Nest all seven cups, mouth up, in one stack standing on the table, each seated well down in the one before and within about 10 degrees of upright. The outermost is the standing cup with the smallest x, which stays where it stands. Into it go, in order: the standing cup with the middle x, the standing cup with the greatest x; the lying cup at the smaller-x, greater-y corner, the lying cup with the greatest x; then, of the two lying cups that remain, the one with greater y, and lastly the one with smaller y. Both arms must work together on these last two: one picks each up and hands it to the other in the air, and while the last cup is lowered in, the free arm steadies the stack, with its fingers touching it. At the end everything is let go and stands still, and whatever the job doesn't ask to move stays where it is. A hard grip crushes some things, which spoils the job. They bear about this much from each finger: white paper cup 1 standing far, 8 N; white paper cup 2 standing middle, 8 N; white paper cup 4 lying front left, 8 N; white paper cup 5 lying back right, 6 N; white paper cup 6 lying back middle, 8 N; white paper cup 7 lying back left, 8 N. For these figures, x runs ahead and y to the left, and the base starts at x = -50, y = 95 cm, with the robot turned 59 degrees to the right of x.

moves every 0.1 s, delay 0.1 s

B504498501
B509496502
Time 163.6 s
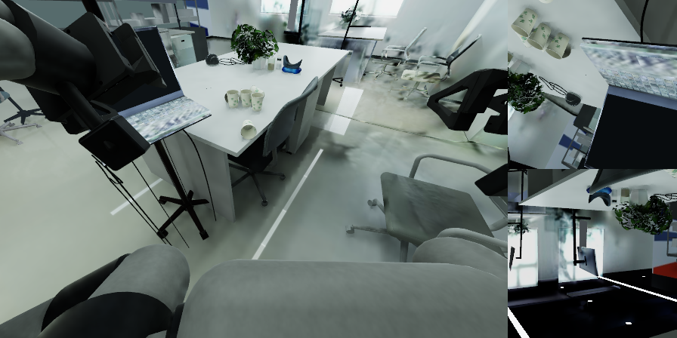C545 R585530318504537593400500505089e619569230 L460531321506563577414543472089e416562236

B513494502
B516492502
B518491503
B518491503
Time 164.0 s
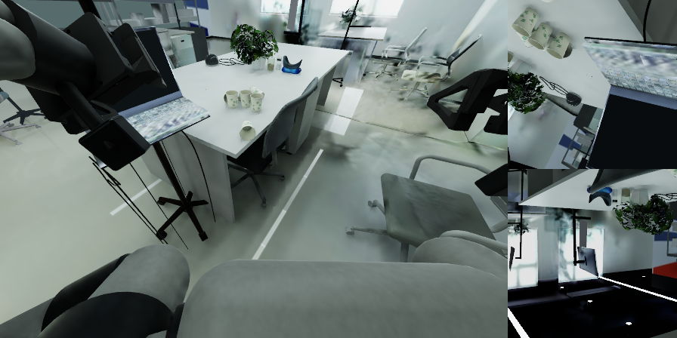C544 R580526313504537593400500505089e614565225 L455528316506563577414543472089e411559230

B518492503
B518492503
B518492503
B518492503
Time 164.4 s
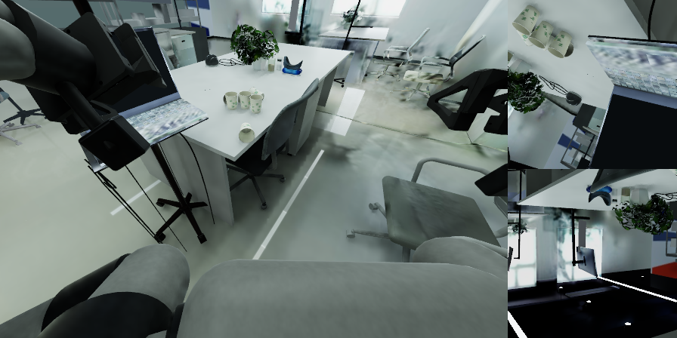C545 R583523318503537593400500504089e617562231 L457524320506563577415543471089e415555234

B518491503
B518491504
B517491504
B517491503
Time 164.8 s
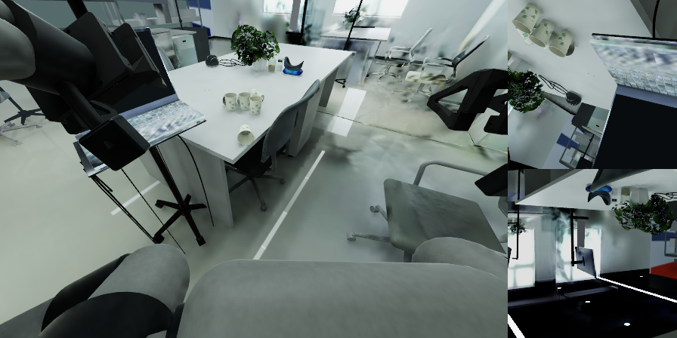C544 R584525315503537593400500503089e619564227 L459527317506563577415543471089e417558231

B517492503
B518492503
B518492503
B518492503
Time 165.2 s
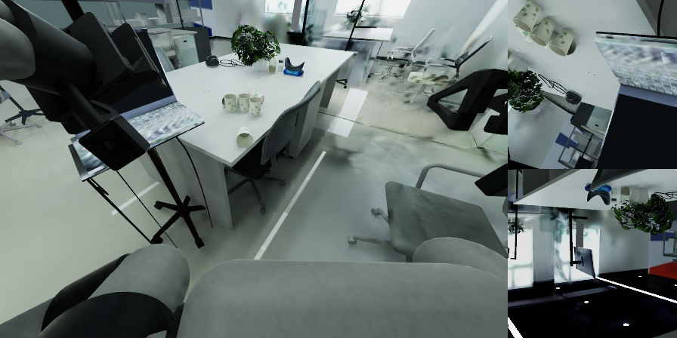C544 R580524318504537593400500504089e614563230 L455526320506563577415543471089e412557234

B518491503
B518491504
B518491504
B518492503
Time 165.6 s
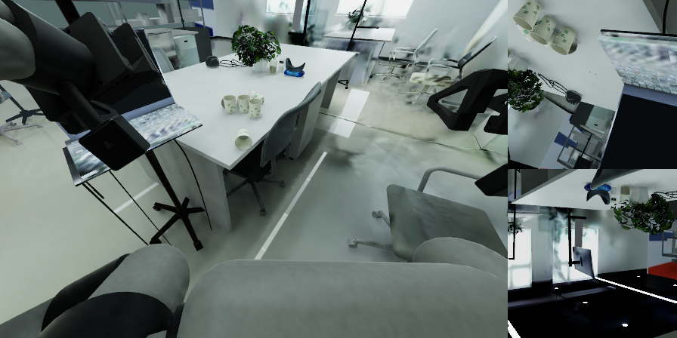C545 R578530319504537593400500504089e612569231 L453532321506563577415543471089e410562235

B518492503
B517492503
B517492503
B517491503
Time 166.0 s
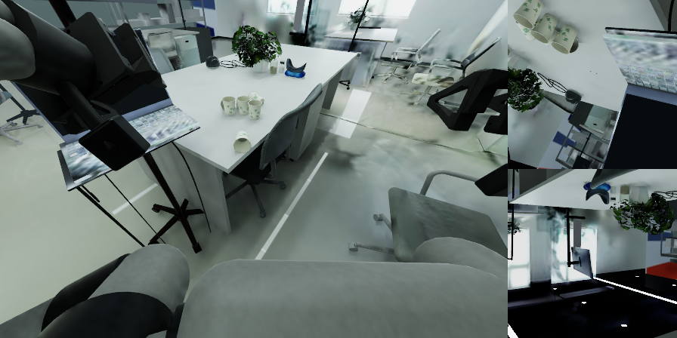C545 R582529316504537593400500504089e616568228 L457530318506563577415543471089e414561232

B518491503
B518491504
B518491504
B518492503
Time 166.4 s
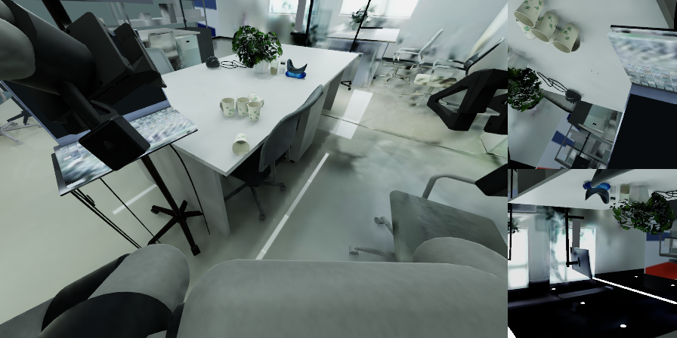C545 R579528317503537593400500503089e614567230 L453530318505563578415543470089e411561232

B518492503
B518492503
B518492503
B518491503
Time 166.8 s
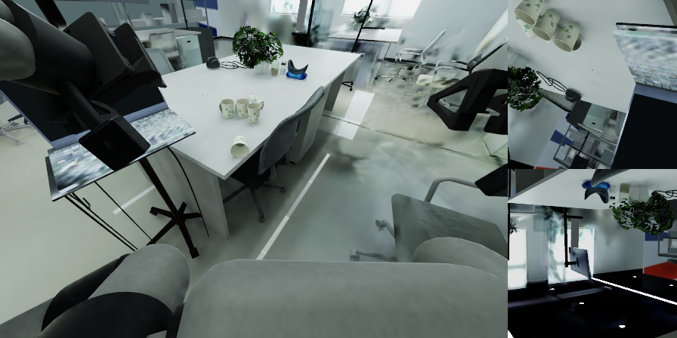C544 R585524317504537593400500504089e620563229 L460525319506563577415543471089e418556233

B517491503
B517491503
B517492504
B518492504
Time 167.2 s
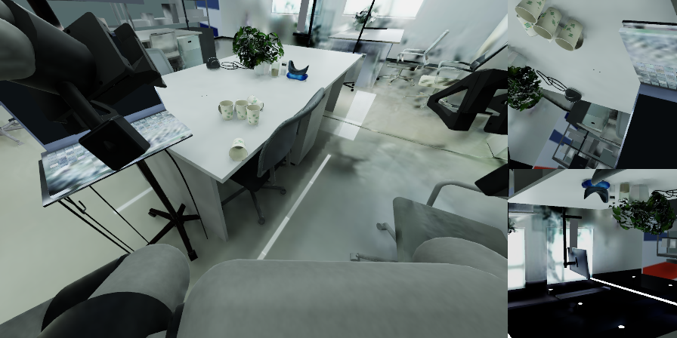C545 R580529318504537593400500504089e614568230 L455531320506563577415543471089e412562234

B518492503
B518491503
B518491503
B518491503
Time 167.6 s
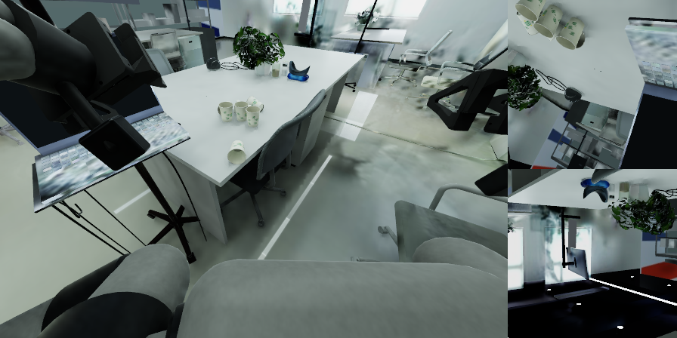C545 R580526318504537593400500504089e615565230 L455528320506563577415543471089e413559234

B518492503
B518492503
B517492503
B517491504
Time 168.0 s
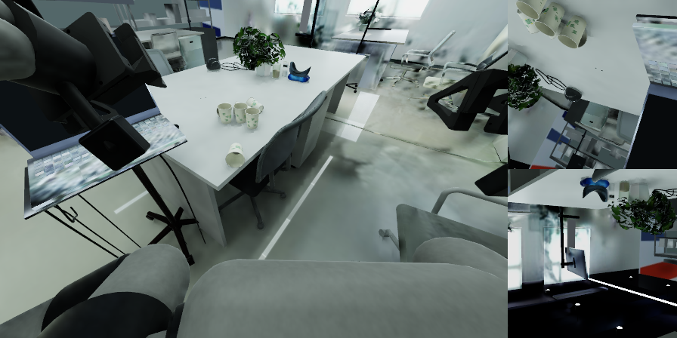C545 R581527318503537593400500503089e616566230 L456529319505563577415543471089e414560233

B517491504
B518491503
B518492503
B518492503
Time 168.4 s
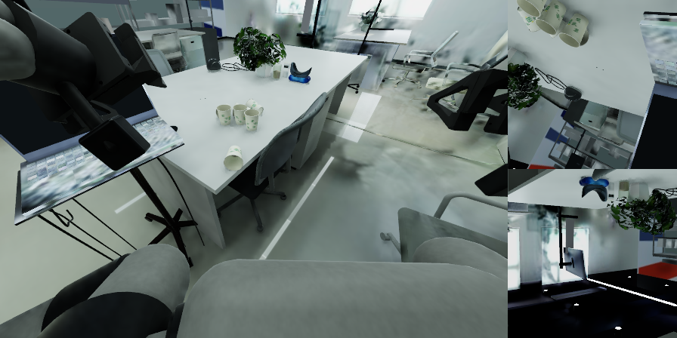C545 R577529318504537593400500504089e611568230 L452531320506563577415543472089e408562234

B518492503
B518491503
B518491504
B518491503
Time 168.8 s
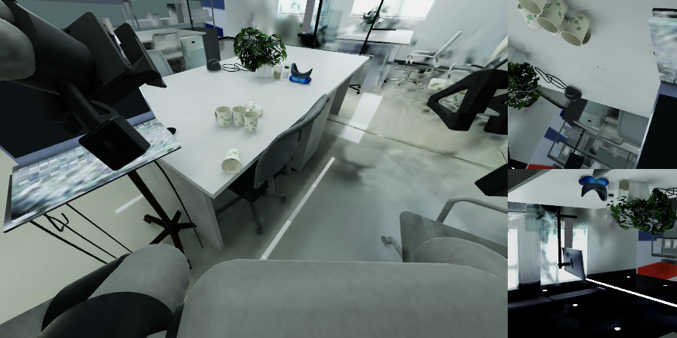C544 R579530316504537593400500504089e613569228 L453531318506563577415543471089e411562232

B517491503
B517492503
B517492504
B517492504
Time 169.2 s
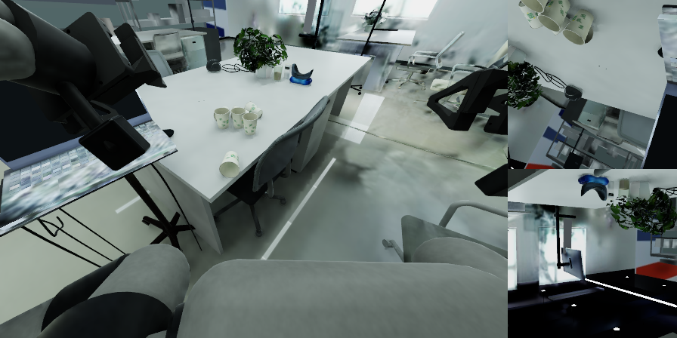C545 R578527316503537593400500503089e613566229 L453529318506563577415543471089e410560231

B518492503
B518491503
B518491503
B518491503
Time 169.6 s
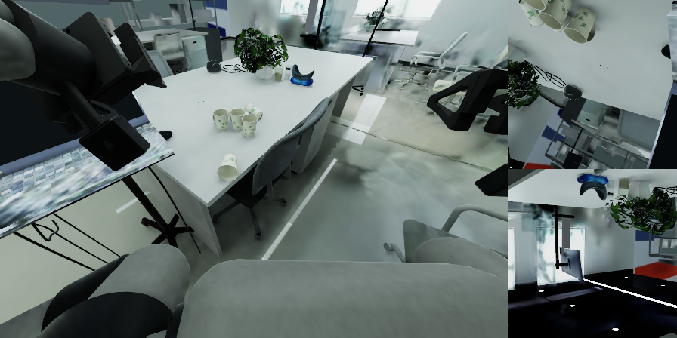C544 R582528317504537593400500504089e616567229 L457530320506563577415543471089e414561234

B518491503
B518492503
B518492504
B517492503
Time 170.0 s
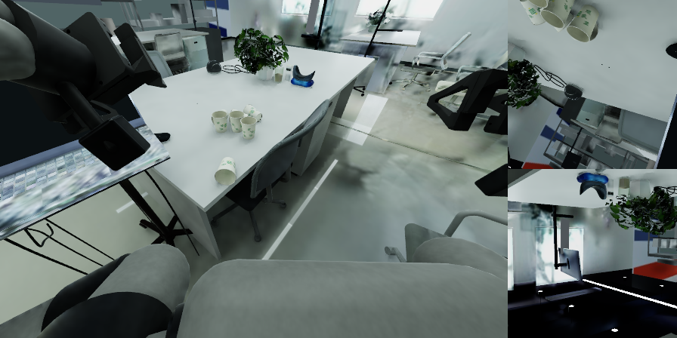C544 R582528316505537593400500505089e615567228 L457529320507563577414543472089e413560234

B517491503
B517491503
B518491504
B518492504
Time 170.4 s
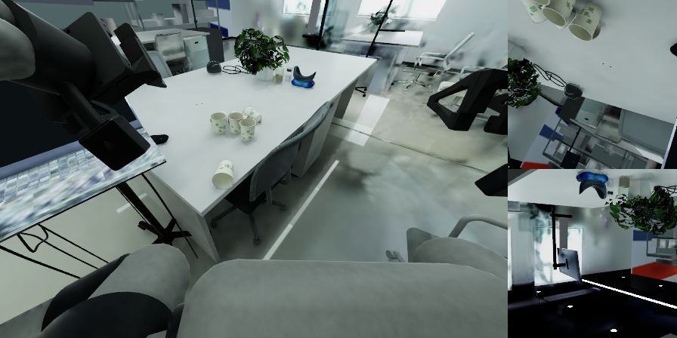C545 R582527318504537593400500504089e616566230 L457528320506563577415543471089e414559234

B518492503
B518492503
B517491503
B517491503
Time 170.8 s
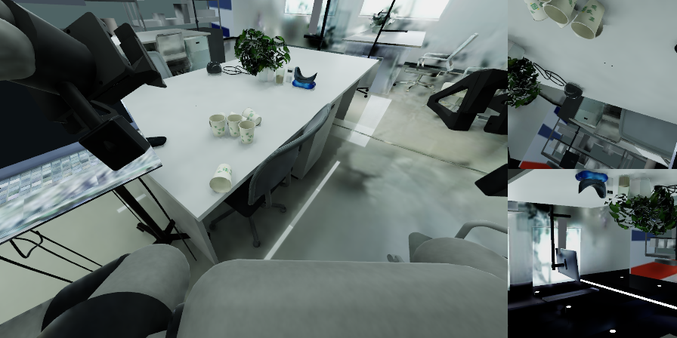C544 R577529315503537593400500504089e612568227 L452531317506563577415543471089e409562230

B517491503
B518491503
B518492504
B518492503
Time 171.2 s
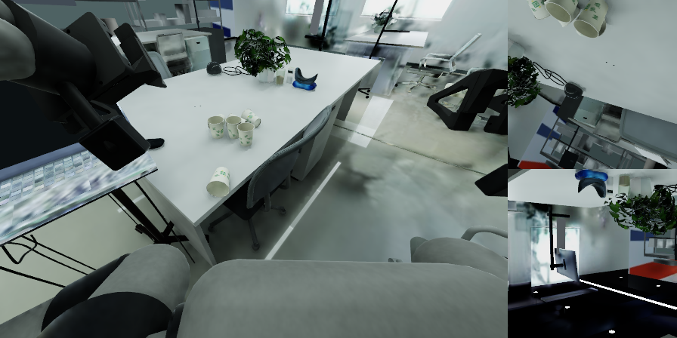C545 R580526318504537593400500504089e615565230 L455528320506563577415543471089e412559234

B518492503
B518491503
B518491503
B518491503
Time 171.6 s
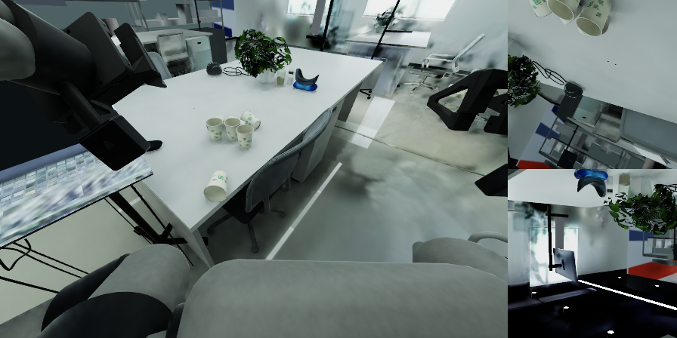C544 R582526316505537593400500505089e616565227 L457528319507563577414543472089e414559233

B517491504
B517492504
B517492504
B517492503
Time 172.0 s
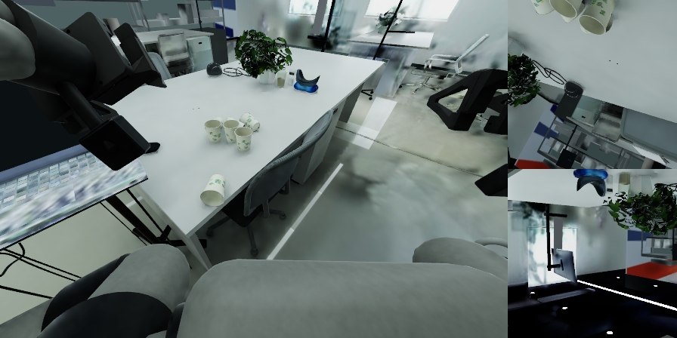C544 R580526318504537593400500504089e614565230 L455528320506563577415543471089e412559234

B518491503
B518491503
B518491503
B518491503
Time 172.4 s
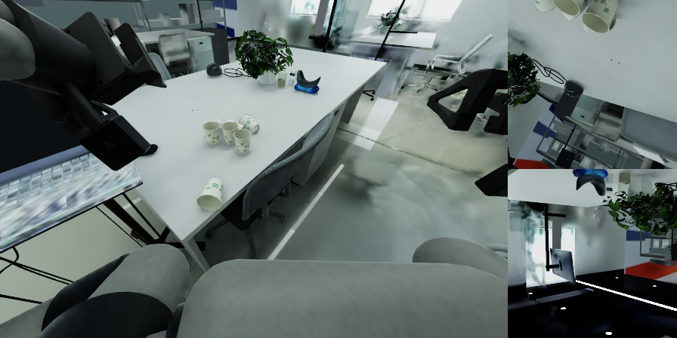C544 R579526316505537593400500505089e612564228 L454527320507563577414543472089e410558234

B518492503
B517492503
B517492503
B517491503
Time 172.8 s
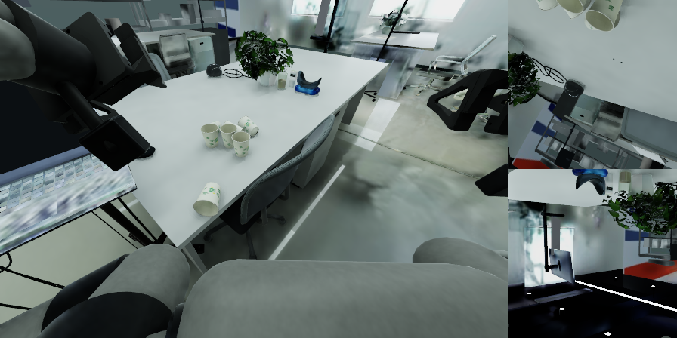C544 R583529319504537593400500504089e618568231 L458531321506563577415543471089e415562235

B518491504
B518491504
B518491503
B518492503
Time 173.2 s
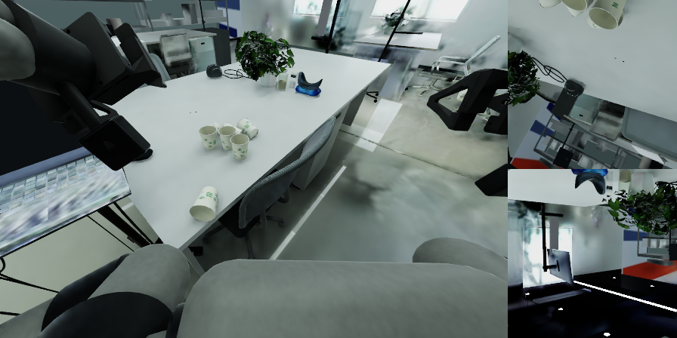C545 R579527320503537593400500503089e614566232 L454529321505563578415543470089e412560234

B518492503
B517492503
B517491503
B517491503
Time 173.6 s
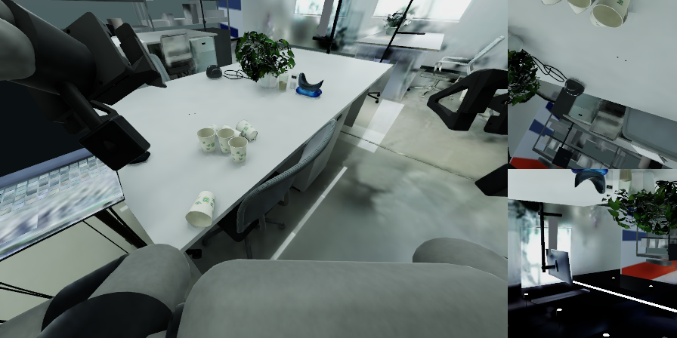C545 R583526317503537593400500504089e618565229 L458528319506563577415543471089e416558233

B518491504
B518491503
B518492503
B518492503
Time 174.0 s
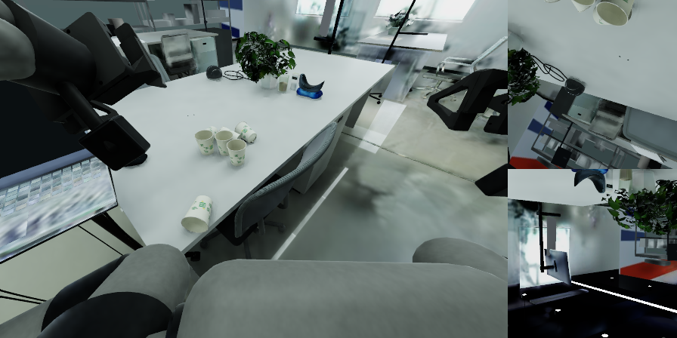C545 R582528315503537593400500504089e616567227 L457529316506563577415543471089e414560230

B517492503
B517491503
B517491504
B518491504
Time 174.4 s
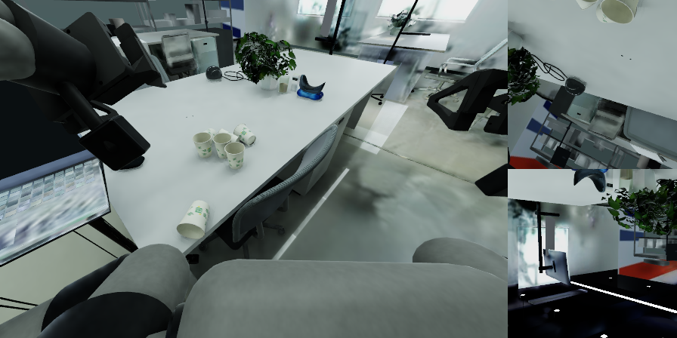C546 R578528317505537593400500505089e612567228 L453530320507563577414543472089e409561234

B518491503
B518492503
B518492503
B518492503
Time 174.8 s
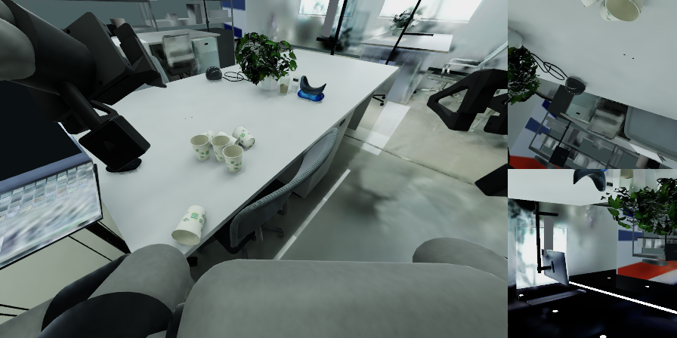C545 R582527318504537593400500504089e616566230 L456529320506563577415543471089e414560234

B517491503
B517491503
B517491503
B518491504
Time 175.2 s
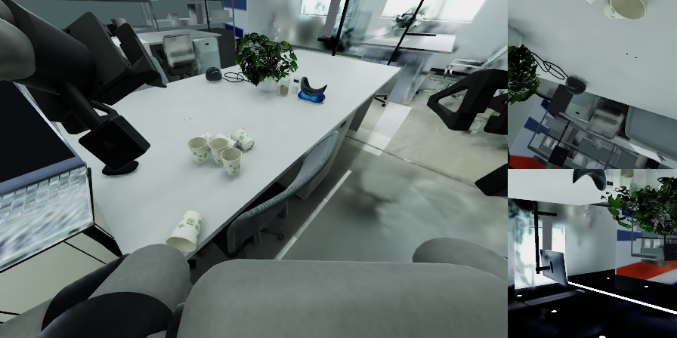C545 R582524318503537593400500504089e616563230 L457526319506563577415543471089e414557233

B518492504
B518492503
B518492503
B517491503
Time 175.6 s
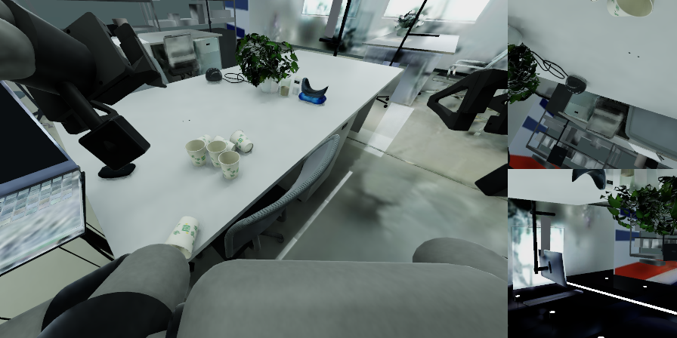C545 R581527316504537593400500504089e615566228 L456529318506563577415543471089e413560232

B517491503
B517491503
B518491503
B518491503
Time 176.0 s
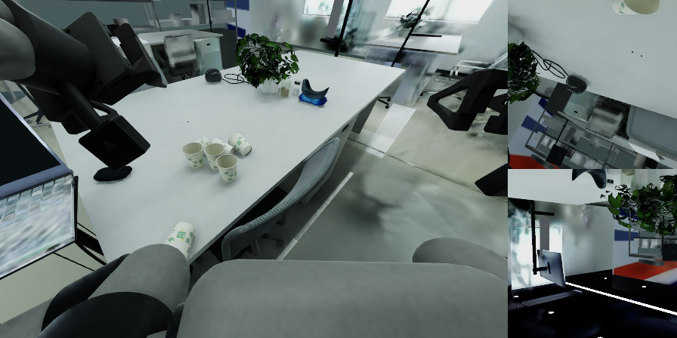C543 R579526321502537593400500502089e615565234 L454528321505563578415543470089e412559234

B518491504
B513494503
B508496501
hold
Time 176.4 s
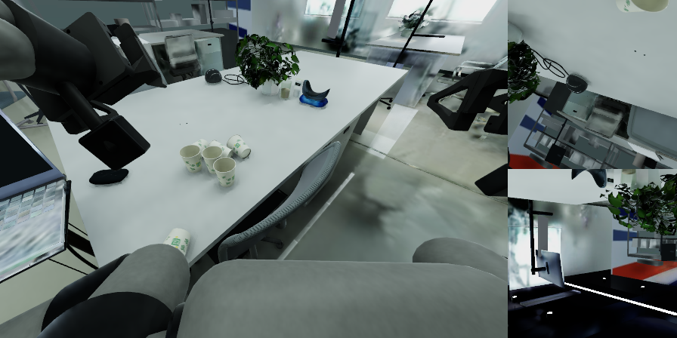C545 R581528316504537593400500504089e616567228 L456529318506563577415543471089e413560232

hold
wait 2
R488500501497497501500 L500509512495499500500
R476499501494493502500 L501518524491498499500
R470498502493491502500 L502524530488498499500
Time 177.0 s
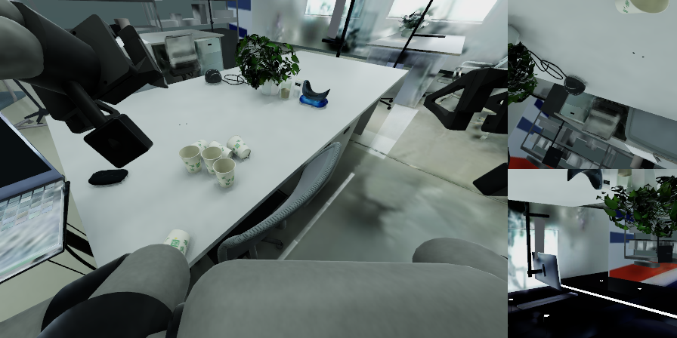C545 R578528316501539592400499501089e616565229 L456531321505566575415542469089e413559233

R481499502495494502500 L502515520492499500500
R480501502495494502500 L503515520492499500500
R476500501494493502500e506487516 L503519525491498499500
R471501502493491502500e507482519 L503525529488498499500
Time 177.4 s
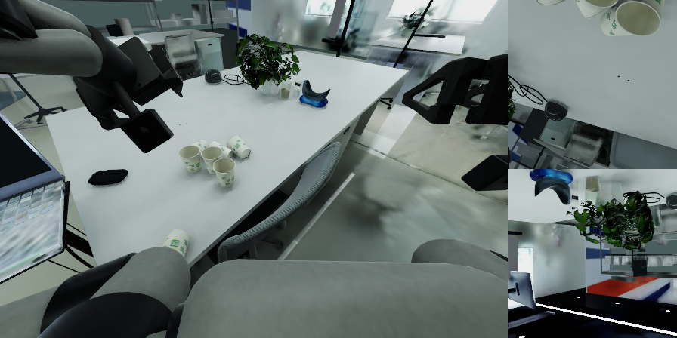C545 R569528317490546588400495491089e619559233 L457539330503575566416538461089e411553240

R480498501497494500500 L503517519492499500500
R479501500496493500500 L504516519493498501500
R473503500494491502500 L505521523491497501500
R468503500493489502500 L506527527489497501500
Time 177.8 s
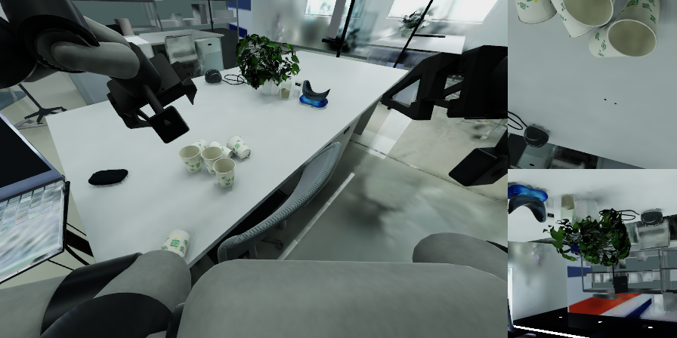C545 R559529318481553583402493482089e621552238 L458548340501584555418531453089e410546248

R478502500495492501500 L504518518493499500500
R479502500496492501500 L505518517493498501500
R476502501495491502500 L506523521491497501500
R472505501494490502500 L508530525489497502500
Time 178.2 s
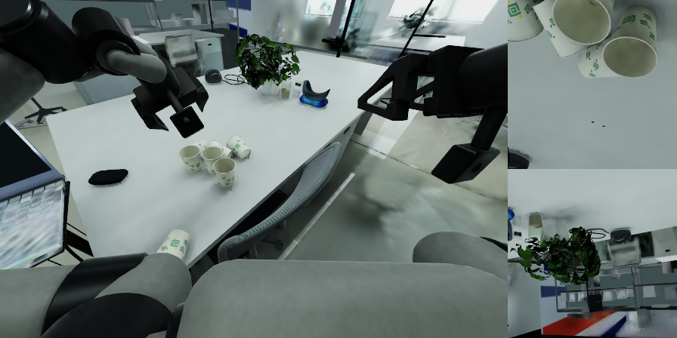C545 R552530318472558577404490473089e622547242 L460555347498589546419526448089e410541255

R481502501496493501500 L507520517493498502500e503477519
R482503501496493500500 L507520515494497503500e505475519
R478505502495492501500 L511518517494496504500
R473508502494490501500 L513522520493496504500
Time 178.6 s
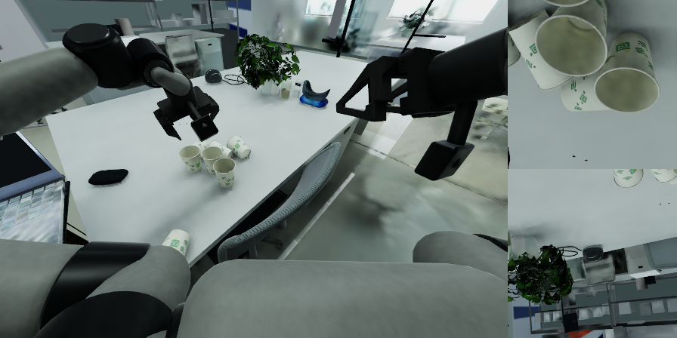C545 R542533319463564567408486462089e622540246 L463566355493594533421515440089e413532265

R482504501496493500500 L508519514494497503500
R483505502496493500500 L509523511494497503500
R479506502496491501500 L511528513493494503500
R475510502494490500500 L513535514491493504500e525475532
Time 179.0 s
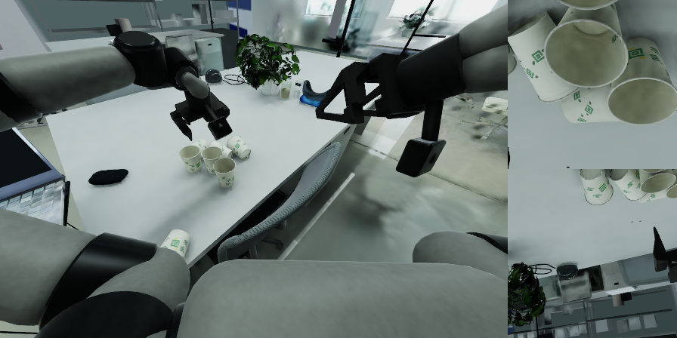C545 R535535319456567560412484455089e622534250 L466573360487596526424508435089e417526273

R483507501496493500500 L511525509494497503500e520478523
R481509502495492500500e493492518 L505506505499499503500
R477511502494490500500e491492522 L503493505
R476518501492490499500 L501496503
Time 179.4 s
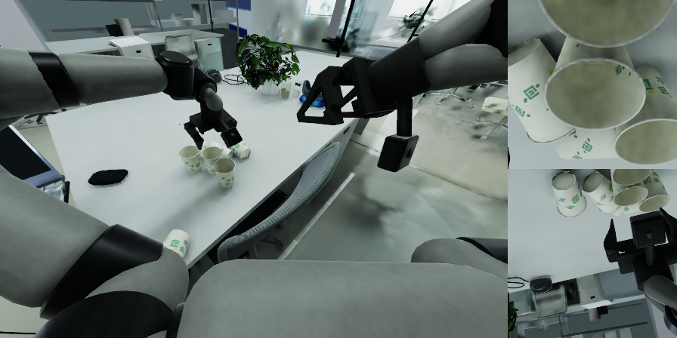C545 R528537321450570552418481446089e620529256 L468582362482597518427499431089e423520281

R486514500495494499500 L501499501
R489507500496495500500 L501499501
R489506502496495500500 L501499501e502493500
R489509501496494499500 Le503492500
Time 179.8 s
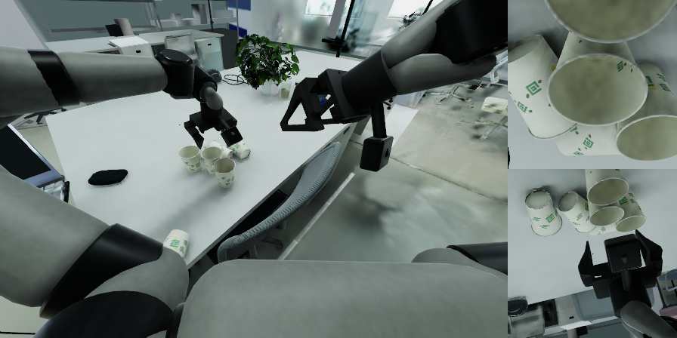C545 R522542321447574542423478441089e617526262 L469582363482597519428500431089e423520281

R491507499497495500500
R492505500498496501500 L501502498
R493505501498497500500 L501502499
R493504501497497500500
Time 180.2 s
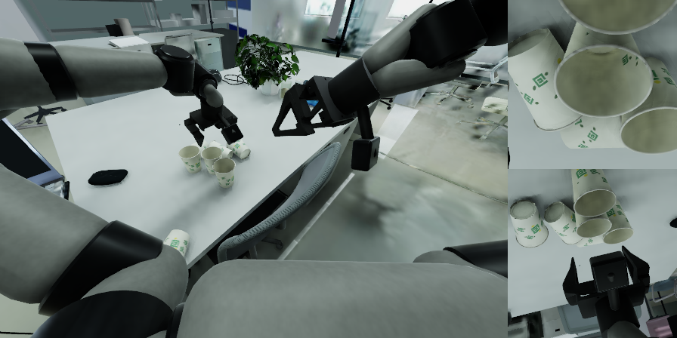C545 R518545321446576536426477437089e615523266 L469581363482596520428501431089e424518281

R492504500497497500500
R494504500498497500500
R497503500
hold
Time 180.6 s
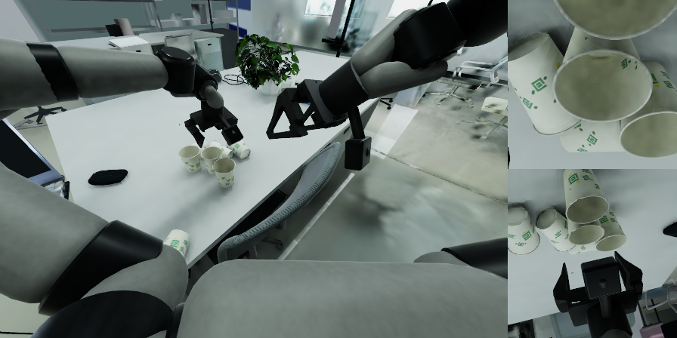C545 R516546321445577533428476435089e614522268 L469581363482597519428501431089e424518281

hold
hold
hold
hold
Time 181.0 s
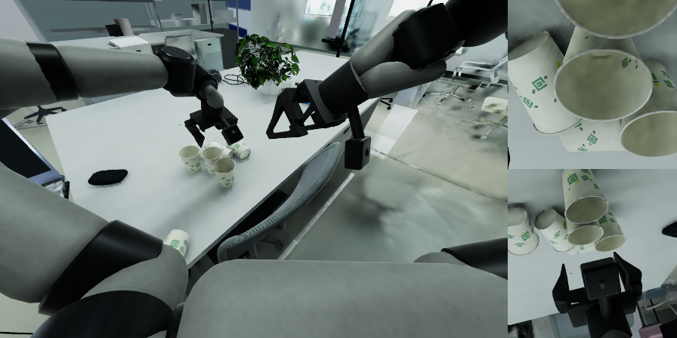C545 R516546322445577533428476435089e614522268 L469581363482596519428501431089e424518281

hold
hold
L496515501
L493529502
L492533501
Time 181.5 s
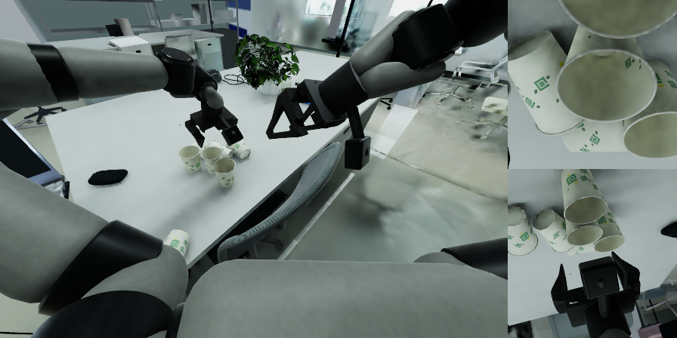C545 R516546322444577532428475435089e614522268 L469583364483596521427502431089e424519281

L494532501
L495528504
L495522504
L494517503
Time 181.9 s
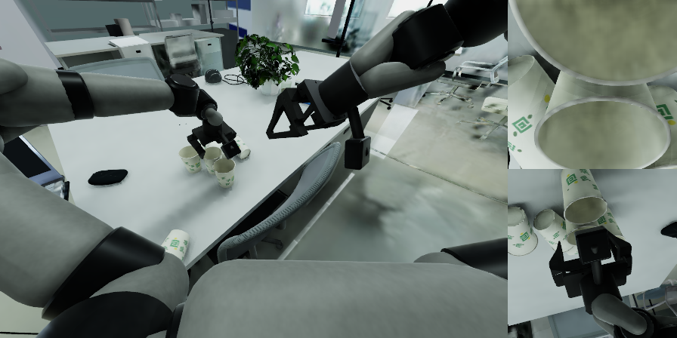C545 R516546322444577532428475435089e614522268 L467595364483597519427501432089e424522283

L496507505500500500486e504494504
L497502504500500500486e505491504
L498498503501500500485
L501496503501500500493
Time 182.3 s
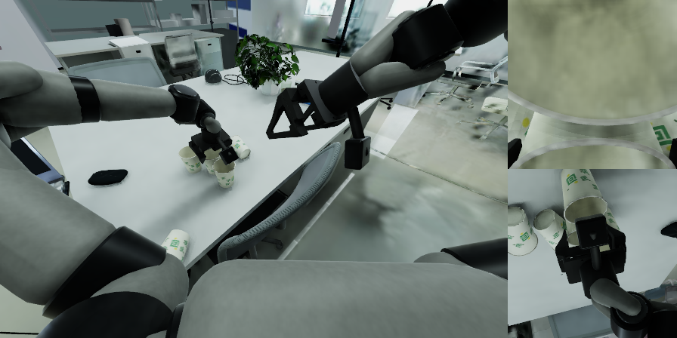C545 R516546322444577532428475435089e614522268 L465600365482597518427500431072e425522285

L500498502
hold
hold
L500499502
L500499501
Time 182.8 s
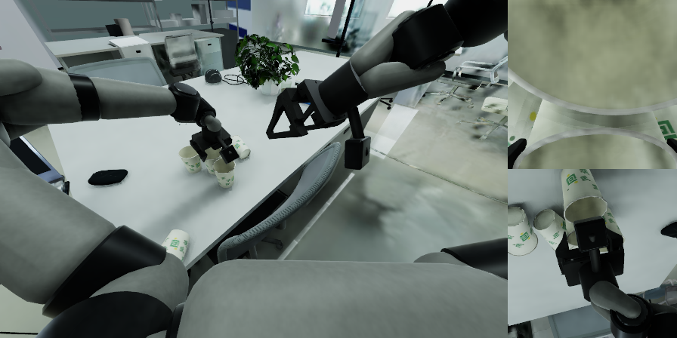C545 R516546322444577532428475435089e614522268 L465599365482597518427500431069e425521285

hold
L500483500
L500467499501500500500
L501452501504500499500
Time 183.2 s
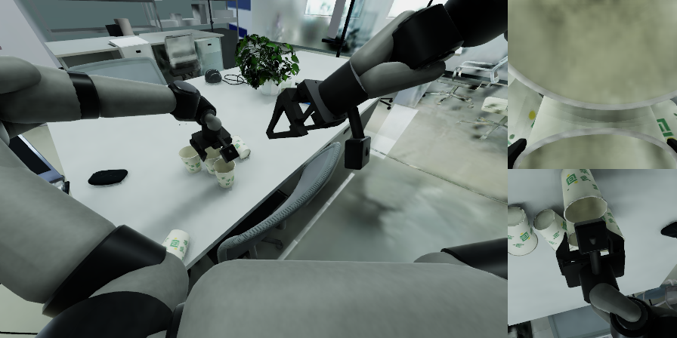C545 R516546322444577532428475435089e614522268 L465594365482597518427499431069e425520284

L501450499504499499500
L502472496
L501491497
L500503497
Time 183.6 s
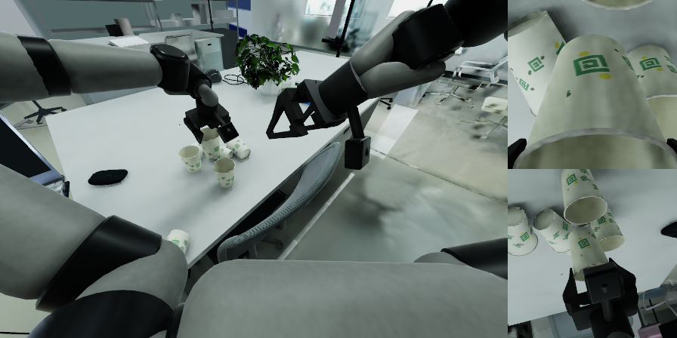C545 R516546322444577532428475435089e614522268 L466580366483596522428503430069e424516280

L499504497
L499503497
L500503497
L500503498
L500502499
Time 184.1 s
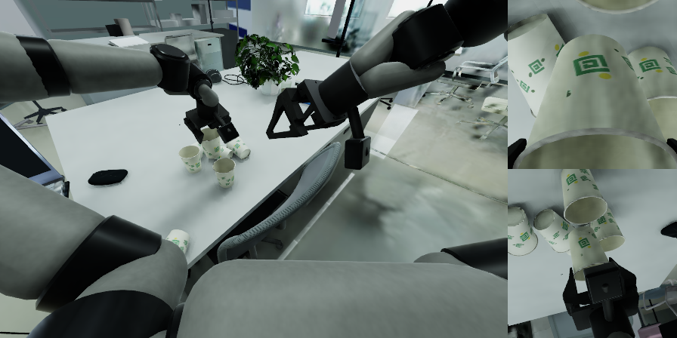C545 R516546322444577532428475435089e614522268 L466581365483596522428503431069e424516280

hold
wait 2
L506485492501499503500
L512469485502497506500
L518469481503500504500
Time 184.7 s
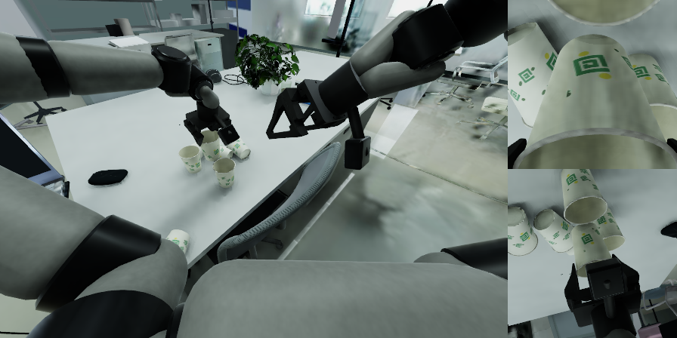C545 R516546322444577532428475435089e614522268 L467580362480596519429499430069e424515279

L517478484502502501500
L513494483499502499500
L510497488499502499500
L509499491500502499500
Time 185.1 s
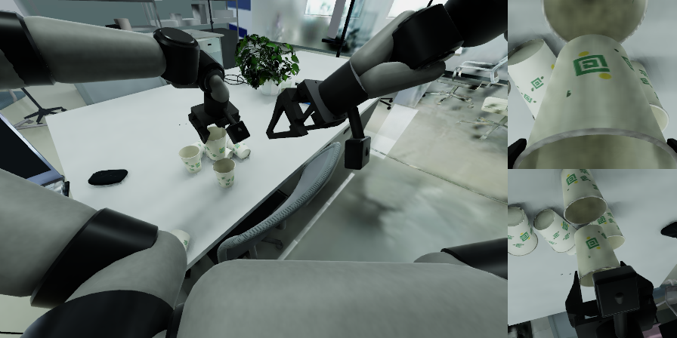C545 R516546322444577532428475435089e614522268 L473573355479596520427499431069e424512277

L507501494500502499500e501495498
L505504495e501495498
L504502498500501498500
L505503497
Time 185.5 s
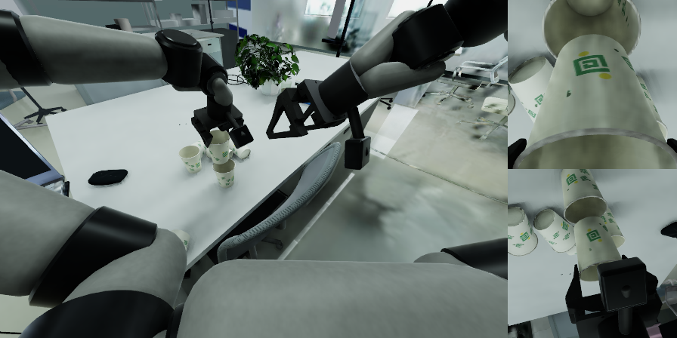C545 R516546322444577532428475435089e614522268 L476574352481596520425499434069e424511276

L505504497500502498500
L505505497
L504503499
L502502499
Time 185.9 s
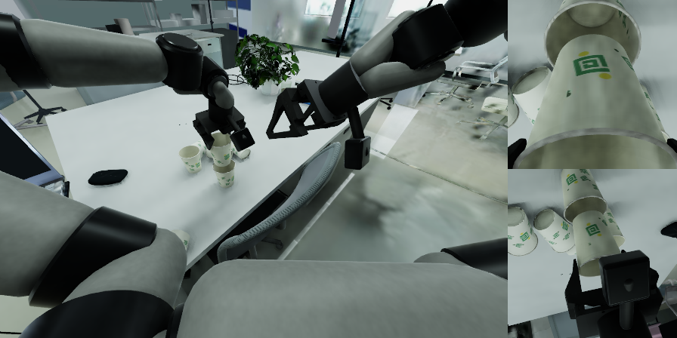C545 R516546322444577532428475435089e614522268 L477575350482596520424499435069e423511276

hold
L501499502
L501500502
L501500502
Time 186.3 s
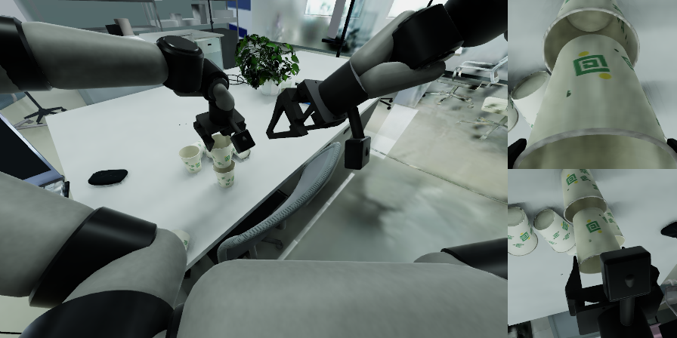C545 R516546322444577532428475435089e614522268 L477576350482596520424499435069e423511276

hold
hold
hold
L501502500
L502504499
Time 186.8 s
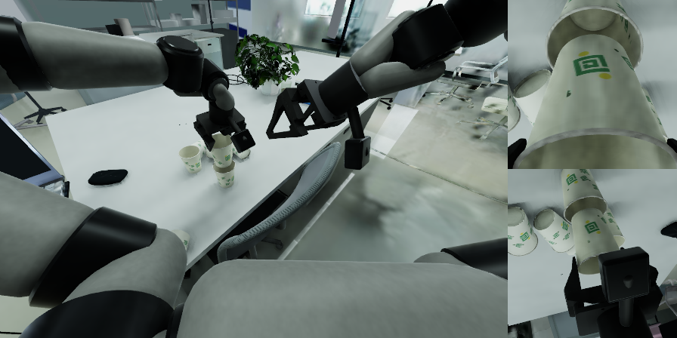C545 R516546322444577532428475435089e614522268 L477576350483596520424500435069e423512276

L501513498
L501519498
L500518499
L500514500
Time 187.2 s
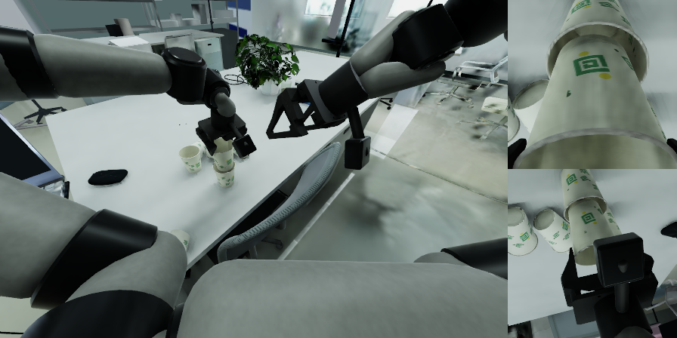C545 R516546322444577532428475435089e614522268 L478581350484597520424501435069e423513276

L500512500
L499512499
L499511499e498511504
L499509500e498512503
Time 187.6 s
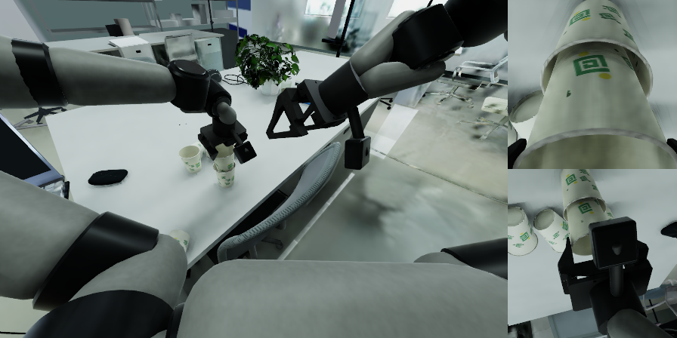C545 R516546322444577532428475435089e614522268 L478585350483597520424500435069e423515278

L500506499
L498503501
L498503502
L499504502
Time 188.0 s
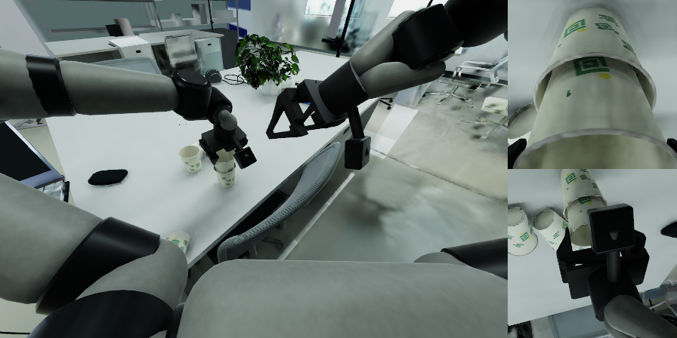C545 R516546322444577532428475435089e614522268 L478588349483597519424500435069e423517278

L499502501500500501521
L499500501500500501521e499506501
L499499501500500501514e499505501
hold
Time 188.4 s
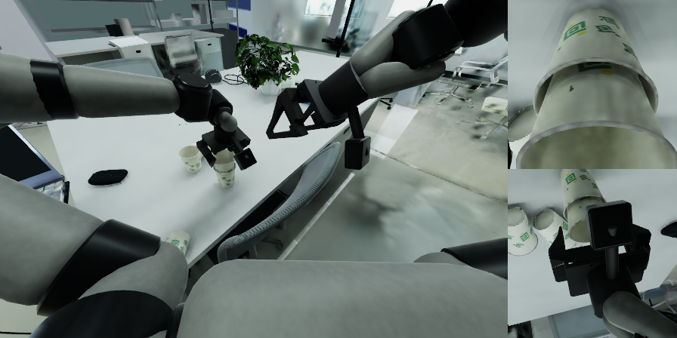C545 R516546322444577532428475435089e614522268 L479589349483597519424500435088e422518279

L498499502
L499499501
hold
hold
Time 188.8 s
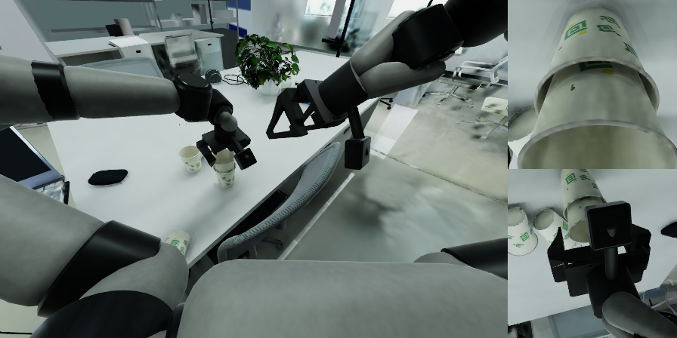C545 R516546322444577532428475435089e614522268 L478589349483597519424499435088e422518279

hold
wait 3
L496484502
L492468504500501500500
L481468511501502499500
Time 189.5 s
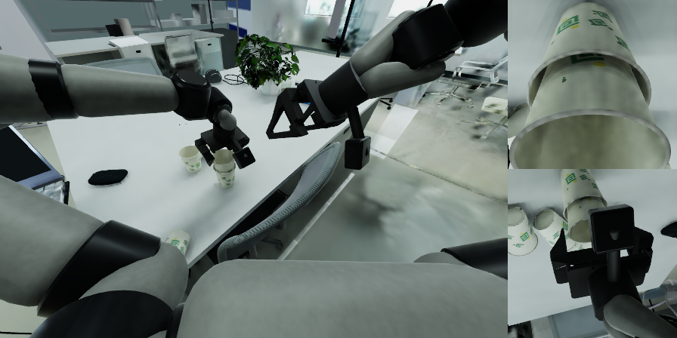C545 R516546322444577532428475435089e614522268 L477586349482597518424498435088e422518278

L472480514501503499500
L476494509
L477500509500503499500
L473502512500505499500
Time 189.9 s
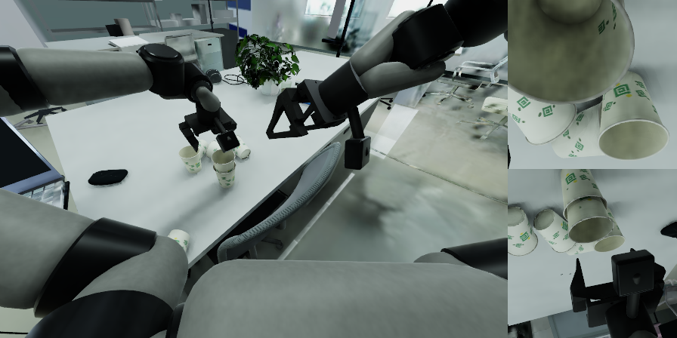C545 R516546322444577532428475435089e614522268 L468578354483596520421499438088e419519274

L468504514500503498500
L480504508
L486503506
L486503507500502499500
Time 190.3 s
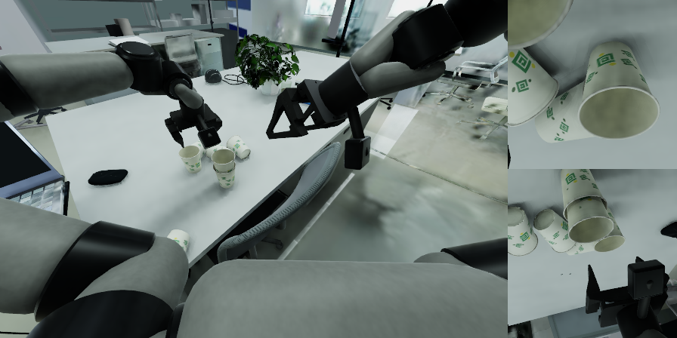C545 R516546322444577532428475435089e614522268 L458579359484596521419499442088e417522273

L484503508500502499500
L488504505
L492503504500502498500
L494503503
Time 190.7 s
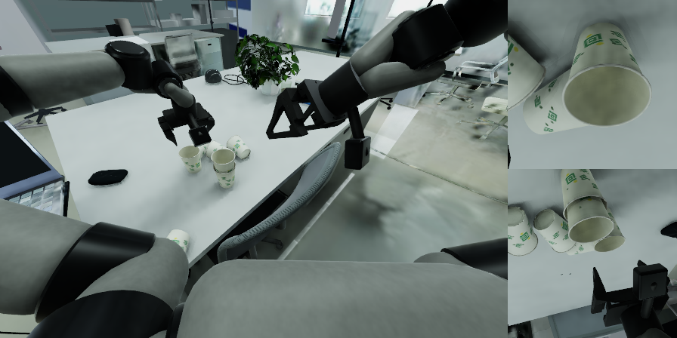C545 R516546322444577532428475435089e614522268 L452579361485597521417499444088e417523273

L494502503e500497500
L494502503e500497500
L494501504501501500500
L495498505
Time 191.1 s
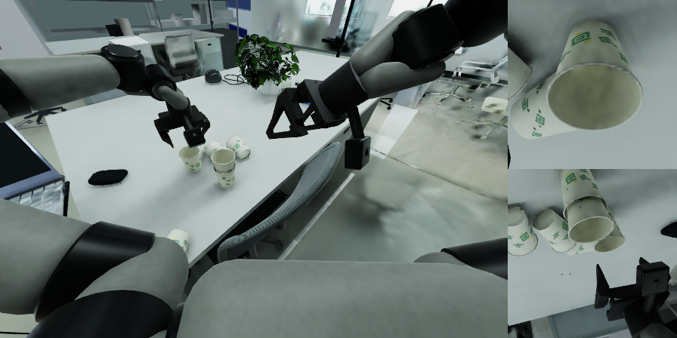C545 R516546322444577532428475435089e614522268 L448581362485597520418499443088e416523273

L499500502
hold
L502500500
L502500500
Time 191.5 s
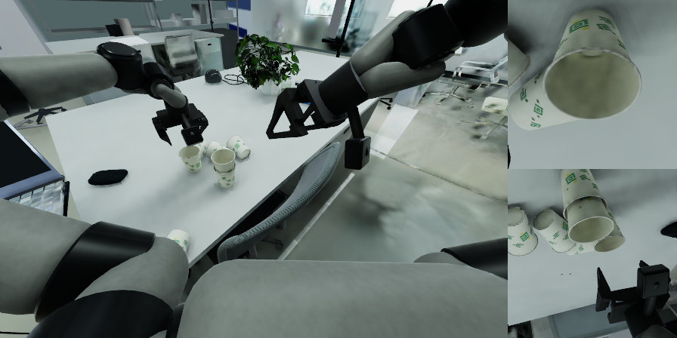C545 R516546322444577532428475435089e614522268 L448581363485597521417500444088e416523273

L503500500
L503500500
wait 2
L499515503
L496529506
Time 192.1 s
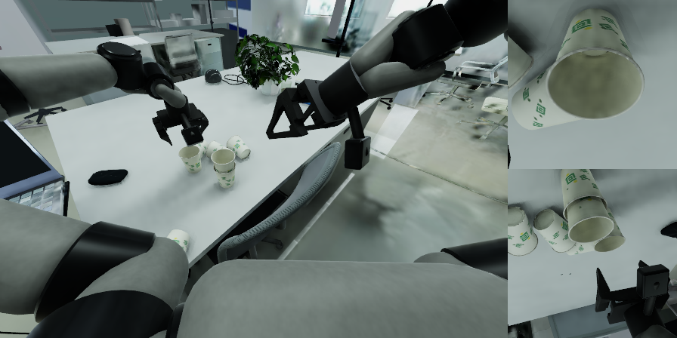C545 R516546322444577532428475435089e614522268 L448581364486596523417501445088e417524274

L495535505
L494533505
L495528507
L495522505
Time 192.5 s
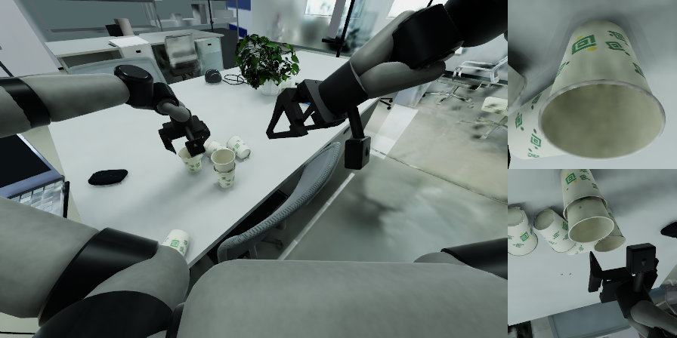C545 R516546322444577532428475435089e614522268 L447592366486596523416501445088e417526276

L496518502
L497509502500500500487
L497505502500500500487
L497502501500499500484e502494503
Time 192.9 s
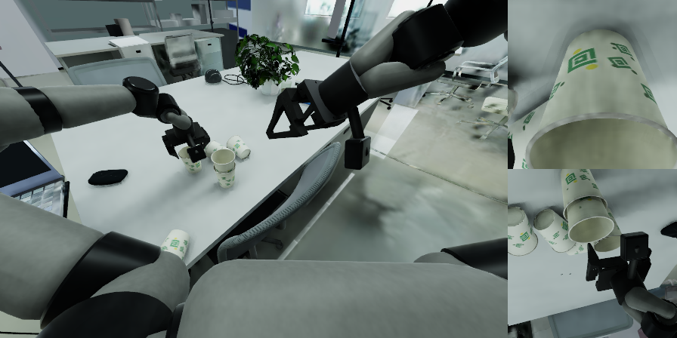C545 R516546322444577532428475435089e614522268 L446598367487597523416501445075e418527277

L498502500499500500493e502494502
hold
hold
hold
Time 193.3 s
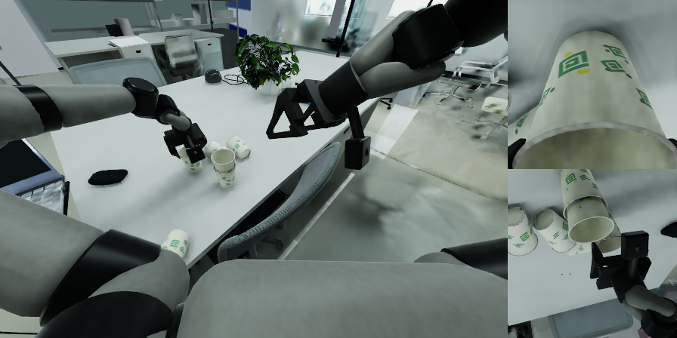C545 R516546322444577532428475435089e614522268 L446598367487597522416501446069e418526278

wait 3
L501482500
L503464499
L507449498
L512447496
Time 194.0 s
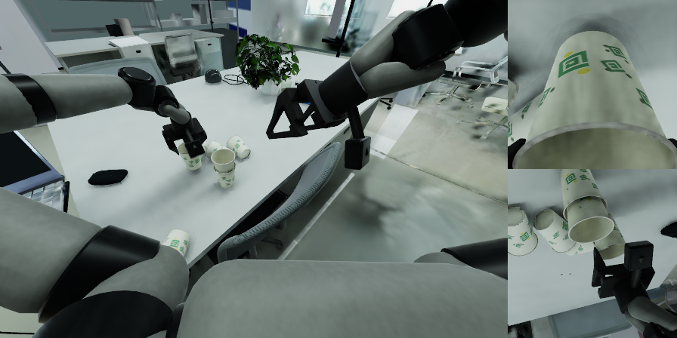C545 R516546322444577532428475435089e614522268 L446588366486597520417499445069e419523277

L509467497
L505489497
L501503497
L500505496
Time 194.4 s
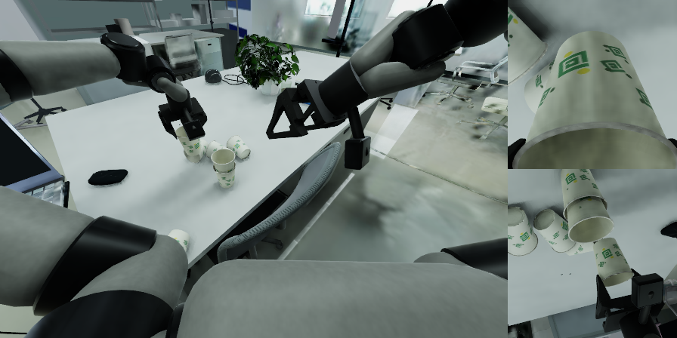C545 R516546322444577532428475435089e614522268 L449578367486596523416501445069e419519275

L500504497
L500504497
L500503498
L500502498
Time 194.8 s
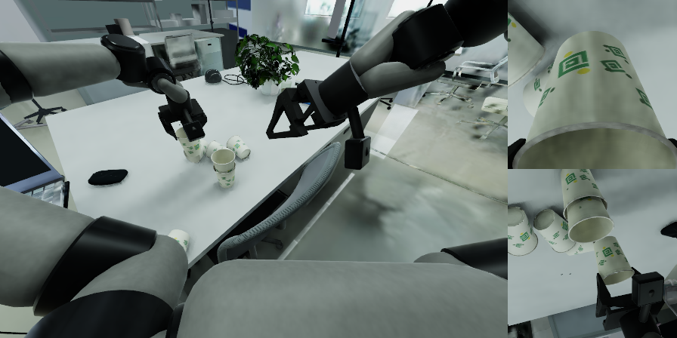C545 R516546322444577532428475435089e614522268 L449579366486596523416501445069e419519275

hold
hold
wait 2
L516484495
L532467490501501499500
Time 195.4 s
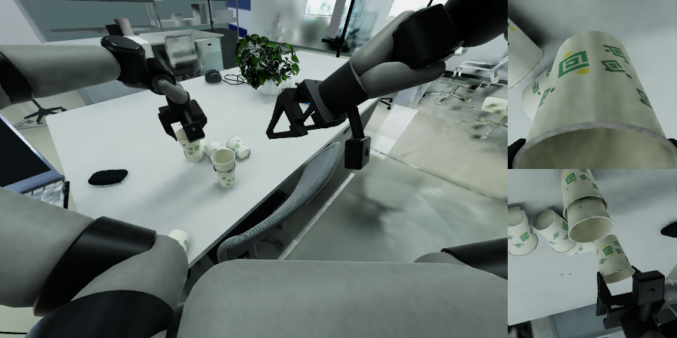C545 R516546322444577532428475435089e614522268 L450579364487597520417500445069e419518275

L543457487503502499500
L544455487504502500500
L536474484
L527486486
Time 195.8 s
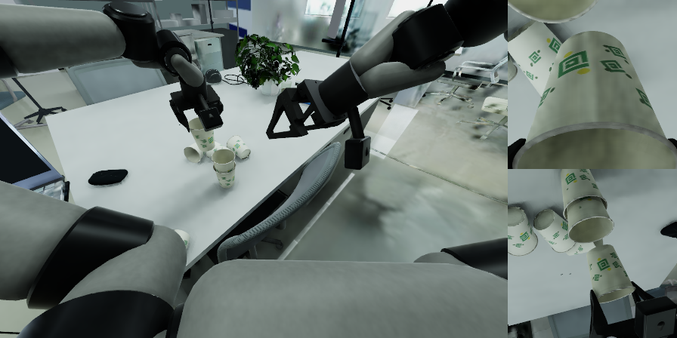C545 R516546322444577532428475435089e614522268 L465566359489597523415502447069e420513273

L521493487
L518493490500501502500
L512492495e507486499
L509498497
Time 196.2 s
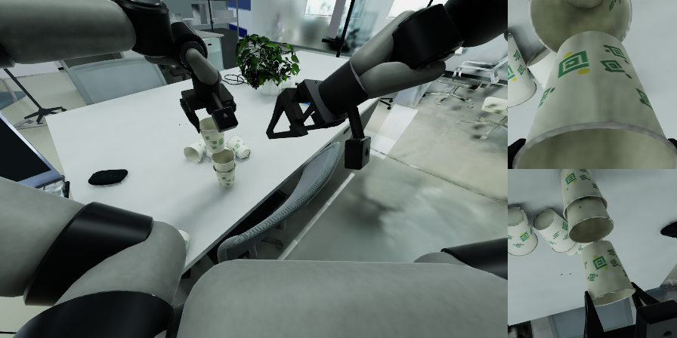C545 R516546322444577532428475435089e614522268 L473563353487597522415501448069e422510272

L508502497
L509504496
L508503497
L508502498
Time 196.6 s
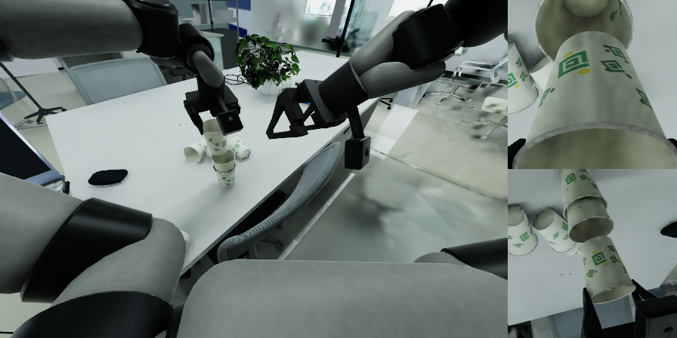C545 R516546322444577532428475435089e614522268 L475564352486597522415500447069e423508272

L509502497e505493501
L508503497500500500500e505492501
L506501499
L503499501
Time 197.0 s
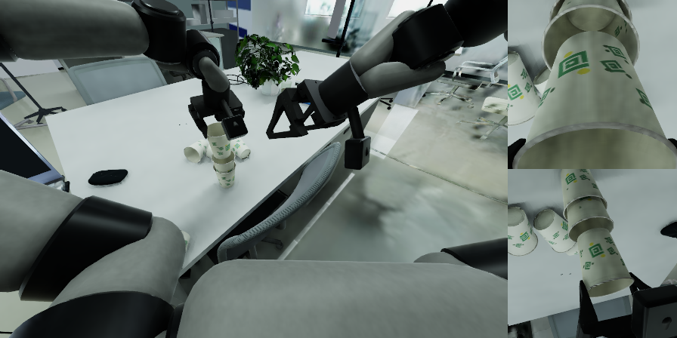C545 R516546322444577532428475435089e614522268 L477566350486597521415500448069e424507272

L503498501
L503498501
L502498502
L502498502
L502498501
L501499501
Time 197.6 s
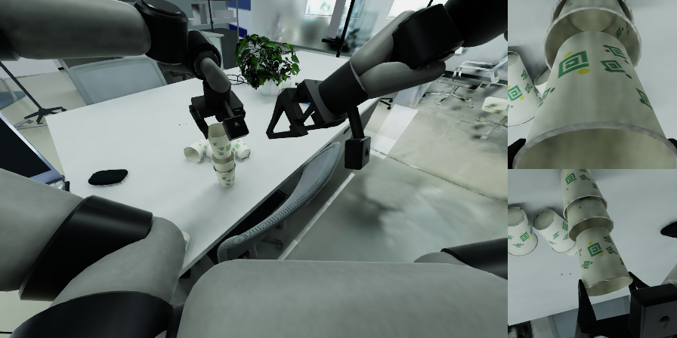C545 R516546322444577532428475435089e614522268 L478566350486597521415500447069e424506273

hold
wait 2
L501503500
L501507499500500501500
L501515498
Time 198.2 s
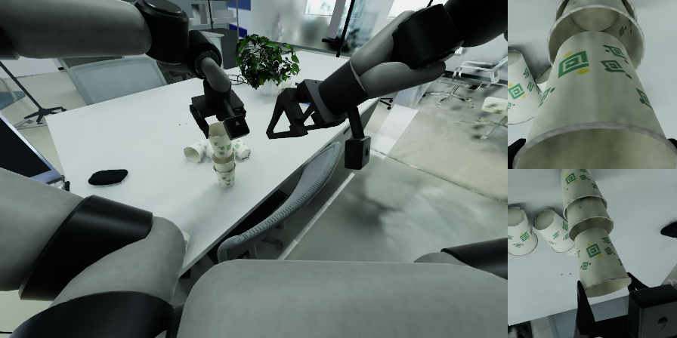C545 R516546322444577532428475435089e614522268 L478566350487597522415500447069e424506273

L500520498
L499519499
L499516499
L500513499
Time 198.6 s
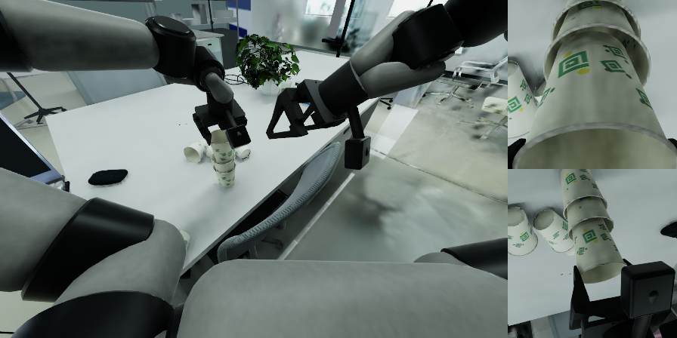C545 R516546322444577532428475435089e614522268 L479572350486596522415500447069e424508274

L500513498e496511503
L500511499e496512503
L499510499
L497508500
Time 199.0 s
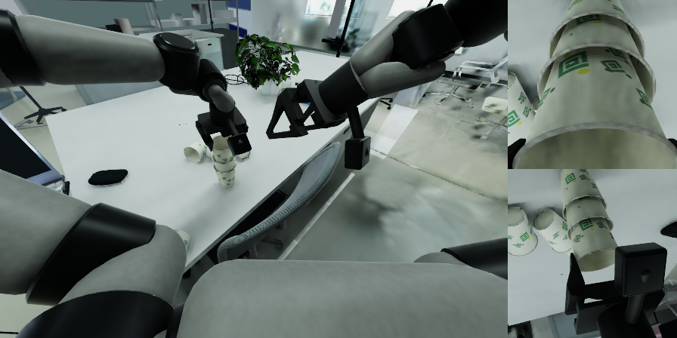C545 R516546322444577532428475435089e614522268 L479577350486597522415499448069e423510275

L498507500
L499506499
L500504499500500500520
L500502500500500500520e497507500
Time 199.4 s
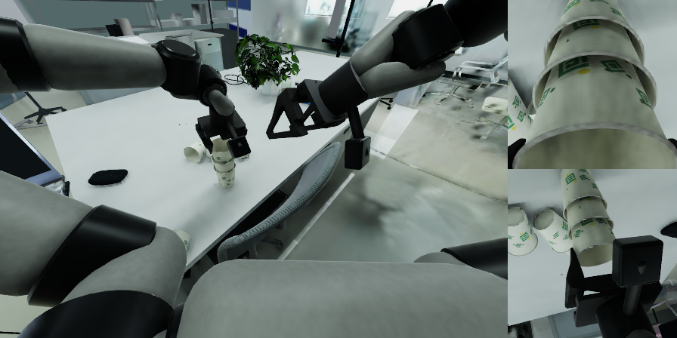C545 R516546322444577532428475435089e614522268 L478578350485597521415499447073e423511275

L500502500500500500513e497507500
L498502499
L496501501
L498499501
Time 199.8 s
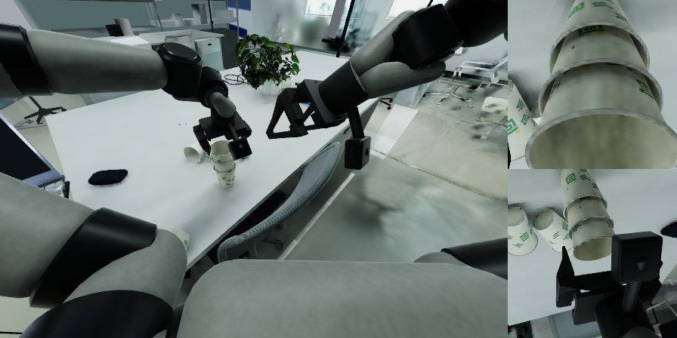C545 R516546322444577532428475435089e614522268 L479579349486597522415499448088e423512276

hold
hold
hold
hold
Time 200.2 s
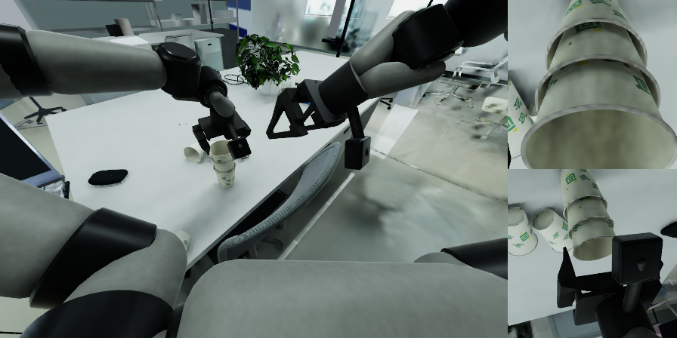C545 R516546322444577532428475435089e614522268 L479579350486597522415499448088e423512275

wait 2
L500483498499501499500
L499467497497502499500
L498465493494504497500
L497475489492507496500
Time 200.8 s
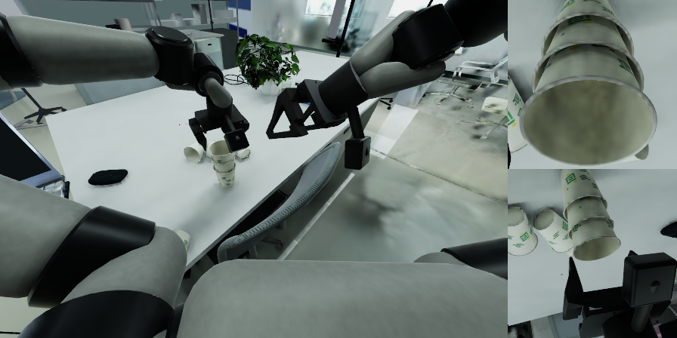C545 R516546322444577532428475435089e614522268 L478572348487597518414498449088e422512274

L495491480488509495500
L491500475485510494500
L490505470485511494500
L489507468486512494500e493501491
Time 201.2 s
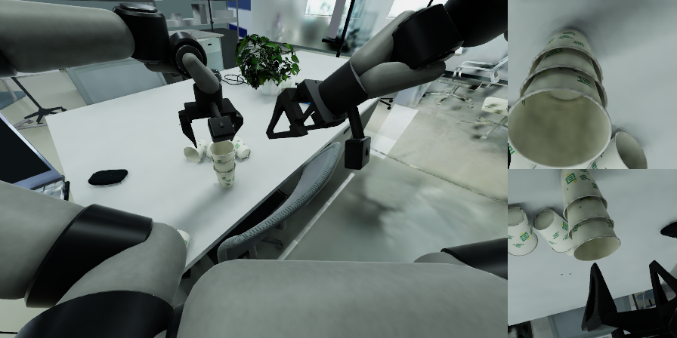C545 R516546322444577532428475435089e614522268 L474568339495600500407495464088e420513271

L489511466487511495500e493500490
L491509466489511496500
L495505471492510497500
L492510471492508497500
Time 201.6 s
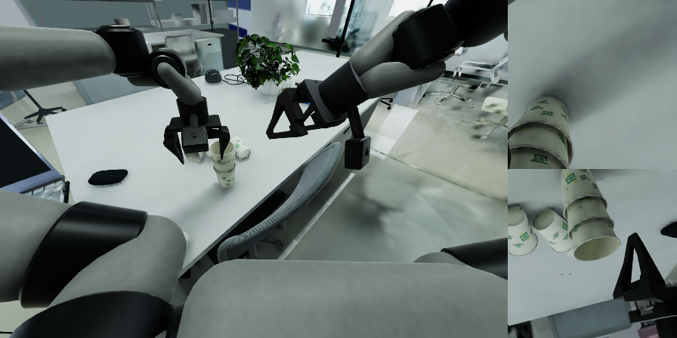C545 R516546322444577532428475435089e614522268 L470572328499599485403495476088e416515268

L491513468492509497500e490508488
L490514466492510496500e491506486
L491511469494510498500
L491510470496510498500
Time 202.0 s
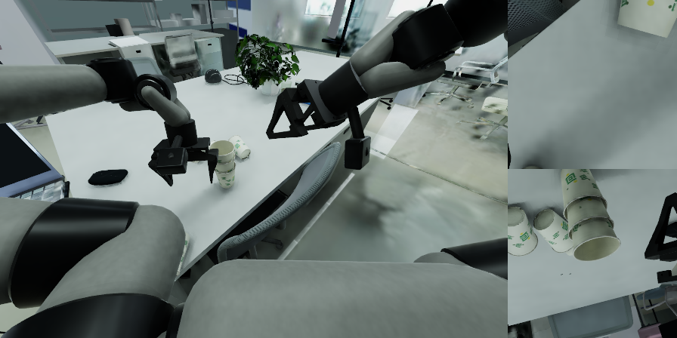C545 R516546322444577532428475435089e614522268 L464580313500596471401497490088e412519263

L491512469495509498500e500486487
L497503482499507498500e505479493
L496501484500506500500
L491510474496507500500
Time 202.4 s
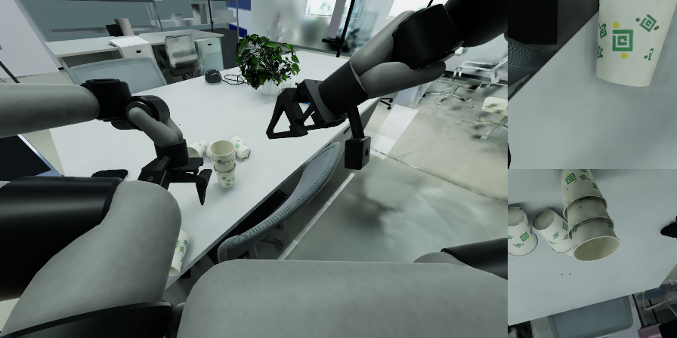C545 R516546322444577532428475435089e614522268 L461584305500594466400499498088e412516260

L490514468494508499500
L494507480497505499500e510479498
L496505484498504500500e509481499
L495507483498504501500
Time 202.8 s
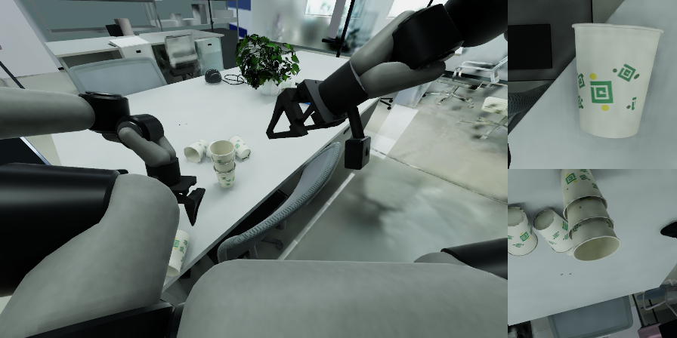C545 R516546322444577532428475435089e614522268 L457589296496592462400499507088e414509258

L496508481497504499500
L498504486498503499500
L498502490499503500500
L499502490498502499500
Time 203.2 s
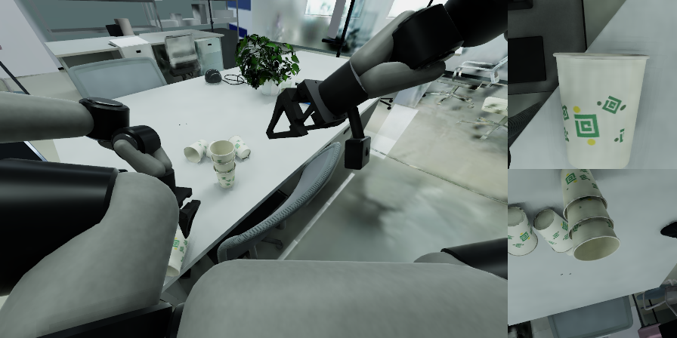C545 R516546322444577532428475435089e614522268 L455592290495591459401499510088e415507257

L500502491498502499500
L500502492
L500502492499502499500
L500502491
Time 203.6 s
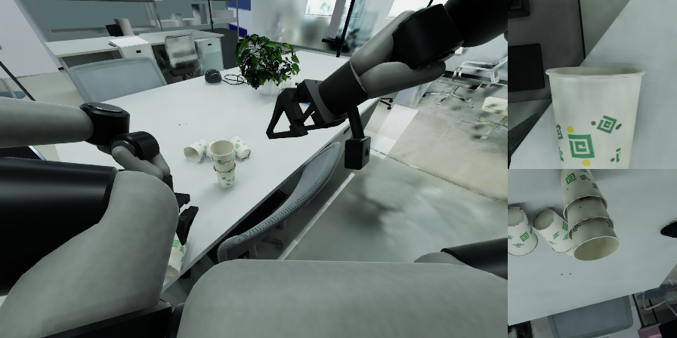C545 R516546322444577532428475435089e614522268 L454594288494590457401499512088e415507257

L501500494
L503499496e498504498
L503498498e497505499
L503498500
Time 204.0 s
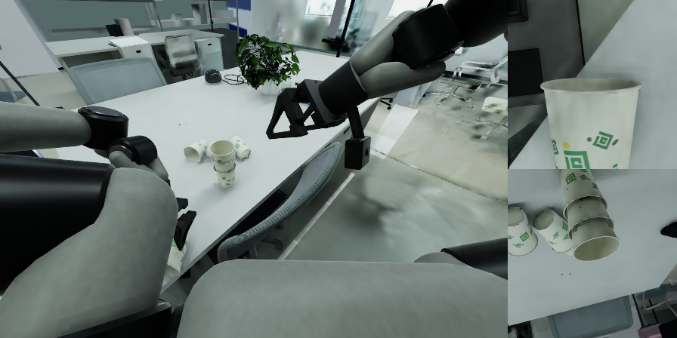C545 R516546322444577532428475435089e614522268 L453595286494590457401499513088e415507256

L502497501
hold
hold
hold
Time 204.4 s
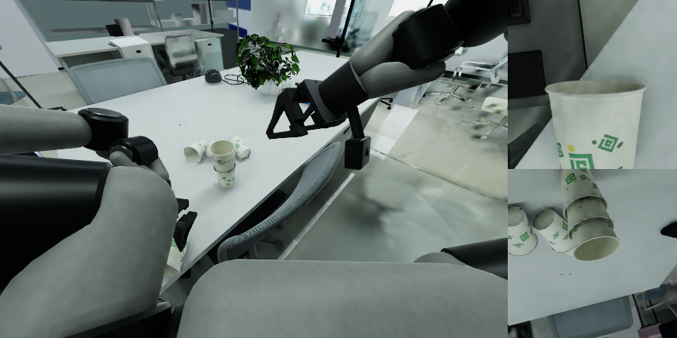C545 R516546322444577532428475435089e614522268 L453594286494590457401500514088e415508255

hold
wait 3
L499514493
L498528487499499501500
L500530486499498500500
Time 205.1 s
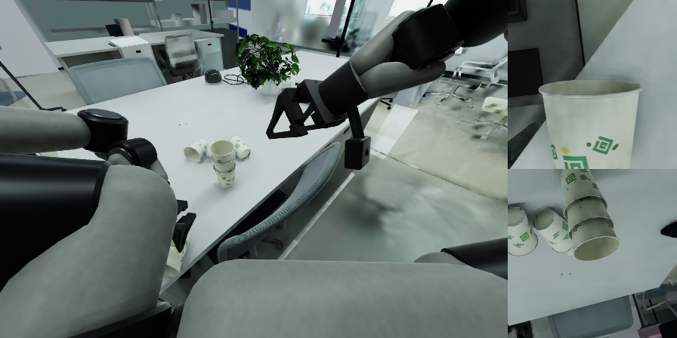C545 R516546322444577532428475435089e614522268 L452597285493590457401499513088e415508255

L503526486
L502525486
L503520489
L503514492e496513498
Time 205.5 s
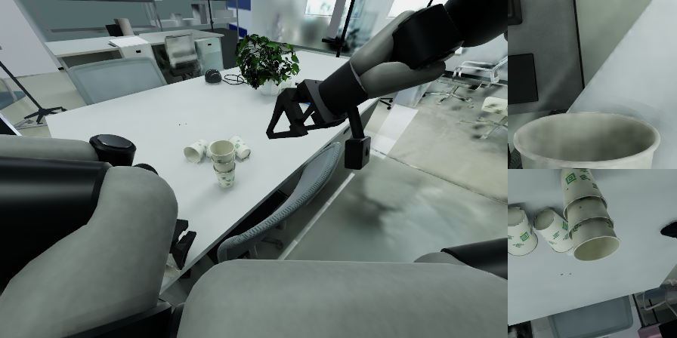C545 R516546322444577532428475435089e614522268 L451607280493590457401499512088e413512255

L503508496500500499487e496511496
L500504502501500500487
L498501506502500501485
L498502501501500501493
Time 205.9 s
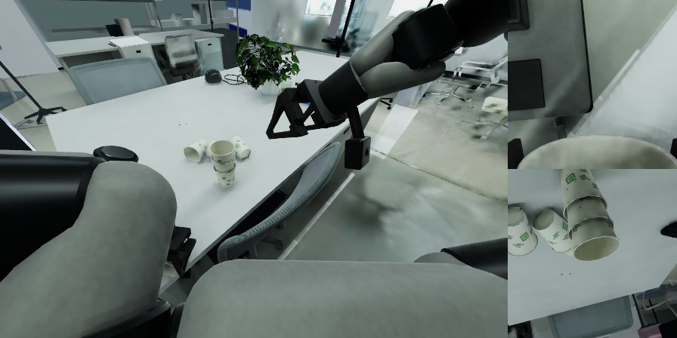C545 R516546322444577532428475435089e614522268 L453610277496589455401501511072e412515254

L499502501
L499501501
hold
hold
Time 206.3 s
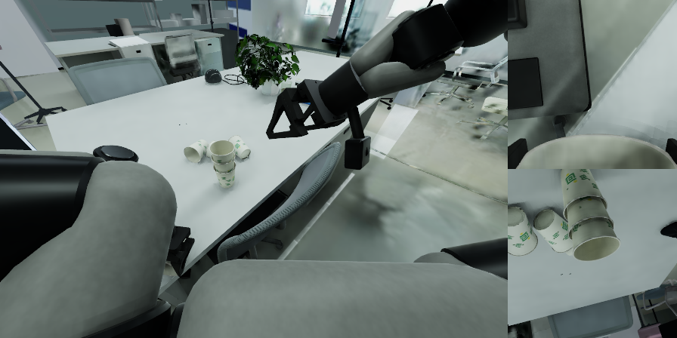C545 R516546322444577532428475435089e614522268 L453610278495590456401500512070e412514254

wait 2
L501484500499499499500
L502467500498498499500
L506460501497495496500
L510465503496492494500
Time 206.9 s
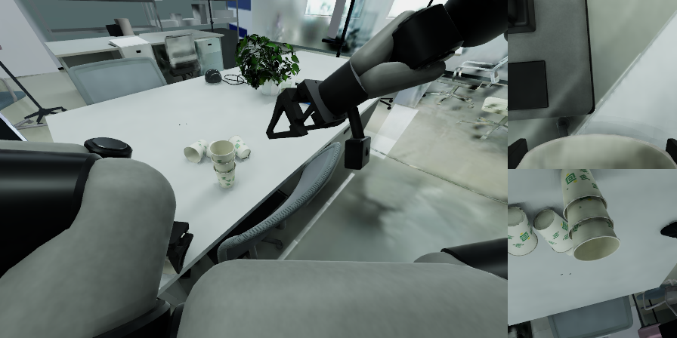C545 R516546322444577532428475435089e614522268 L454603278499589454400503508069e414511253

L507480501497494496500
L499493502e500500496
L498499500e499503497
hold
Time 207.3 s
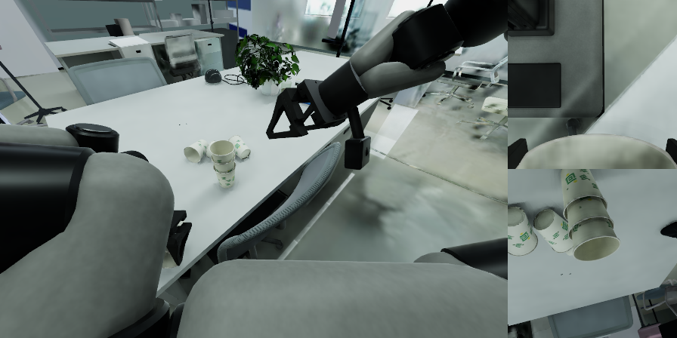C545 R516546322444577532428475435089e614522268 L456597277505587451400506501069e415507250

L501498501
L501498501
hold
hold
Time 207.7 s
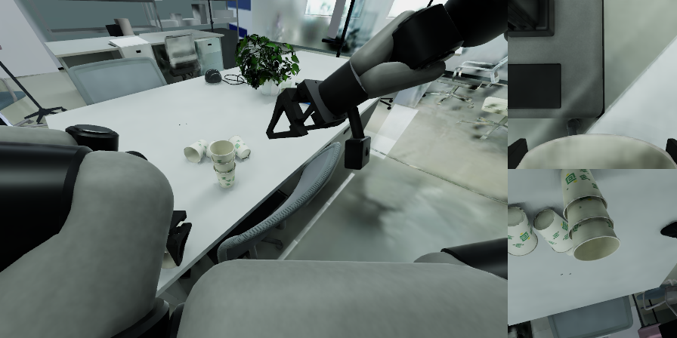C545 R516546322444577532428475435089e614522268 L456596278504587451400506502069e415507250

hold
L510489501498494494500
L519479502495488489500
L520474503494486488500
L518476503494487489500
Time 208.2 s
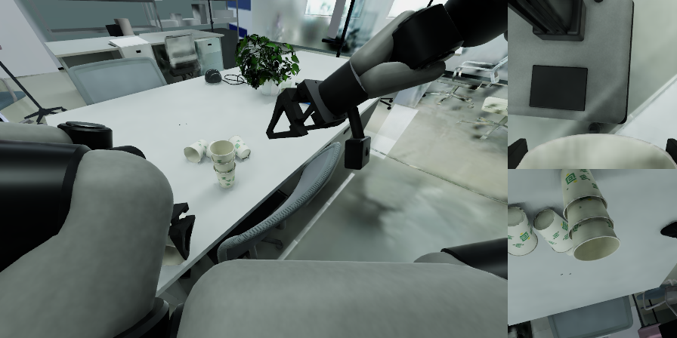C545 R516546322444577532428475435089e614522268 L462591278519584448402517491069e416506250

L517476504494487489500
L517477506494487488500
L516478508493487488500e500501496
L515479509492487488500e499503497
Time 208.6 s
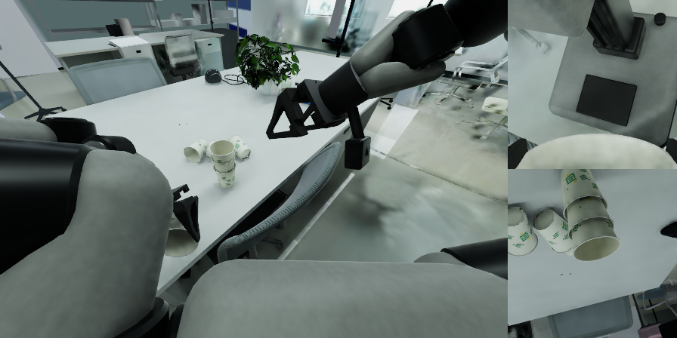C545 R516546322444577532428475435089e614522268 L470580280543573447410532471069e417503248

L514481510493488488500
L514481512493488488500
L512482513491488488500
L511484514490489488500
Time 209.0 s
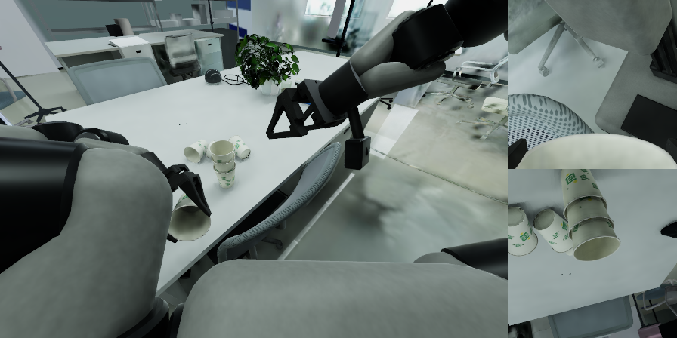C545 R516546322444577532428475435089e614522268 L477570286567555451426545450069e417504248

L509487516490489488500
L509487517490489488500
L508487519490489488500
L508488520490489488500
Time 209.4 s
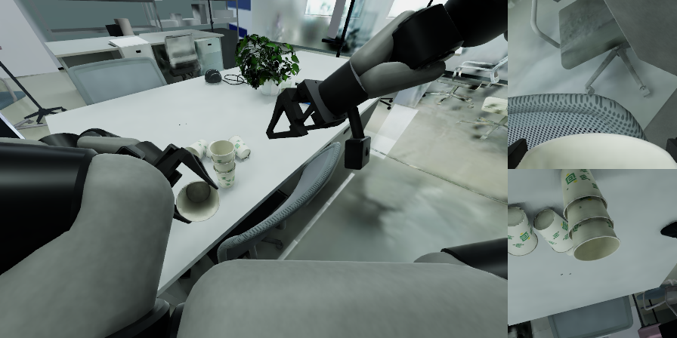C545 R516546322444577532428475435089e614522268 L481564293581538456442549435069e415507250

L506489522490489488500
L506490523489489488500
L505491525488490488500
L504491527488490488500
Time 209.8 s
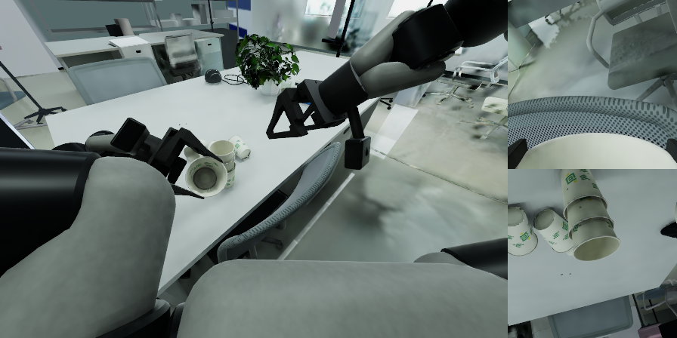C545 R516546322444577532428475435089e614522268 L484558302592518466462547420069e414512252

L502492529488490488500
L502493530488489488500
L501494532488489488500
L501493534489489488500
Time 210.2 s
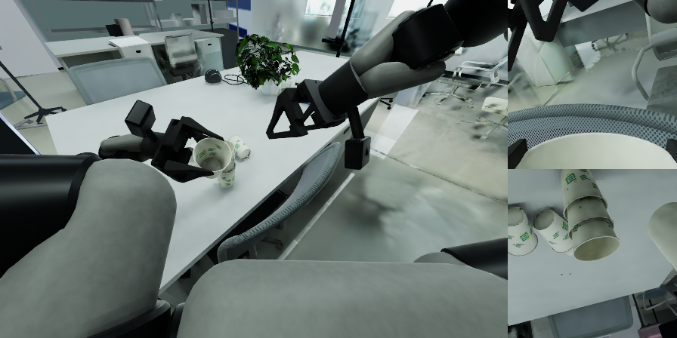C545 R516546322444577532428475435089e614522268 L485554314598497480482537409069e411519254

L499494536488489489500
L498495536488490489500
L499498522493494493500
L499499522493494493500
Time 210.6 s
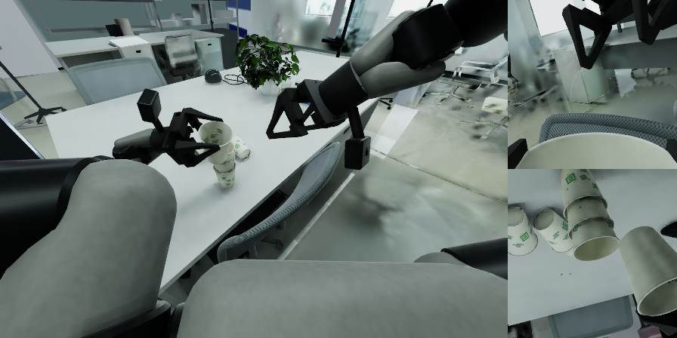C545 R516546322444577532428475435089e614522268 L485551328598481496501524403069e410526257

L497499530490492492500
L497499525492493493500
L498501520493495495500
L498502521493495495500
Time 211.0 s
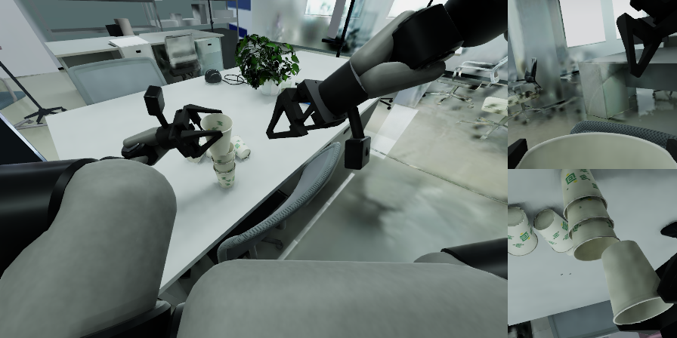C545 R516546322444577532428475435089e614522268 L484550338596473508512513402069e409531259

L497501521494495495500
L498501516495496496500
L499501509497498498500
L499504506498499499500
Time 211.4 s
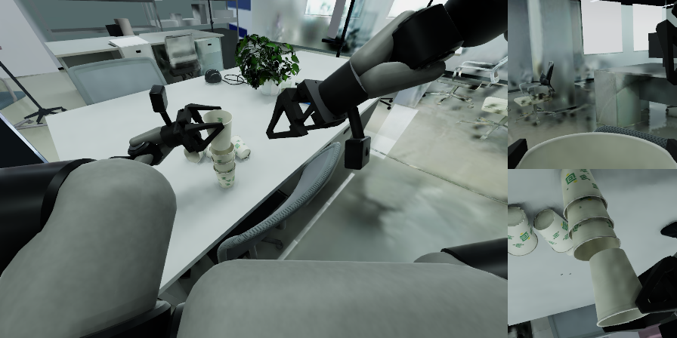C545 R516546322444577532428475435089e614522268 L483551345594468516519504402069e409535260

L499506506498499498500
L499507507497498498500
L500507506497499498500
L500507506498499499500
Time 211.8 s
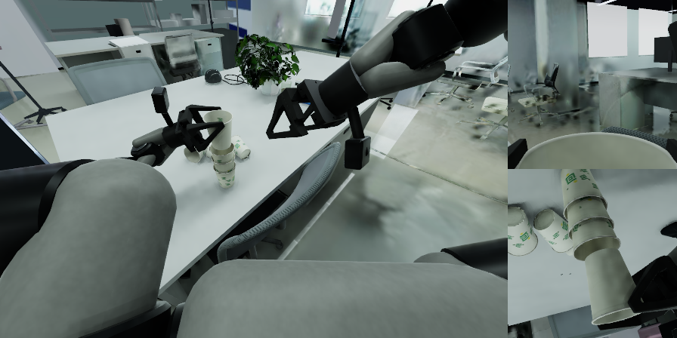C545 R516546322444577532428475435089e614522268 L483552347593467518520502402069e409538261

L499508506498499499500
L499506504498499499500
L500505502
L501503501
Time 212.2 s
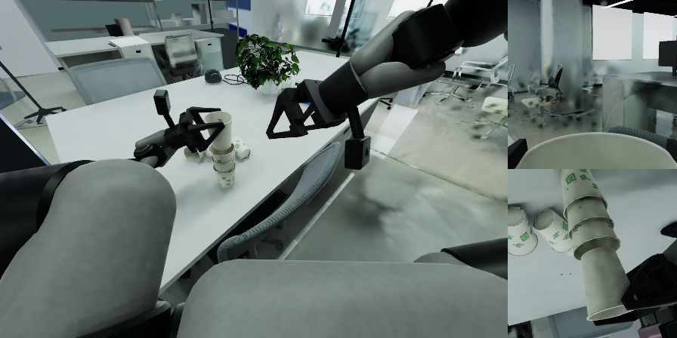C545 R516546322444577532428475435089e614522268 L482553349592466520522500402069e410540262

L501503500
L500503500
L500503500
L500502500
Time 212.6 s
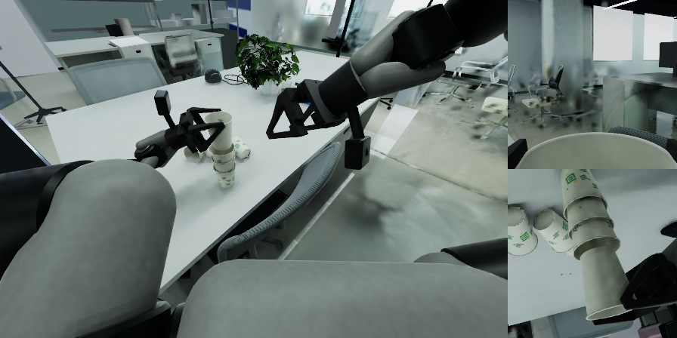C545 R516546322444577532428475435089e614522268 L482554349592466521522499402069e410540262

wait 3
L500502500
L498505500
L498512500
L499516500
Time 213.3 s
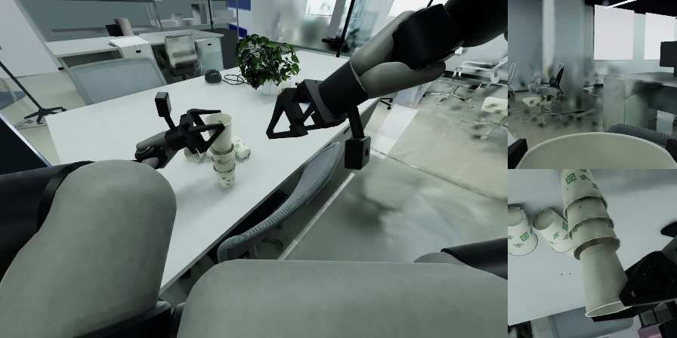C545 R516546322444577532428475435089e614522268 L482555350592466521522499403069e410541262

L501515499
L501511499
L500509498
L500508498
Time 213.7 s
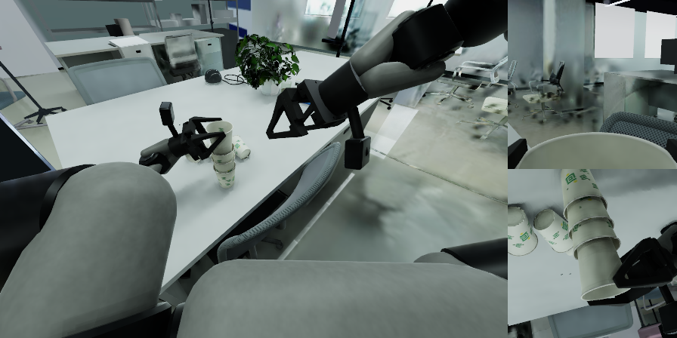C545 R516546322444577532428475435089e614522268 L482561350592467522522498403069e410545262

L500508498
L501507499
L500507499
L500507498
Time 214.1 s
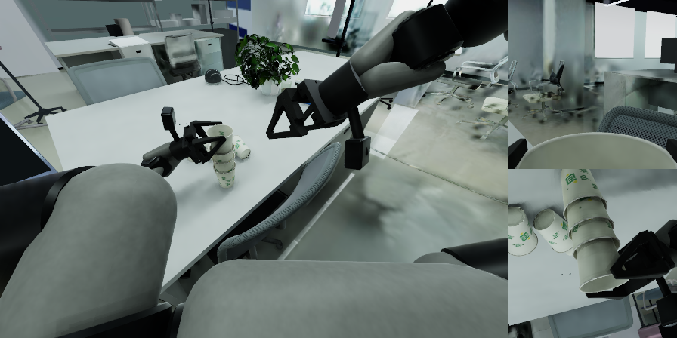C545 R516546322444577532428475435089e614522268 L482564350592466522522499403069e410548263

L500505498
L501502498501500500521
L501501498501500500521
L500500499501500500513
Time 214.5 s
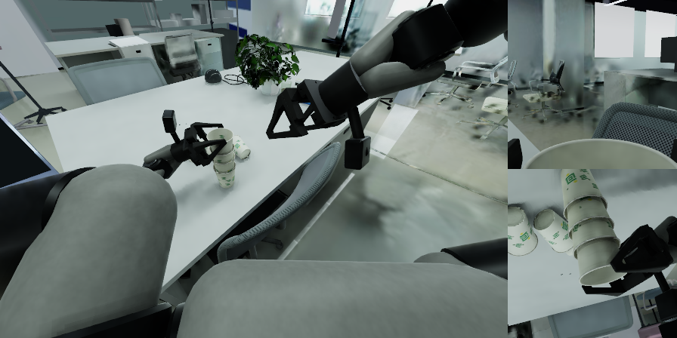C545 R516546322444577532428475435089e614522268 L482565350592467521522499403082e411549263

hold
hold
hold
hold
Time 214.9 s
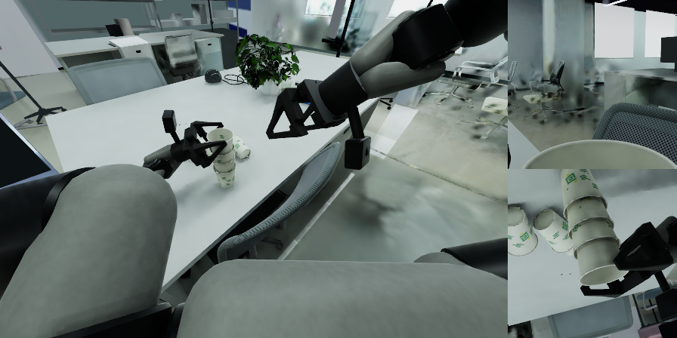C545 R516546322444577532428475435089e614522268 L482565350592466521522500403088e410548262

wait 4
L499484501499500501500
L498467502498499502500
L496465504496496505500
L493474506495494508500
L489489509491492511500
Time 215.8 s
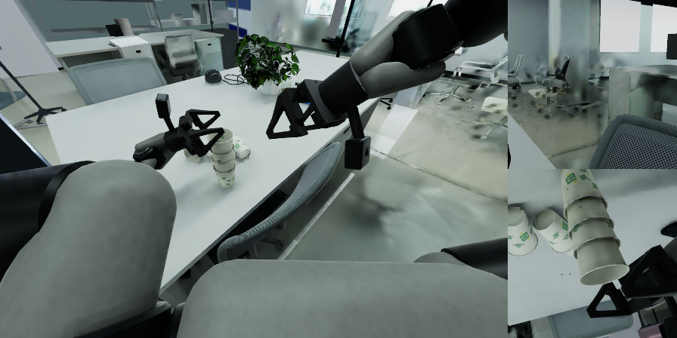C545 R516546322444577532428475435089e614522268 L480556351592471525526498403088e410538261

L488496510489490512500
L487499509489489513500
L486499509490490513500
L485502509489490512500
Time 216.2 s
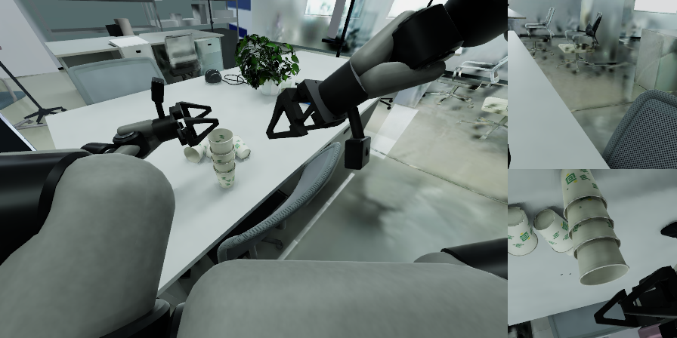C545 R516546322444577532428475435089e614522268 L475555355591491540540491409088e410524257

L486502509489490512500
L487503508490490512500
L486504509490489512500
L486506509490489512500
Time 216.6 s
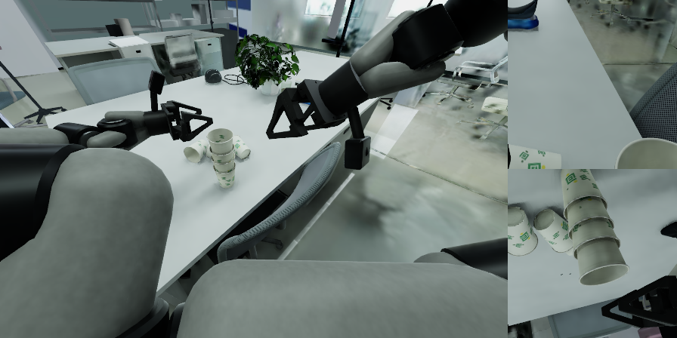C545 R516546322444577532428475435089e614522268 L469558359584514553555485418088e412515253

L486507508490490512500
L485510507489490512500
L485512506489490512500
L485514506489490512500
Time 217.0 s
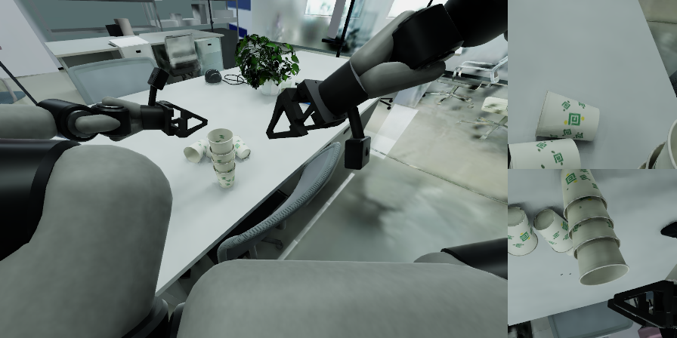C545 R516546322444577532428475435089e614522268 L462563363571536561569484429088e413511252

L486516506490490512500
L486519506490490511500
L485523505489490511500
L484528505489490510500
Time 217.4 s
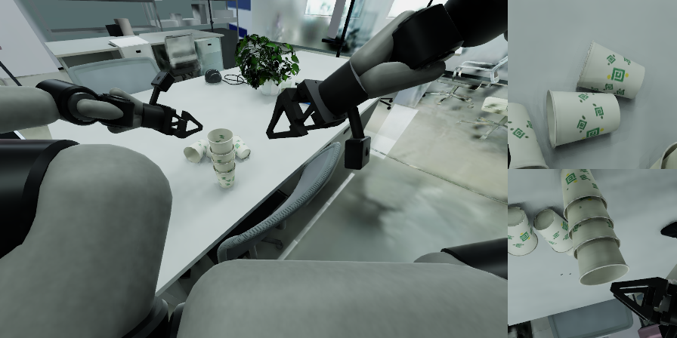C545 R516546322444577532428475435089e614522268 L455570366553556563581488442088e412514254

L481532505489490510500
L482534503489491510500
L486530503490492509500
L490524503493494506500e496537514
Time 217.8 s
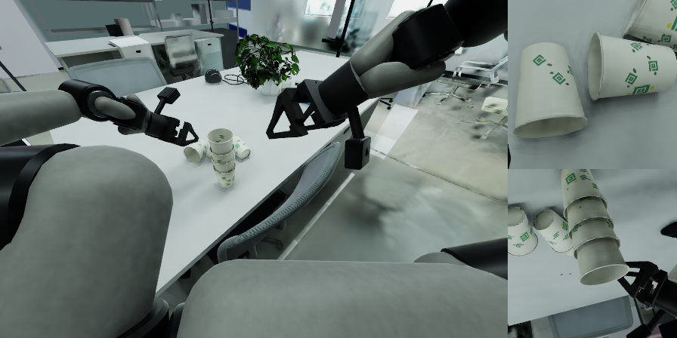C545 R516546322444577532428475435089e614522268 L447584367533574558590494457088e410525260

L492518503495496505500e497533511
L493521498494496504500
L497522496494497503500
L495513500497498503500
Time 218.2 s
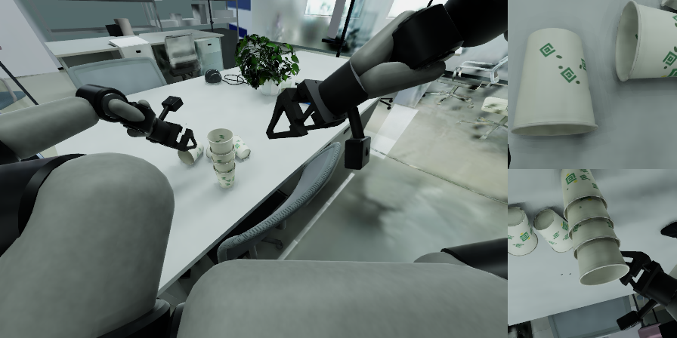C545 R516546322444577532428475435089e614522268 L444589368526579556592497461088e410535264

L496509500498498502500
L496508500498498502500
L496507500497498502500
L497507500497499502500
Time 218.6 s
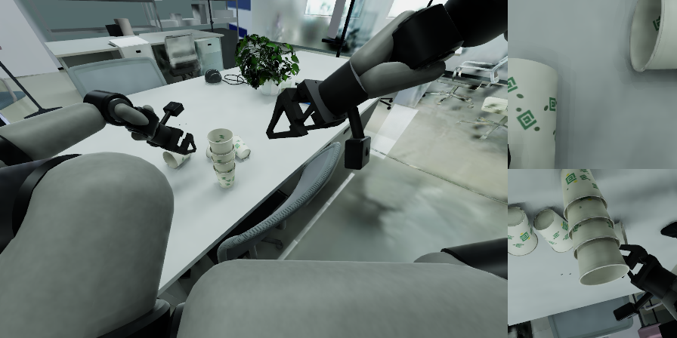C545 R516546322444577532428475435089e614522268 L442593368522581554593498464088e410539266

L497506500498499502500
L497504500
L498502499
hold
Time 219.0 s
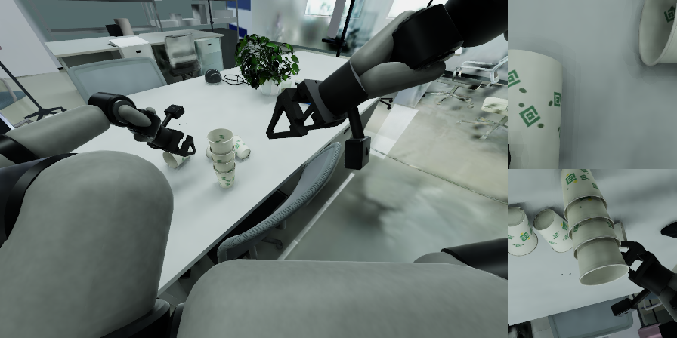C545 R516546322444577532428475435089e614522268 L441595369520583552594499465088e410540267

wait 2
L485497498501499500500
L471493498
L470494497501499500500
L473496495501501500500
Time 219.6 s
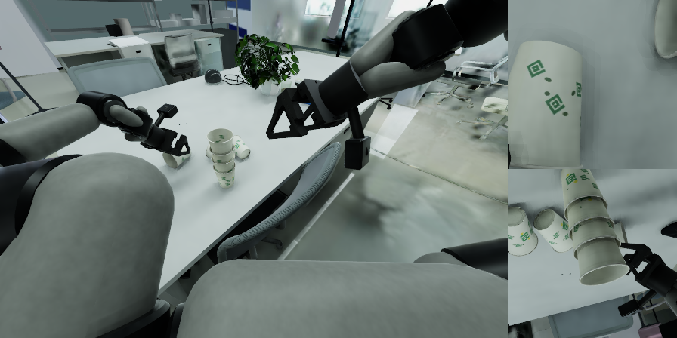C545 R516546322444577532428475435089e614522268 L435594368520582553594499466088e410536264

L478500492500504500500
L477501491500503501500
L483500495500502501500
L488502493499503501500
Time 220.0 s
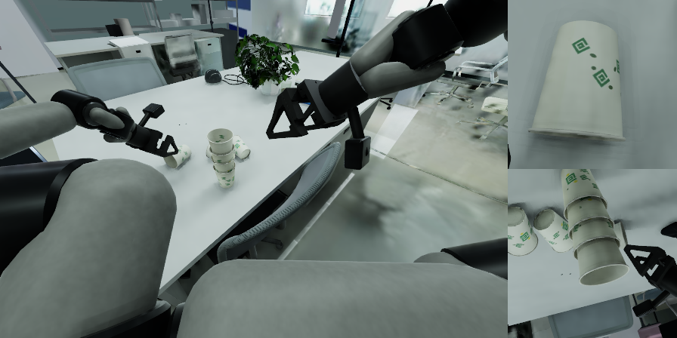C545 R516546322444577532428475435089e614522268 L426593366522581554593499462088e409528260

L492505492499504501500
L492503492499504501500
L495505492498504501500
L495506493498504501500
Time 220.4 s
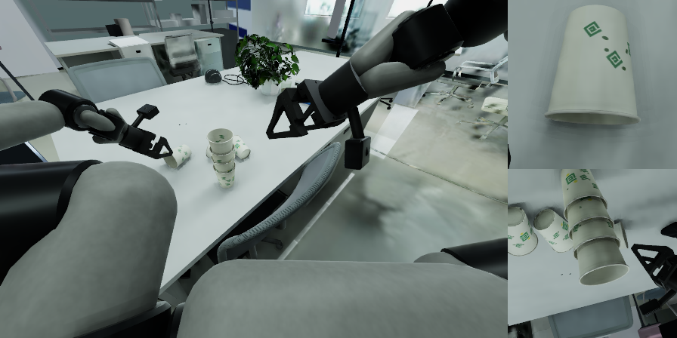C545 R516546322444577532428475435089e614522268 L423593364524582552590500457088e410524259

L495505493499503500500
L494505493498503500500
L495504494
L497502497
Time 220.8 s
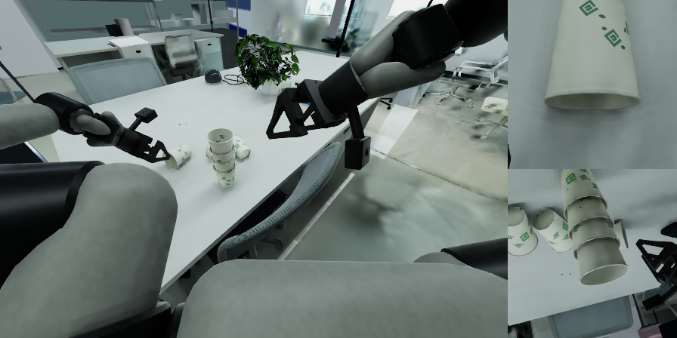C545 R516546322444577532428475435089e614522268 L422595362526583550589500454088e410522258

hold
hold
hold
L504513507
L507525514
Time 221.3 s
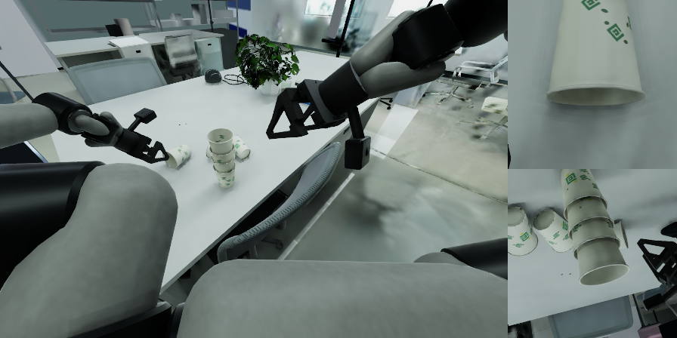C545 R516546322444577532428475435089e614522268 L421596362525583549589501454088e410526259

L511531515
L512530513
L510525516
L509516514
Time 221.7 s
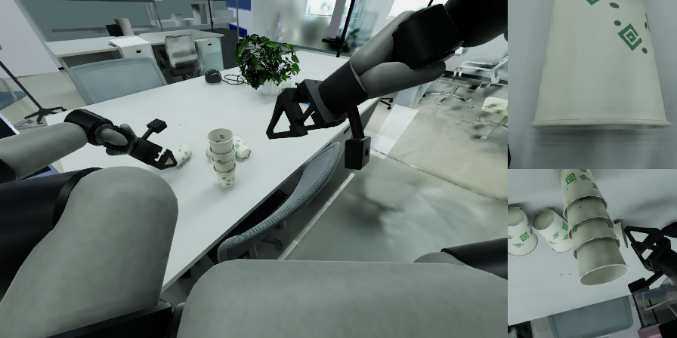C545 R516546322444577532428475435089e614522268 L424609368525584548589500454088e409541263

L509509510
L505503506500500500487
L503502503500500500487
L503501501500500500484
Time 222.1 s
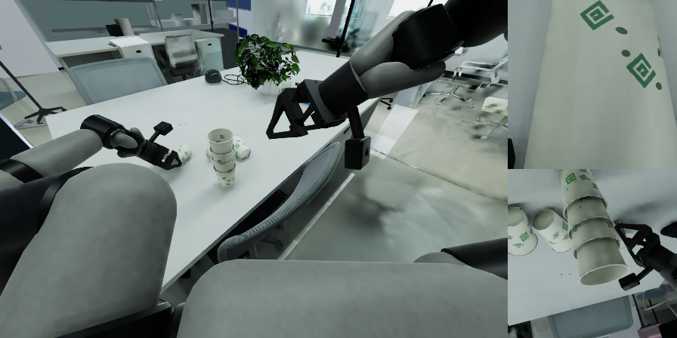C545 R516546322444577532428475435089e614522268 L426611370525583549589500454079e410547265

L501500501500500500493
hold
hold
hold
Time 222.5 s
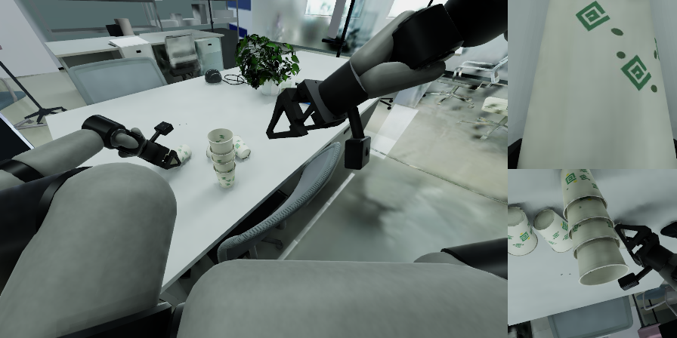C545 R516546322444577532428475435089e614522268 L426611371525583549589500454069e410547265

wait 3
L501483500500501501500
L502465499501502502500
L507455501503507505500
L509455502504511508500e498480496
L506474500502507506500e499491497
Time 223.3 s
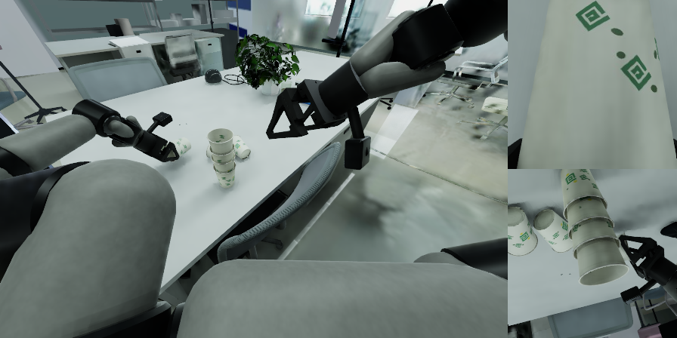C545 R516546322444577532428475435089e614522268 L428600370525584549586504449069e410542265

L502492499501502502500
L501506496
L502504497
L502501499
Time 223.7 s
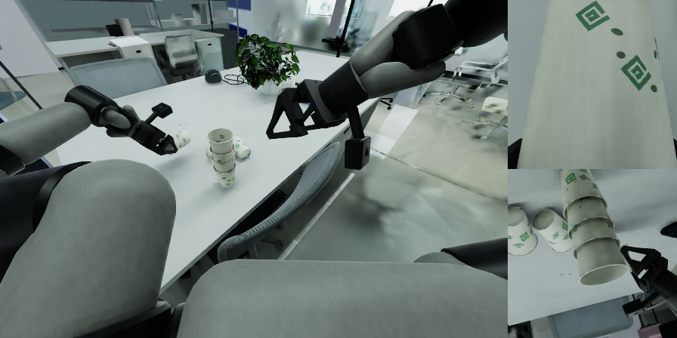C545 R516546322444577532428475435089e614522268 L428594371524584549584508446069e409540264

hold
hold
hold
hold
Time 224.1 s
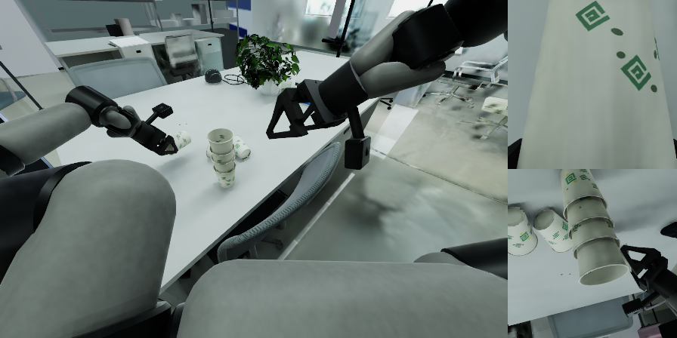C545 R516546322444577532428475435089e614522268 L428595371523584549584508446069e409540265

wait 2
L510488506504506504500
L520477512507512509500
L527470516509515511500
L529467518510515510500
L528470516509515509500
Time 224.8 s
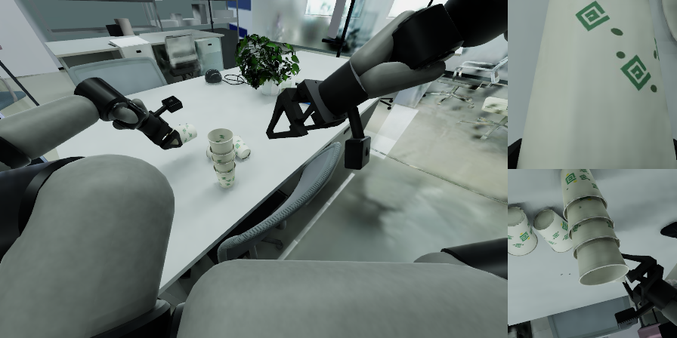C545 R516546322444577532428475435089e614522268 L436586376520581554571526435069e410539266

L528472514509515510500
L526472512509514511500
L527473511509514511500
L524474510508514511500
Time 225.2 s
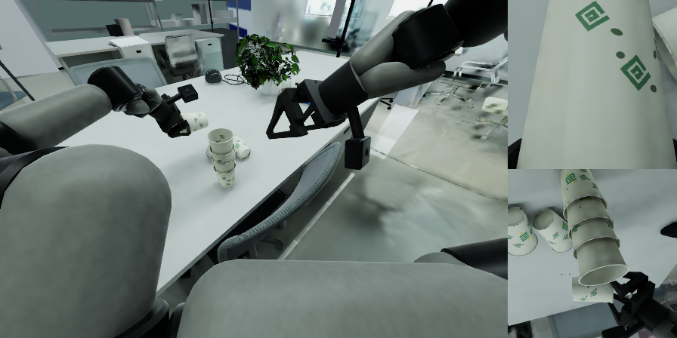C545 R516546322444577532428475435089e614522268 L444577380519578560554542427069e411538268

L524474509508515511500
L523475507508514512500
L522477506508514513500
L522478504507514513500
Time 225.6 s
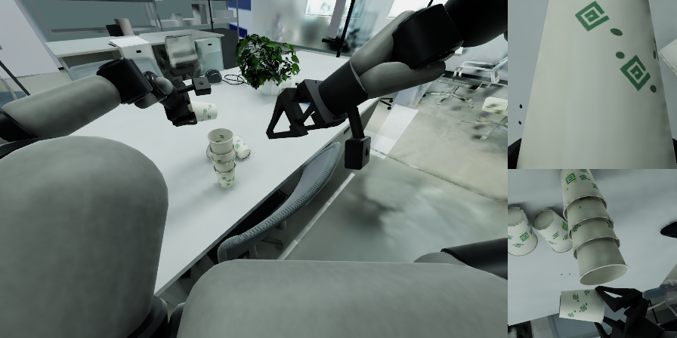C545 R516546322444577532428475435089e614522268 L452568383518574565531558425069e412536270

L521479504507513512500
L520479502507513513500
L519481501507513513500
L518482499506513514500
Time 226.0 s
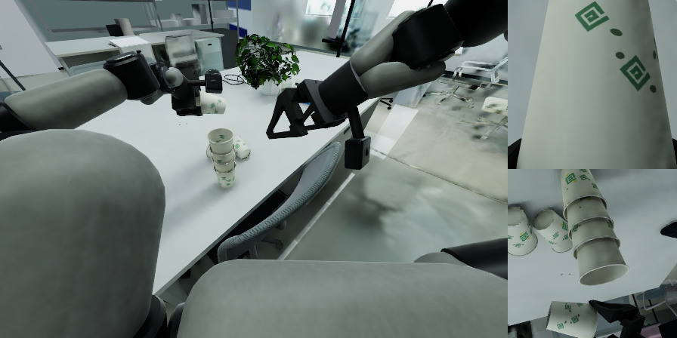C545 R516546322444577532428475435089e614522268 L460560384517570569506569428069e413533271

L516483499506513514500
L516483497506513514500
L514484497506512514500
L512486495506512515500
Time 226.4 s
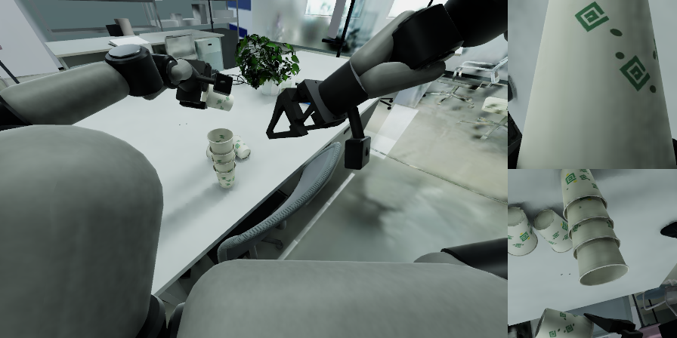C545 R516546322444577532428475435089e614522268 L467554384517567573479575437069e413531270

L510487494506512515500
L510488492505512516500
L509488492505511516500
L509489491505512515500
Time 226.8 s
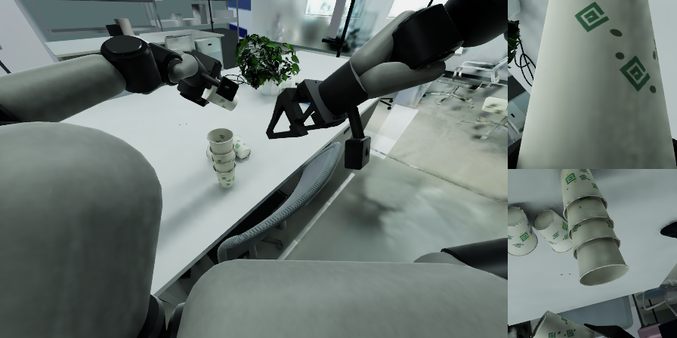C545 R516546322444577532428475435089e614522268 L472548381517563576451572451069e413527269

L508490491504512515500
L506491490504511516500
L506490489505511516500
L505490488505512516500
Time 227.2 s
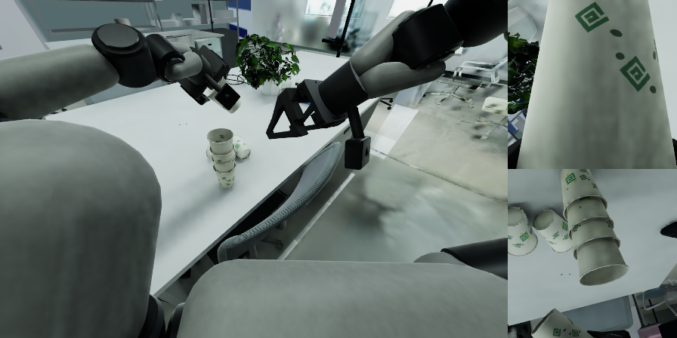C545 R516546322444577532428475435089e614522268 L475546377517563576432563463069e413524267

L504491488505512516500
L504489487505512515500
L505490486504512515500e503481488
L503491485504512515500e503481487
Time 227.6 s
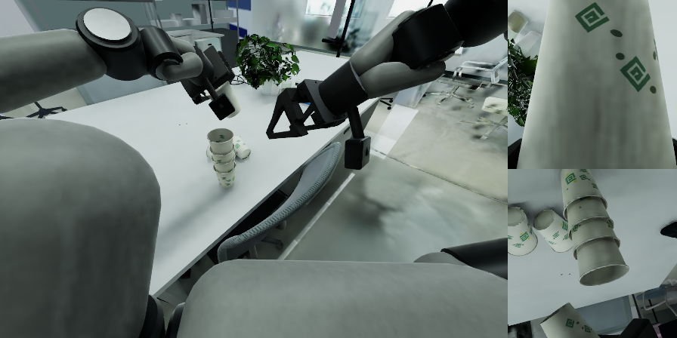C545 R516546322444577532428475435089e614522268 L478544370518562576413546483069e413519262

L503491485504513515500
L500491485505512515500
L503494483504513515500
L501494482503513515500
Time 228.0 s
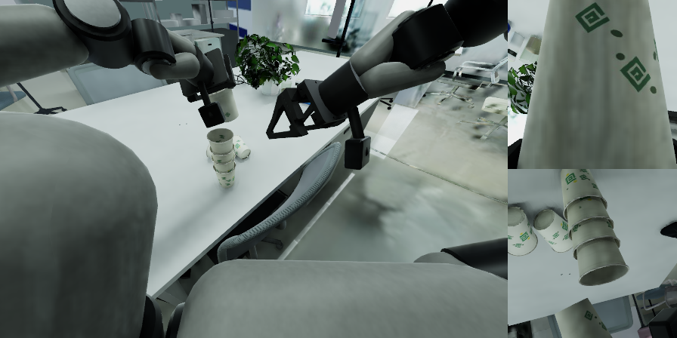C545 R516546322444577532428475435089e614522268 L480543364519563575405530499069e413514258

L500495482503513515500
L499496489503508509500
L499497491502506508500
L499499490502507509500
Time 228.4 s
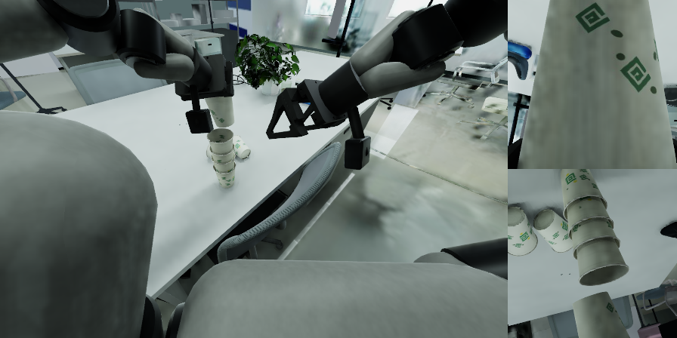C545 R516546322444577532428475435089e614522268 L480543358521564574402515515069e414509254

L501498488502508509500
L499500493502505506500
L499502497502503504500
L499504498501502503500
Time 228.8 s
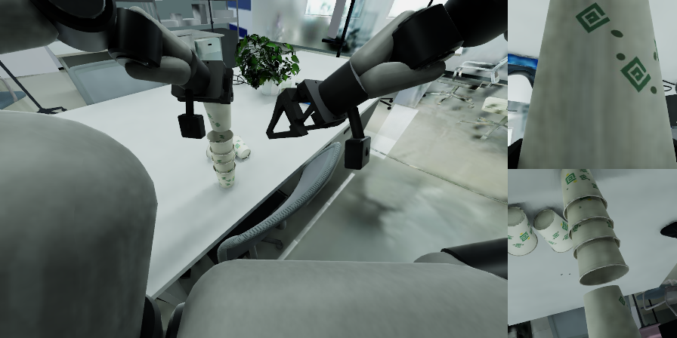C545 R516546322444577532428475435089e614522268 L480543354522565573403505524069e415507252

L499505498501502503500
L499506497501502503500
L500505497
L499502500
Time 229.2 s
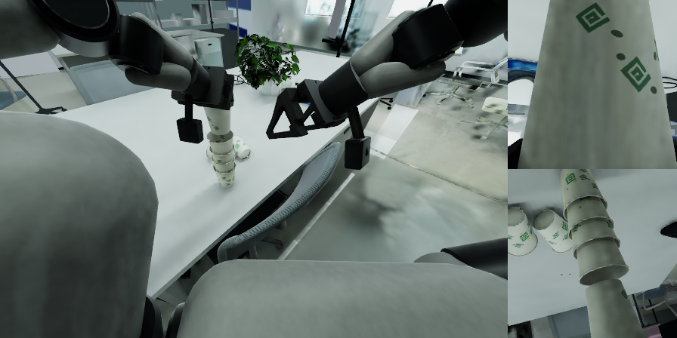C545 R516546322444577532428475435089e614522268 L481545352522565573404501527069e415507251

L499500502
hold
hold
hold
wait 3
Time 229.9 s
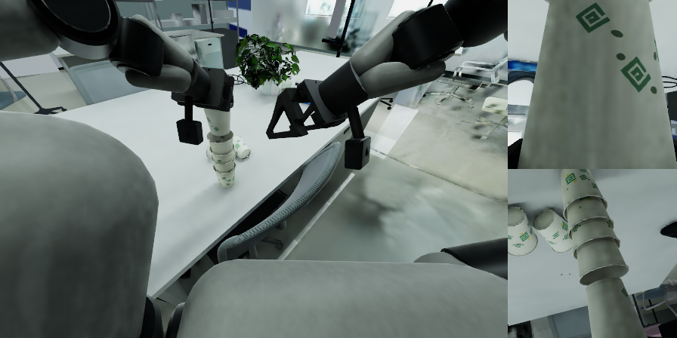C545 R516546322444577532428475435089e614522268 L480545353521564574404501527069e415506250

hold
L499502499
L499505498
L499518497
L500526497
L502521498
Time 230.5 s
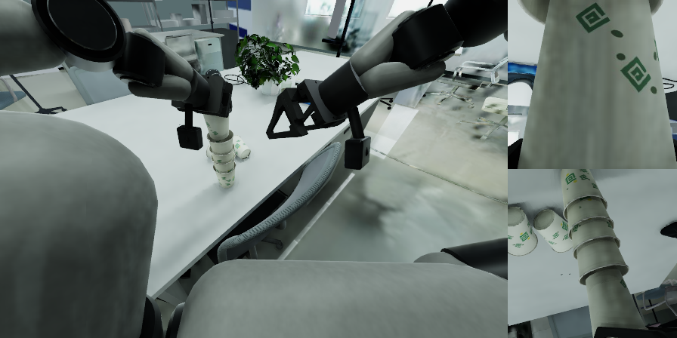C545 R516546322444577532428475435089e614522268 L479551352520565573403501525069e415506250

L505509500
L505509500
L504512498
L504509499
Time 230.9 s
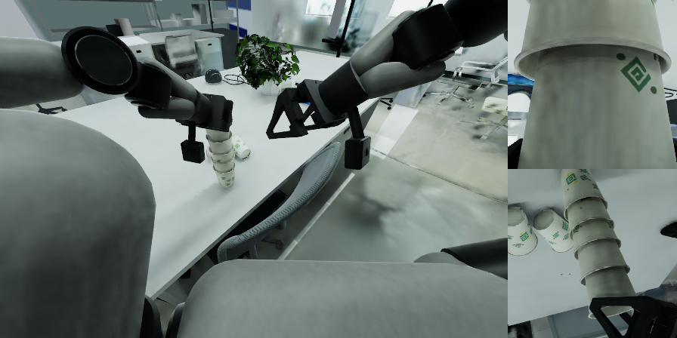C545 R516546322444577532428475435089e614522268 L479558352520565574403501526069e415508250

L504507499
L504503500
L504505499
L503507499
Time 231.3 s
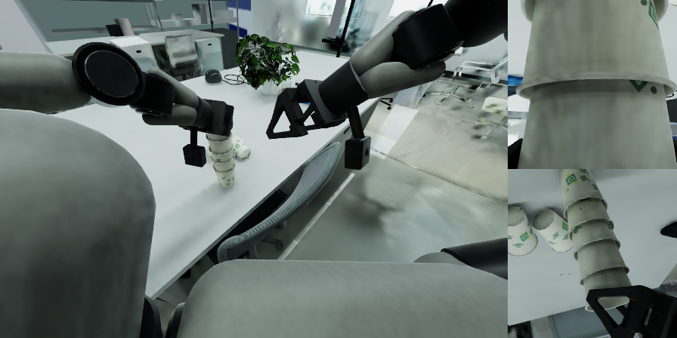C545 R516546322444577532428475435089e614522268 L479560352520564574403500526069e415509251

L504507499
L503504499
L503503498499501499520
L503501498500501499520
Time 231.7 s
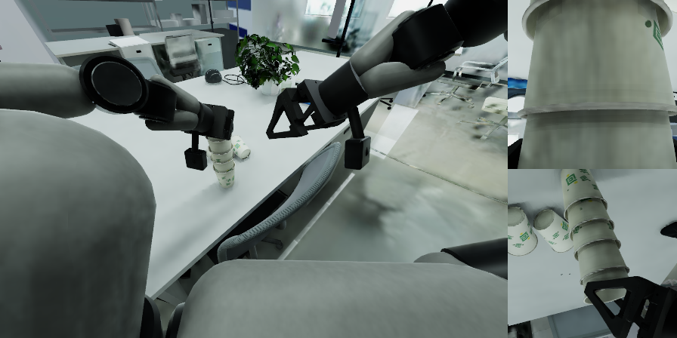C545 R516546322444577532428475435089e614522268 L479562352520564574403500526073e415510251

L503501499500501500514
L502500499
L502498500e503497499
hold
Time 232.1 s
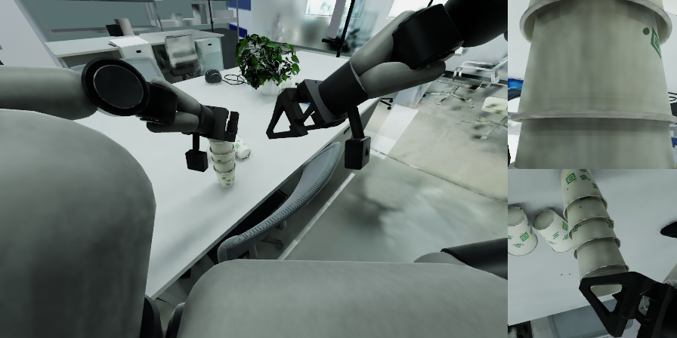C545 R516546322444577532428475435089e614522268 L480564352521565573404501527088e415510251

L500495502
L500496503
L499504498
L499504498
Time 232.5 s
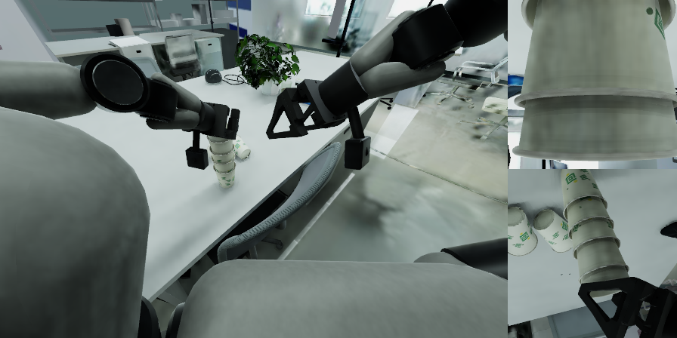C545 R516546322444577532428475435089e614522268 L480563352521564573404501527088e415509251

hold
hold
hold
hold
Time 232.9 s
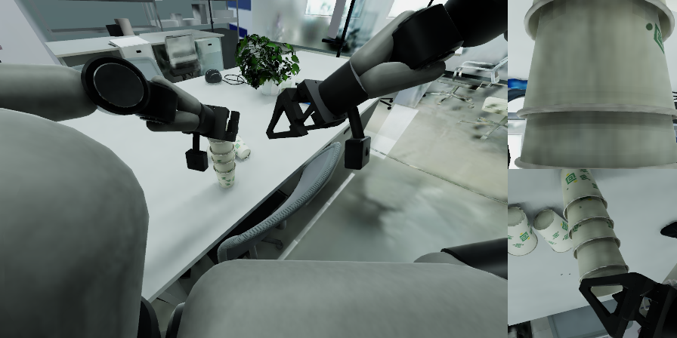C545 R516546322444577532428475435089e614522268 L480563352521564574404501527088e415509251

hold
hold
L500483503499499499500
L501465506498497499500
L501461517497492499500
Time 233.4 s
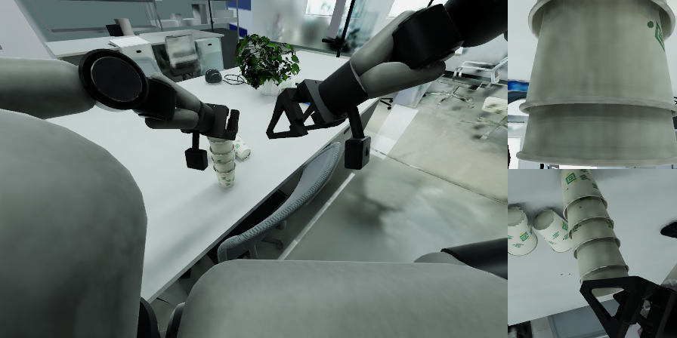C545 R516546322444577532428475435089e614522268 L480558352521566572403503525088e416509253

L502469525496489498500
L504485530493486496484
L506491532492484496484
L507493532491484495491
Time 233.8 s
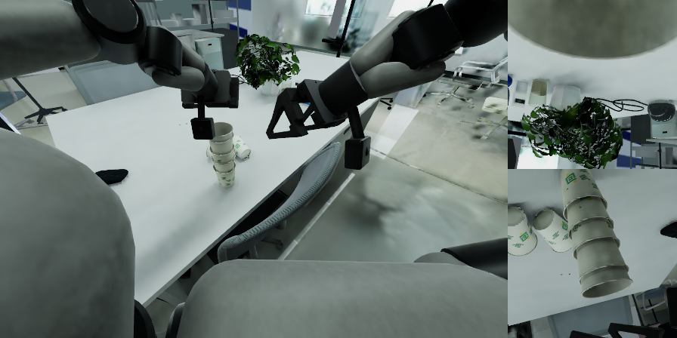C545 R516546322444577532428475435089e614522268 L479551363510571569401507507077e417510262

L507494530492484494500
L504496529492484494500
L504499526492484494500
L502502524492483493500
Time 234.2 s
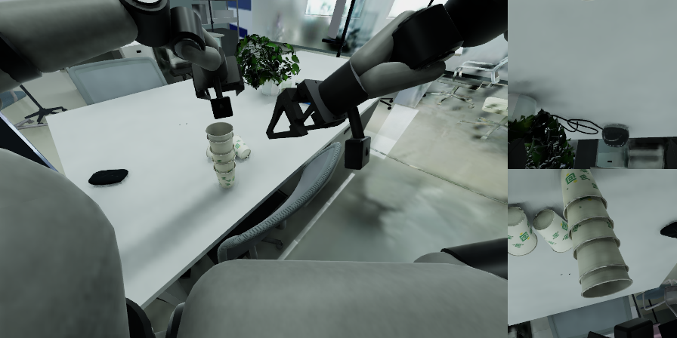C545 R516546322444577532428475435089e614522268 L480550375500579561403514482072e423515276

L502505521492484493500
L501510518491484492500
L500513516491484492500
L498518512491484491500
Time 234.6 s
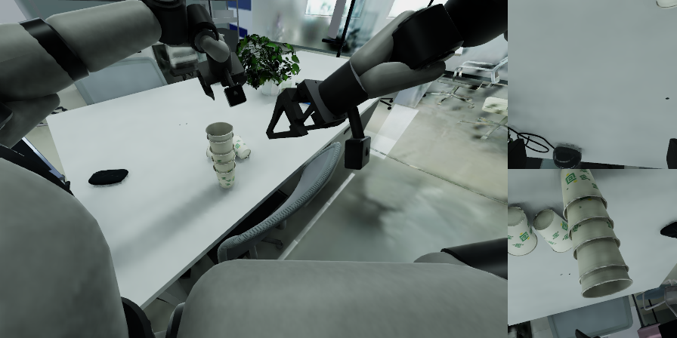C545 R516546322444577532428475435089e614522268 L480553383495586551411519458072e428518286

L497523509490484491500
L495529505489485491500
L494531502489485490500
L493535497489486490500
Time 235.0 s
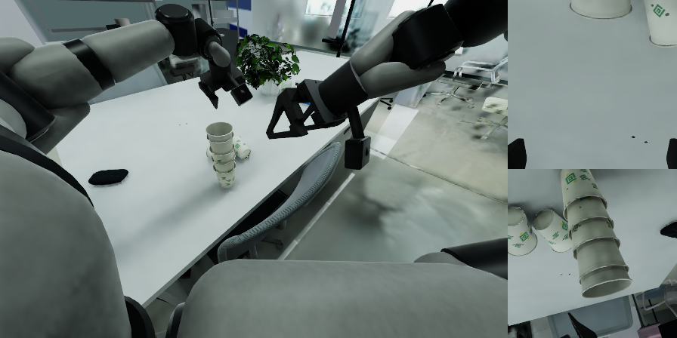C545 R516546322444577532428475435089e614522268 L478562387496592538426523437072e431523291

L491537494490487491500
L494529494492491494500
L492528492493492494500
L491532490492491493500
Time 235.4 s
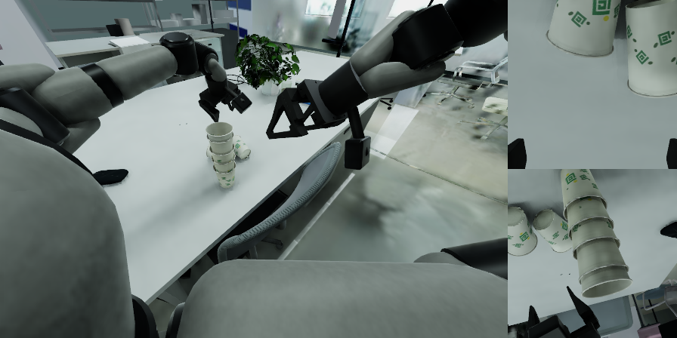C545 R516546322444577532428475435089e614522268 L476574385502596526440523423072e430528291

L490536488492491493500
L494524491495495496500
L495518492496497497500
L497515492497497496500
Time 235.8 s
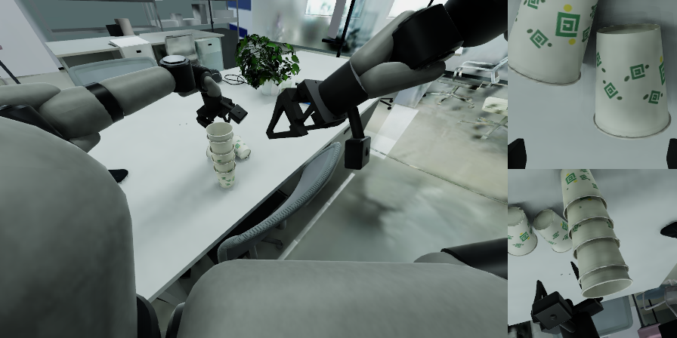C545 R516546322444577532428475435089e614522268 L473584382506598519448520417072e429532291

L496516492497497496500e496500496
L495516492496497497500e497500496
L496512494497497498500
L495506497499497498500
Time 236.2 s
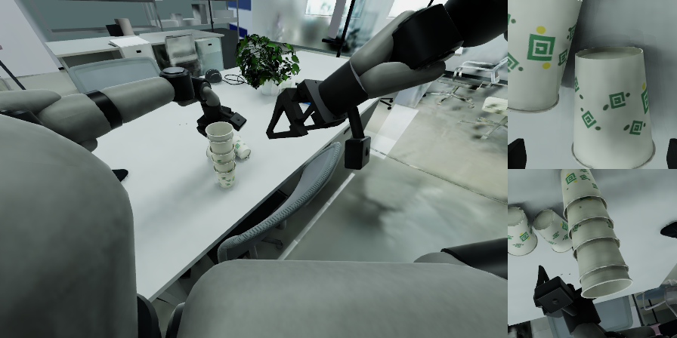C545 R516546322444577532428475435089e614522268 L473591379510598515451518415072e428532290

L496507497499498498500
L496508496498498498500
L497509496498498498500
L497508496498498498500
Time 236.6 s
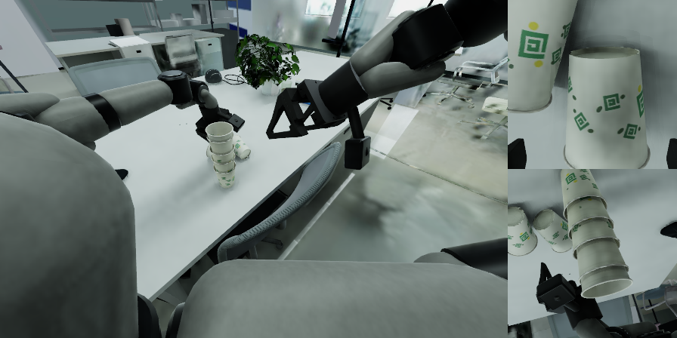C545 R516546322444577532428475435089e614522268 L472593379512598514454518413072e427533289

L497505497
L498503498
L498501498
L498501499
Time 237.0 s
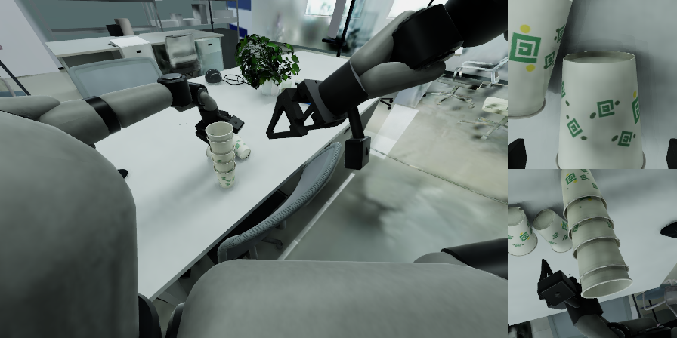C545 R516546322444577532428475435089e614522268 L471594378512598513455517413072e427534289

L498501499
hold
L499501499
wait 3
L491510507500499500494
L483520514500499500494
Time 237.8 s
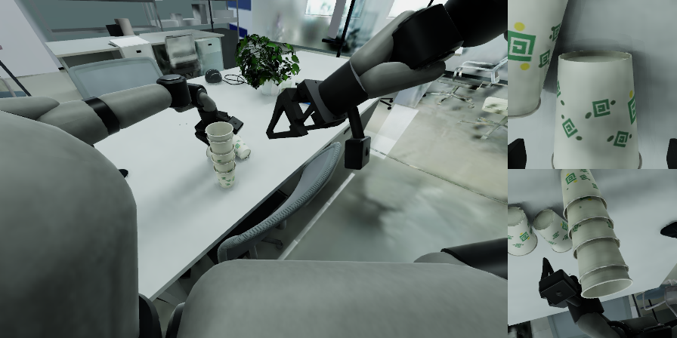C545 R516546322444577532428475435089e614522268 L470595378513598513455517412071e427534289

L485520512
L492519509
L493515512
L500514507
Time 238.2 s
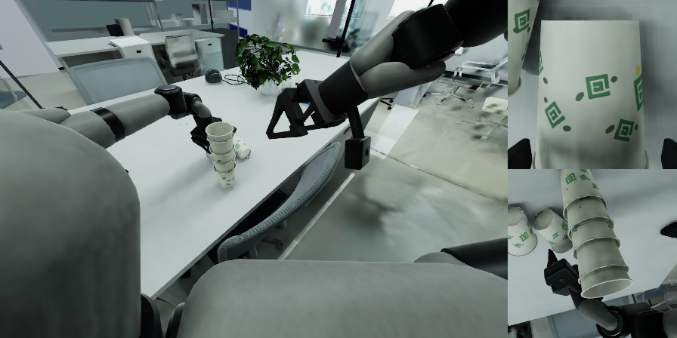C545 R516546322444577532428475435089e614522268 L463603384513598513457517412066e428539291

L512515497
L520512493
L519510494
L514508496e500509500
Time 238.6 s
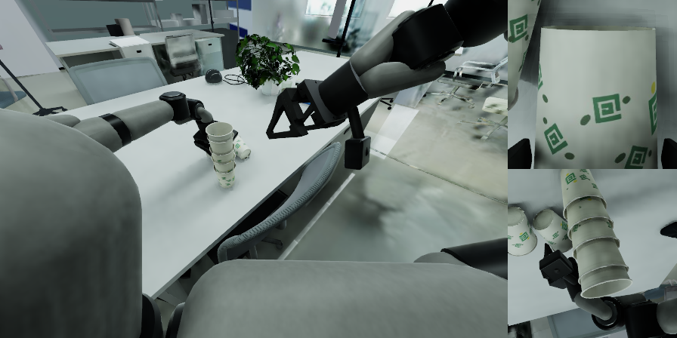C545 R516546322444577532428475435089e614522268 L467607382513598513457517411066e429541291

L512507497e500509500
L511508496
L508506498
L508505499
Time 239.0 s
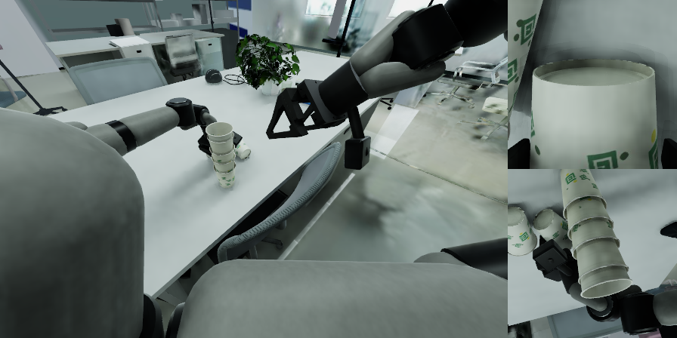C545 R516546322444577532428475435089e614522268 L469610381513598513457517411066e429543291

L509505498
L510506497
L508505498
L506502500
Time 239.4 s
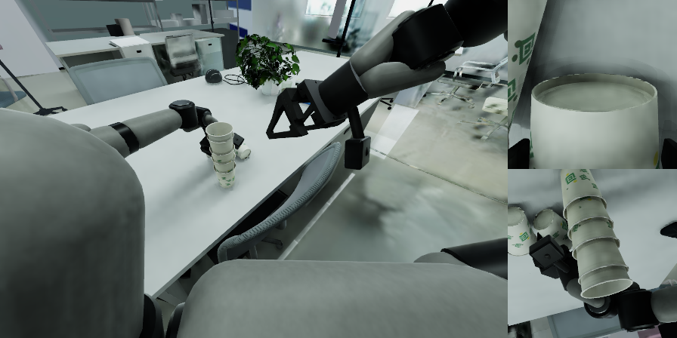C545 R516546322444577532428475435089e614522268 L471612380513598513457517411066e429544291

L504501500
L504501500
L504500500
L504500500
L503500500
L502500500
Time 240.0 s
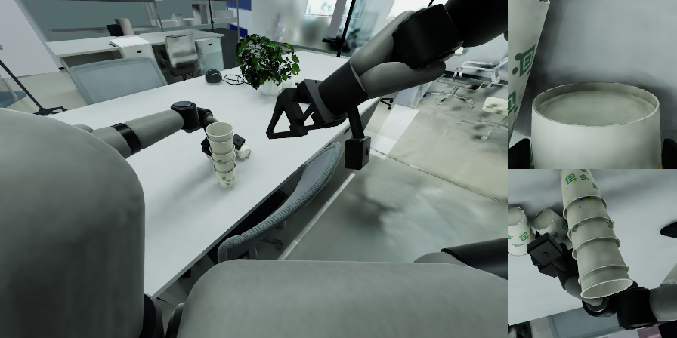C545 R516546322444577532428475435089e614522268 L472612380513598513457517411066e430544292

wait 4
L500500500500500500492
L500500500500500500492
hold
hold
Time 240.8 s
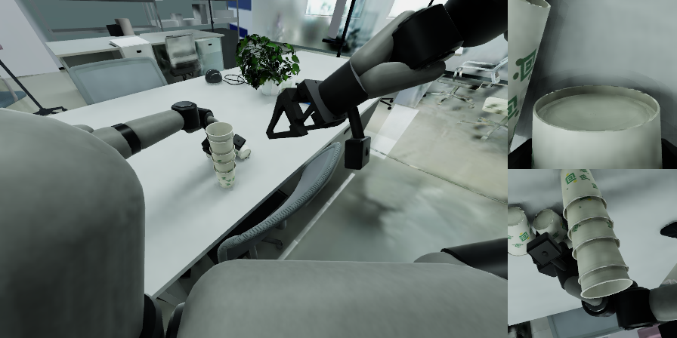C545 R516546322444577532428475435089e614522268 L472612380513598513457517412060e430544292

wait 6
L501481501501501501500
L501462501502502501500
L502447504506504504500
L499443507509505506500
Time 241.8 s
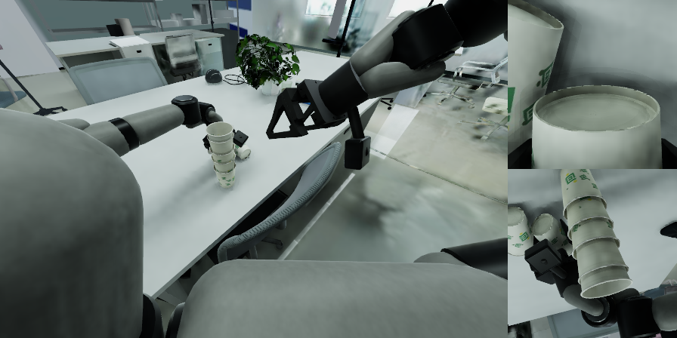C545 R516546322444577532428475435089e614522268 L475602380512598515453519414060e429541291

L499464504505503504500e496490496
L496486502e497500498
L494504498
L495508496
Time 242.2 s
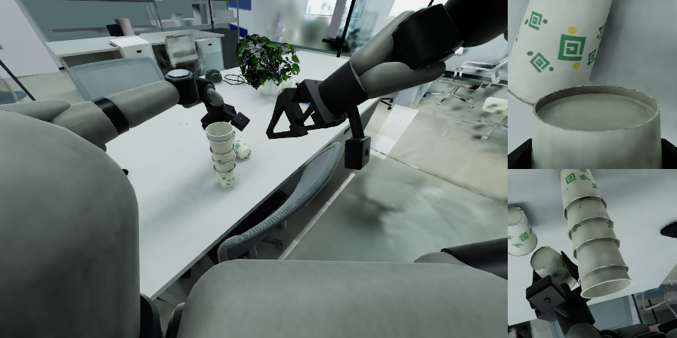C545 R516546322444577532428475435089e614522268 L476590383510597522450524417060e428536290

L495504498
L495501499
L496500499
L497500500
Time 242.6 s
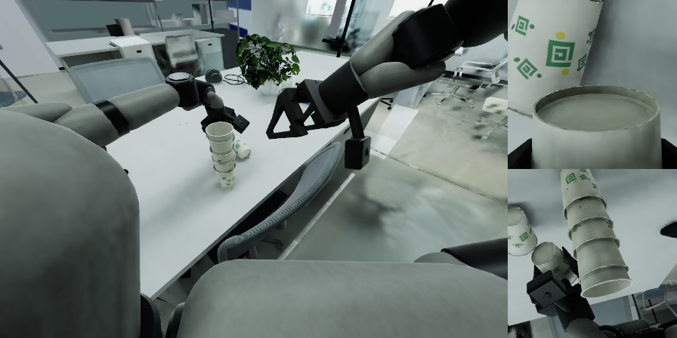C545 R516546322444577532428475435089e614522268 L475592382509597521450522417060e428537290

hold
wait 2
R499498500493504502500
R498497501487509503500
R499496505485511502500
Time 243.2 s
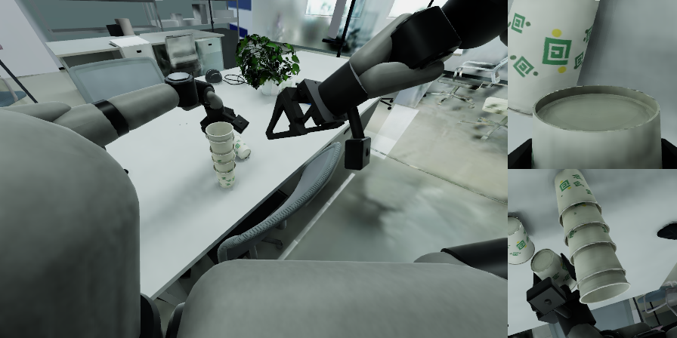C545 R516547321444578527426467442089e613521269 L475592382509598520450522417060e428537290

R498494504485510502500
R498495504485510503500
R498495503485510503500
R499494503485510502500
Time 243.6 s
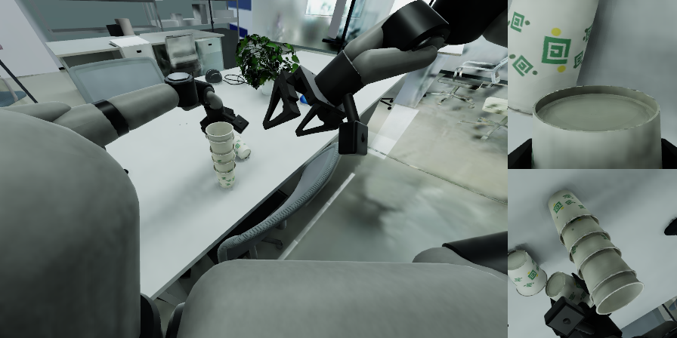C545 R515546322443580518421454459089e612519270 L474592382509598520450522416060e428537290

R499494504485510502500
R499494504484510503500
R499495505484510503500
R499494505484509503500
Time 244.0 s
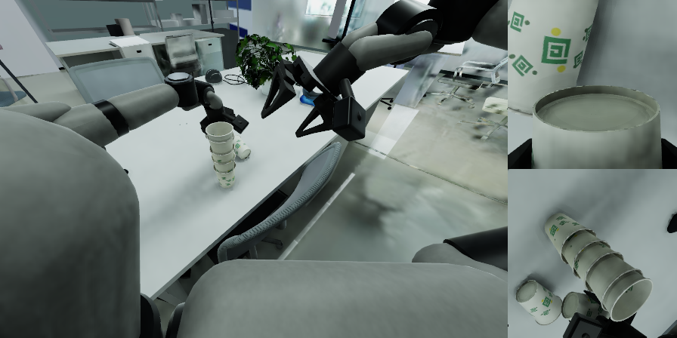C545 R514544323441580507420443483089e611516271 L474592382509598520450522416060e428537290

R499494504484509502500
R499494505484509502500
R499493505484509503500
R500493505484508503500
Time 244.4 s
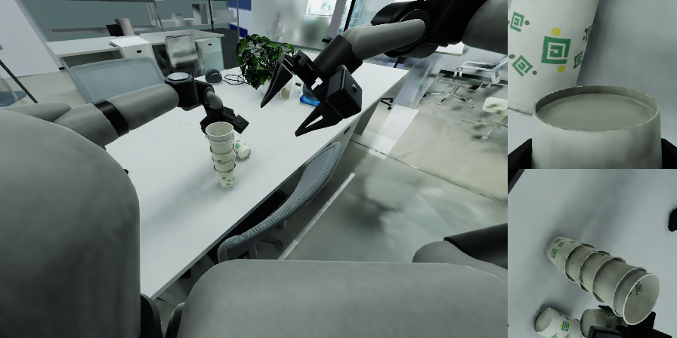C545 R514542325437578495422437507089e610515272 L474592382509598520450522416060e428537290

R500493505483508503500
R500494505486507502500 L502485500502502503500
R500495504489505501500 L504471501503503505500
R500494503490505501500 L506458503505504507500
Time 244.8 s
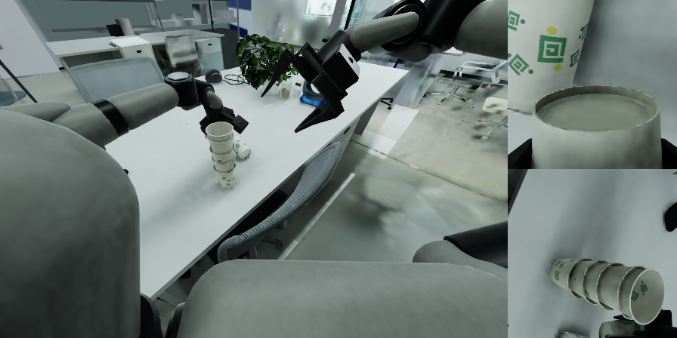C545 R513539326432572485428438531089e609514274 L474589381506598520448520417060e428535290

R500496503493504501500 L507467503505504505500
R501496503493503501500 L507469502505504505500
R501495503490504501500 L507467500504505506500
R501495505489505501500 L509459500505507507500e505476499
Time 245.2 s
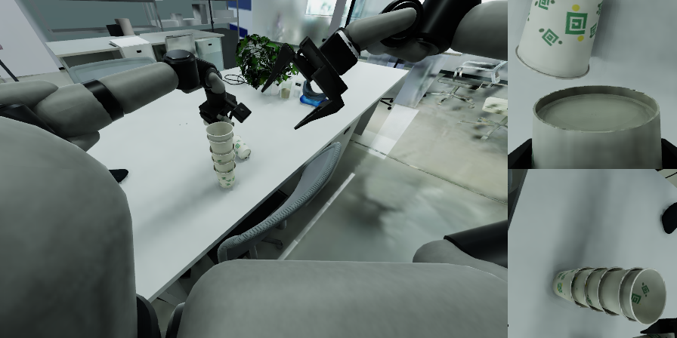C545 R513538327430568481431440540089e609513274 L475579382501597524444520420060e429530290

R500496503493503501500 L508468501505505504500e505478498
R501495503493503501500 L508469500505505504500
R501494504490504501500 L507469499504507505500
R501494505488504501500 L509463497505509507500
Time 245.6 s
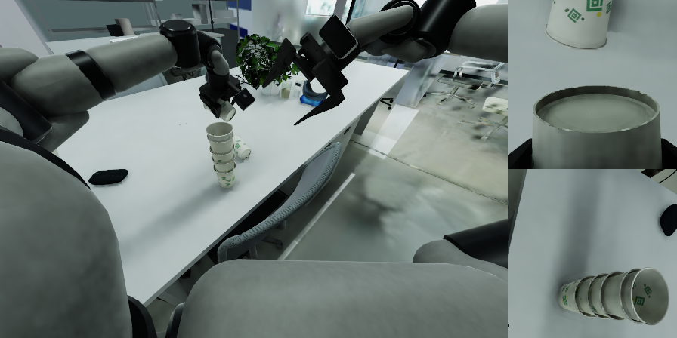C545 R513536329426563476436445553089e609513275 L478565382495595530435520427060e430523289

R501496503493502501500 L507472499505505505500
R501496503493503501500 L508471498505507504500
R501493505489504501500 L510467495506510505500e504479493
R502493506488504501500 L511464494506511506500e505476491
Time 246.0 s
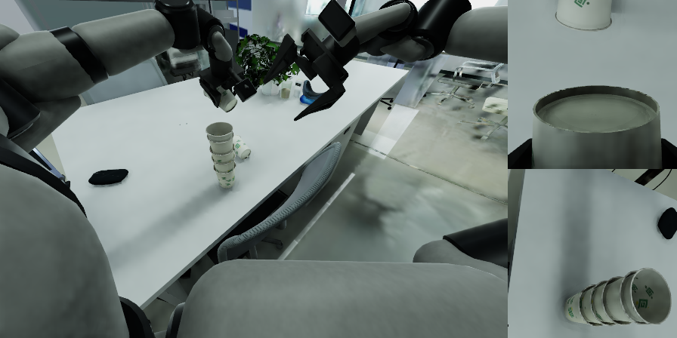C545 R514534331423557471440451563089e608512276 L480555380492593536426518435060e431517288

R502491506487504501500 L511459494509512506500
R502490507485505501500 L511463492508514505500
R502492506489504500500 L508475493506511503500
R502491506488503500500 L511475491507512503500
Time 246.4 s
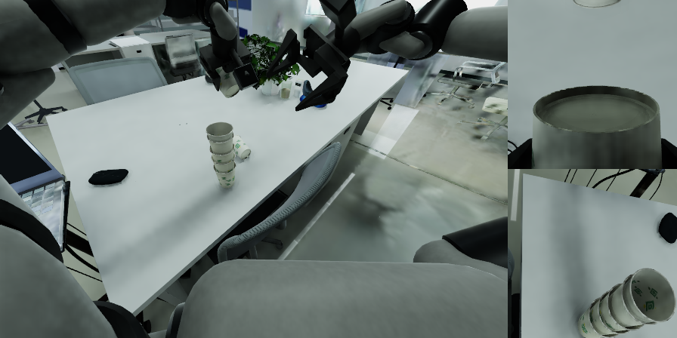C545 R514531333420551467445462574089e607511277 L483543378491589544416517448060e431511285

R502488508484504501500 L514472487509516504500
R504485512482505501500 L515472484510519503500e495485482
R504485512482504500500 L513474484510519503500e494487482
R505482514482504499500 L511479483510518503500
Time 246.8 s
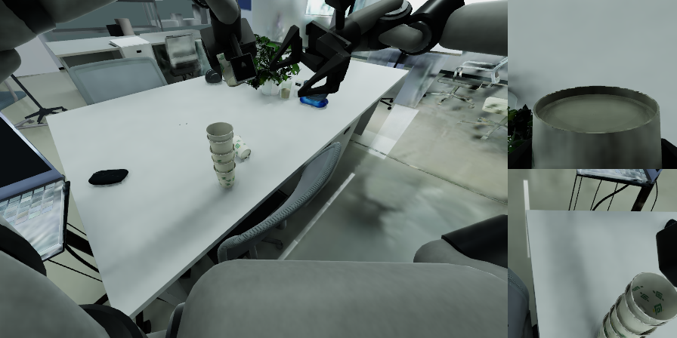C545 R515527337417541461451479584089e604509279 L488534373499584555406518471060e429508280

R505482514482503498500 L514486482509519502500
R506480515482502497500 L512488482509518501500
R506479516481502497500 L511492481510518501500
R503486510489501498500e492505511 L511496480510518500500
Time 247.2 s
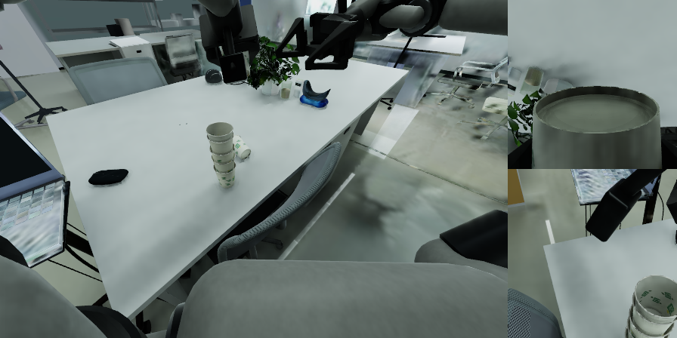C545 R518520343416531456455504589089e600506282 L492528366512576564402517498060e426505273

R500495502e501513507 L511498479509518500500
L510500480509518500500e486507485
R505504503 L511501479509518500500e487508484
R504499502 L510507478509518499500
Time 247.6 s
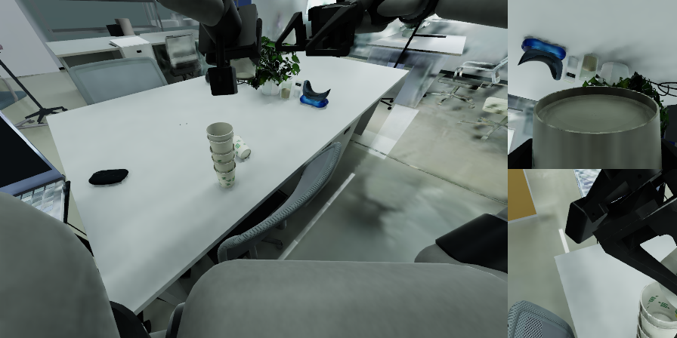C545 R518517344416529454455510589089e598508285 L498526357532565569406516529060e420507265

R503498501e504511502 L510509477509518499500
R502499501e504513503 L510508477509517499500
L510507478510517498500
R501503501 L509509479509516498500
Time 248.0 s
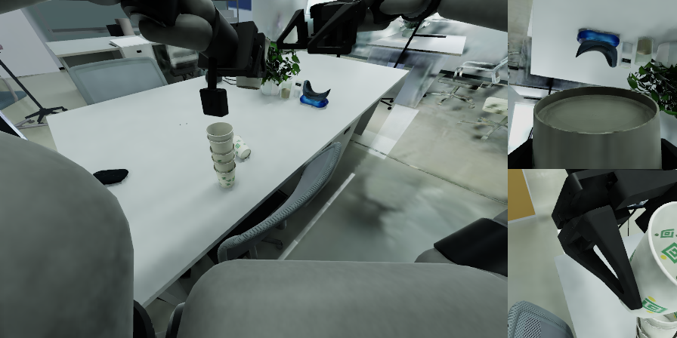C545 R518516345416529454455509589089e599510285 L501529349548557567415512551060e417507258

L507510482508513498500
R499498499 L506507485507510499500
Re502511503 L505504490503506499500
Re502512504 L505503491503505499500
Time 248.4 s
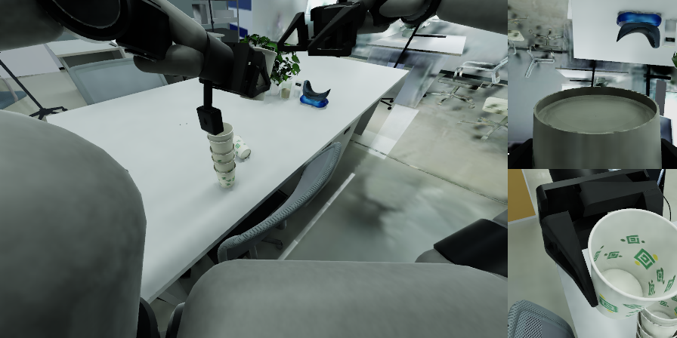C545 R519517345416530454455510589089e599511285 L503532344560548564424508565060e416506251

R501501501 L506503491504507499500
R502502502 L506501489504507500500
L507496491505506499500
L506501490503506499500
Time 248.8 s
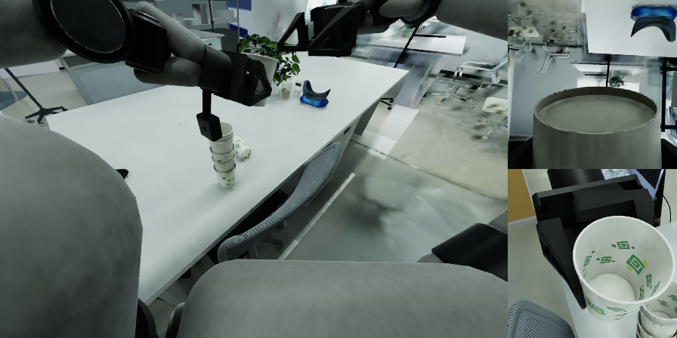C545 R519517345416529454455510589089e599513286 L504534341564545562429506570060e416505248

L506500490504506499500
L506499491504505499500
L505498494502504500500
L504496496
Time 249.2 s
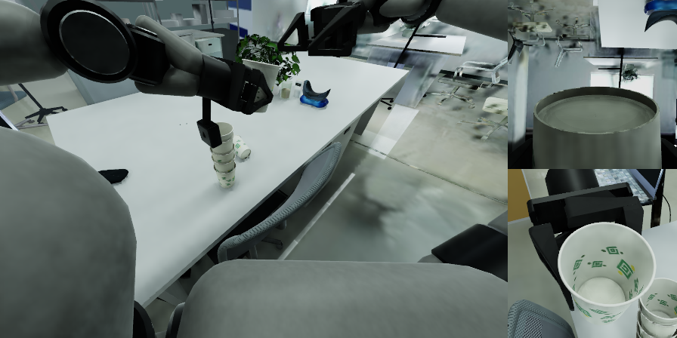C545 R519517345416529454455510589089e599513286 L505535339568542560433504574060e417504246

L504497497
L503499497
L503499497
L502498498
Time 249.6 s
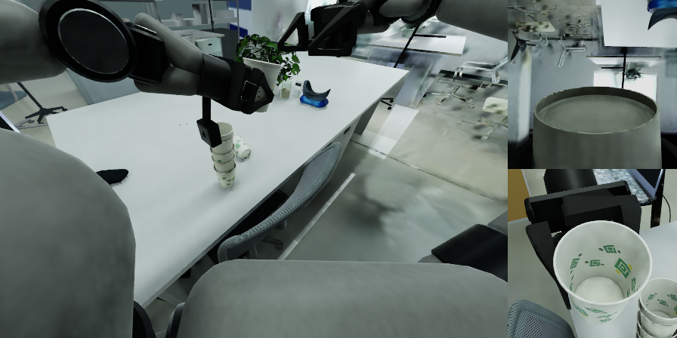C545 R519517345416529454455510589089e599513286 L505535339569542559434503575060e417504246

L502499499
hold
hold
R487504495
R476508490
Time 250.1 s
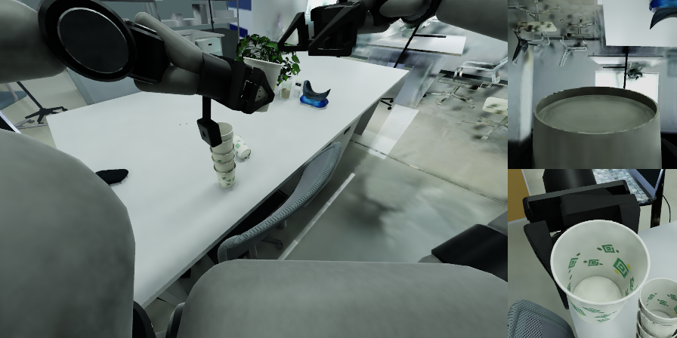C545 R518517345416529455456509589089e599513286 L506534338569542559434503575060e417504246

R473510487
R481508491
R485506493
R485506492
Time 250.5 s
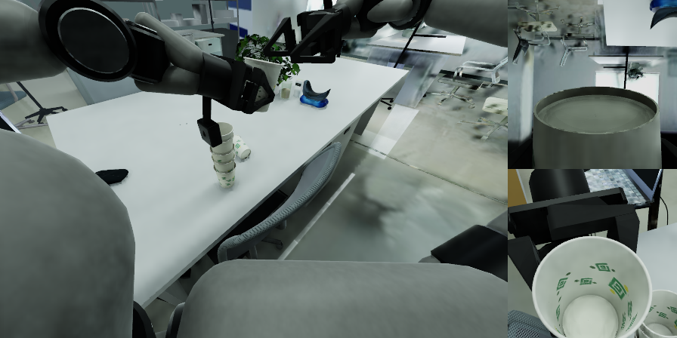C545 R511519342415530456456509590089e599514286 L506534338569542559434503575060e417504246

R485506491e498506504
R487506492e498507504
R490507495
R494507498
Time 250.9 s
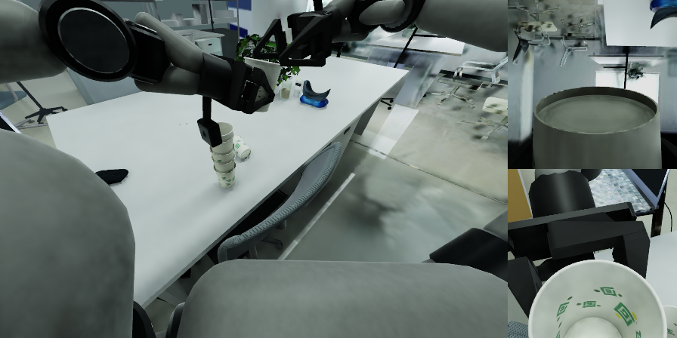C545 R506519339415529455455508589089e599515287 L506534338569542559434503575060e417504246

R493506497
R492506495
R490506494
R492505495
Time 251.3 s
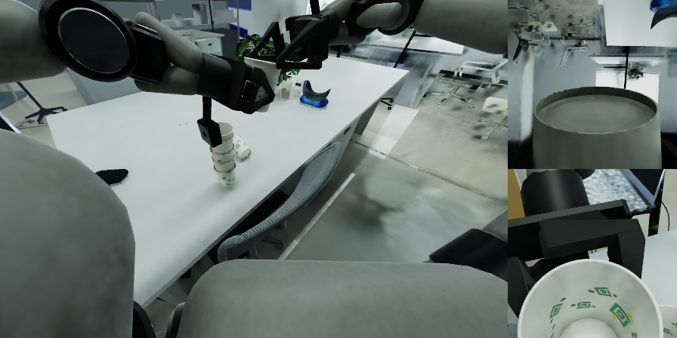C545 R505521339415529456456508590089e599515287 L506534338569542559434503575060e417504246

R494504496499499499486
R495504496499499499486
R495503496499499499485
R495503497499499500494
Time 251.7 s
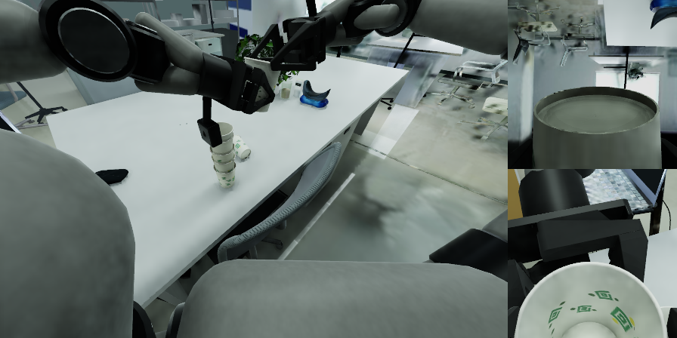C545 R504521338415530456456509589073e599515287 L506534338569542559434503575060e417504246

R496503497
R496503498
R496503498
R496503498
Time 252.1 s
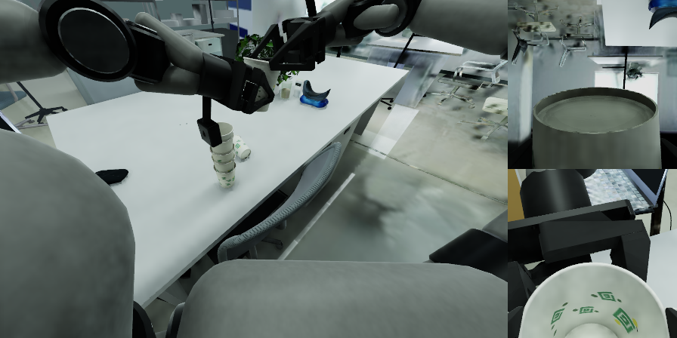C545 R504521338415529455456509589070e599515287 L506534338569542559434503575060e417504246

R497503498
R498503499
R499502499
hold
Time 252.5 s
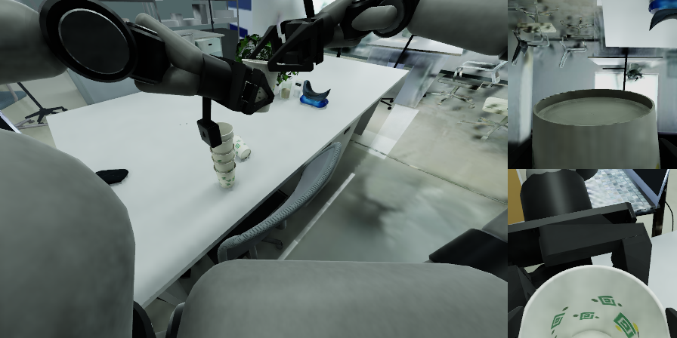C545 R503522338416529455456510589070e598515287 L506535338569543559434503575060e417504246

hold
hold
L500499500500500499522
L500499500500500499522
L498500501500499500514
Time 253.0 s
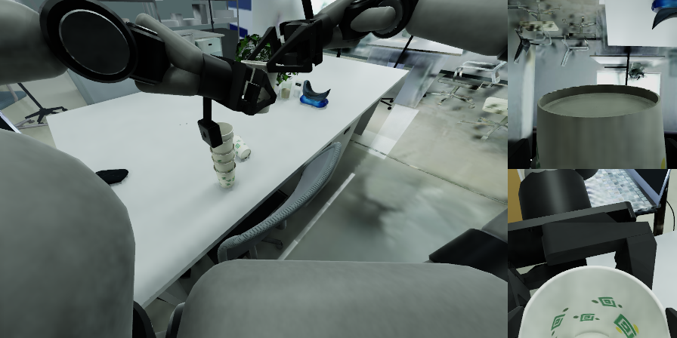C545 R503523337416529454455510589070e598515287 L506534338570542558435504576079e417504246

R502497501 L497501502
R502497502 L498501502
R502498502
R501498500 L498500501
R501498500 L488493493
L477487485500498500500
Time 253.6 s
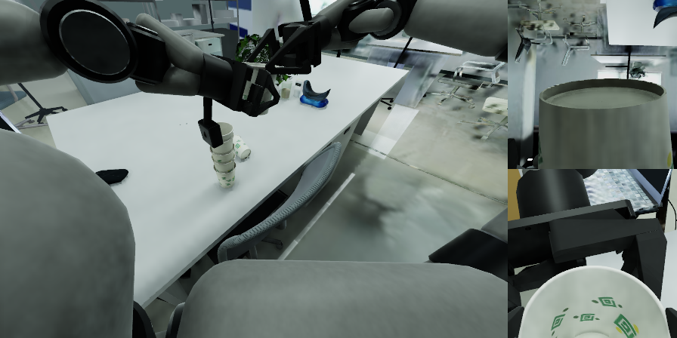C545 R503523337416529454455510589070e598515287 L506534338570542558435504576081e417504245

L478486485
L478481491501496501500
L476478495501494500500
L476479498501494501500
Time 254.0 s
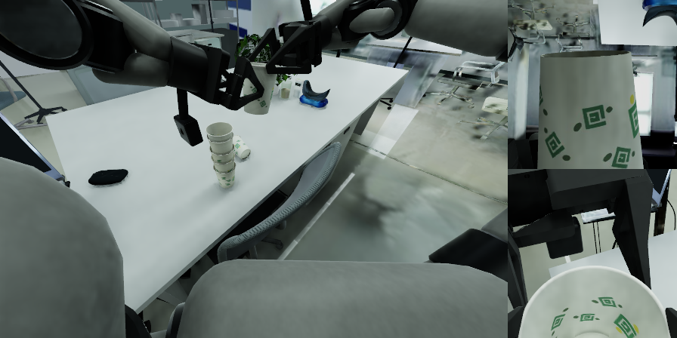C545 R503522337416529454455510589070e598515287 L497528333567542561432504573081e420500233

R490505505502505498500 L475478504501492501500
R479511509503509496500 L474476509500490500500
R472516509504511494500 L472472512501488500500
R469518505503510493500 L471473513501488500509
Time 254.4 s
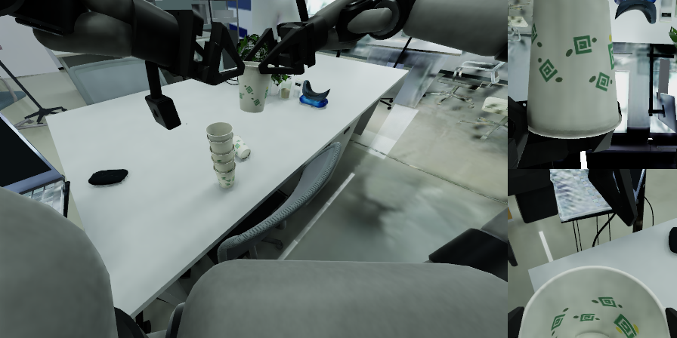C545 R499524341412532464464508593070e597515288 L488520335560542568424503565081e422498227

R470517506504510493500 L472473513501488500509e500503498
R471516507504510494500 L472473514501488500506e500503501
R480511502502506496500e491500506 L487481508502494500500
R481513502501505496500e491502507 L490480507502495500500
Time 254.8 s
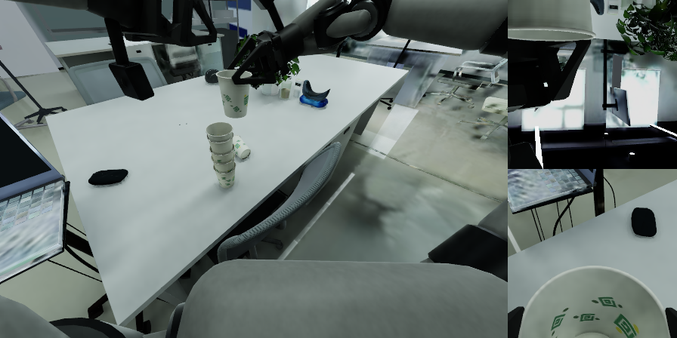C545 R488529344411541479479504598070e593512290 L477509340547542578414503551088e422498226

R479517507502508495500 L481478511501491499500
R476522511502510494500 L474471515501489499500
R483515503501505496500 L485483509500493499500
R487514500501503497500 L487483510500494498500
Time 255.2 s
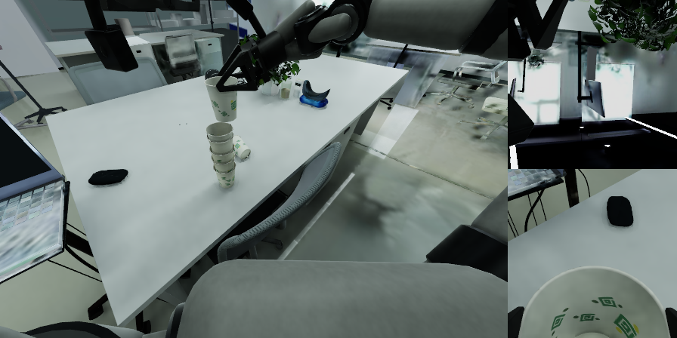C545 R482534348411545490489502599070e590512292 L469502344539540583409503541088e422498228

R488518502501505497500 L483480513500492498500
R486522500501504497500e493508507 L478474517501490498500
R488518497500502497500e494508507 L487484511500494498500
R495512499 L492488510500496497500
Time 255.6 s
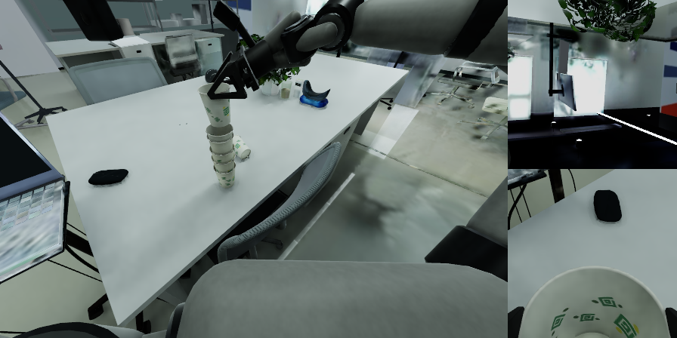C545 R476538348412548495495500600070e587512293 L462494350530539587405506530088e422497232

R499506501 L491488510500495497500
R500504501 L490487510500495497500
R500504501 L493491509499497498500
R499503501 L494492507499498498500
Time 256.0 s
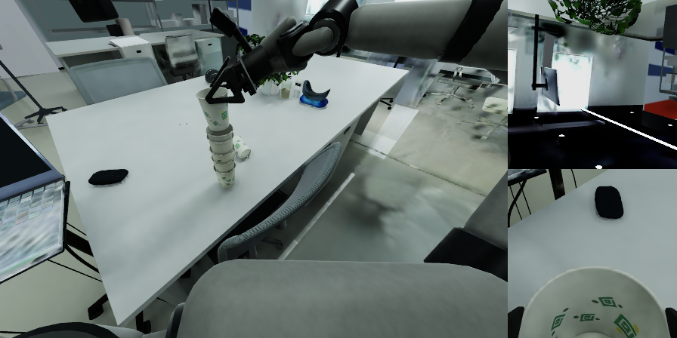C545 R476539349413548496495501600070e587513294 L459490353526539588403509524088e422497235

R499503501 L496493506500498498500
R499503500 L496495505
R499503500 L496494505500498499500
R500502500 L495494505500497499500
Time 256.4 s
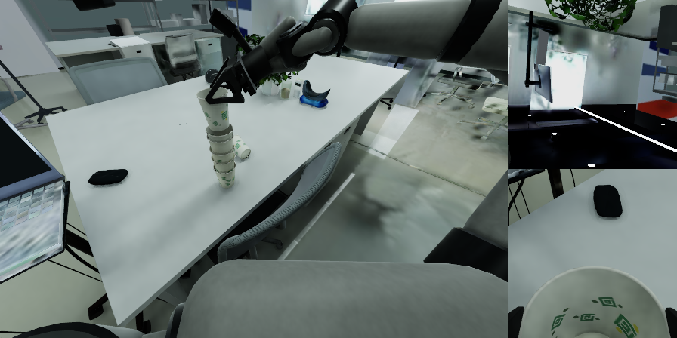C545 R476540349413549496496500600070e587513294 L458487355525538589403511522088e421497237

L496495505
L498497503
L499498502
hold
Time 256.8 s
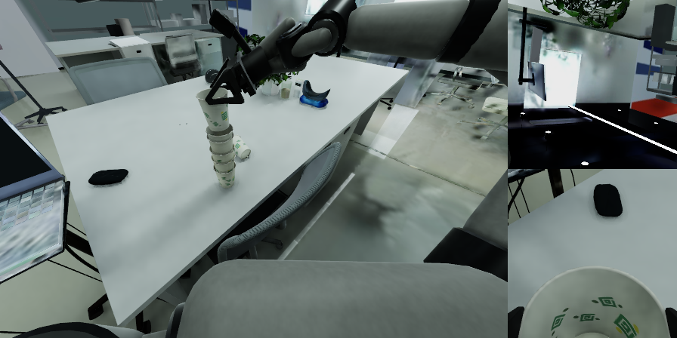C545 R476540349413549496496501600070e587513294 L457486356523538589403512520088e421496239

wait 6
R502501500
R503501502
R503514502
R502528501
R502536500
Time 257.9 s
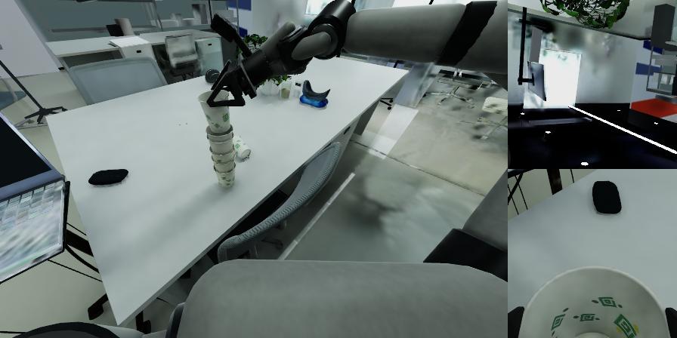C545 R477543349413549496495500600070e587514294 L457486356523538589403512520088e421496239

R501534500
R500523500
R500516500
R499507499500500501521e499494499
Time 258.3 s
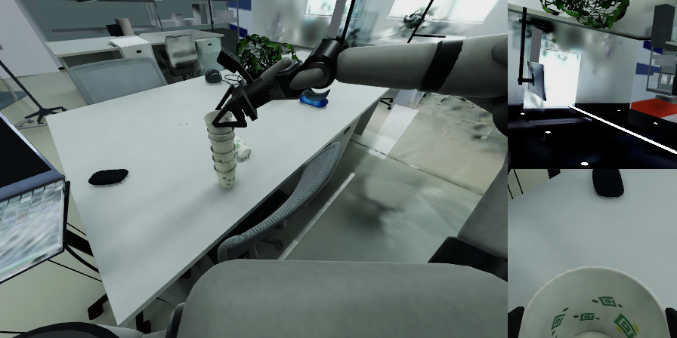C545 R477555350413549496496501600070e588519296 L457486356523538589403512520088e421496239

R499504499500500501521e498492499
R499499498500500500513
R497494498
R498496499
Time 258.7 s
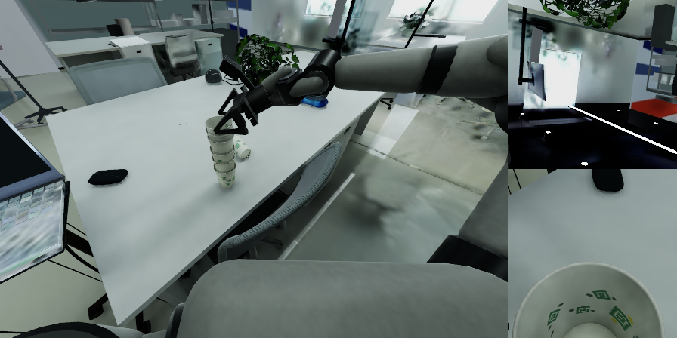C545 R478558350413549496496501600089e588519296 L457486356523538589403512520088e421496239

R498498499
R498483499
R499469499
R499459499
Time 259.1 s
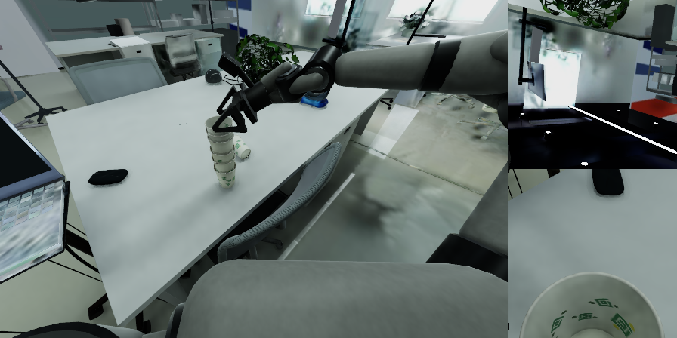C545 R477554349413549496496502600089e588517295 L457486356523538589403512520088e421496239

R501457502
R503473502
R503488501
R502498500
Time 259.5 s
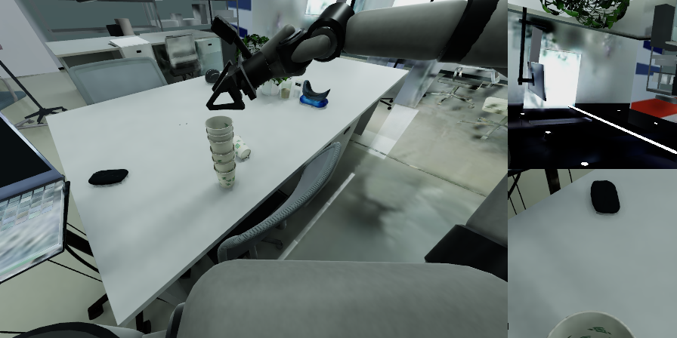C545 R477542349413549497496500600089e587511293 L457486356523538589403512520088e421496239

R502499499
R502499500
R502499500
hold
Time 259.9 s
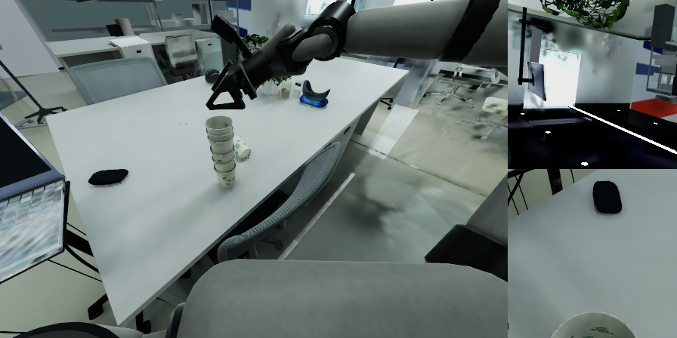C545 R477542349413549496496500600089e587511293 L457486356523538589403512520088e421496239

hold
hold
B502499506
B503498512
B504498517
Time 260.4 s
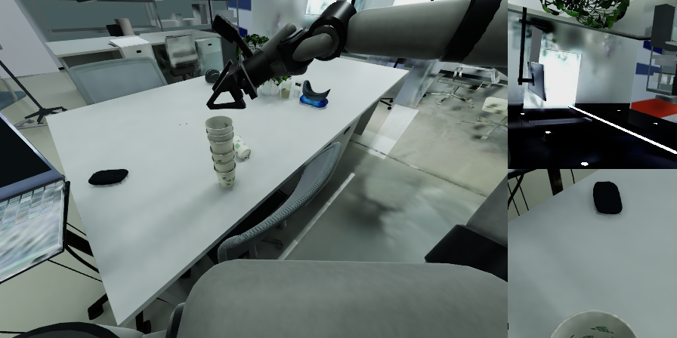C545 R477541349413549496495500600089e586511294 L456486356523538590403512520088e421496238

B504498518
B504497519
B504497519
B505497518
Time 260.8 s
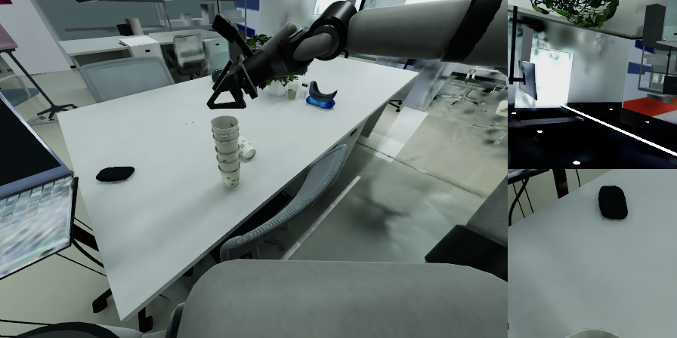C545 R476541349413549495495500600089e587511294 L456486356522538590403512519088e422496238

B505497518
B505497518
B505497519
B505498519
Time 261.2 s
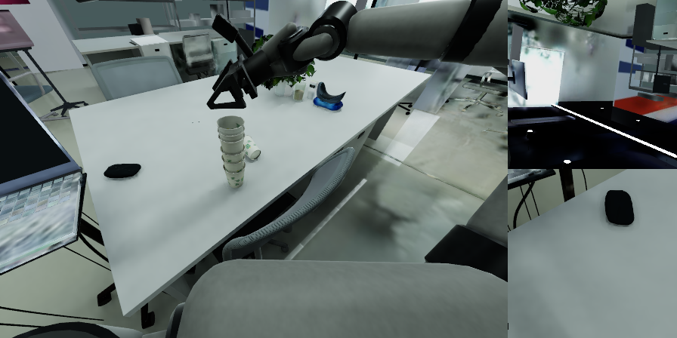C545 R476539349413549495495500600089e587509294 L456483356522538590403512519088e422494238

B505498519
B504498519
B504498518
B504497518
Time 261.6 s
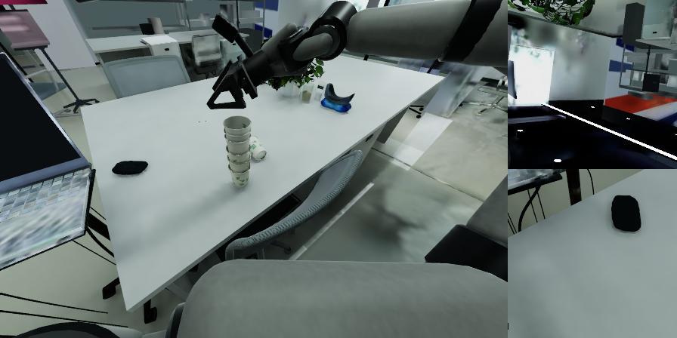C545 R476539349413549495495500600089e587509294 L456483356522538590403512519088e422494238

B505497518
B505497518
B505497519
B505497519
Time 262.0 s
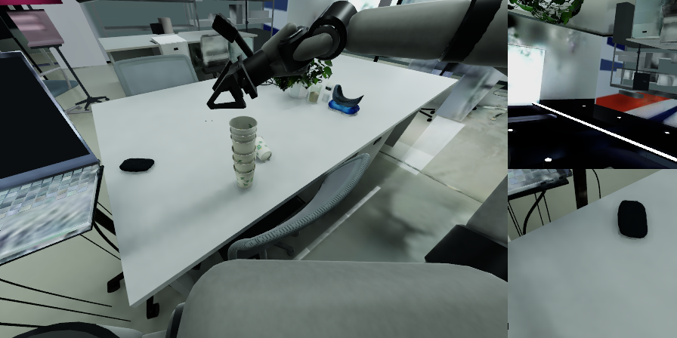C545 R477539349413549496495500600089e587509294 L456483356523538590403512520088e422494238

B504498519
B504498518
B504498518
B505497518
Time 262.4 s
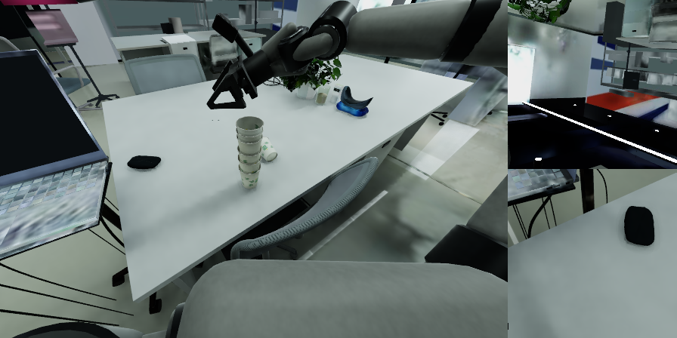C544 R478546349413549495495500600089e588516294 L457490356522538590403512519088e424501238

B505497519
B505497519
B505498519
B504498518
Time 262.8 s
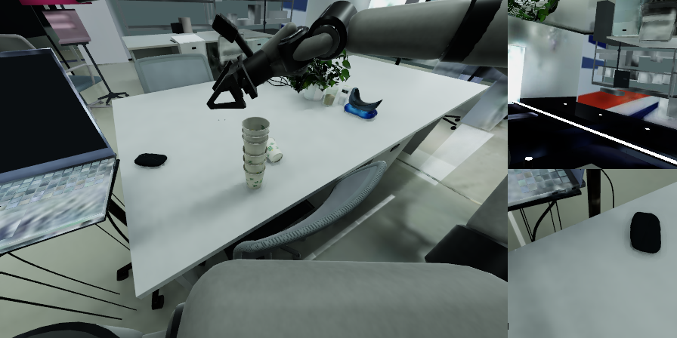C544 R477546349413549495494500600089e588516295 L457490355522538590402512519088e424501237

B504498518
B505498518
B505498519
B505498519
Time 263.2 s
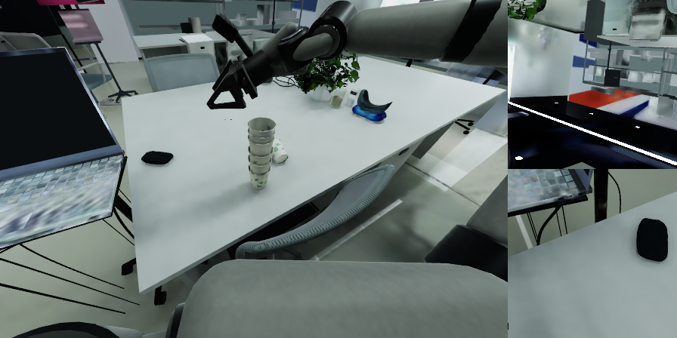C544 R478546349413549495495500600089e588516294 L457490356522538590403512519088e424501238

B505498519
B505498518
B505498518
B505498518
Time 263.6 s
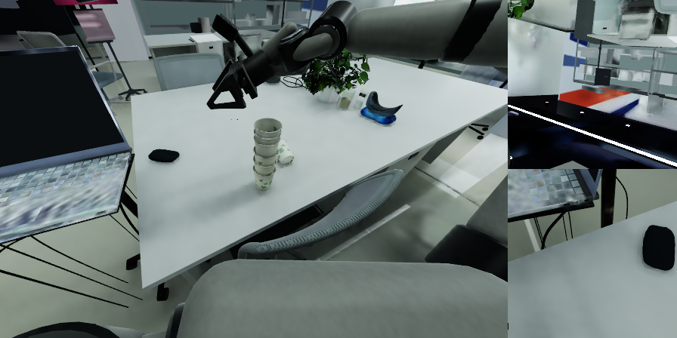C544 R477546349413549495494500600089e588516295 L457490355522538590402512519088e424501238

B505498519
B505498519
B505499519
B505499519
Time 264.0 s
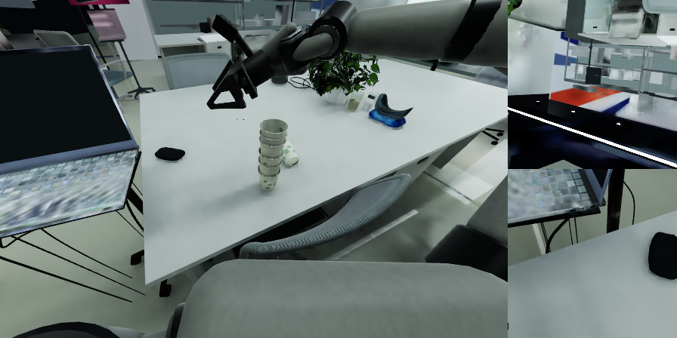C544 R478546349413549495495500600089e588516294 L457490356522538590403512519088e424501238

B504499513
B503500507
hold
hold
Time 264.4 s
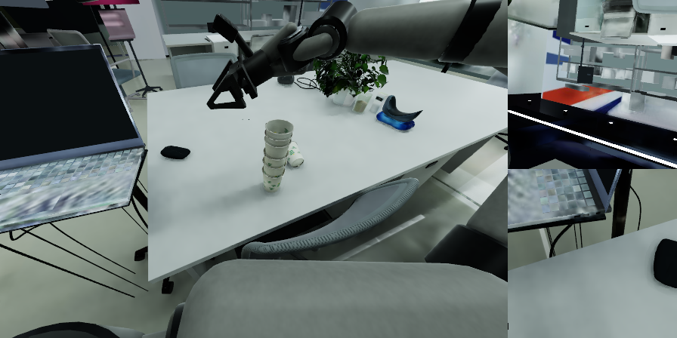C545 R476541348413549496496500600089e586511293 L455485355523538589403512520088e420496238

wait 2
R514500506505498498500 L507509495497503502500
R528501512510496497500 L513518491494506504500
R537499518513497497500 L518523488492509505500
R522498510508498498500 L514515492495507504500
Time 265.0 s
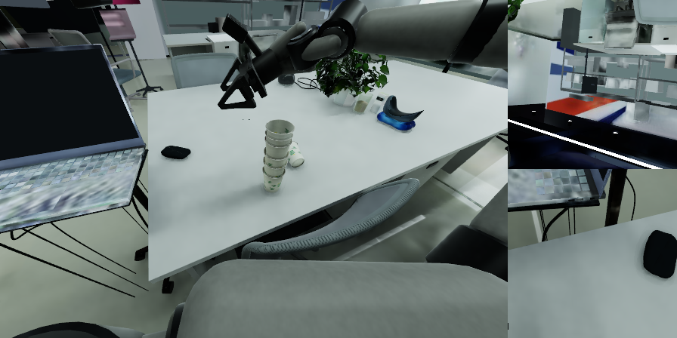C545 R482541352414552497492492599089e588512291 L457489353525543586403510523088e420496238

R521500508508497498500 L514516493495506504500
R527502510511496496500 L519522490493508505500
R536501515512497496500 L523525488492510506500
R536500514512496496490 L522526487492511506500
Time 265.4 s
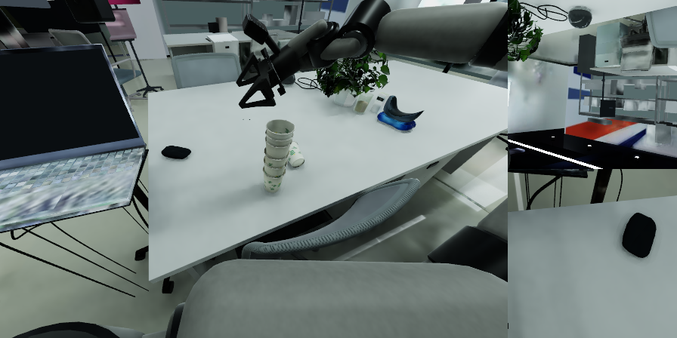C545 R493542356417556501487480597089e593513289 L462496349529552580405506531088e420496239

R534502513513495495490 L522528487492511506500
R531503512511496496494 L520525488492510506500
R531504513511495496500 L521526487492510506500
R534505514513495494500 L523528486491511507500
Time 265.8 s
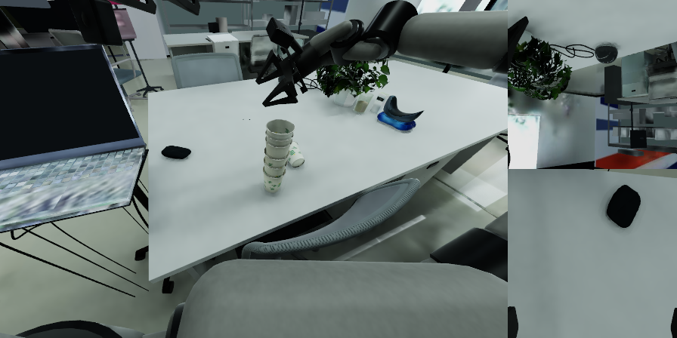C545 R505543360421561504479465591079e599515285 L468505345534562571409501542089e420496241

R529503513511497495500e508501494 L521524487492509505500e496504514
R528503511511496495500 L521525488492509505500
R530505511513494493500 L521531486491510507500
R525501510511496495500 L517528488492509506500
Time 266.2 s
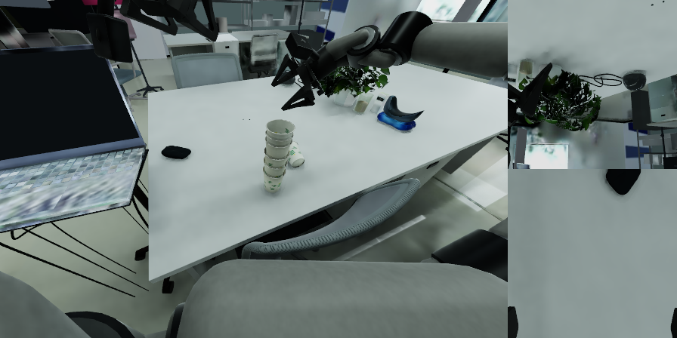C545 R517547365425566509469454583079e602517284 L476513339536571560415498553089e419498246

R524504510511497495500 L520527488492510505500
R526509509513495493500 L521528485491511506500
R523508509510496494500 L520525486491510506500
R523508509510496494500e503499497 L520525486491509506500
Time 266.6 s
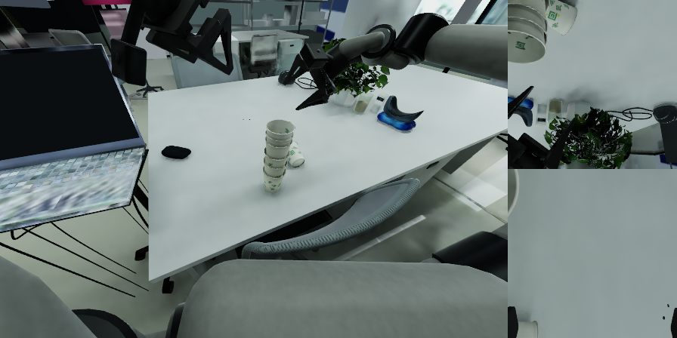C545 R526548368430570515459444573079e604519282 L482523335536580547423497563089e419499252

R523510508512494492500e503499497 L521528485491510506500
R519507508510496494500 L518523487493509505500
R515502507511496496500 L519522487493509506500
R518508507513495493500 L520528485491510507500
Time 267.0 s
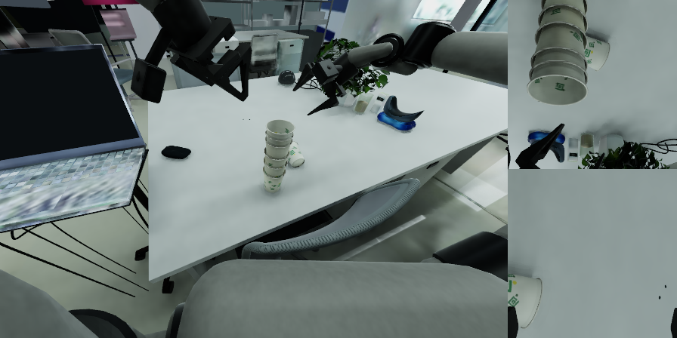C545 R535553371437575520447440560079e605520282 L489533329533588533431498573089e421500260

R516507506510496495500 L519523487492509506500
R516510506511495494500 L510509494497505502500
R518514507514493491500e502500498 L503502498
R518518505514492490500e503500497 L501501498
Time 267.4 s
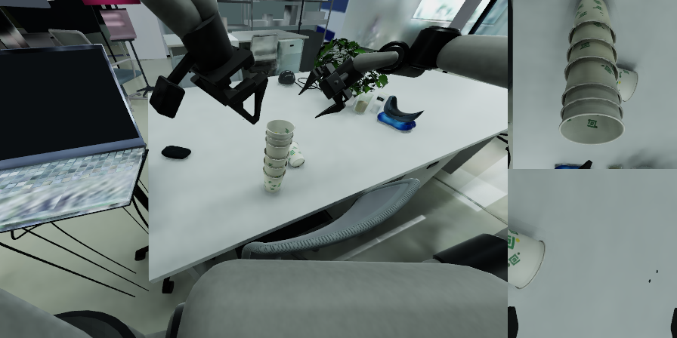C545 R542558373444578527435438545079e606521281 L494539326531592525437500578089e423501265

R516518503514492490500 L501502498e502495495
R509516500514490490500 L501501498e503494494
R508520499513490490500 L501500498
R506526497512490489500
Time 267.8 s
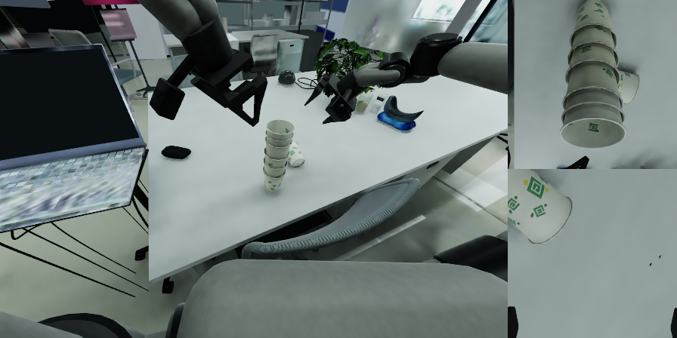C545 R548565374453581536423443528079e608523280 L494540326531592524438500578089e423500265

R504526496512490490500e505503495
R501525494512489490500e504500495
R501524495512489489500
R497521495513489489500 Le504493494
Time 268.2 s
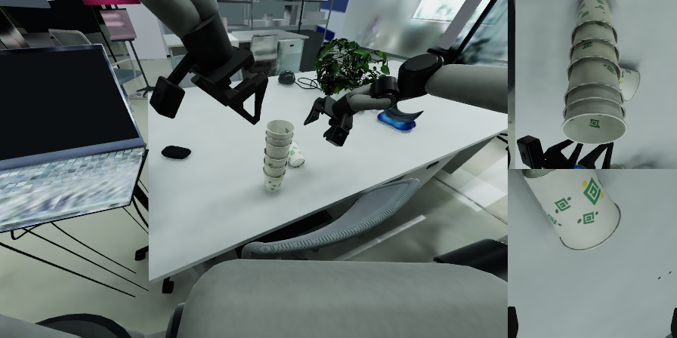C545 R550577372462582542411455508079e609525278 L494539326531592524438500578089e424500264

R495525493512488490500 Le504493493
R494530489509488491500e503502498 L499498500
R494525491507490493500e501497499 L500498502
R493516493506492493500
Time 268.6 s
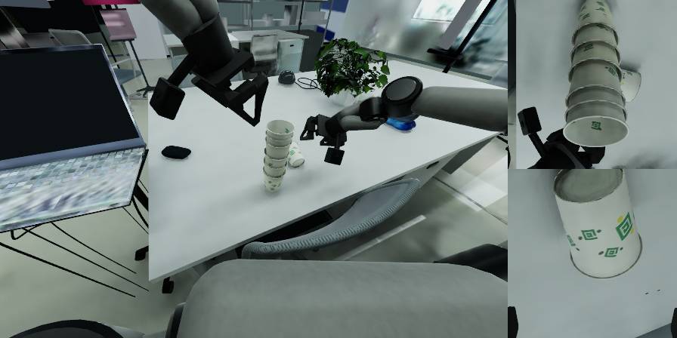C545 R549588369467581548406469488079e611528277 L494539325531592524438500578089e424498263

R493502498505495497500
R494505496504495498500
R495508496504495497500e498491502
R494510495503495497500e497489503 Le503495496
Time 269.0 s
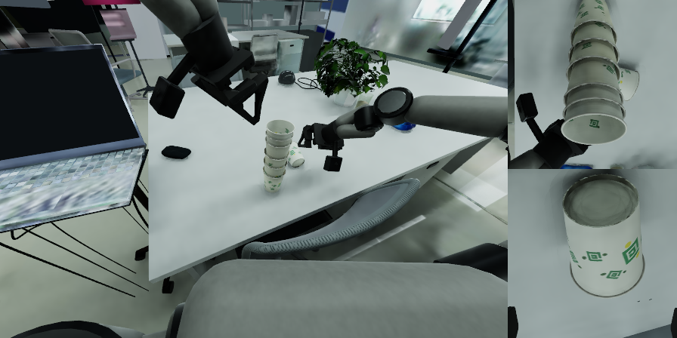C545 R547591369469580552405476480079e611527277 L494539326531592525438500578089e424498263

R495507496502495497500 Le503495495
R492500499504495498500
R494503497503495498500 L501498500
R494506496502495498500e497493503
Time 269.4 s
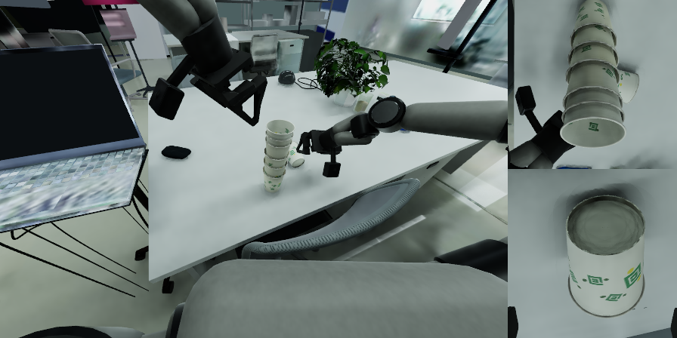C545 R547595368470579553405481475079e610525278 L494539326531592524437500578089e425497261

R494506496502496498500e496491503
R495504496501497498500
R495497499502497499500
R498497501
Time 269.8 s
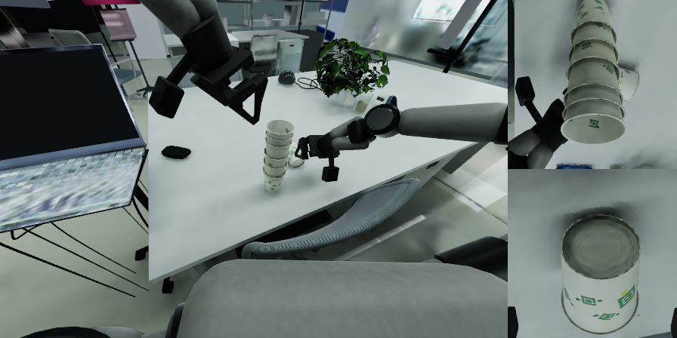C545 R546597366470580553405483473079e609524279 L494539326531592525438500578089e425497261

R497498500
R497498499
R497498499
R497498499
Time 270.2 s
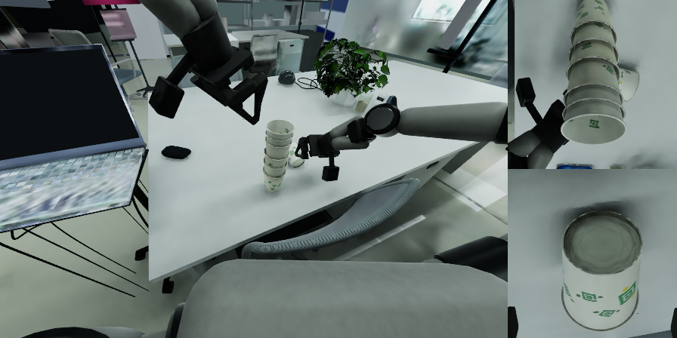C545 R546597367470579553405483472079e609524279 L494539326531592524438500578089e425497261

hold
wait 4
R495511509
R491520516
R492525517
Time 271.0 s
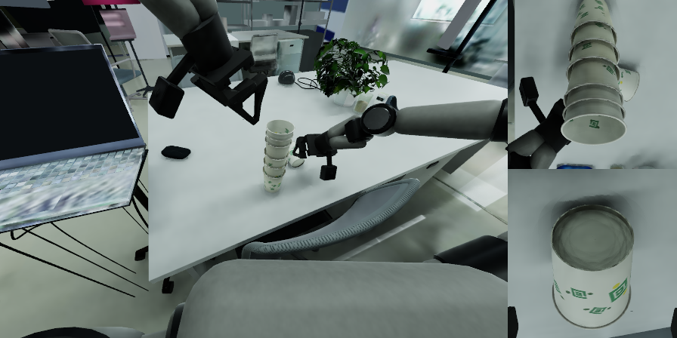C545 R543599370469578554406484470079e607524282 L494539326531592524438500578089e425497261

R494521509
R496516508e485494514
R497512509e485493513
R498511508
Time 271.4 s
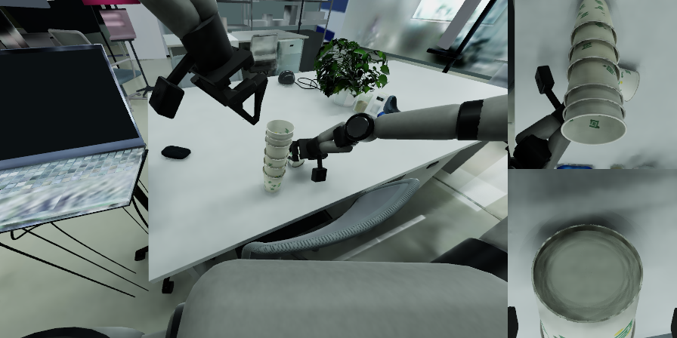C545 R541606373469579553406484470079e602524287 L494539326531592524438500578089e425497261

R497506508
R498507506
R500508502
R499506503e494498505
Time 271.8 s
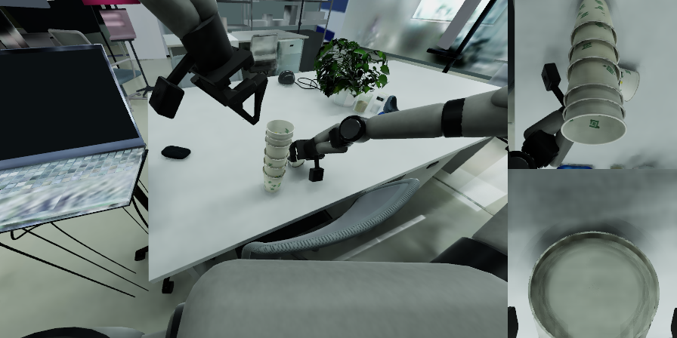C545 R540608375470579554406485469079e599524291 L494539326531592524438500578089e425497261

R499506505e493498506
R500508504
R501504504
R501502503500501501487
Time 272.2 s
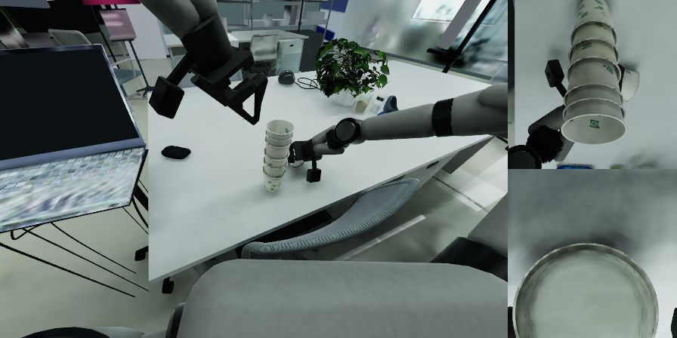C545 R538609376469579554406485469079e597523292 L494539326531592524438500578089e425497261

R501504502500501501487
R502503502500501501486
R502503501499501501494
R503502502
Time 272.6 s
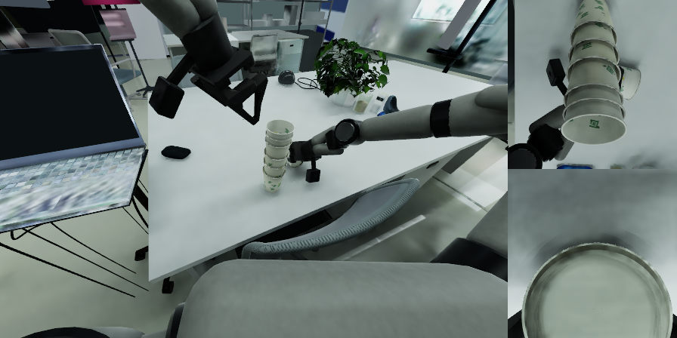C545 R538610377469578554406484469061e596524293 L494539326531592524438500578089e425497261

R503502501
R501502500
R501502499
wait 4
R501482500501500500500
R500463499502499500500
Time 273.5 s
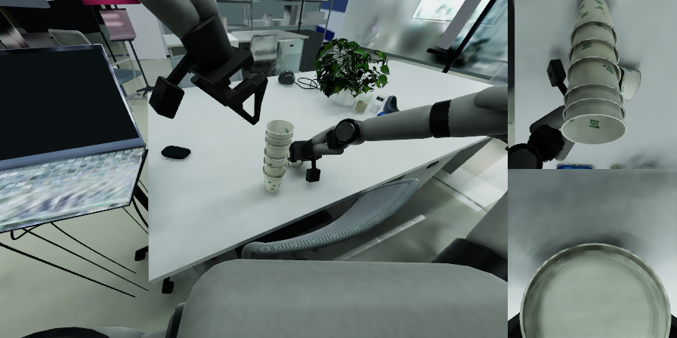C545 R539610377468579553406483470060e597523291 L494539326531592524438500578089e425497261

R498446498507496502500
R496439499511494503500
R497463498507496502500
R498484500503498501500
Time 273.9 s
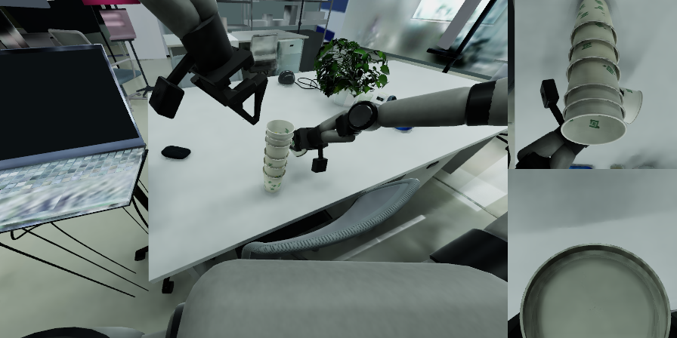C545 R539592376464573558408483465060e601518286 L494539326531592524438500578089e425497261

R498495500
R498497499
R499498500
R499498500
R499498500
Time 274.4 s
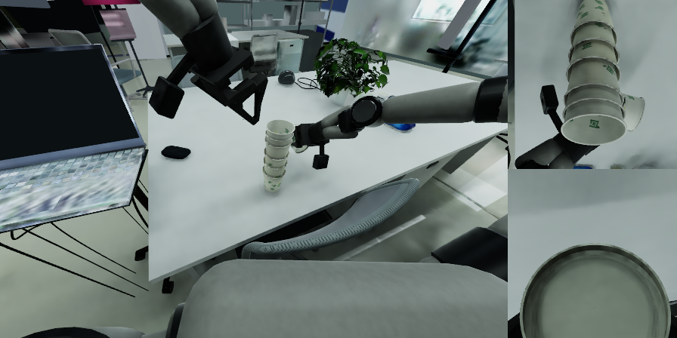C545 R538591376464573558408483464060e601517285 L494539326531592524438500578089e425497261

hold
hold
R498485497505498500500 L503495505500497496500
R496470494510497500500 L507490511500494492500
R496459496514497500500 L508486514500493490500
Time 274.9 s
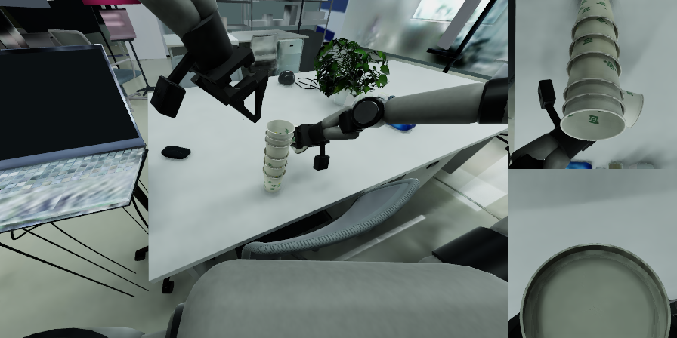C545 R537589374462571559409484461060e603517284 L495538327534591525436503577089e425497261

R500470502510499499500 L505491508500496494500
R501473500509499499500 L505492508500496495500
R499469497511498499500 L507490510500494492500
R498460497513498500500e515508481 L508487514500493490500
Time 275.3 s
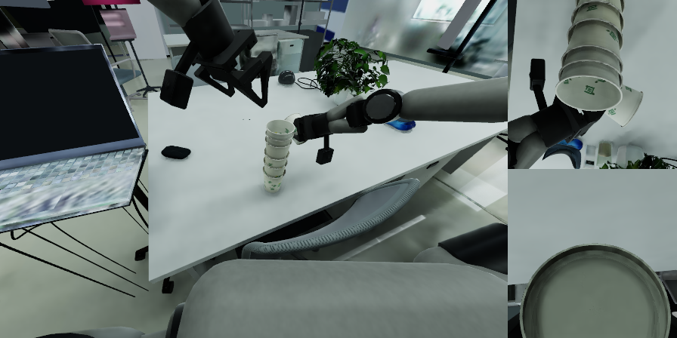C545 R536577372459563566412490454060e607516278 L498534331542587527431511572089e426496261

R500471501509500500500e511509488 L504492508500495495500
R502476499508500500500 L504492509500495495500
R502476496509498499500 L508489510500495492500
R499464495513497499500 L508486514500493490500
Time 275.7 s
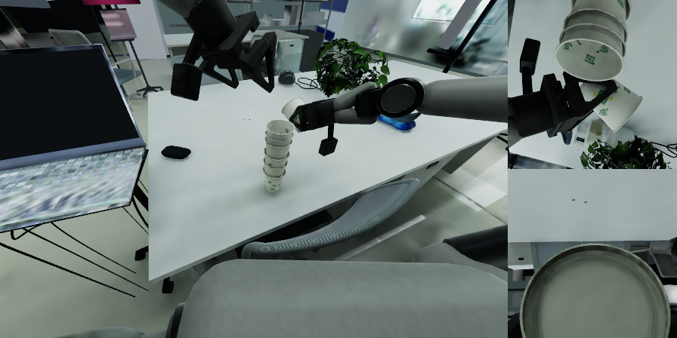C545 R534564370456552573414498450060e611518272 L501529336550581531427520565089e427495261

R500471499509499500500 L504493508500495494500
R499473498509499500500e506510492 L504492508500495494500
R499469497510498500500e507513491 L506489511500494492500
R500462497513498500500 L506487514500493491500
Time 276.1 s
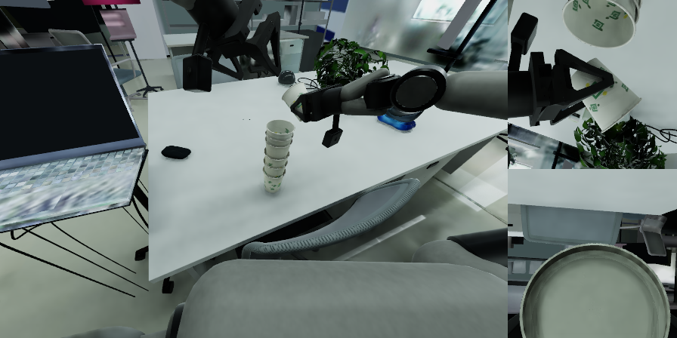C545 R532552368453542577416506446060e614520268 L503525339555576533425528561089e428495261

R502481499507499500500 L505493508500496495500
R499479497507498500500 L505493508500496494500
R496469494510497500500 L507489511499494492500
R496459493513496500500 L507487514499492490500
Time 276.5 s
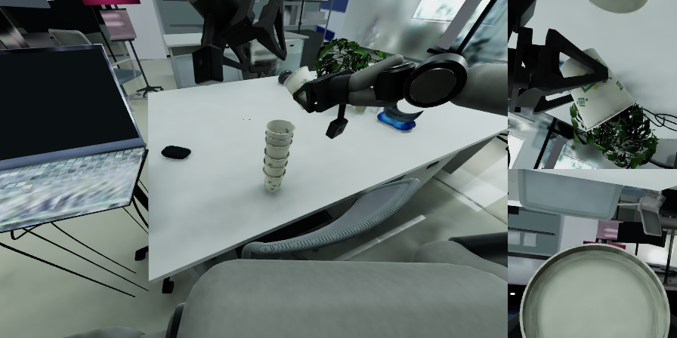C545 R532543367451534580418512445060e616523266 L505521343561570537425536555089e428495262

R498473497509498500500e502509496 L505493508500495494500
R498475497508498500500e502510498 L505493508500496495500
R500473498509498501500 L506490511499494492500e497504505
R500470497510497501500 L507488513499493491500e497505505
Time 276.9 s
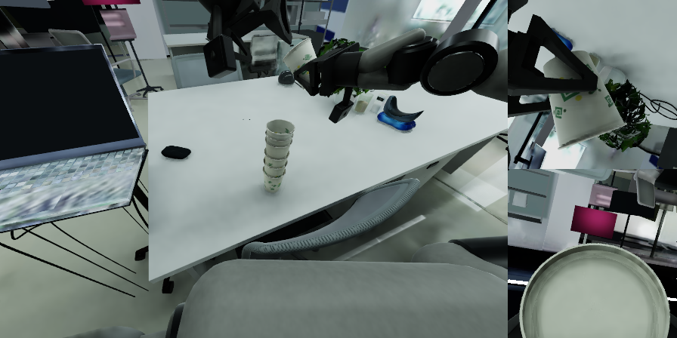C545 R530530364447522582421522443060e616525264 L508517347565564542425544549089e428495262

R499474497508498501500 L504494508499496494500
R501487500503500501500 L506493508499496493500
R501494501 L508488511500494490500
R502495502 L508489511499494491500
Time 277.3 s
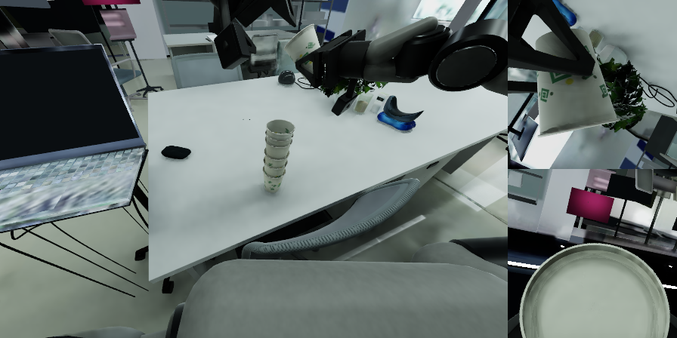C545 R530524363445516582422526443060e617525263 L510512352568556547427553543089e428496263

R502496502e500507502 L505496505499497496500
R502496502e500508502 L505498504499497496500
R501502503 L504496506499496495500
R499506502 L504498505499497496500
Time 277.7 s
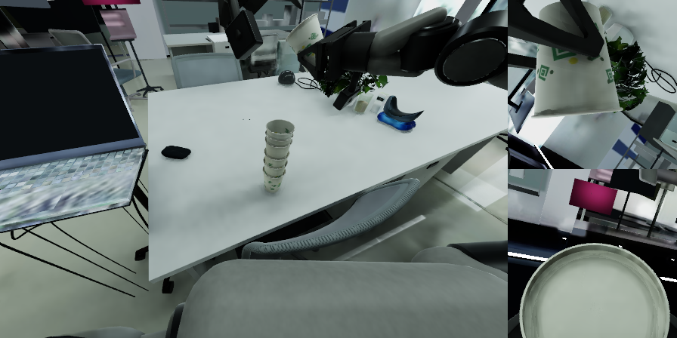C545 R531523364446515583421525444060e617527263 L512508356570549552430561538089e428496264

R498498499 L504499504499498497500
R499497499 L505499503499498497500
L505499503499498496500
L505499503498498496500
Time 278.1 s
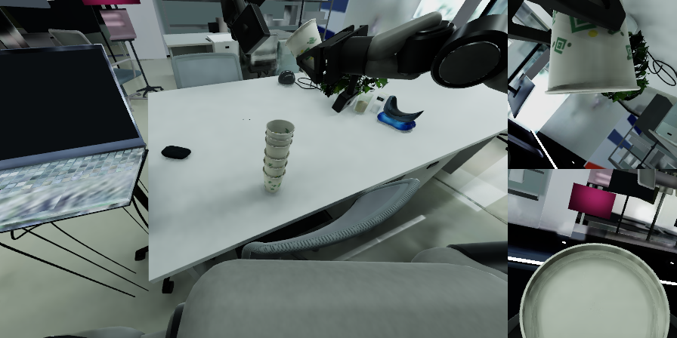C545 R530522364445515582422526443060e617527263 L513506358571545554432564536089e428496265

L504501501498499498500
L502503500
L501503500
L501503500
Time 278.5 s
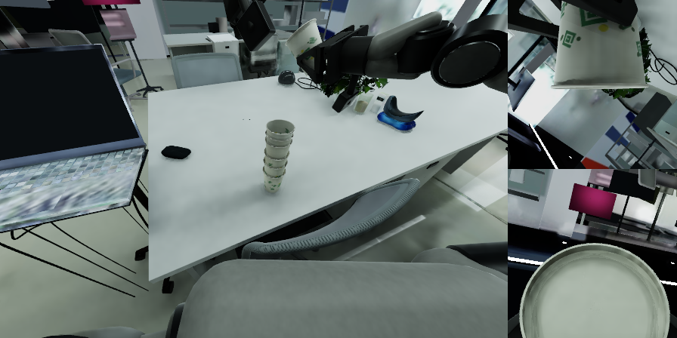C545 R530522364445515582422526443060e617527263 L514505358571544555433566535089e428496265

L501503500
L500502500
hold
hold
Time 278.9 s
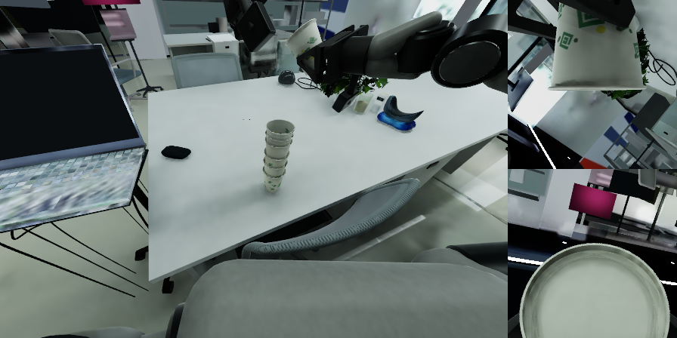C545 R530522364445515582422526443060e617527263 L514506359571544555433566534089e429496267

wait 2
L511507508
L519512515
L522514516
L512509514
L509506512
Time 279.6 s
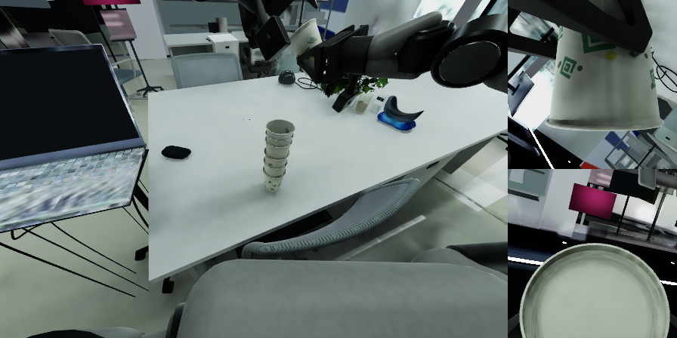C545 R530522364445515582422526443060e617527263 L521510362572545553433566534089e431498272

L508506511
L507506509e501508512
L505504508e500508510
L504502507
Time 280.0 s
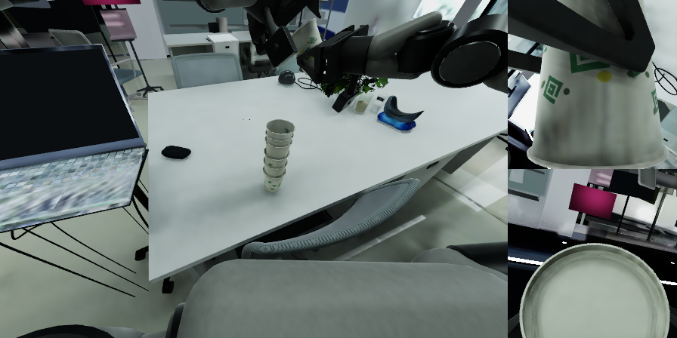C545 R530522364445515582422526443060e617527263 L524514366571545554433566533089e433499276

L504500503
L503498504
L503499505
L504500507
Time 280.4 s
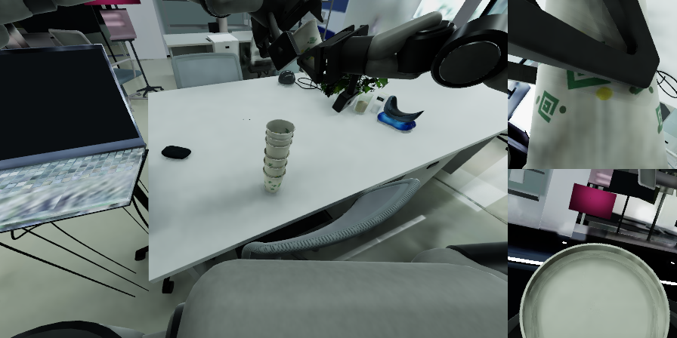C545 R530522364445515582422526443060e617527263 L527515367572545553433566533089e433501278

L501499506
L499498505501499500487
L499497504502499500487
L499497504502499500484
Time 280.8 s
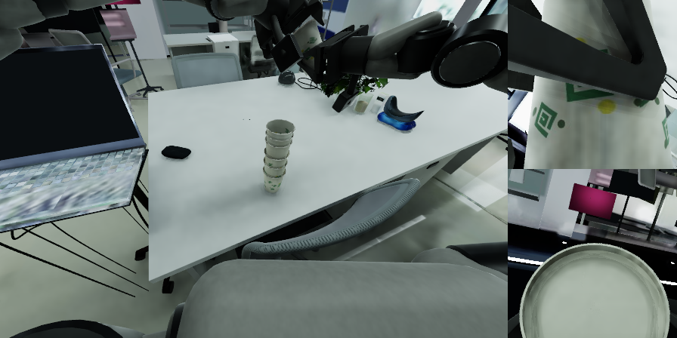C545 R530522364445515582422526443060e617527263 L528516368571545553433566533080e434501280

L499497502501499499493
L499498502
L498497502
L499498501
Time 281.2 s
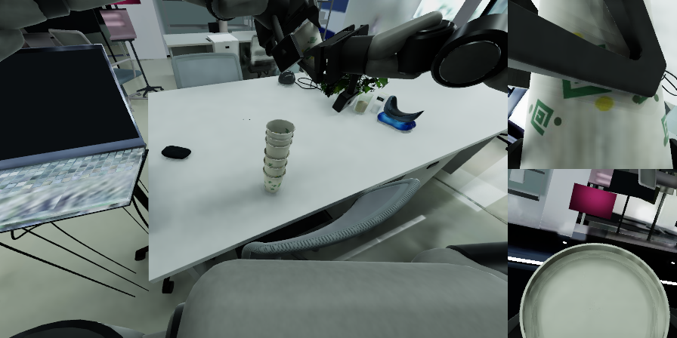C545 R530522364445515582422526443060e617527263 L528515368571545554433566533070e434501280

L499498501
L499498501
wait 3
R500501500500500500522
R500501500500500500522
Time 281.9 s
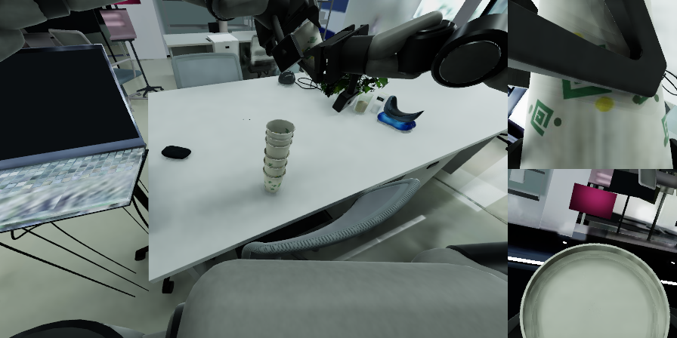C545 R530522364445515582422526444064e617527263 L528515368571545555433566533070e434501280

R500500500500500500513
hold
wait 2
R508498487
R517496475
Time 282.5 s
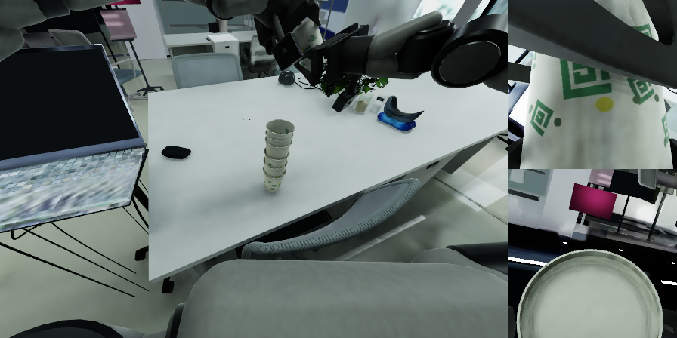C545 R531523363445516582422526443081e617528261 L528515369571544555433566533070e434501280

R518494477499500501500
R517495483495501504500
R514497482492501505500
R512500485488502507500
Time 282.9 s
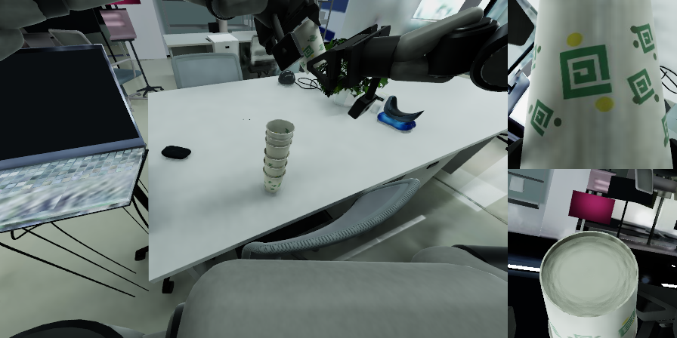C545 R536522355445519582421521442081e620533256 L528515369571544555433566533070e434501280

R509501491485502509500
R507502495483503509500
R510500498483504509500
R509503497483503509500 L497506492505504506500
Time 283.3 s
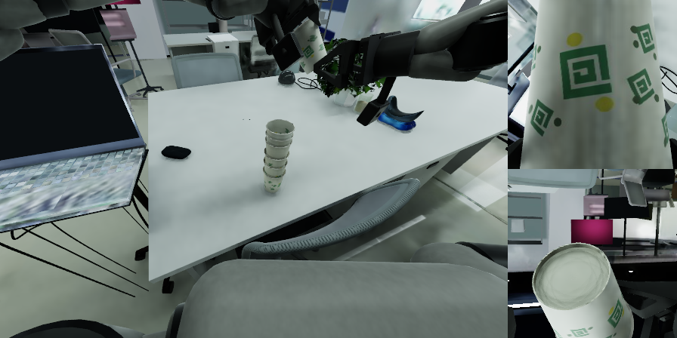C545 R538524350443530576420498441081e620534254 L528515368571544555433566533070e434501279

R508504498483503509500e498502503 L494512483511507511500
R507505498482504508500 L493515478513508513500
R505510499481503507500 L494516477513508514500
R504514498480502506500 L493514478513508514500
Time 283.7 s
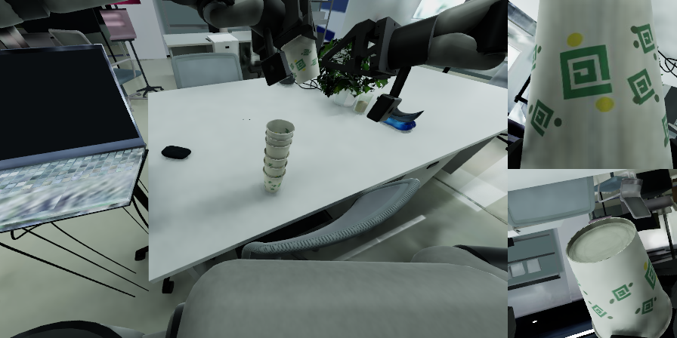C545 R540525348440540569420473446081e620534255 L525519363570546555428551548070e431501275

R505508498482503507500 L493514478513508513500e488503486
R505508498482503507509 L493514478513508513500e488504486
R504508498482502506509 L492516479512508513500
R503509498481502506506 L492516480512508513500
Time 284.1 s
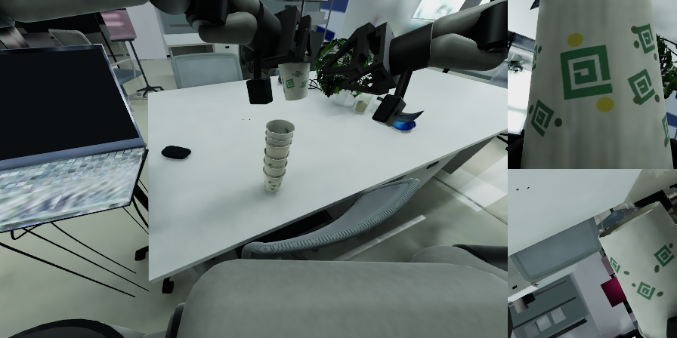C545 R542531346436552556424449460089e619532257 L522525353567548557428522566070e426501269

R503509498481502506500 L493518480511508512500
R503510498481502505500 L495522483509506509500
R503510498482502505500 L496524488507504507500
R501510498482502505500 L499517493503502503500
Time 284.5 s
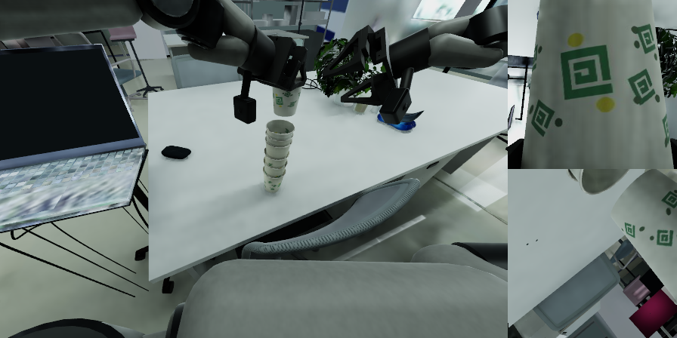C545 R542534345431558544429434476089e619531259 L519532348565550558432504573070e424501264

R501511498481502505500 L500506497
R501511498481502504500 L502499499
R501511498481502504500 L502499499
R500512498481502504500 L502499498
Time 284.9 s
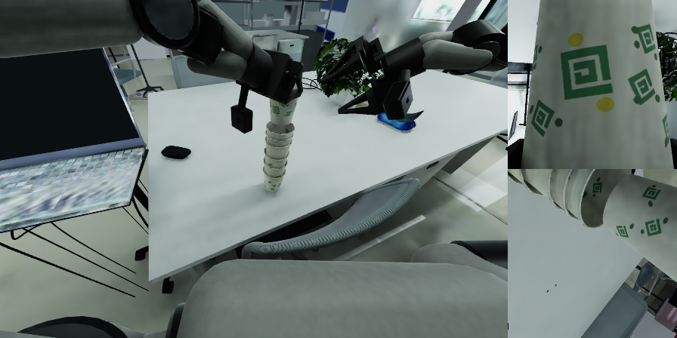C545 R542539344426562527436423500089e619529262 L518535347564550558432502574070e423502263

R500513499481502504500 L502500498
R499513499481502504500 L502500499
R499514500481502504500
R499515500481502503500
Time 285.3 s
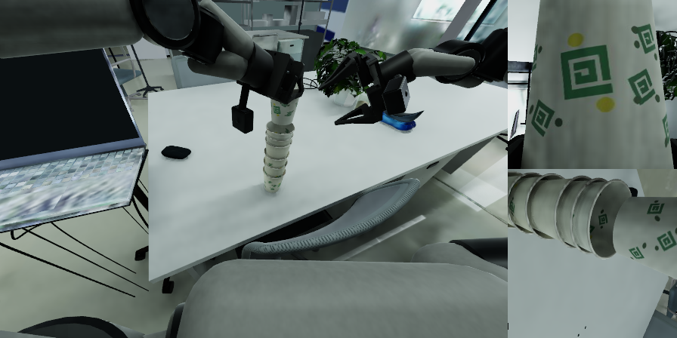C545 R541544342422561513442421519089e618528264 L519535346565550558433502574070e423502263

R499516500481503503500
R498517500481503503500
R497517499480502504500
R496519499480502503500 Le503495498
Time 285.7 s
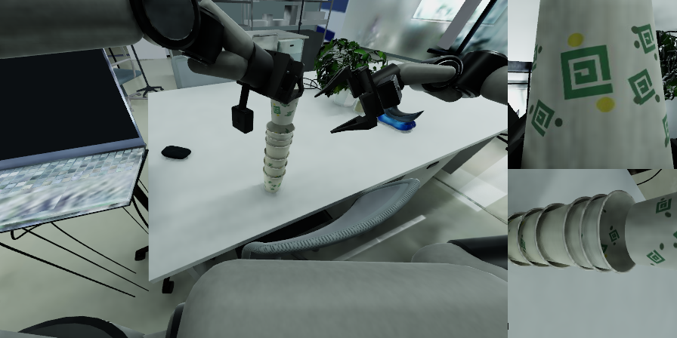C545 R540549342418557501449425542089e617527267 L519535346565550558433502574070e423502263

R497521500480503503500 Le504495497
R496521500480503503500
R495522499479503503500 L500496501
R495523500479503503500
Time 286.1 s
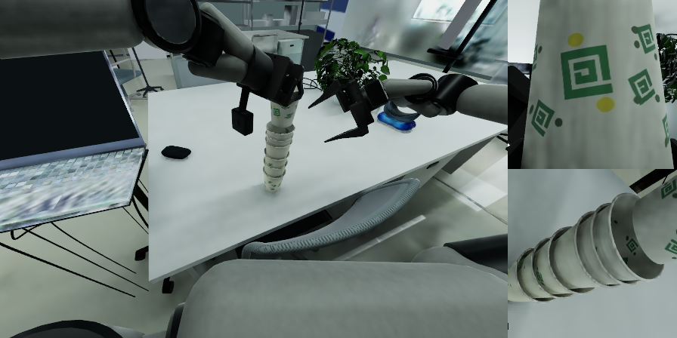C545 R538557343413549489457438566089e615526271 L519536346565550557433502574070e424501262

R494523500480503504500
R493525500480503503500
R494525500480503503500
R493525501480503503500
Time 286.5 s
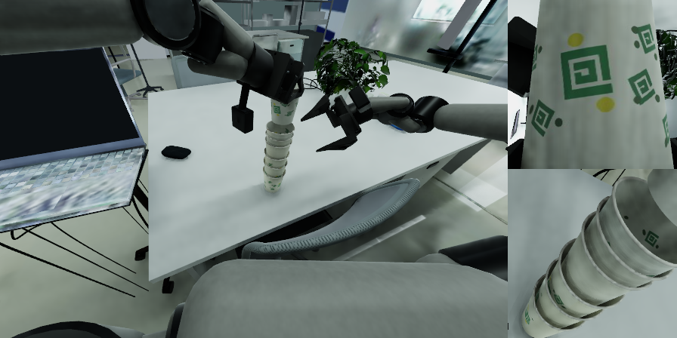C545 R535565343409538482465455582089e613527275 L519534346565549558433501574070e424501262

R493525502479504503500
R492527502479504503500
R492527502480504503500
R491528502480505503500e488500517
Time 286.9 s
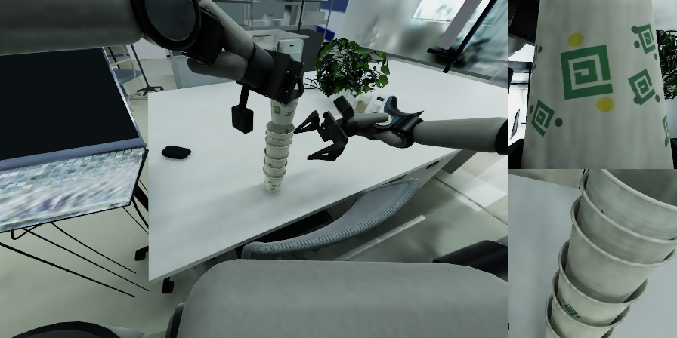C545 R531574345406527479473478594089e610529280 L519535346565550558433501574070e424501262

R490528502481505503500e486498518
R493516500489502501500 Le504496498
R489510497493500501500 Le504495498
R488510498493502502500
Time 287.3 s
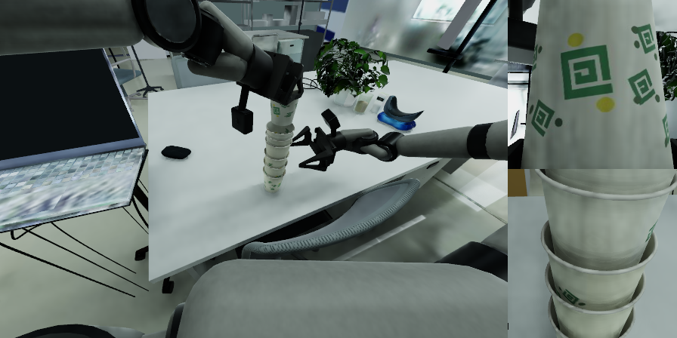C545 R529581346404521480479493597089e606529285 L519535346565550558433502574070e424500262

R487512498493501501500e489497512
R488509497495501501500e489494511
R490505497
R491500498
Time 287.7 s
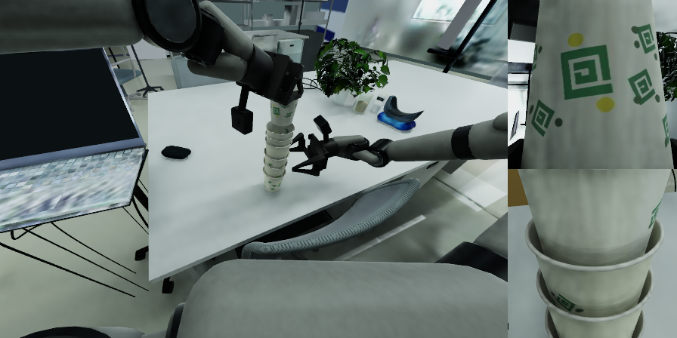C545 R524585345403517481480501598089e603529288 L519535346565550558433502574070e425500261

R492499499
R491500498
R491501498
R492501498
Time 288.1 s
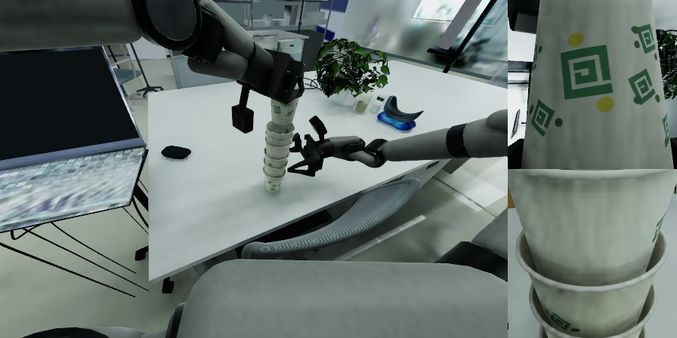C545 R521585345403518481481500598089e602528289 L519534346565549558433501574070e425499261

R495500498e495495503
R498500498e496496503
hold
R500498501
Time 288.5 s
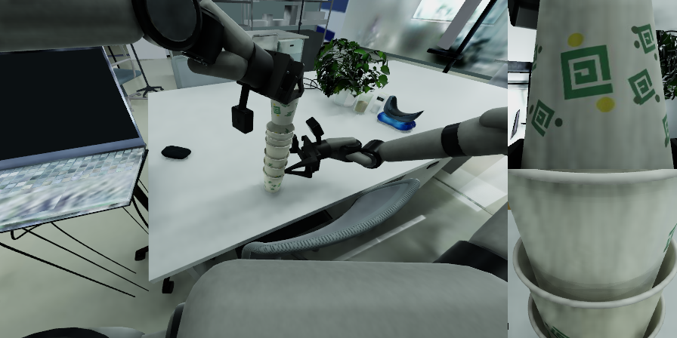C545 R520586344404517480480501598089e601528291 L519535346565550558433502574070e425499261

hold
hold
hold
hold
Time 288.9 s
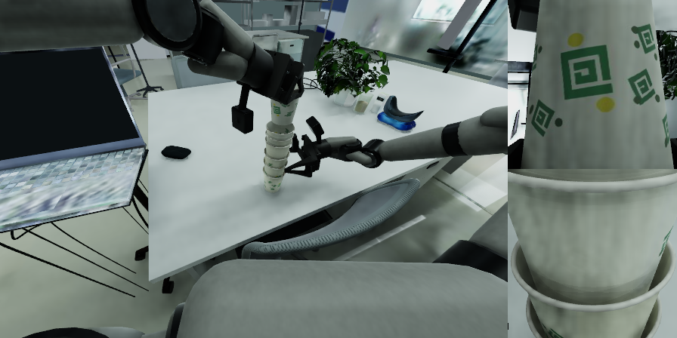C545 R520585345403517481480500598089e601527291 L519535346565550558433502574070e425499261

hold
R495501498
R491502498
R489502498
R490501498
R492501498
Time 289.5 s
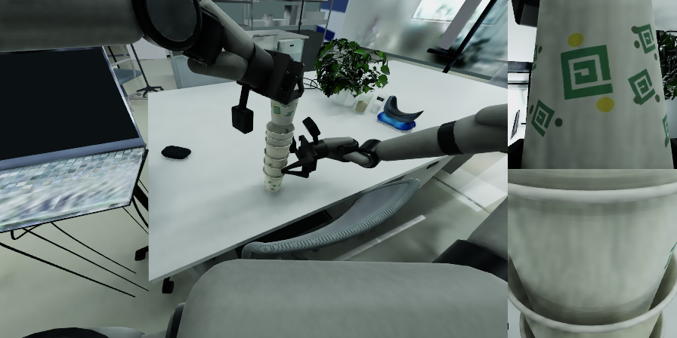C545 R517586344403518481480500598089e599527292 L519535346565550558433502574070e425499261

R493502498
R492502498
R493502498
R495502498
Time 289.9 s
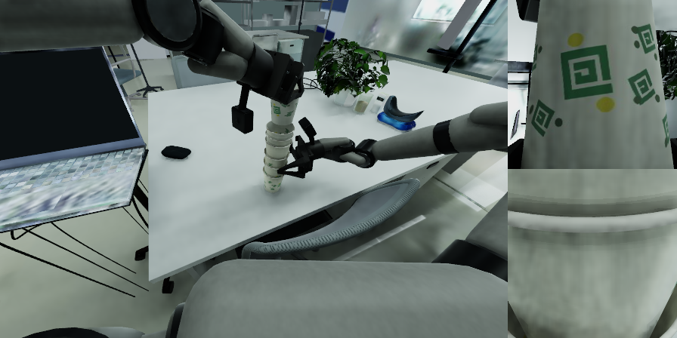C545 R514586344403518481480500598089e598527292 L519535346565550558433502574070e425499261

R498501499
R499501499499500500487
R499501500499500500487
R499500500499500500492
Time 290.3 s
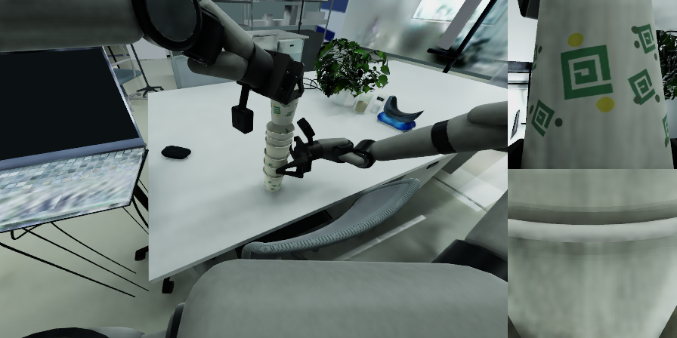C545 R514586344403518481480500598079e598527293 L519535346565550558433502574070e425499261

hold
hold
hold
R500501499500500500493
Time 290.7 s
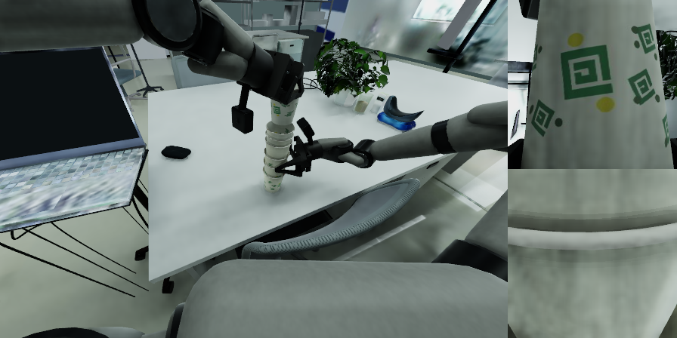C545 R513586344403517481481501598075e598527293 L519535346565550558433502574070e425499261

R500501500500500500493
hold
hold
hold
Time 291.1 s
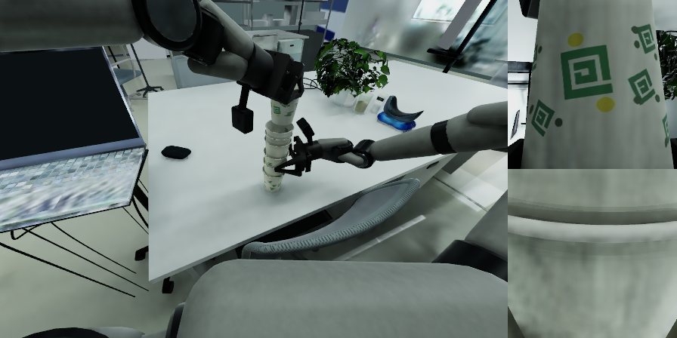C545 R513586344403517481480501598070e598527293 L519535346565550558433502574070e425499261

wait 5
L499502501
L498504502
L498514502
L499521501
L499522499
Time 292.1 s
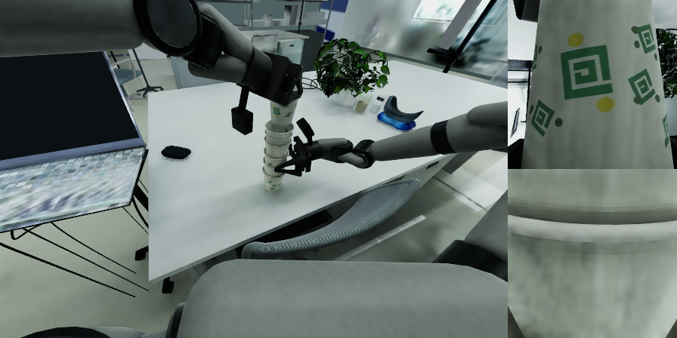C545 R513586344403517481480501598070e598527293 L518538347565549558433502574070e424500262

L501517497
L501512499
L500513499
L500511499
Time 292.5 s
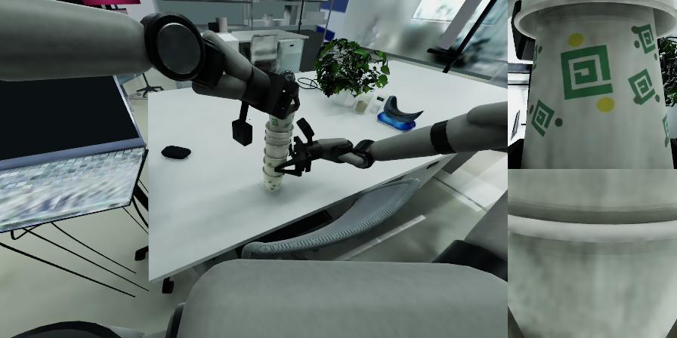C545 R513586344403517481480501598070e598527293 L518543347565549558433502574070e424502263

L501510498
L501507498
L500508499
L501508499
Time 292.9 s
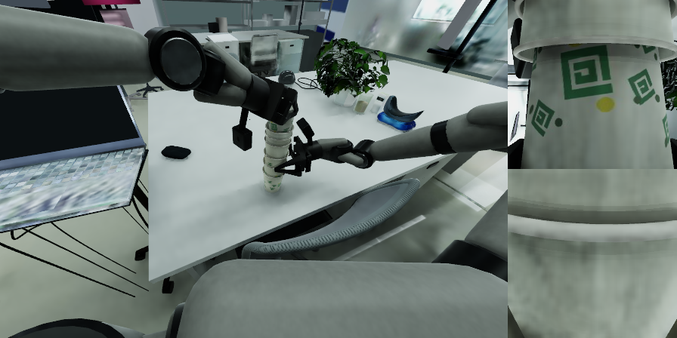C545 R513586344403517481480501598070e598527293 L518546347565549558433502574070e423503264

L501509499
L501505498500500501520
L501503498500500501520
L501502498500500500513
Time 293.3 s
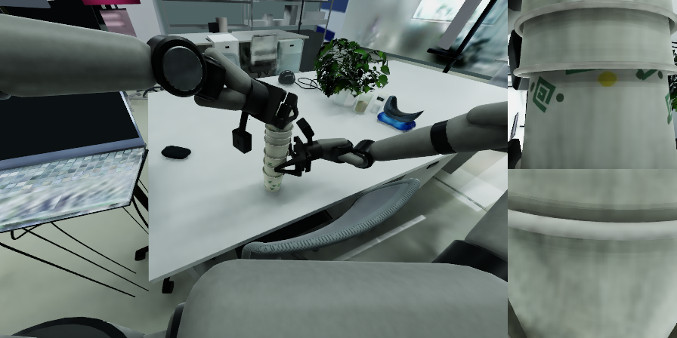C545 R513586344403517481480501598070e598527293 L518547347565549558433502574082e423504264

L502502498
L501502498
hold
hold
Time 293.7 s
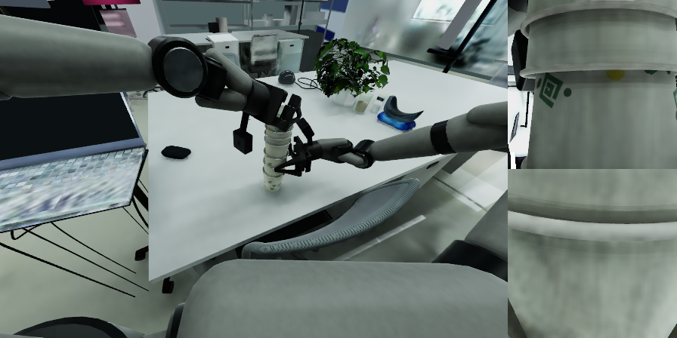C545 R513586344403517481480501598070e598527293 L519548347565549558433502574088e423503263

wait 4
L491492492
L481485483
L483486486
L482485486
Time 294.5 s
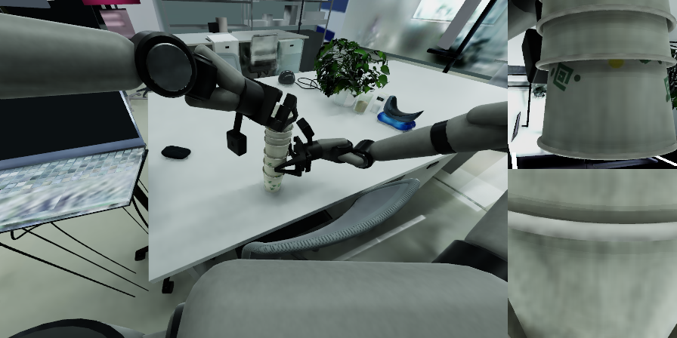C545 R513586344403517481480501598070e598527293 L515545343565549558433501574088e422502258

L480484480
L482485484
R500500500500500500521 L490491495
R500500500500500500521 L499498498
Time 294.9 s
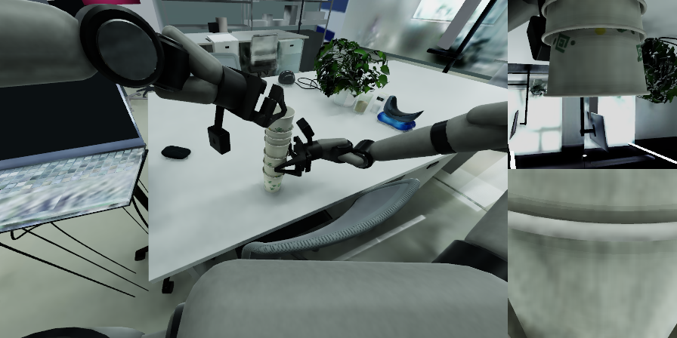C545 R513586343403517480480501598077e598527293 L508540338564549559432501573088e420500248

R501499500500500500513 L501499497
L501499497
hold
hold
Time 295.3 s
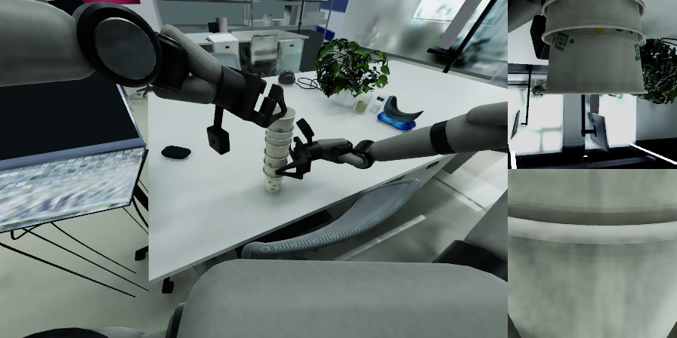C545 R513586343403517480480501598089e598527293 L508540337565549558433502574088e420500247

R513494503
R523490505
R525488507
R520488507
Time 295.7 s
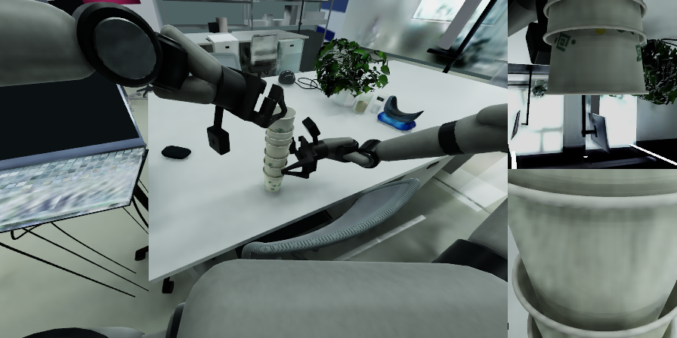C545 R518585343404517480480502598089e600527291 L508540337565550558433502574088e421500247

R517490506 Le505495497
R515492505 Le506494497
R512493504 L500497503
R510493504 L502497502
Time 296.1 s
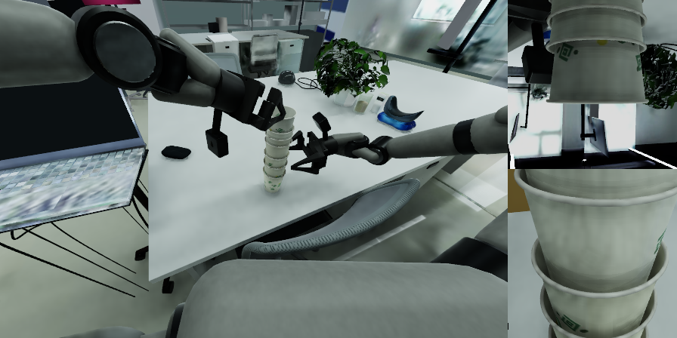C545 R524583345404517480480502598089e603526288 L508540337565550558433502574088e422499246

R509494504
R509494504 L500502501
R509495503 L499501501
R509495503
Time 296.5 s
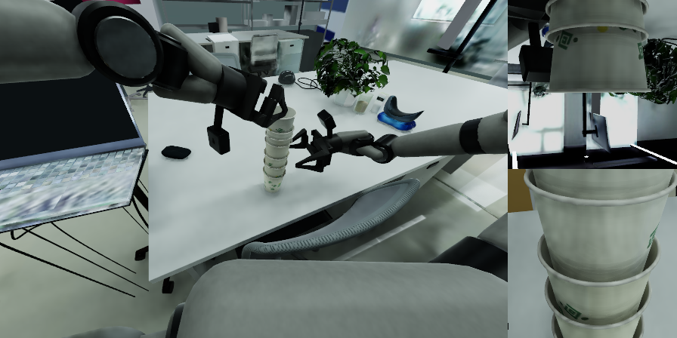C545 R527581346404517480480502598089e604525287 L508540337565550558433502574088e422499246

R506495503
R503496503
R502497502
R501498501
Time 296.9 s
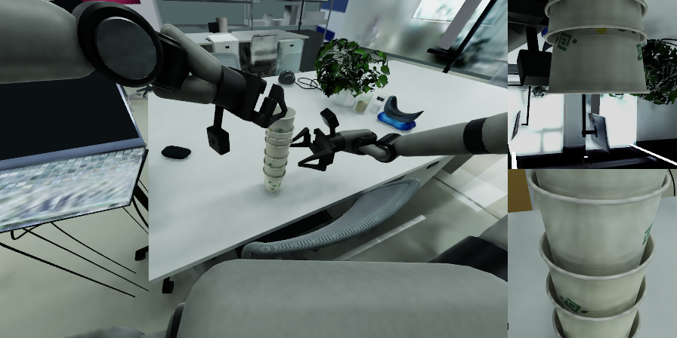C545 R528581346404517480480502598089e604525287 L508540337565550558433502574088e422499246

R501498501
R501498501
R501498501
R501498501
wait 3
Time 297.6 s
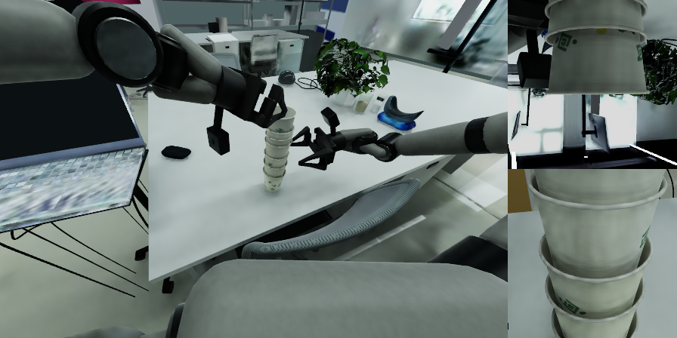C545 R529580346404517480480501598089e604525287 L508540337565550558433502574088e422499246

hold
hold
hold
hold
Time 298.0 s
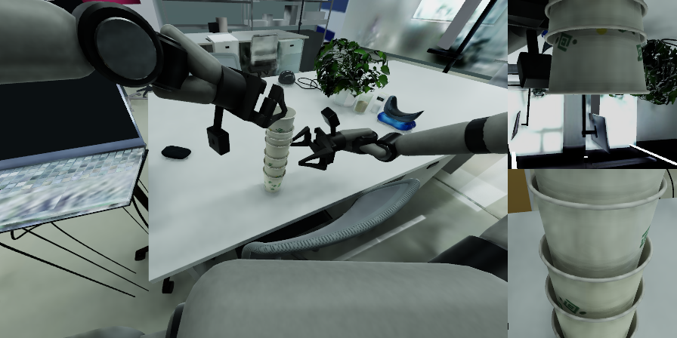C545 R529580346404517480480501598089e604525287 L508540337565550558433502574088e422499246

hold
hold
hold
hold
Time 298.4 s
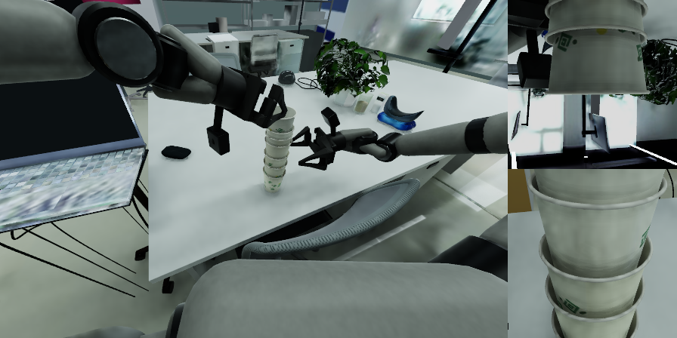C545 R529580346404517480480501598089e604525287 L508540337565550558433502574088e422499246

hold
hold
hold
hold
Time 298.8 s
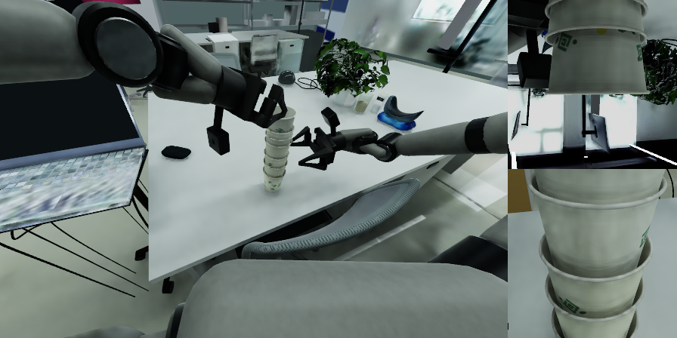C545 R529580346404517480480501598089e604525287 L508540337565550558433502574088e422499246

done
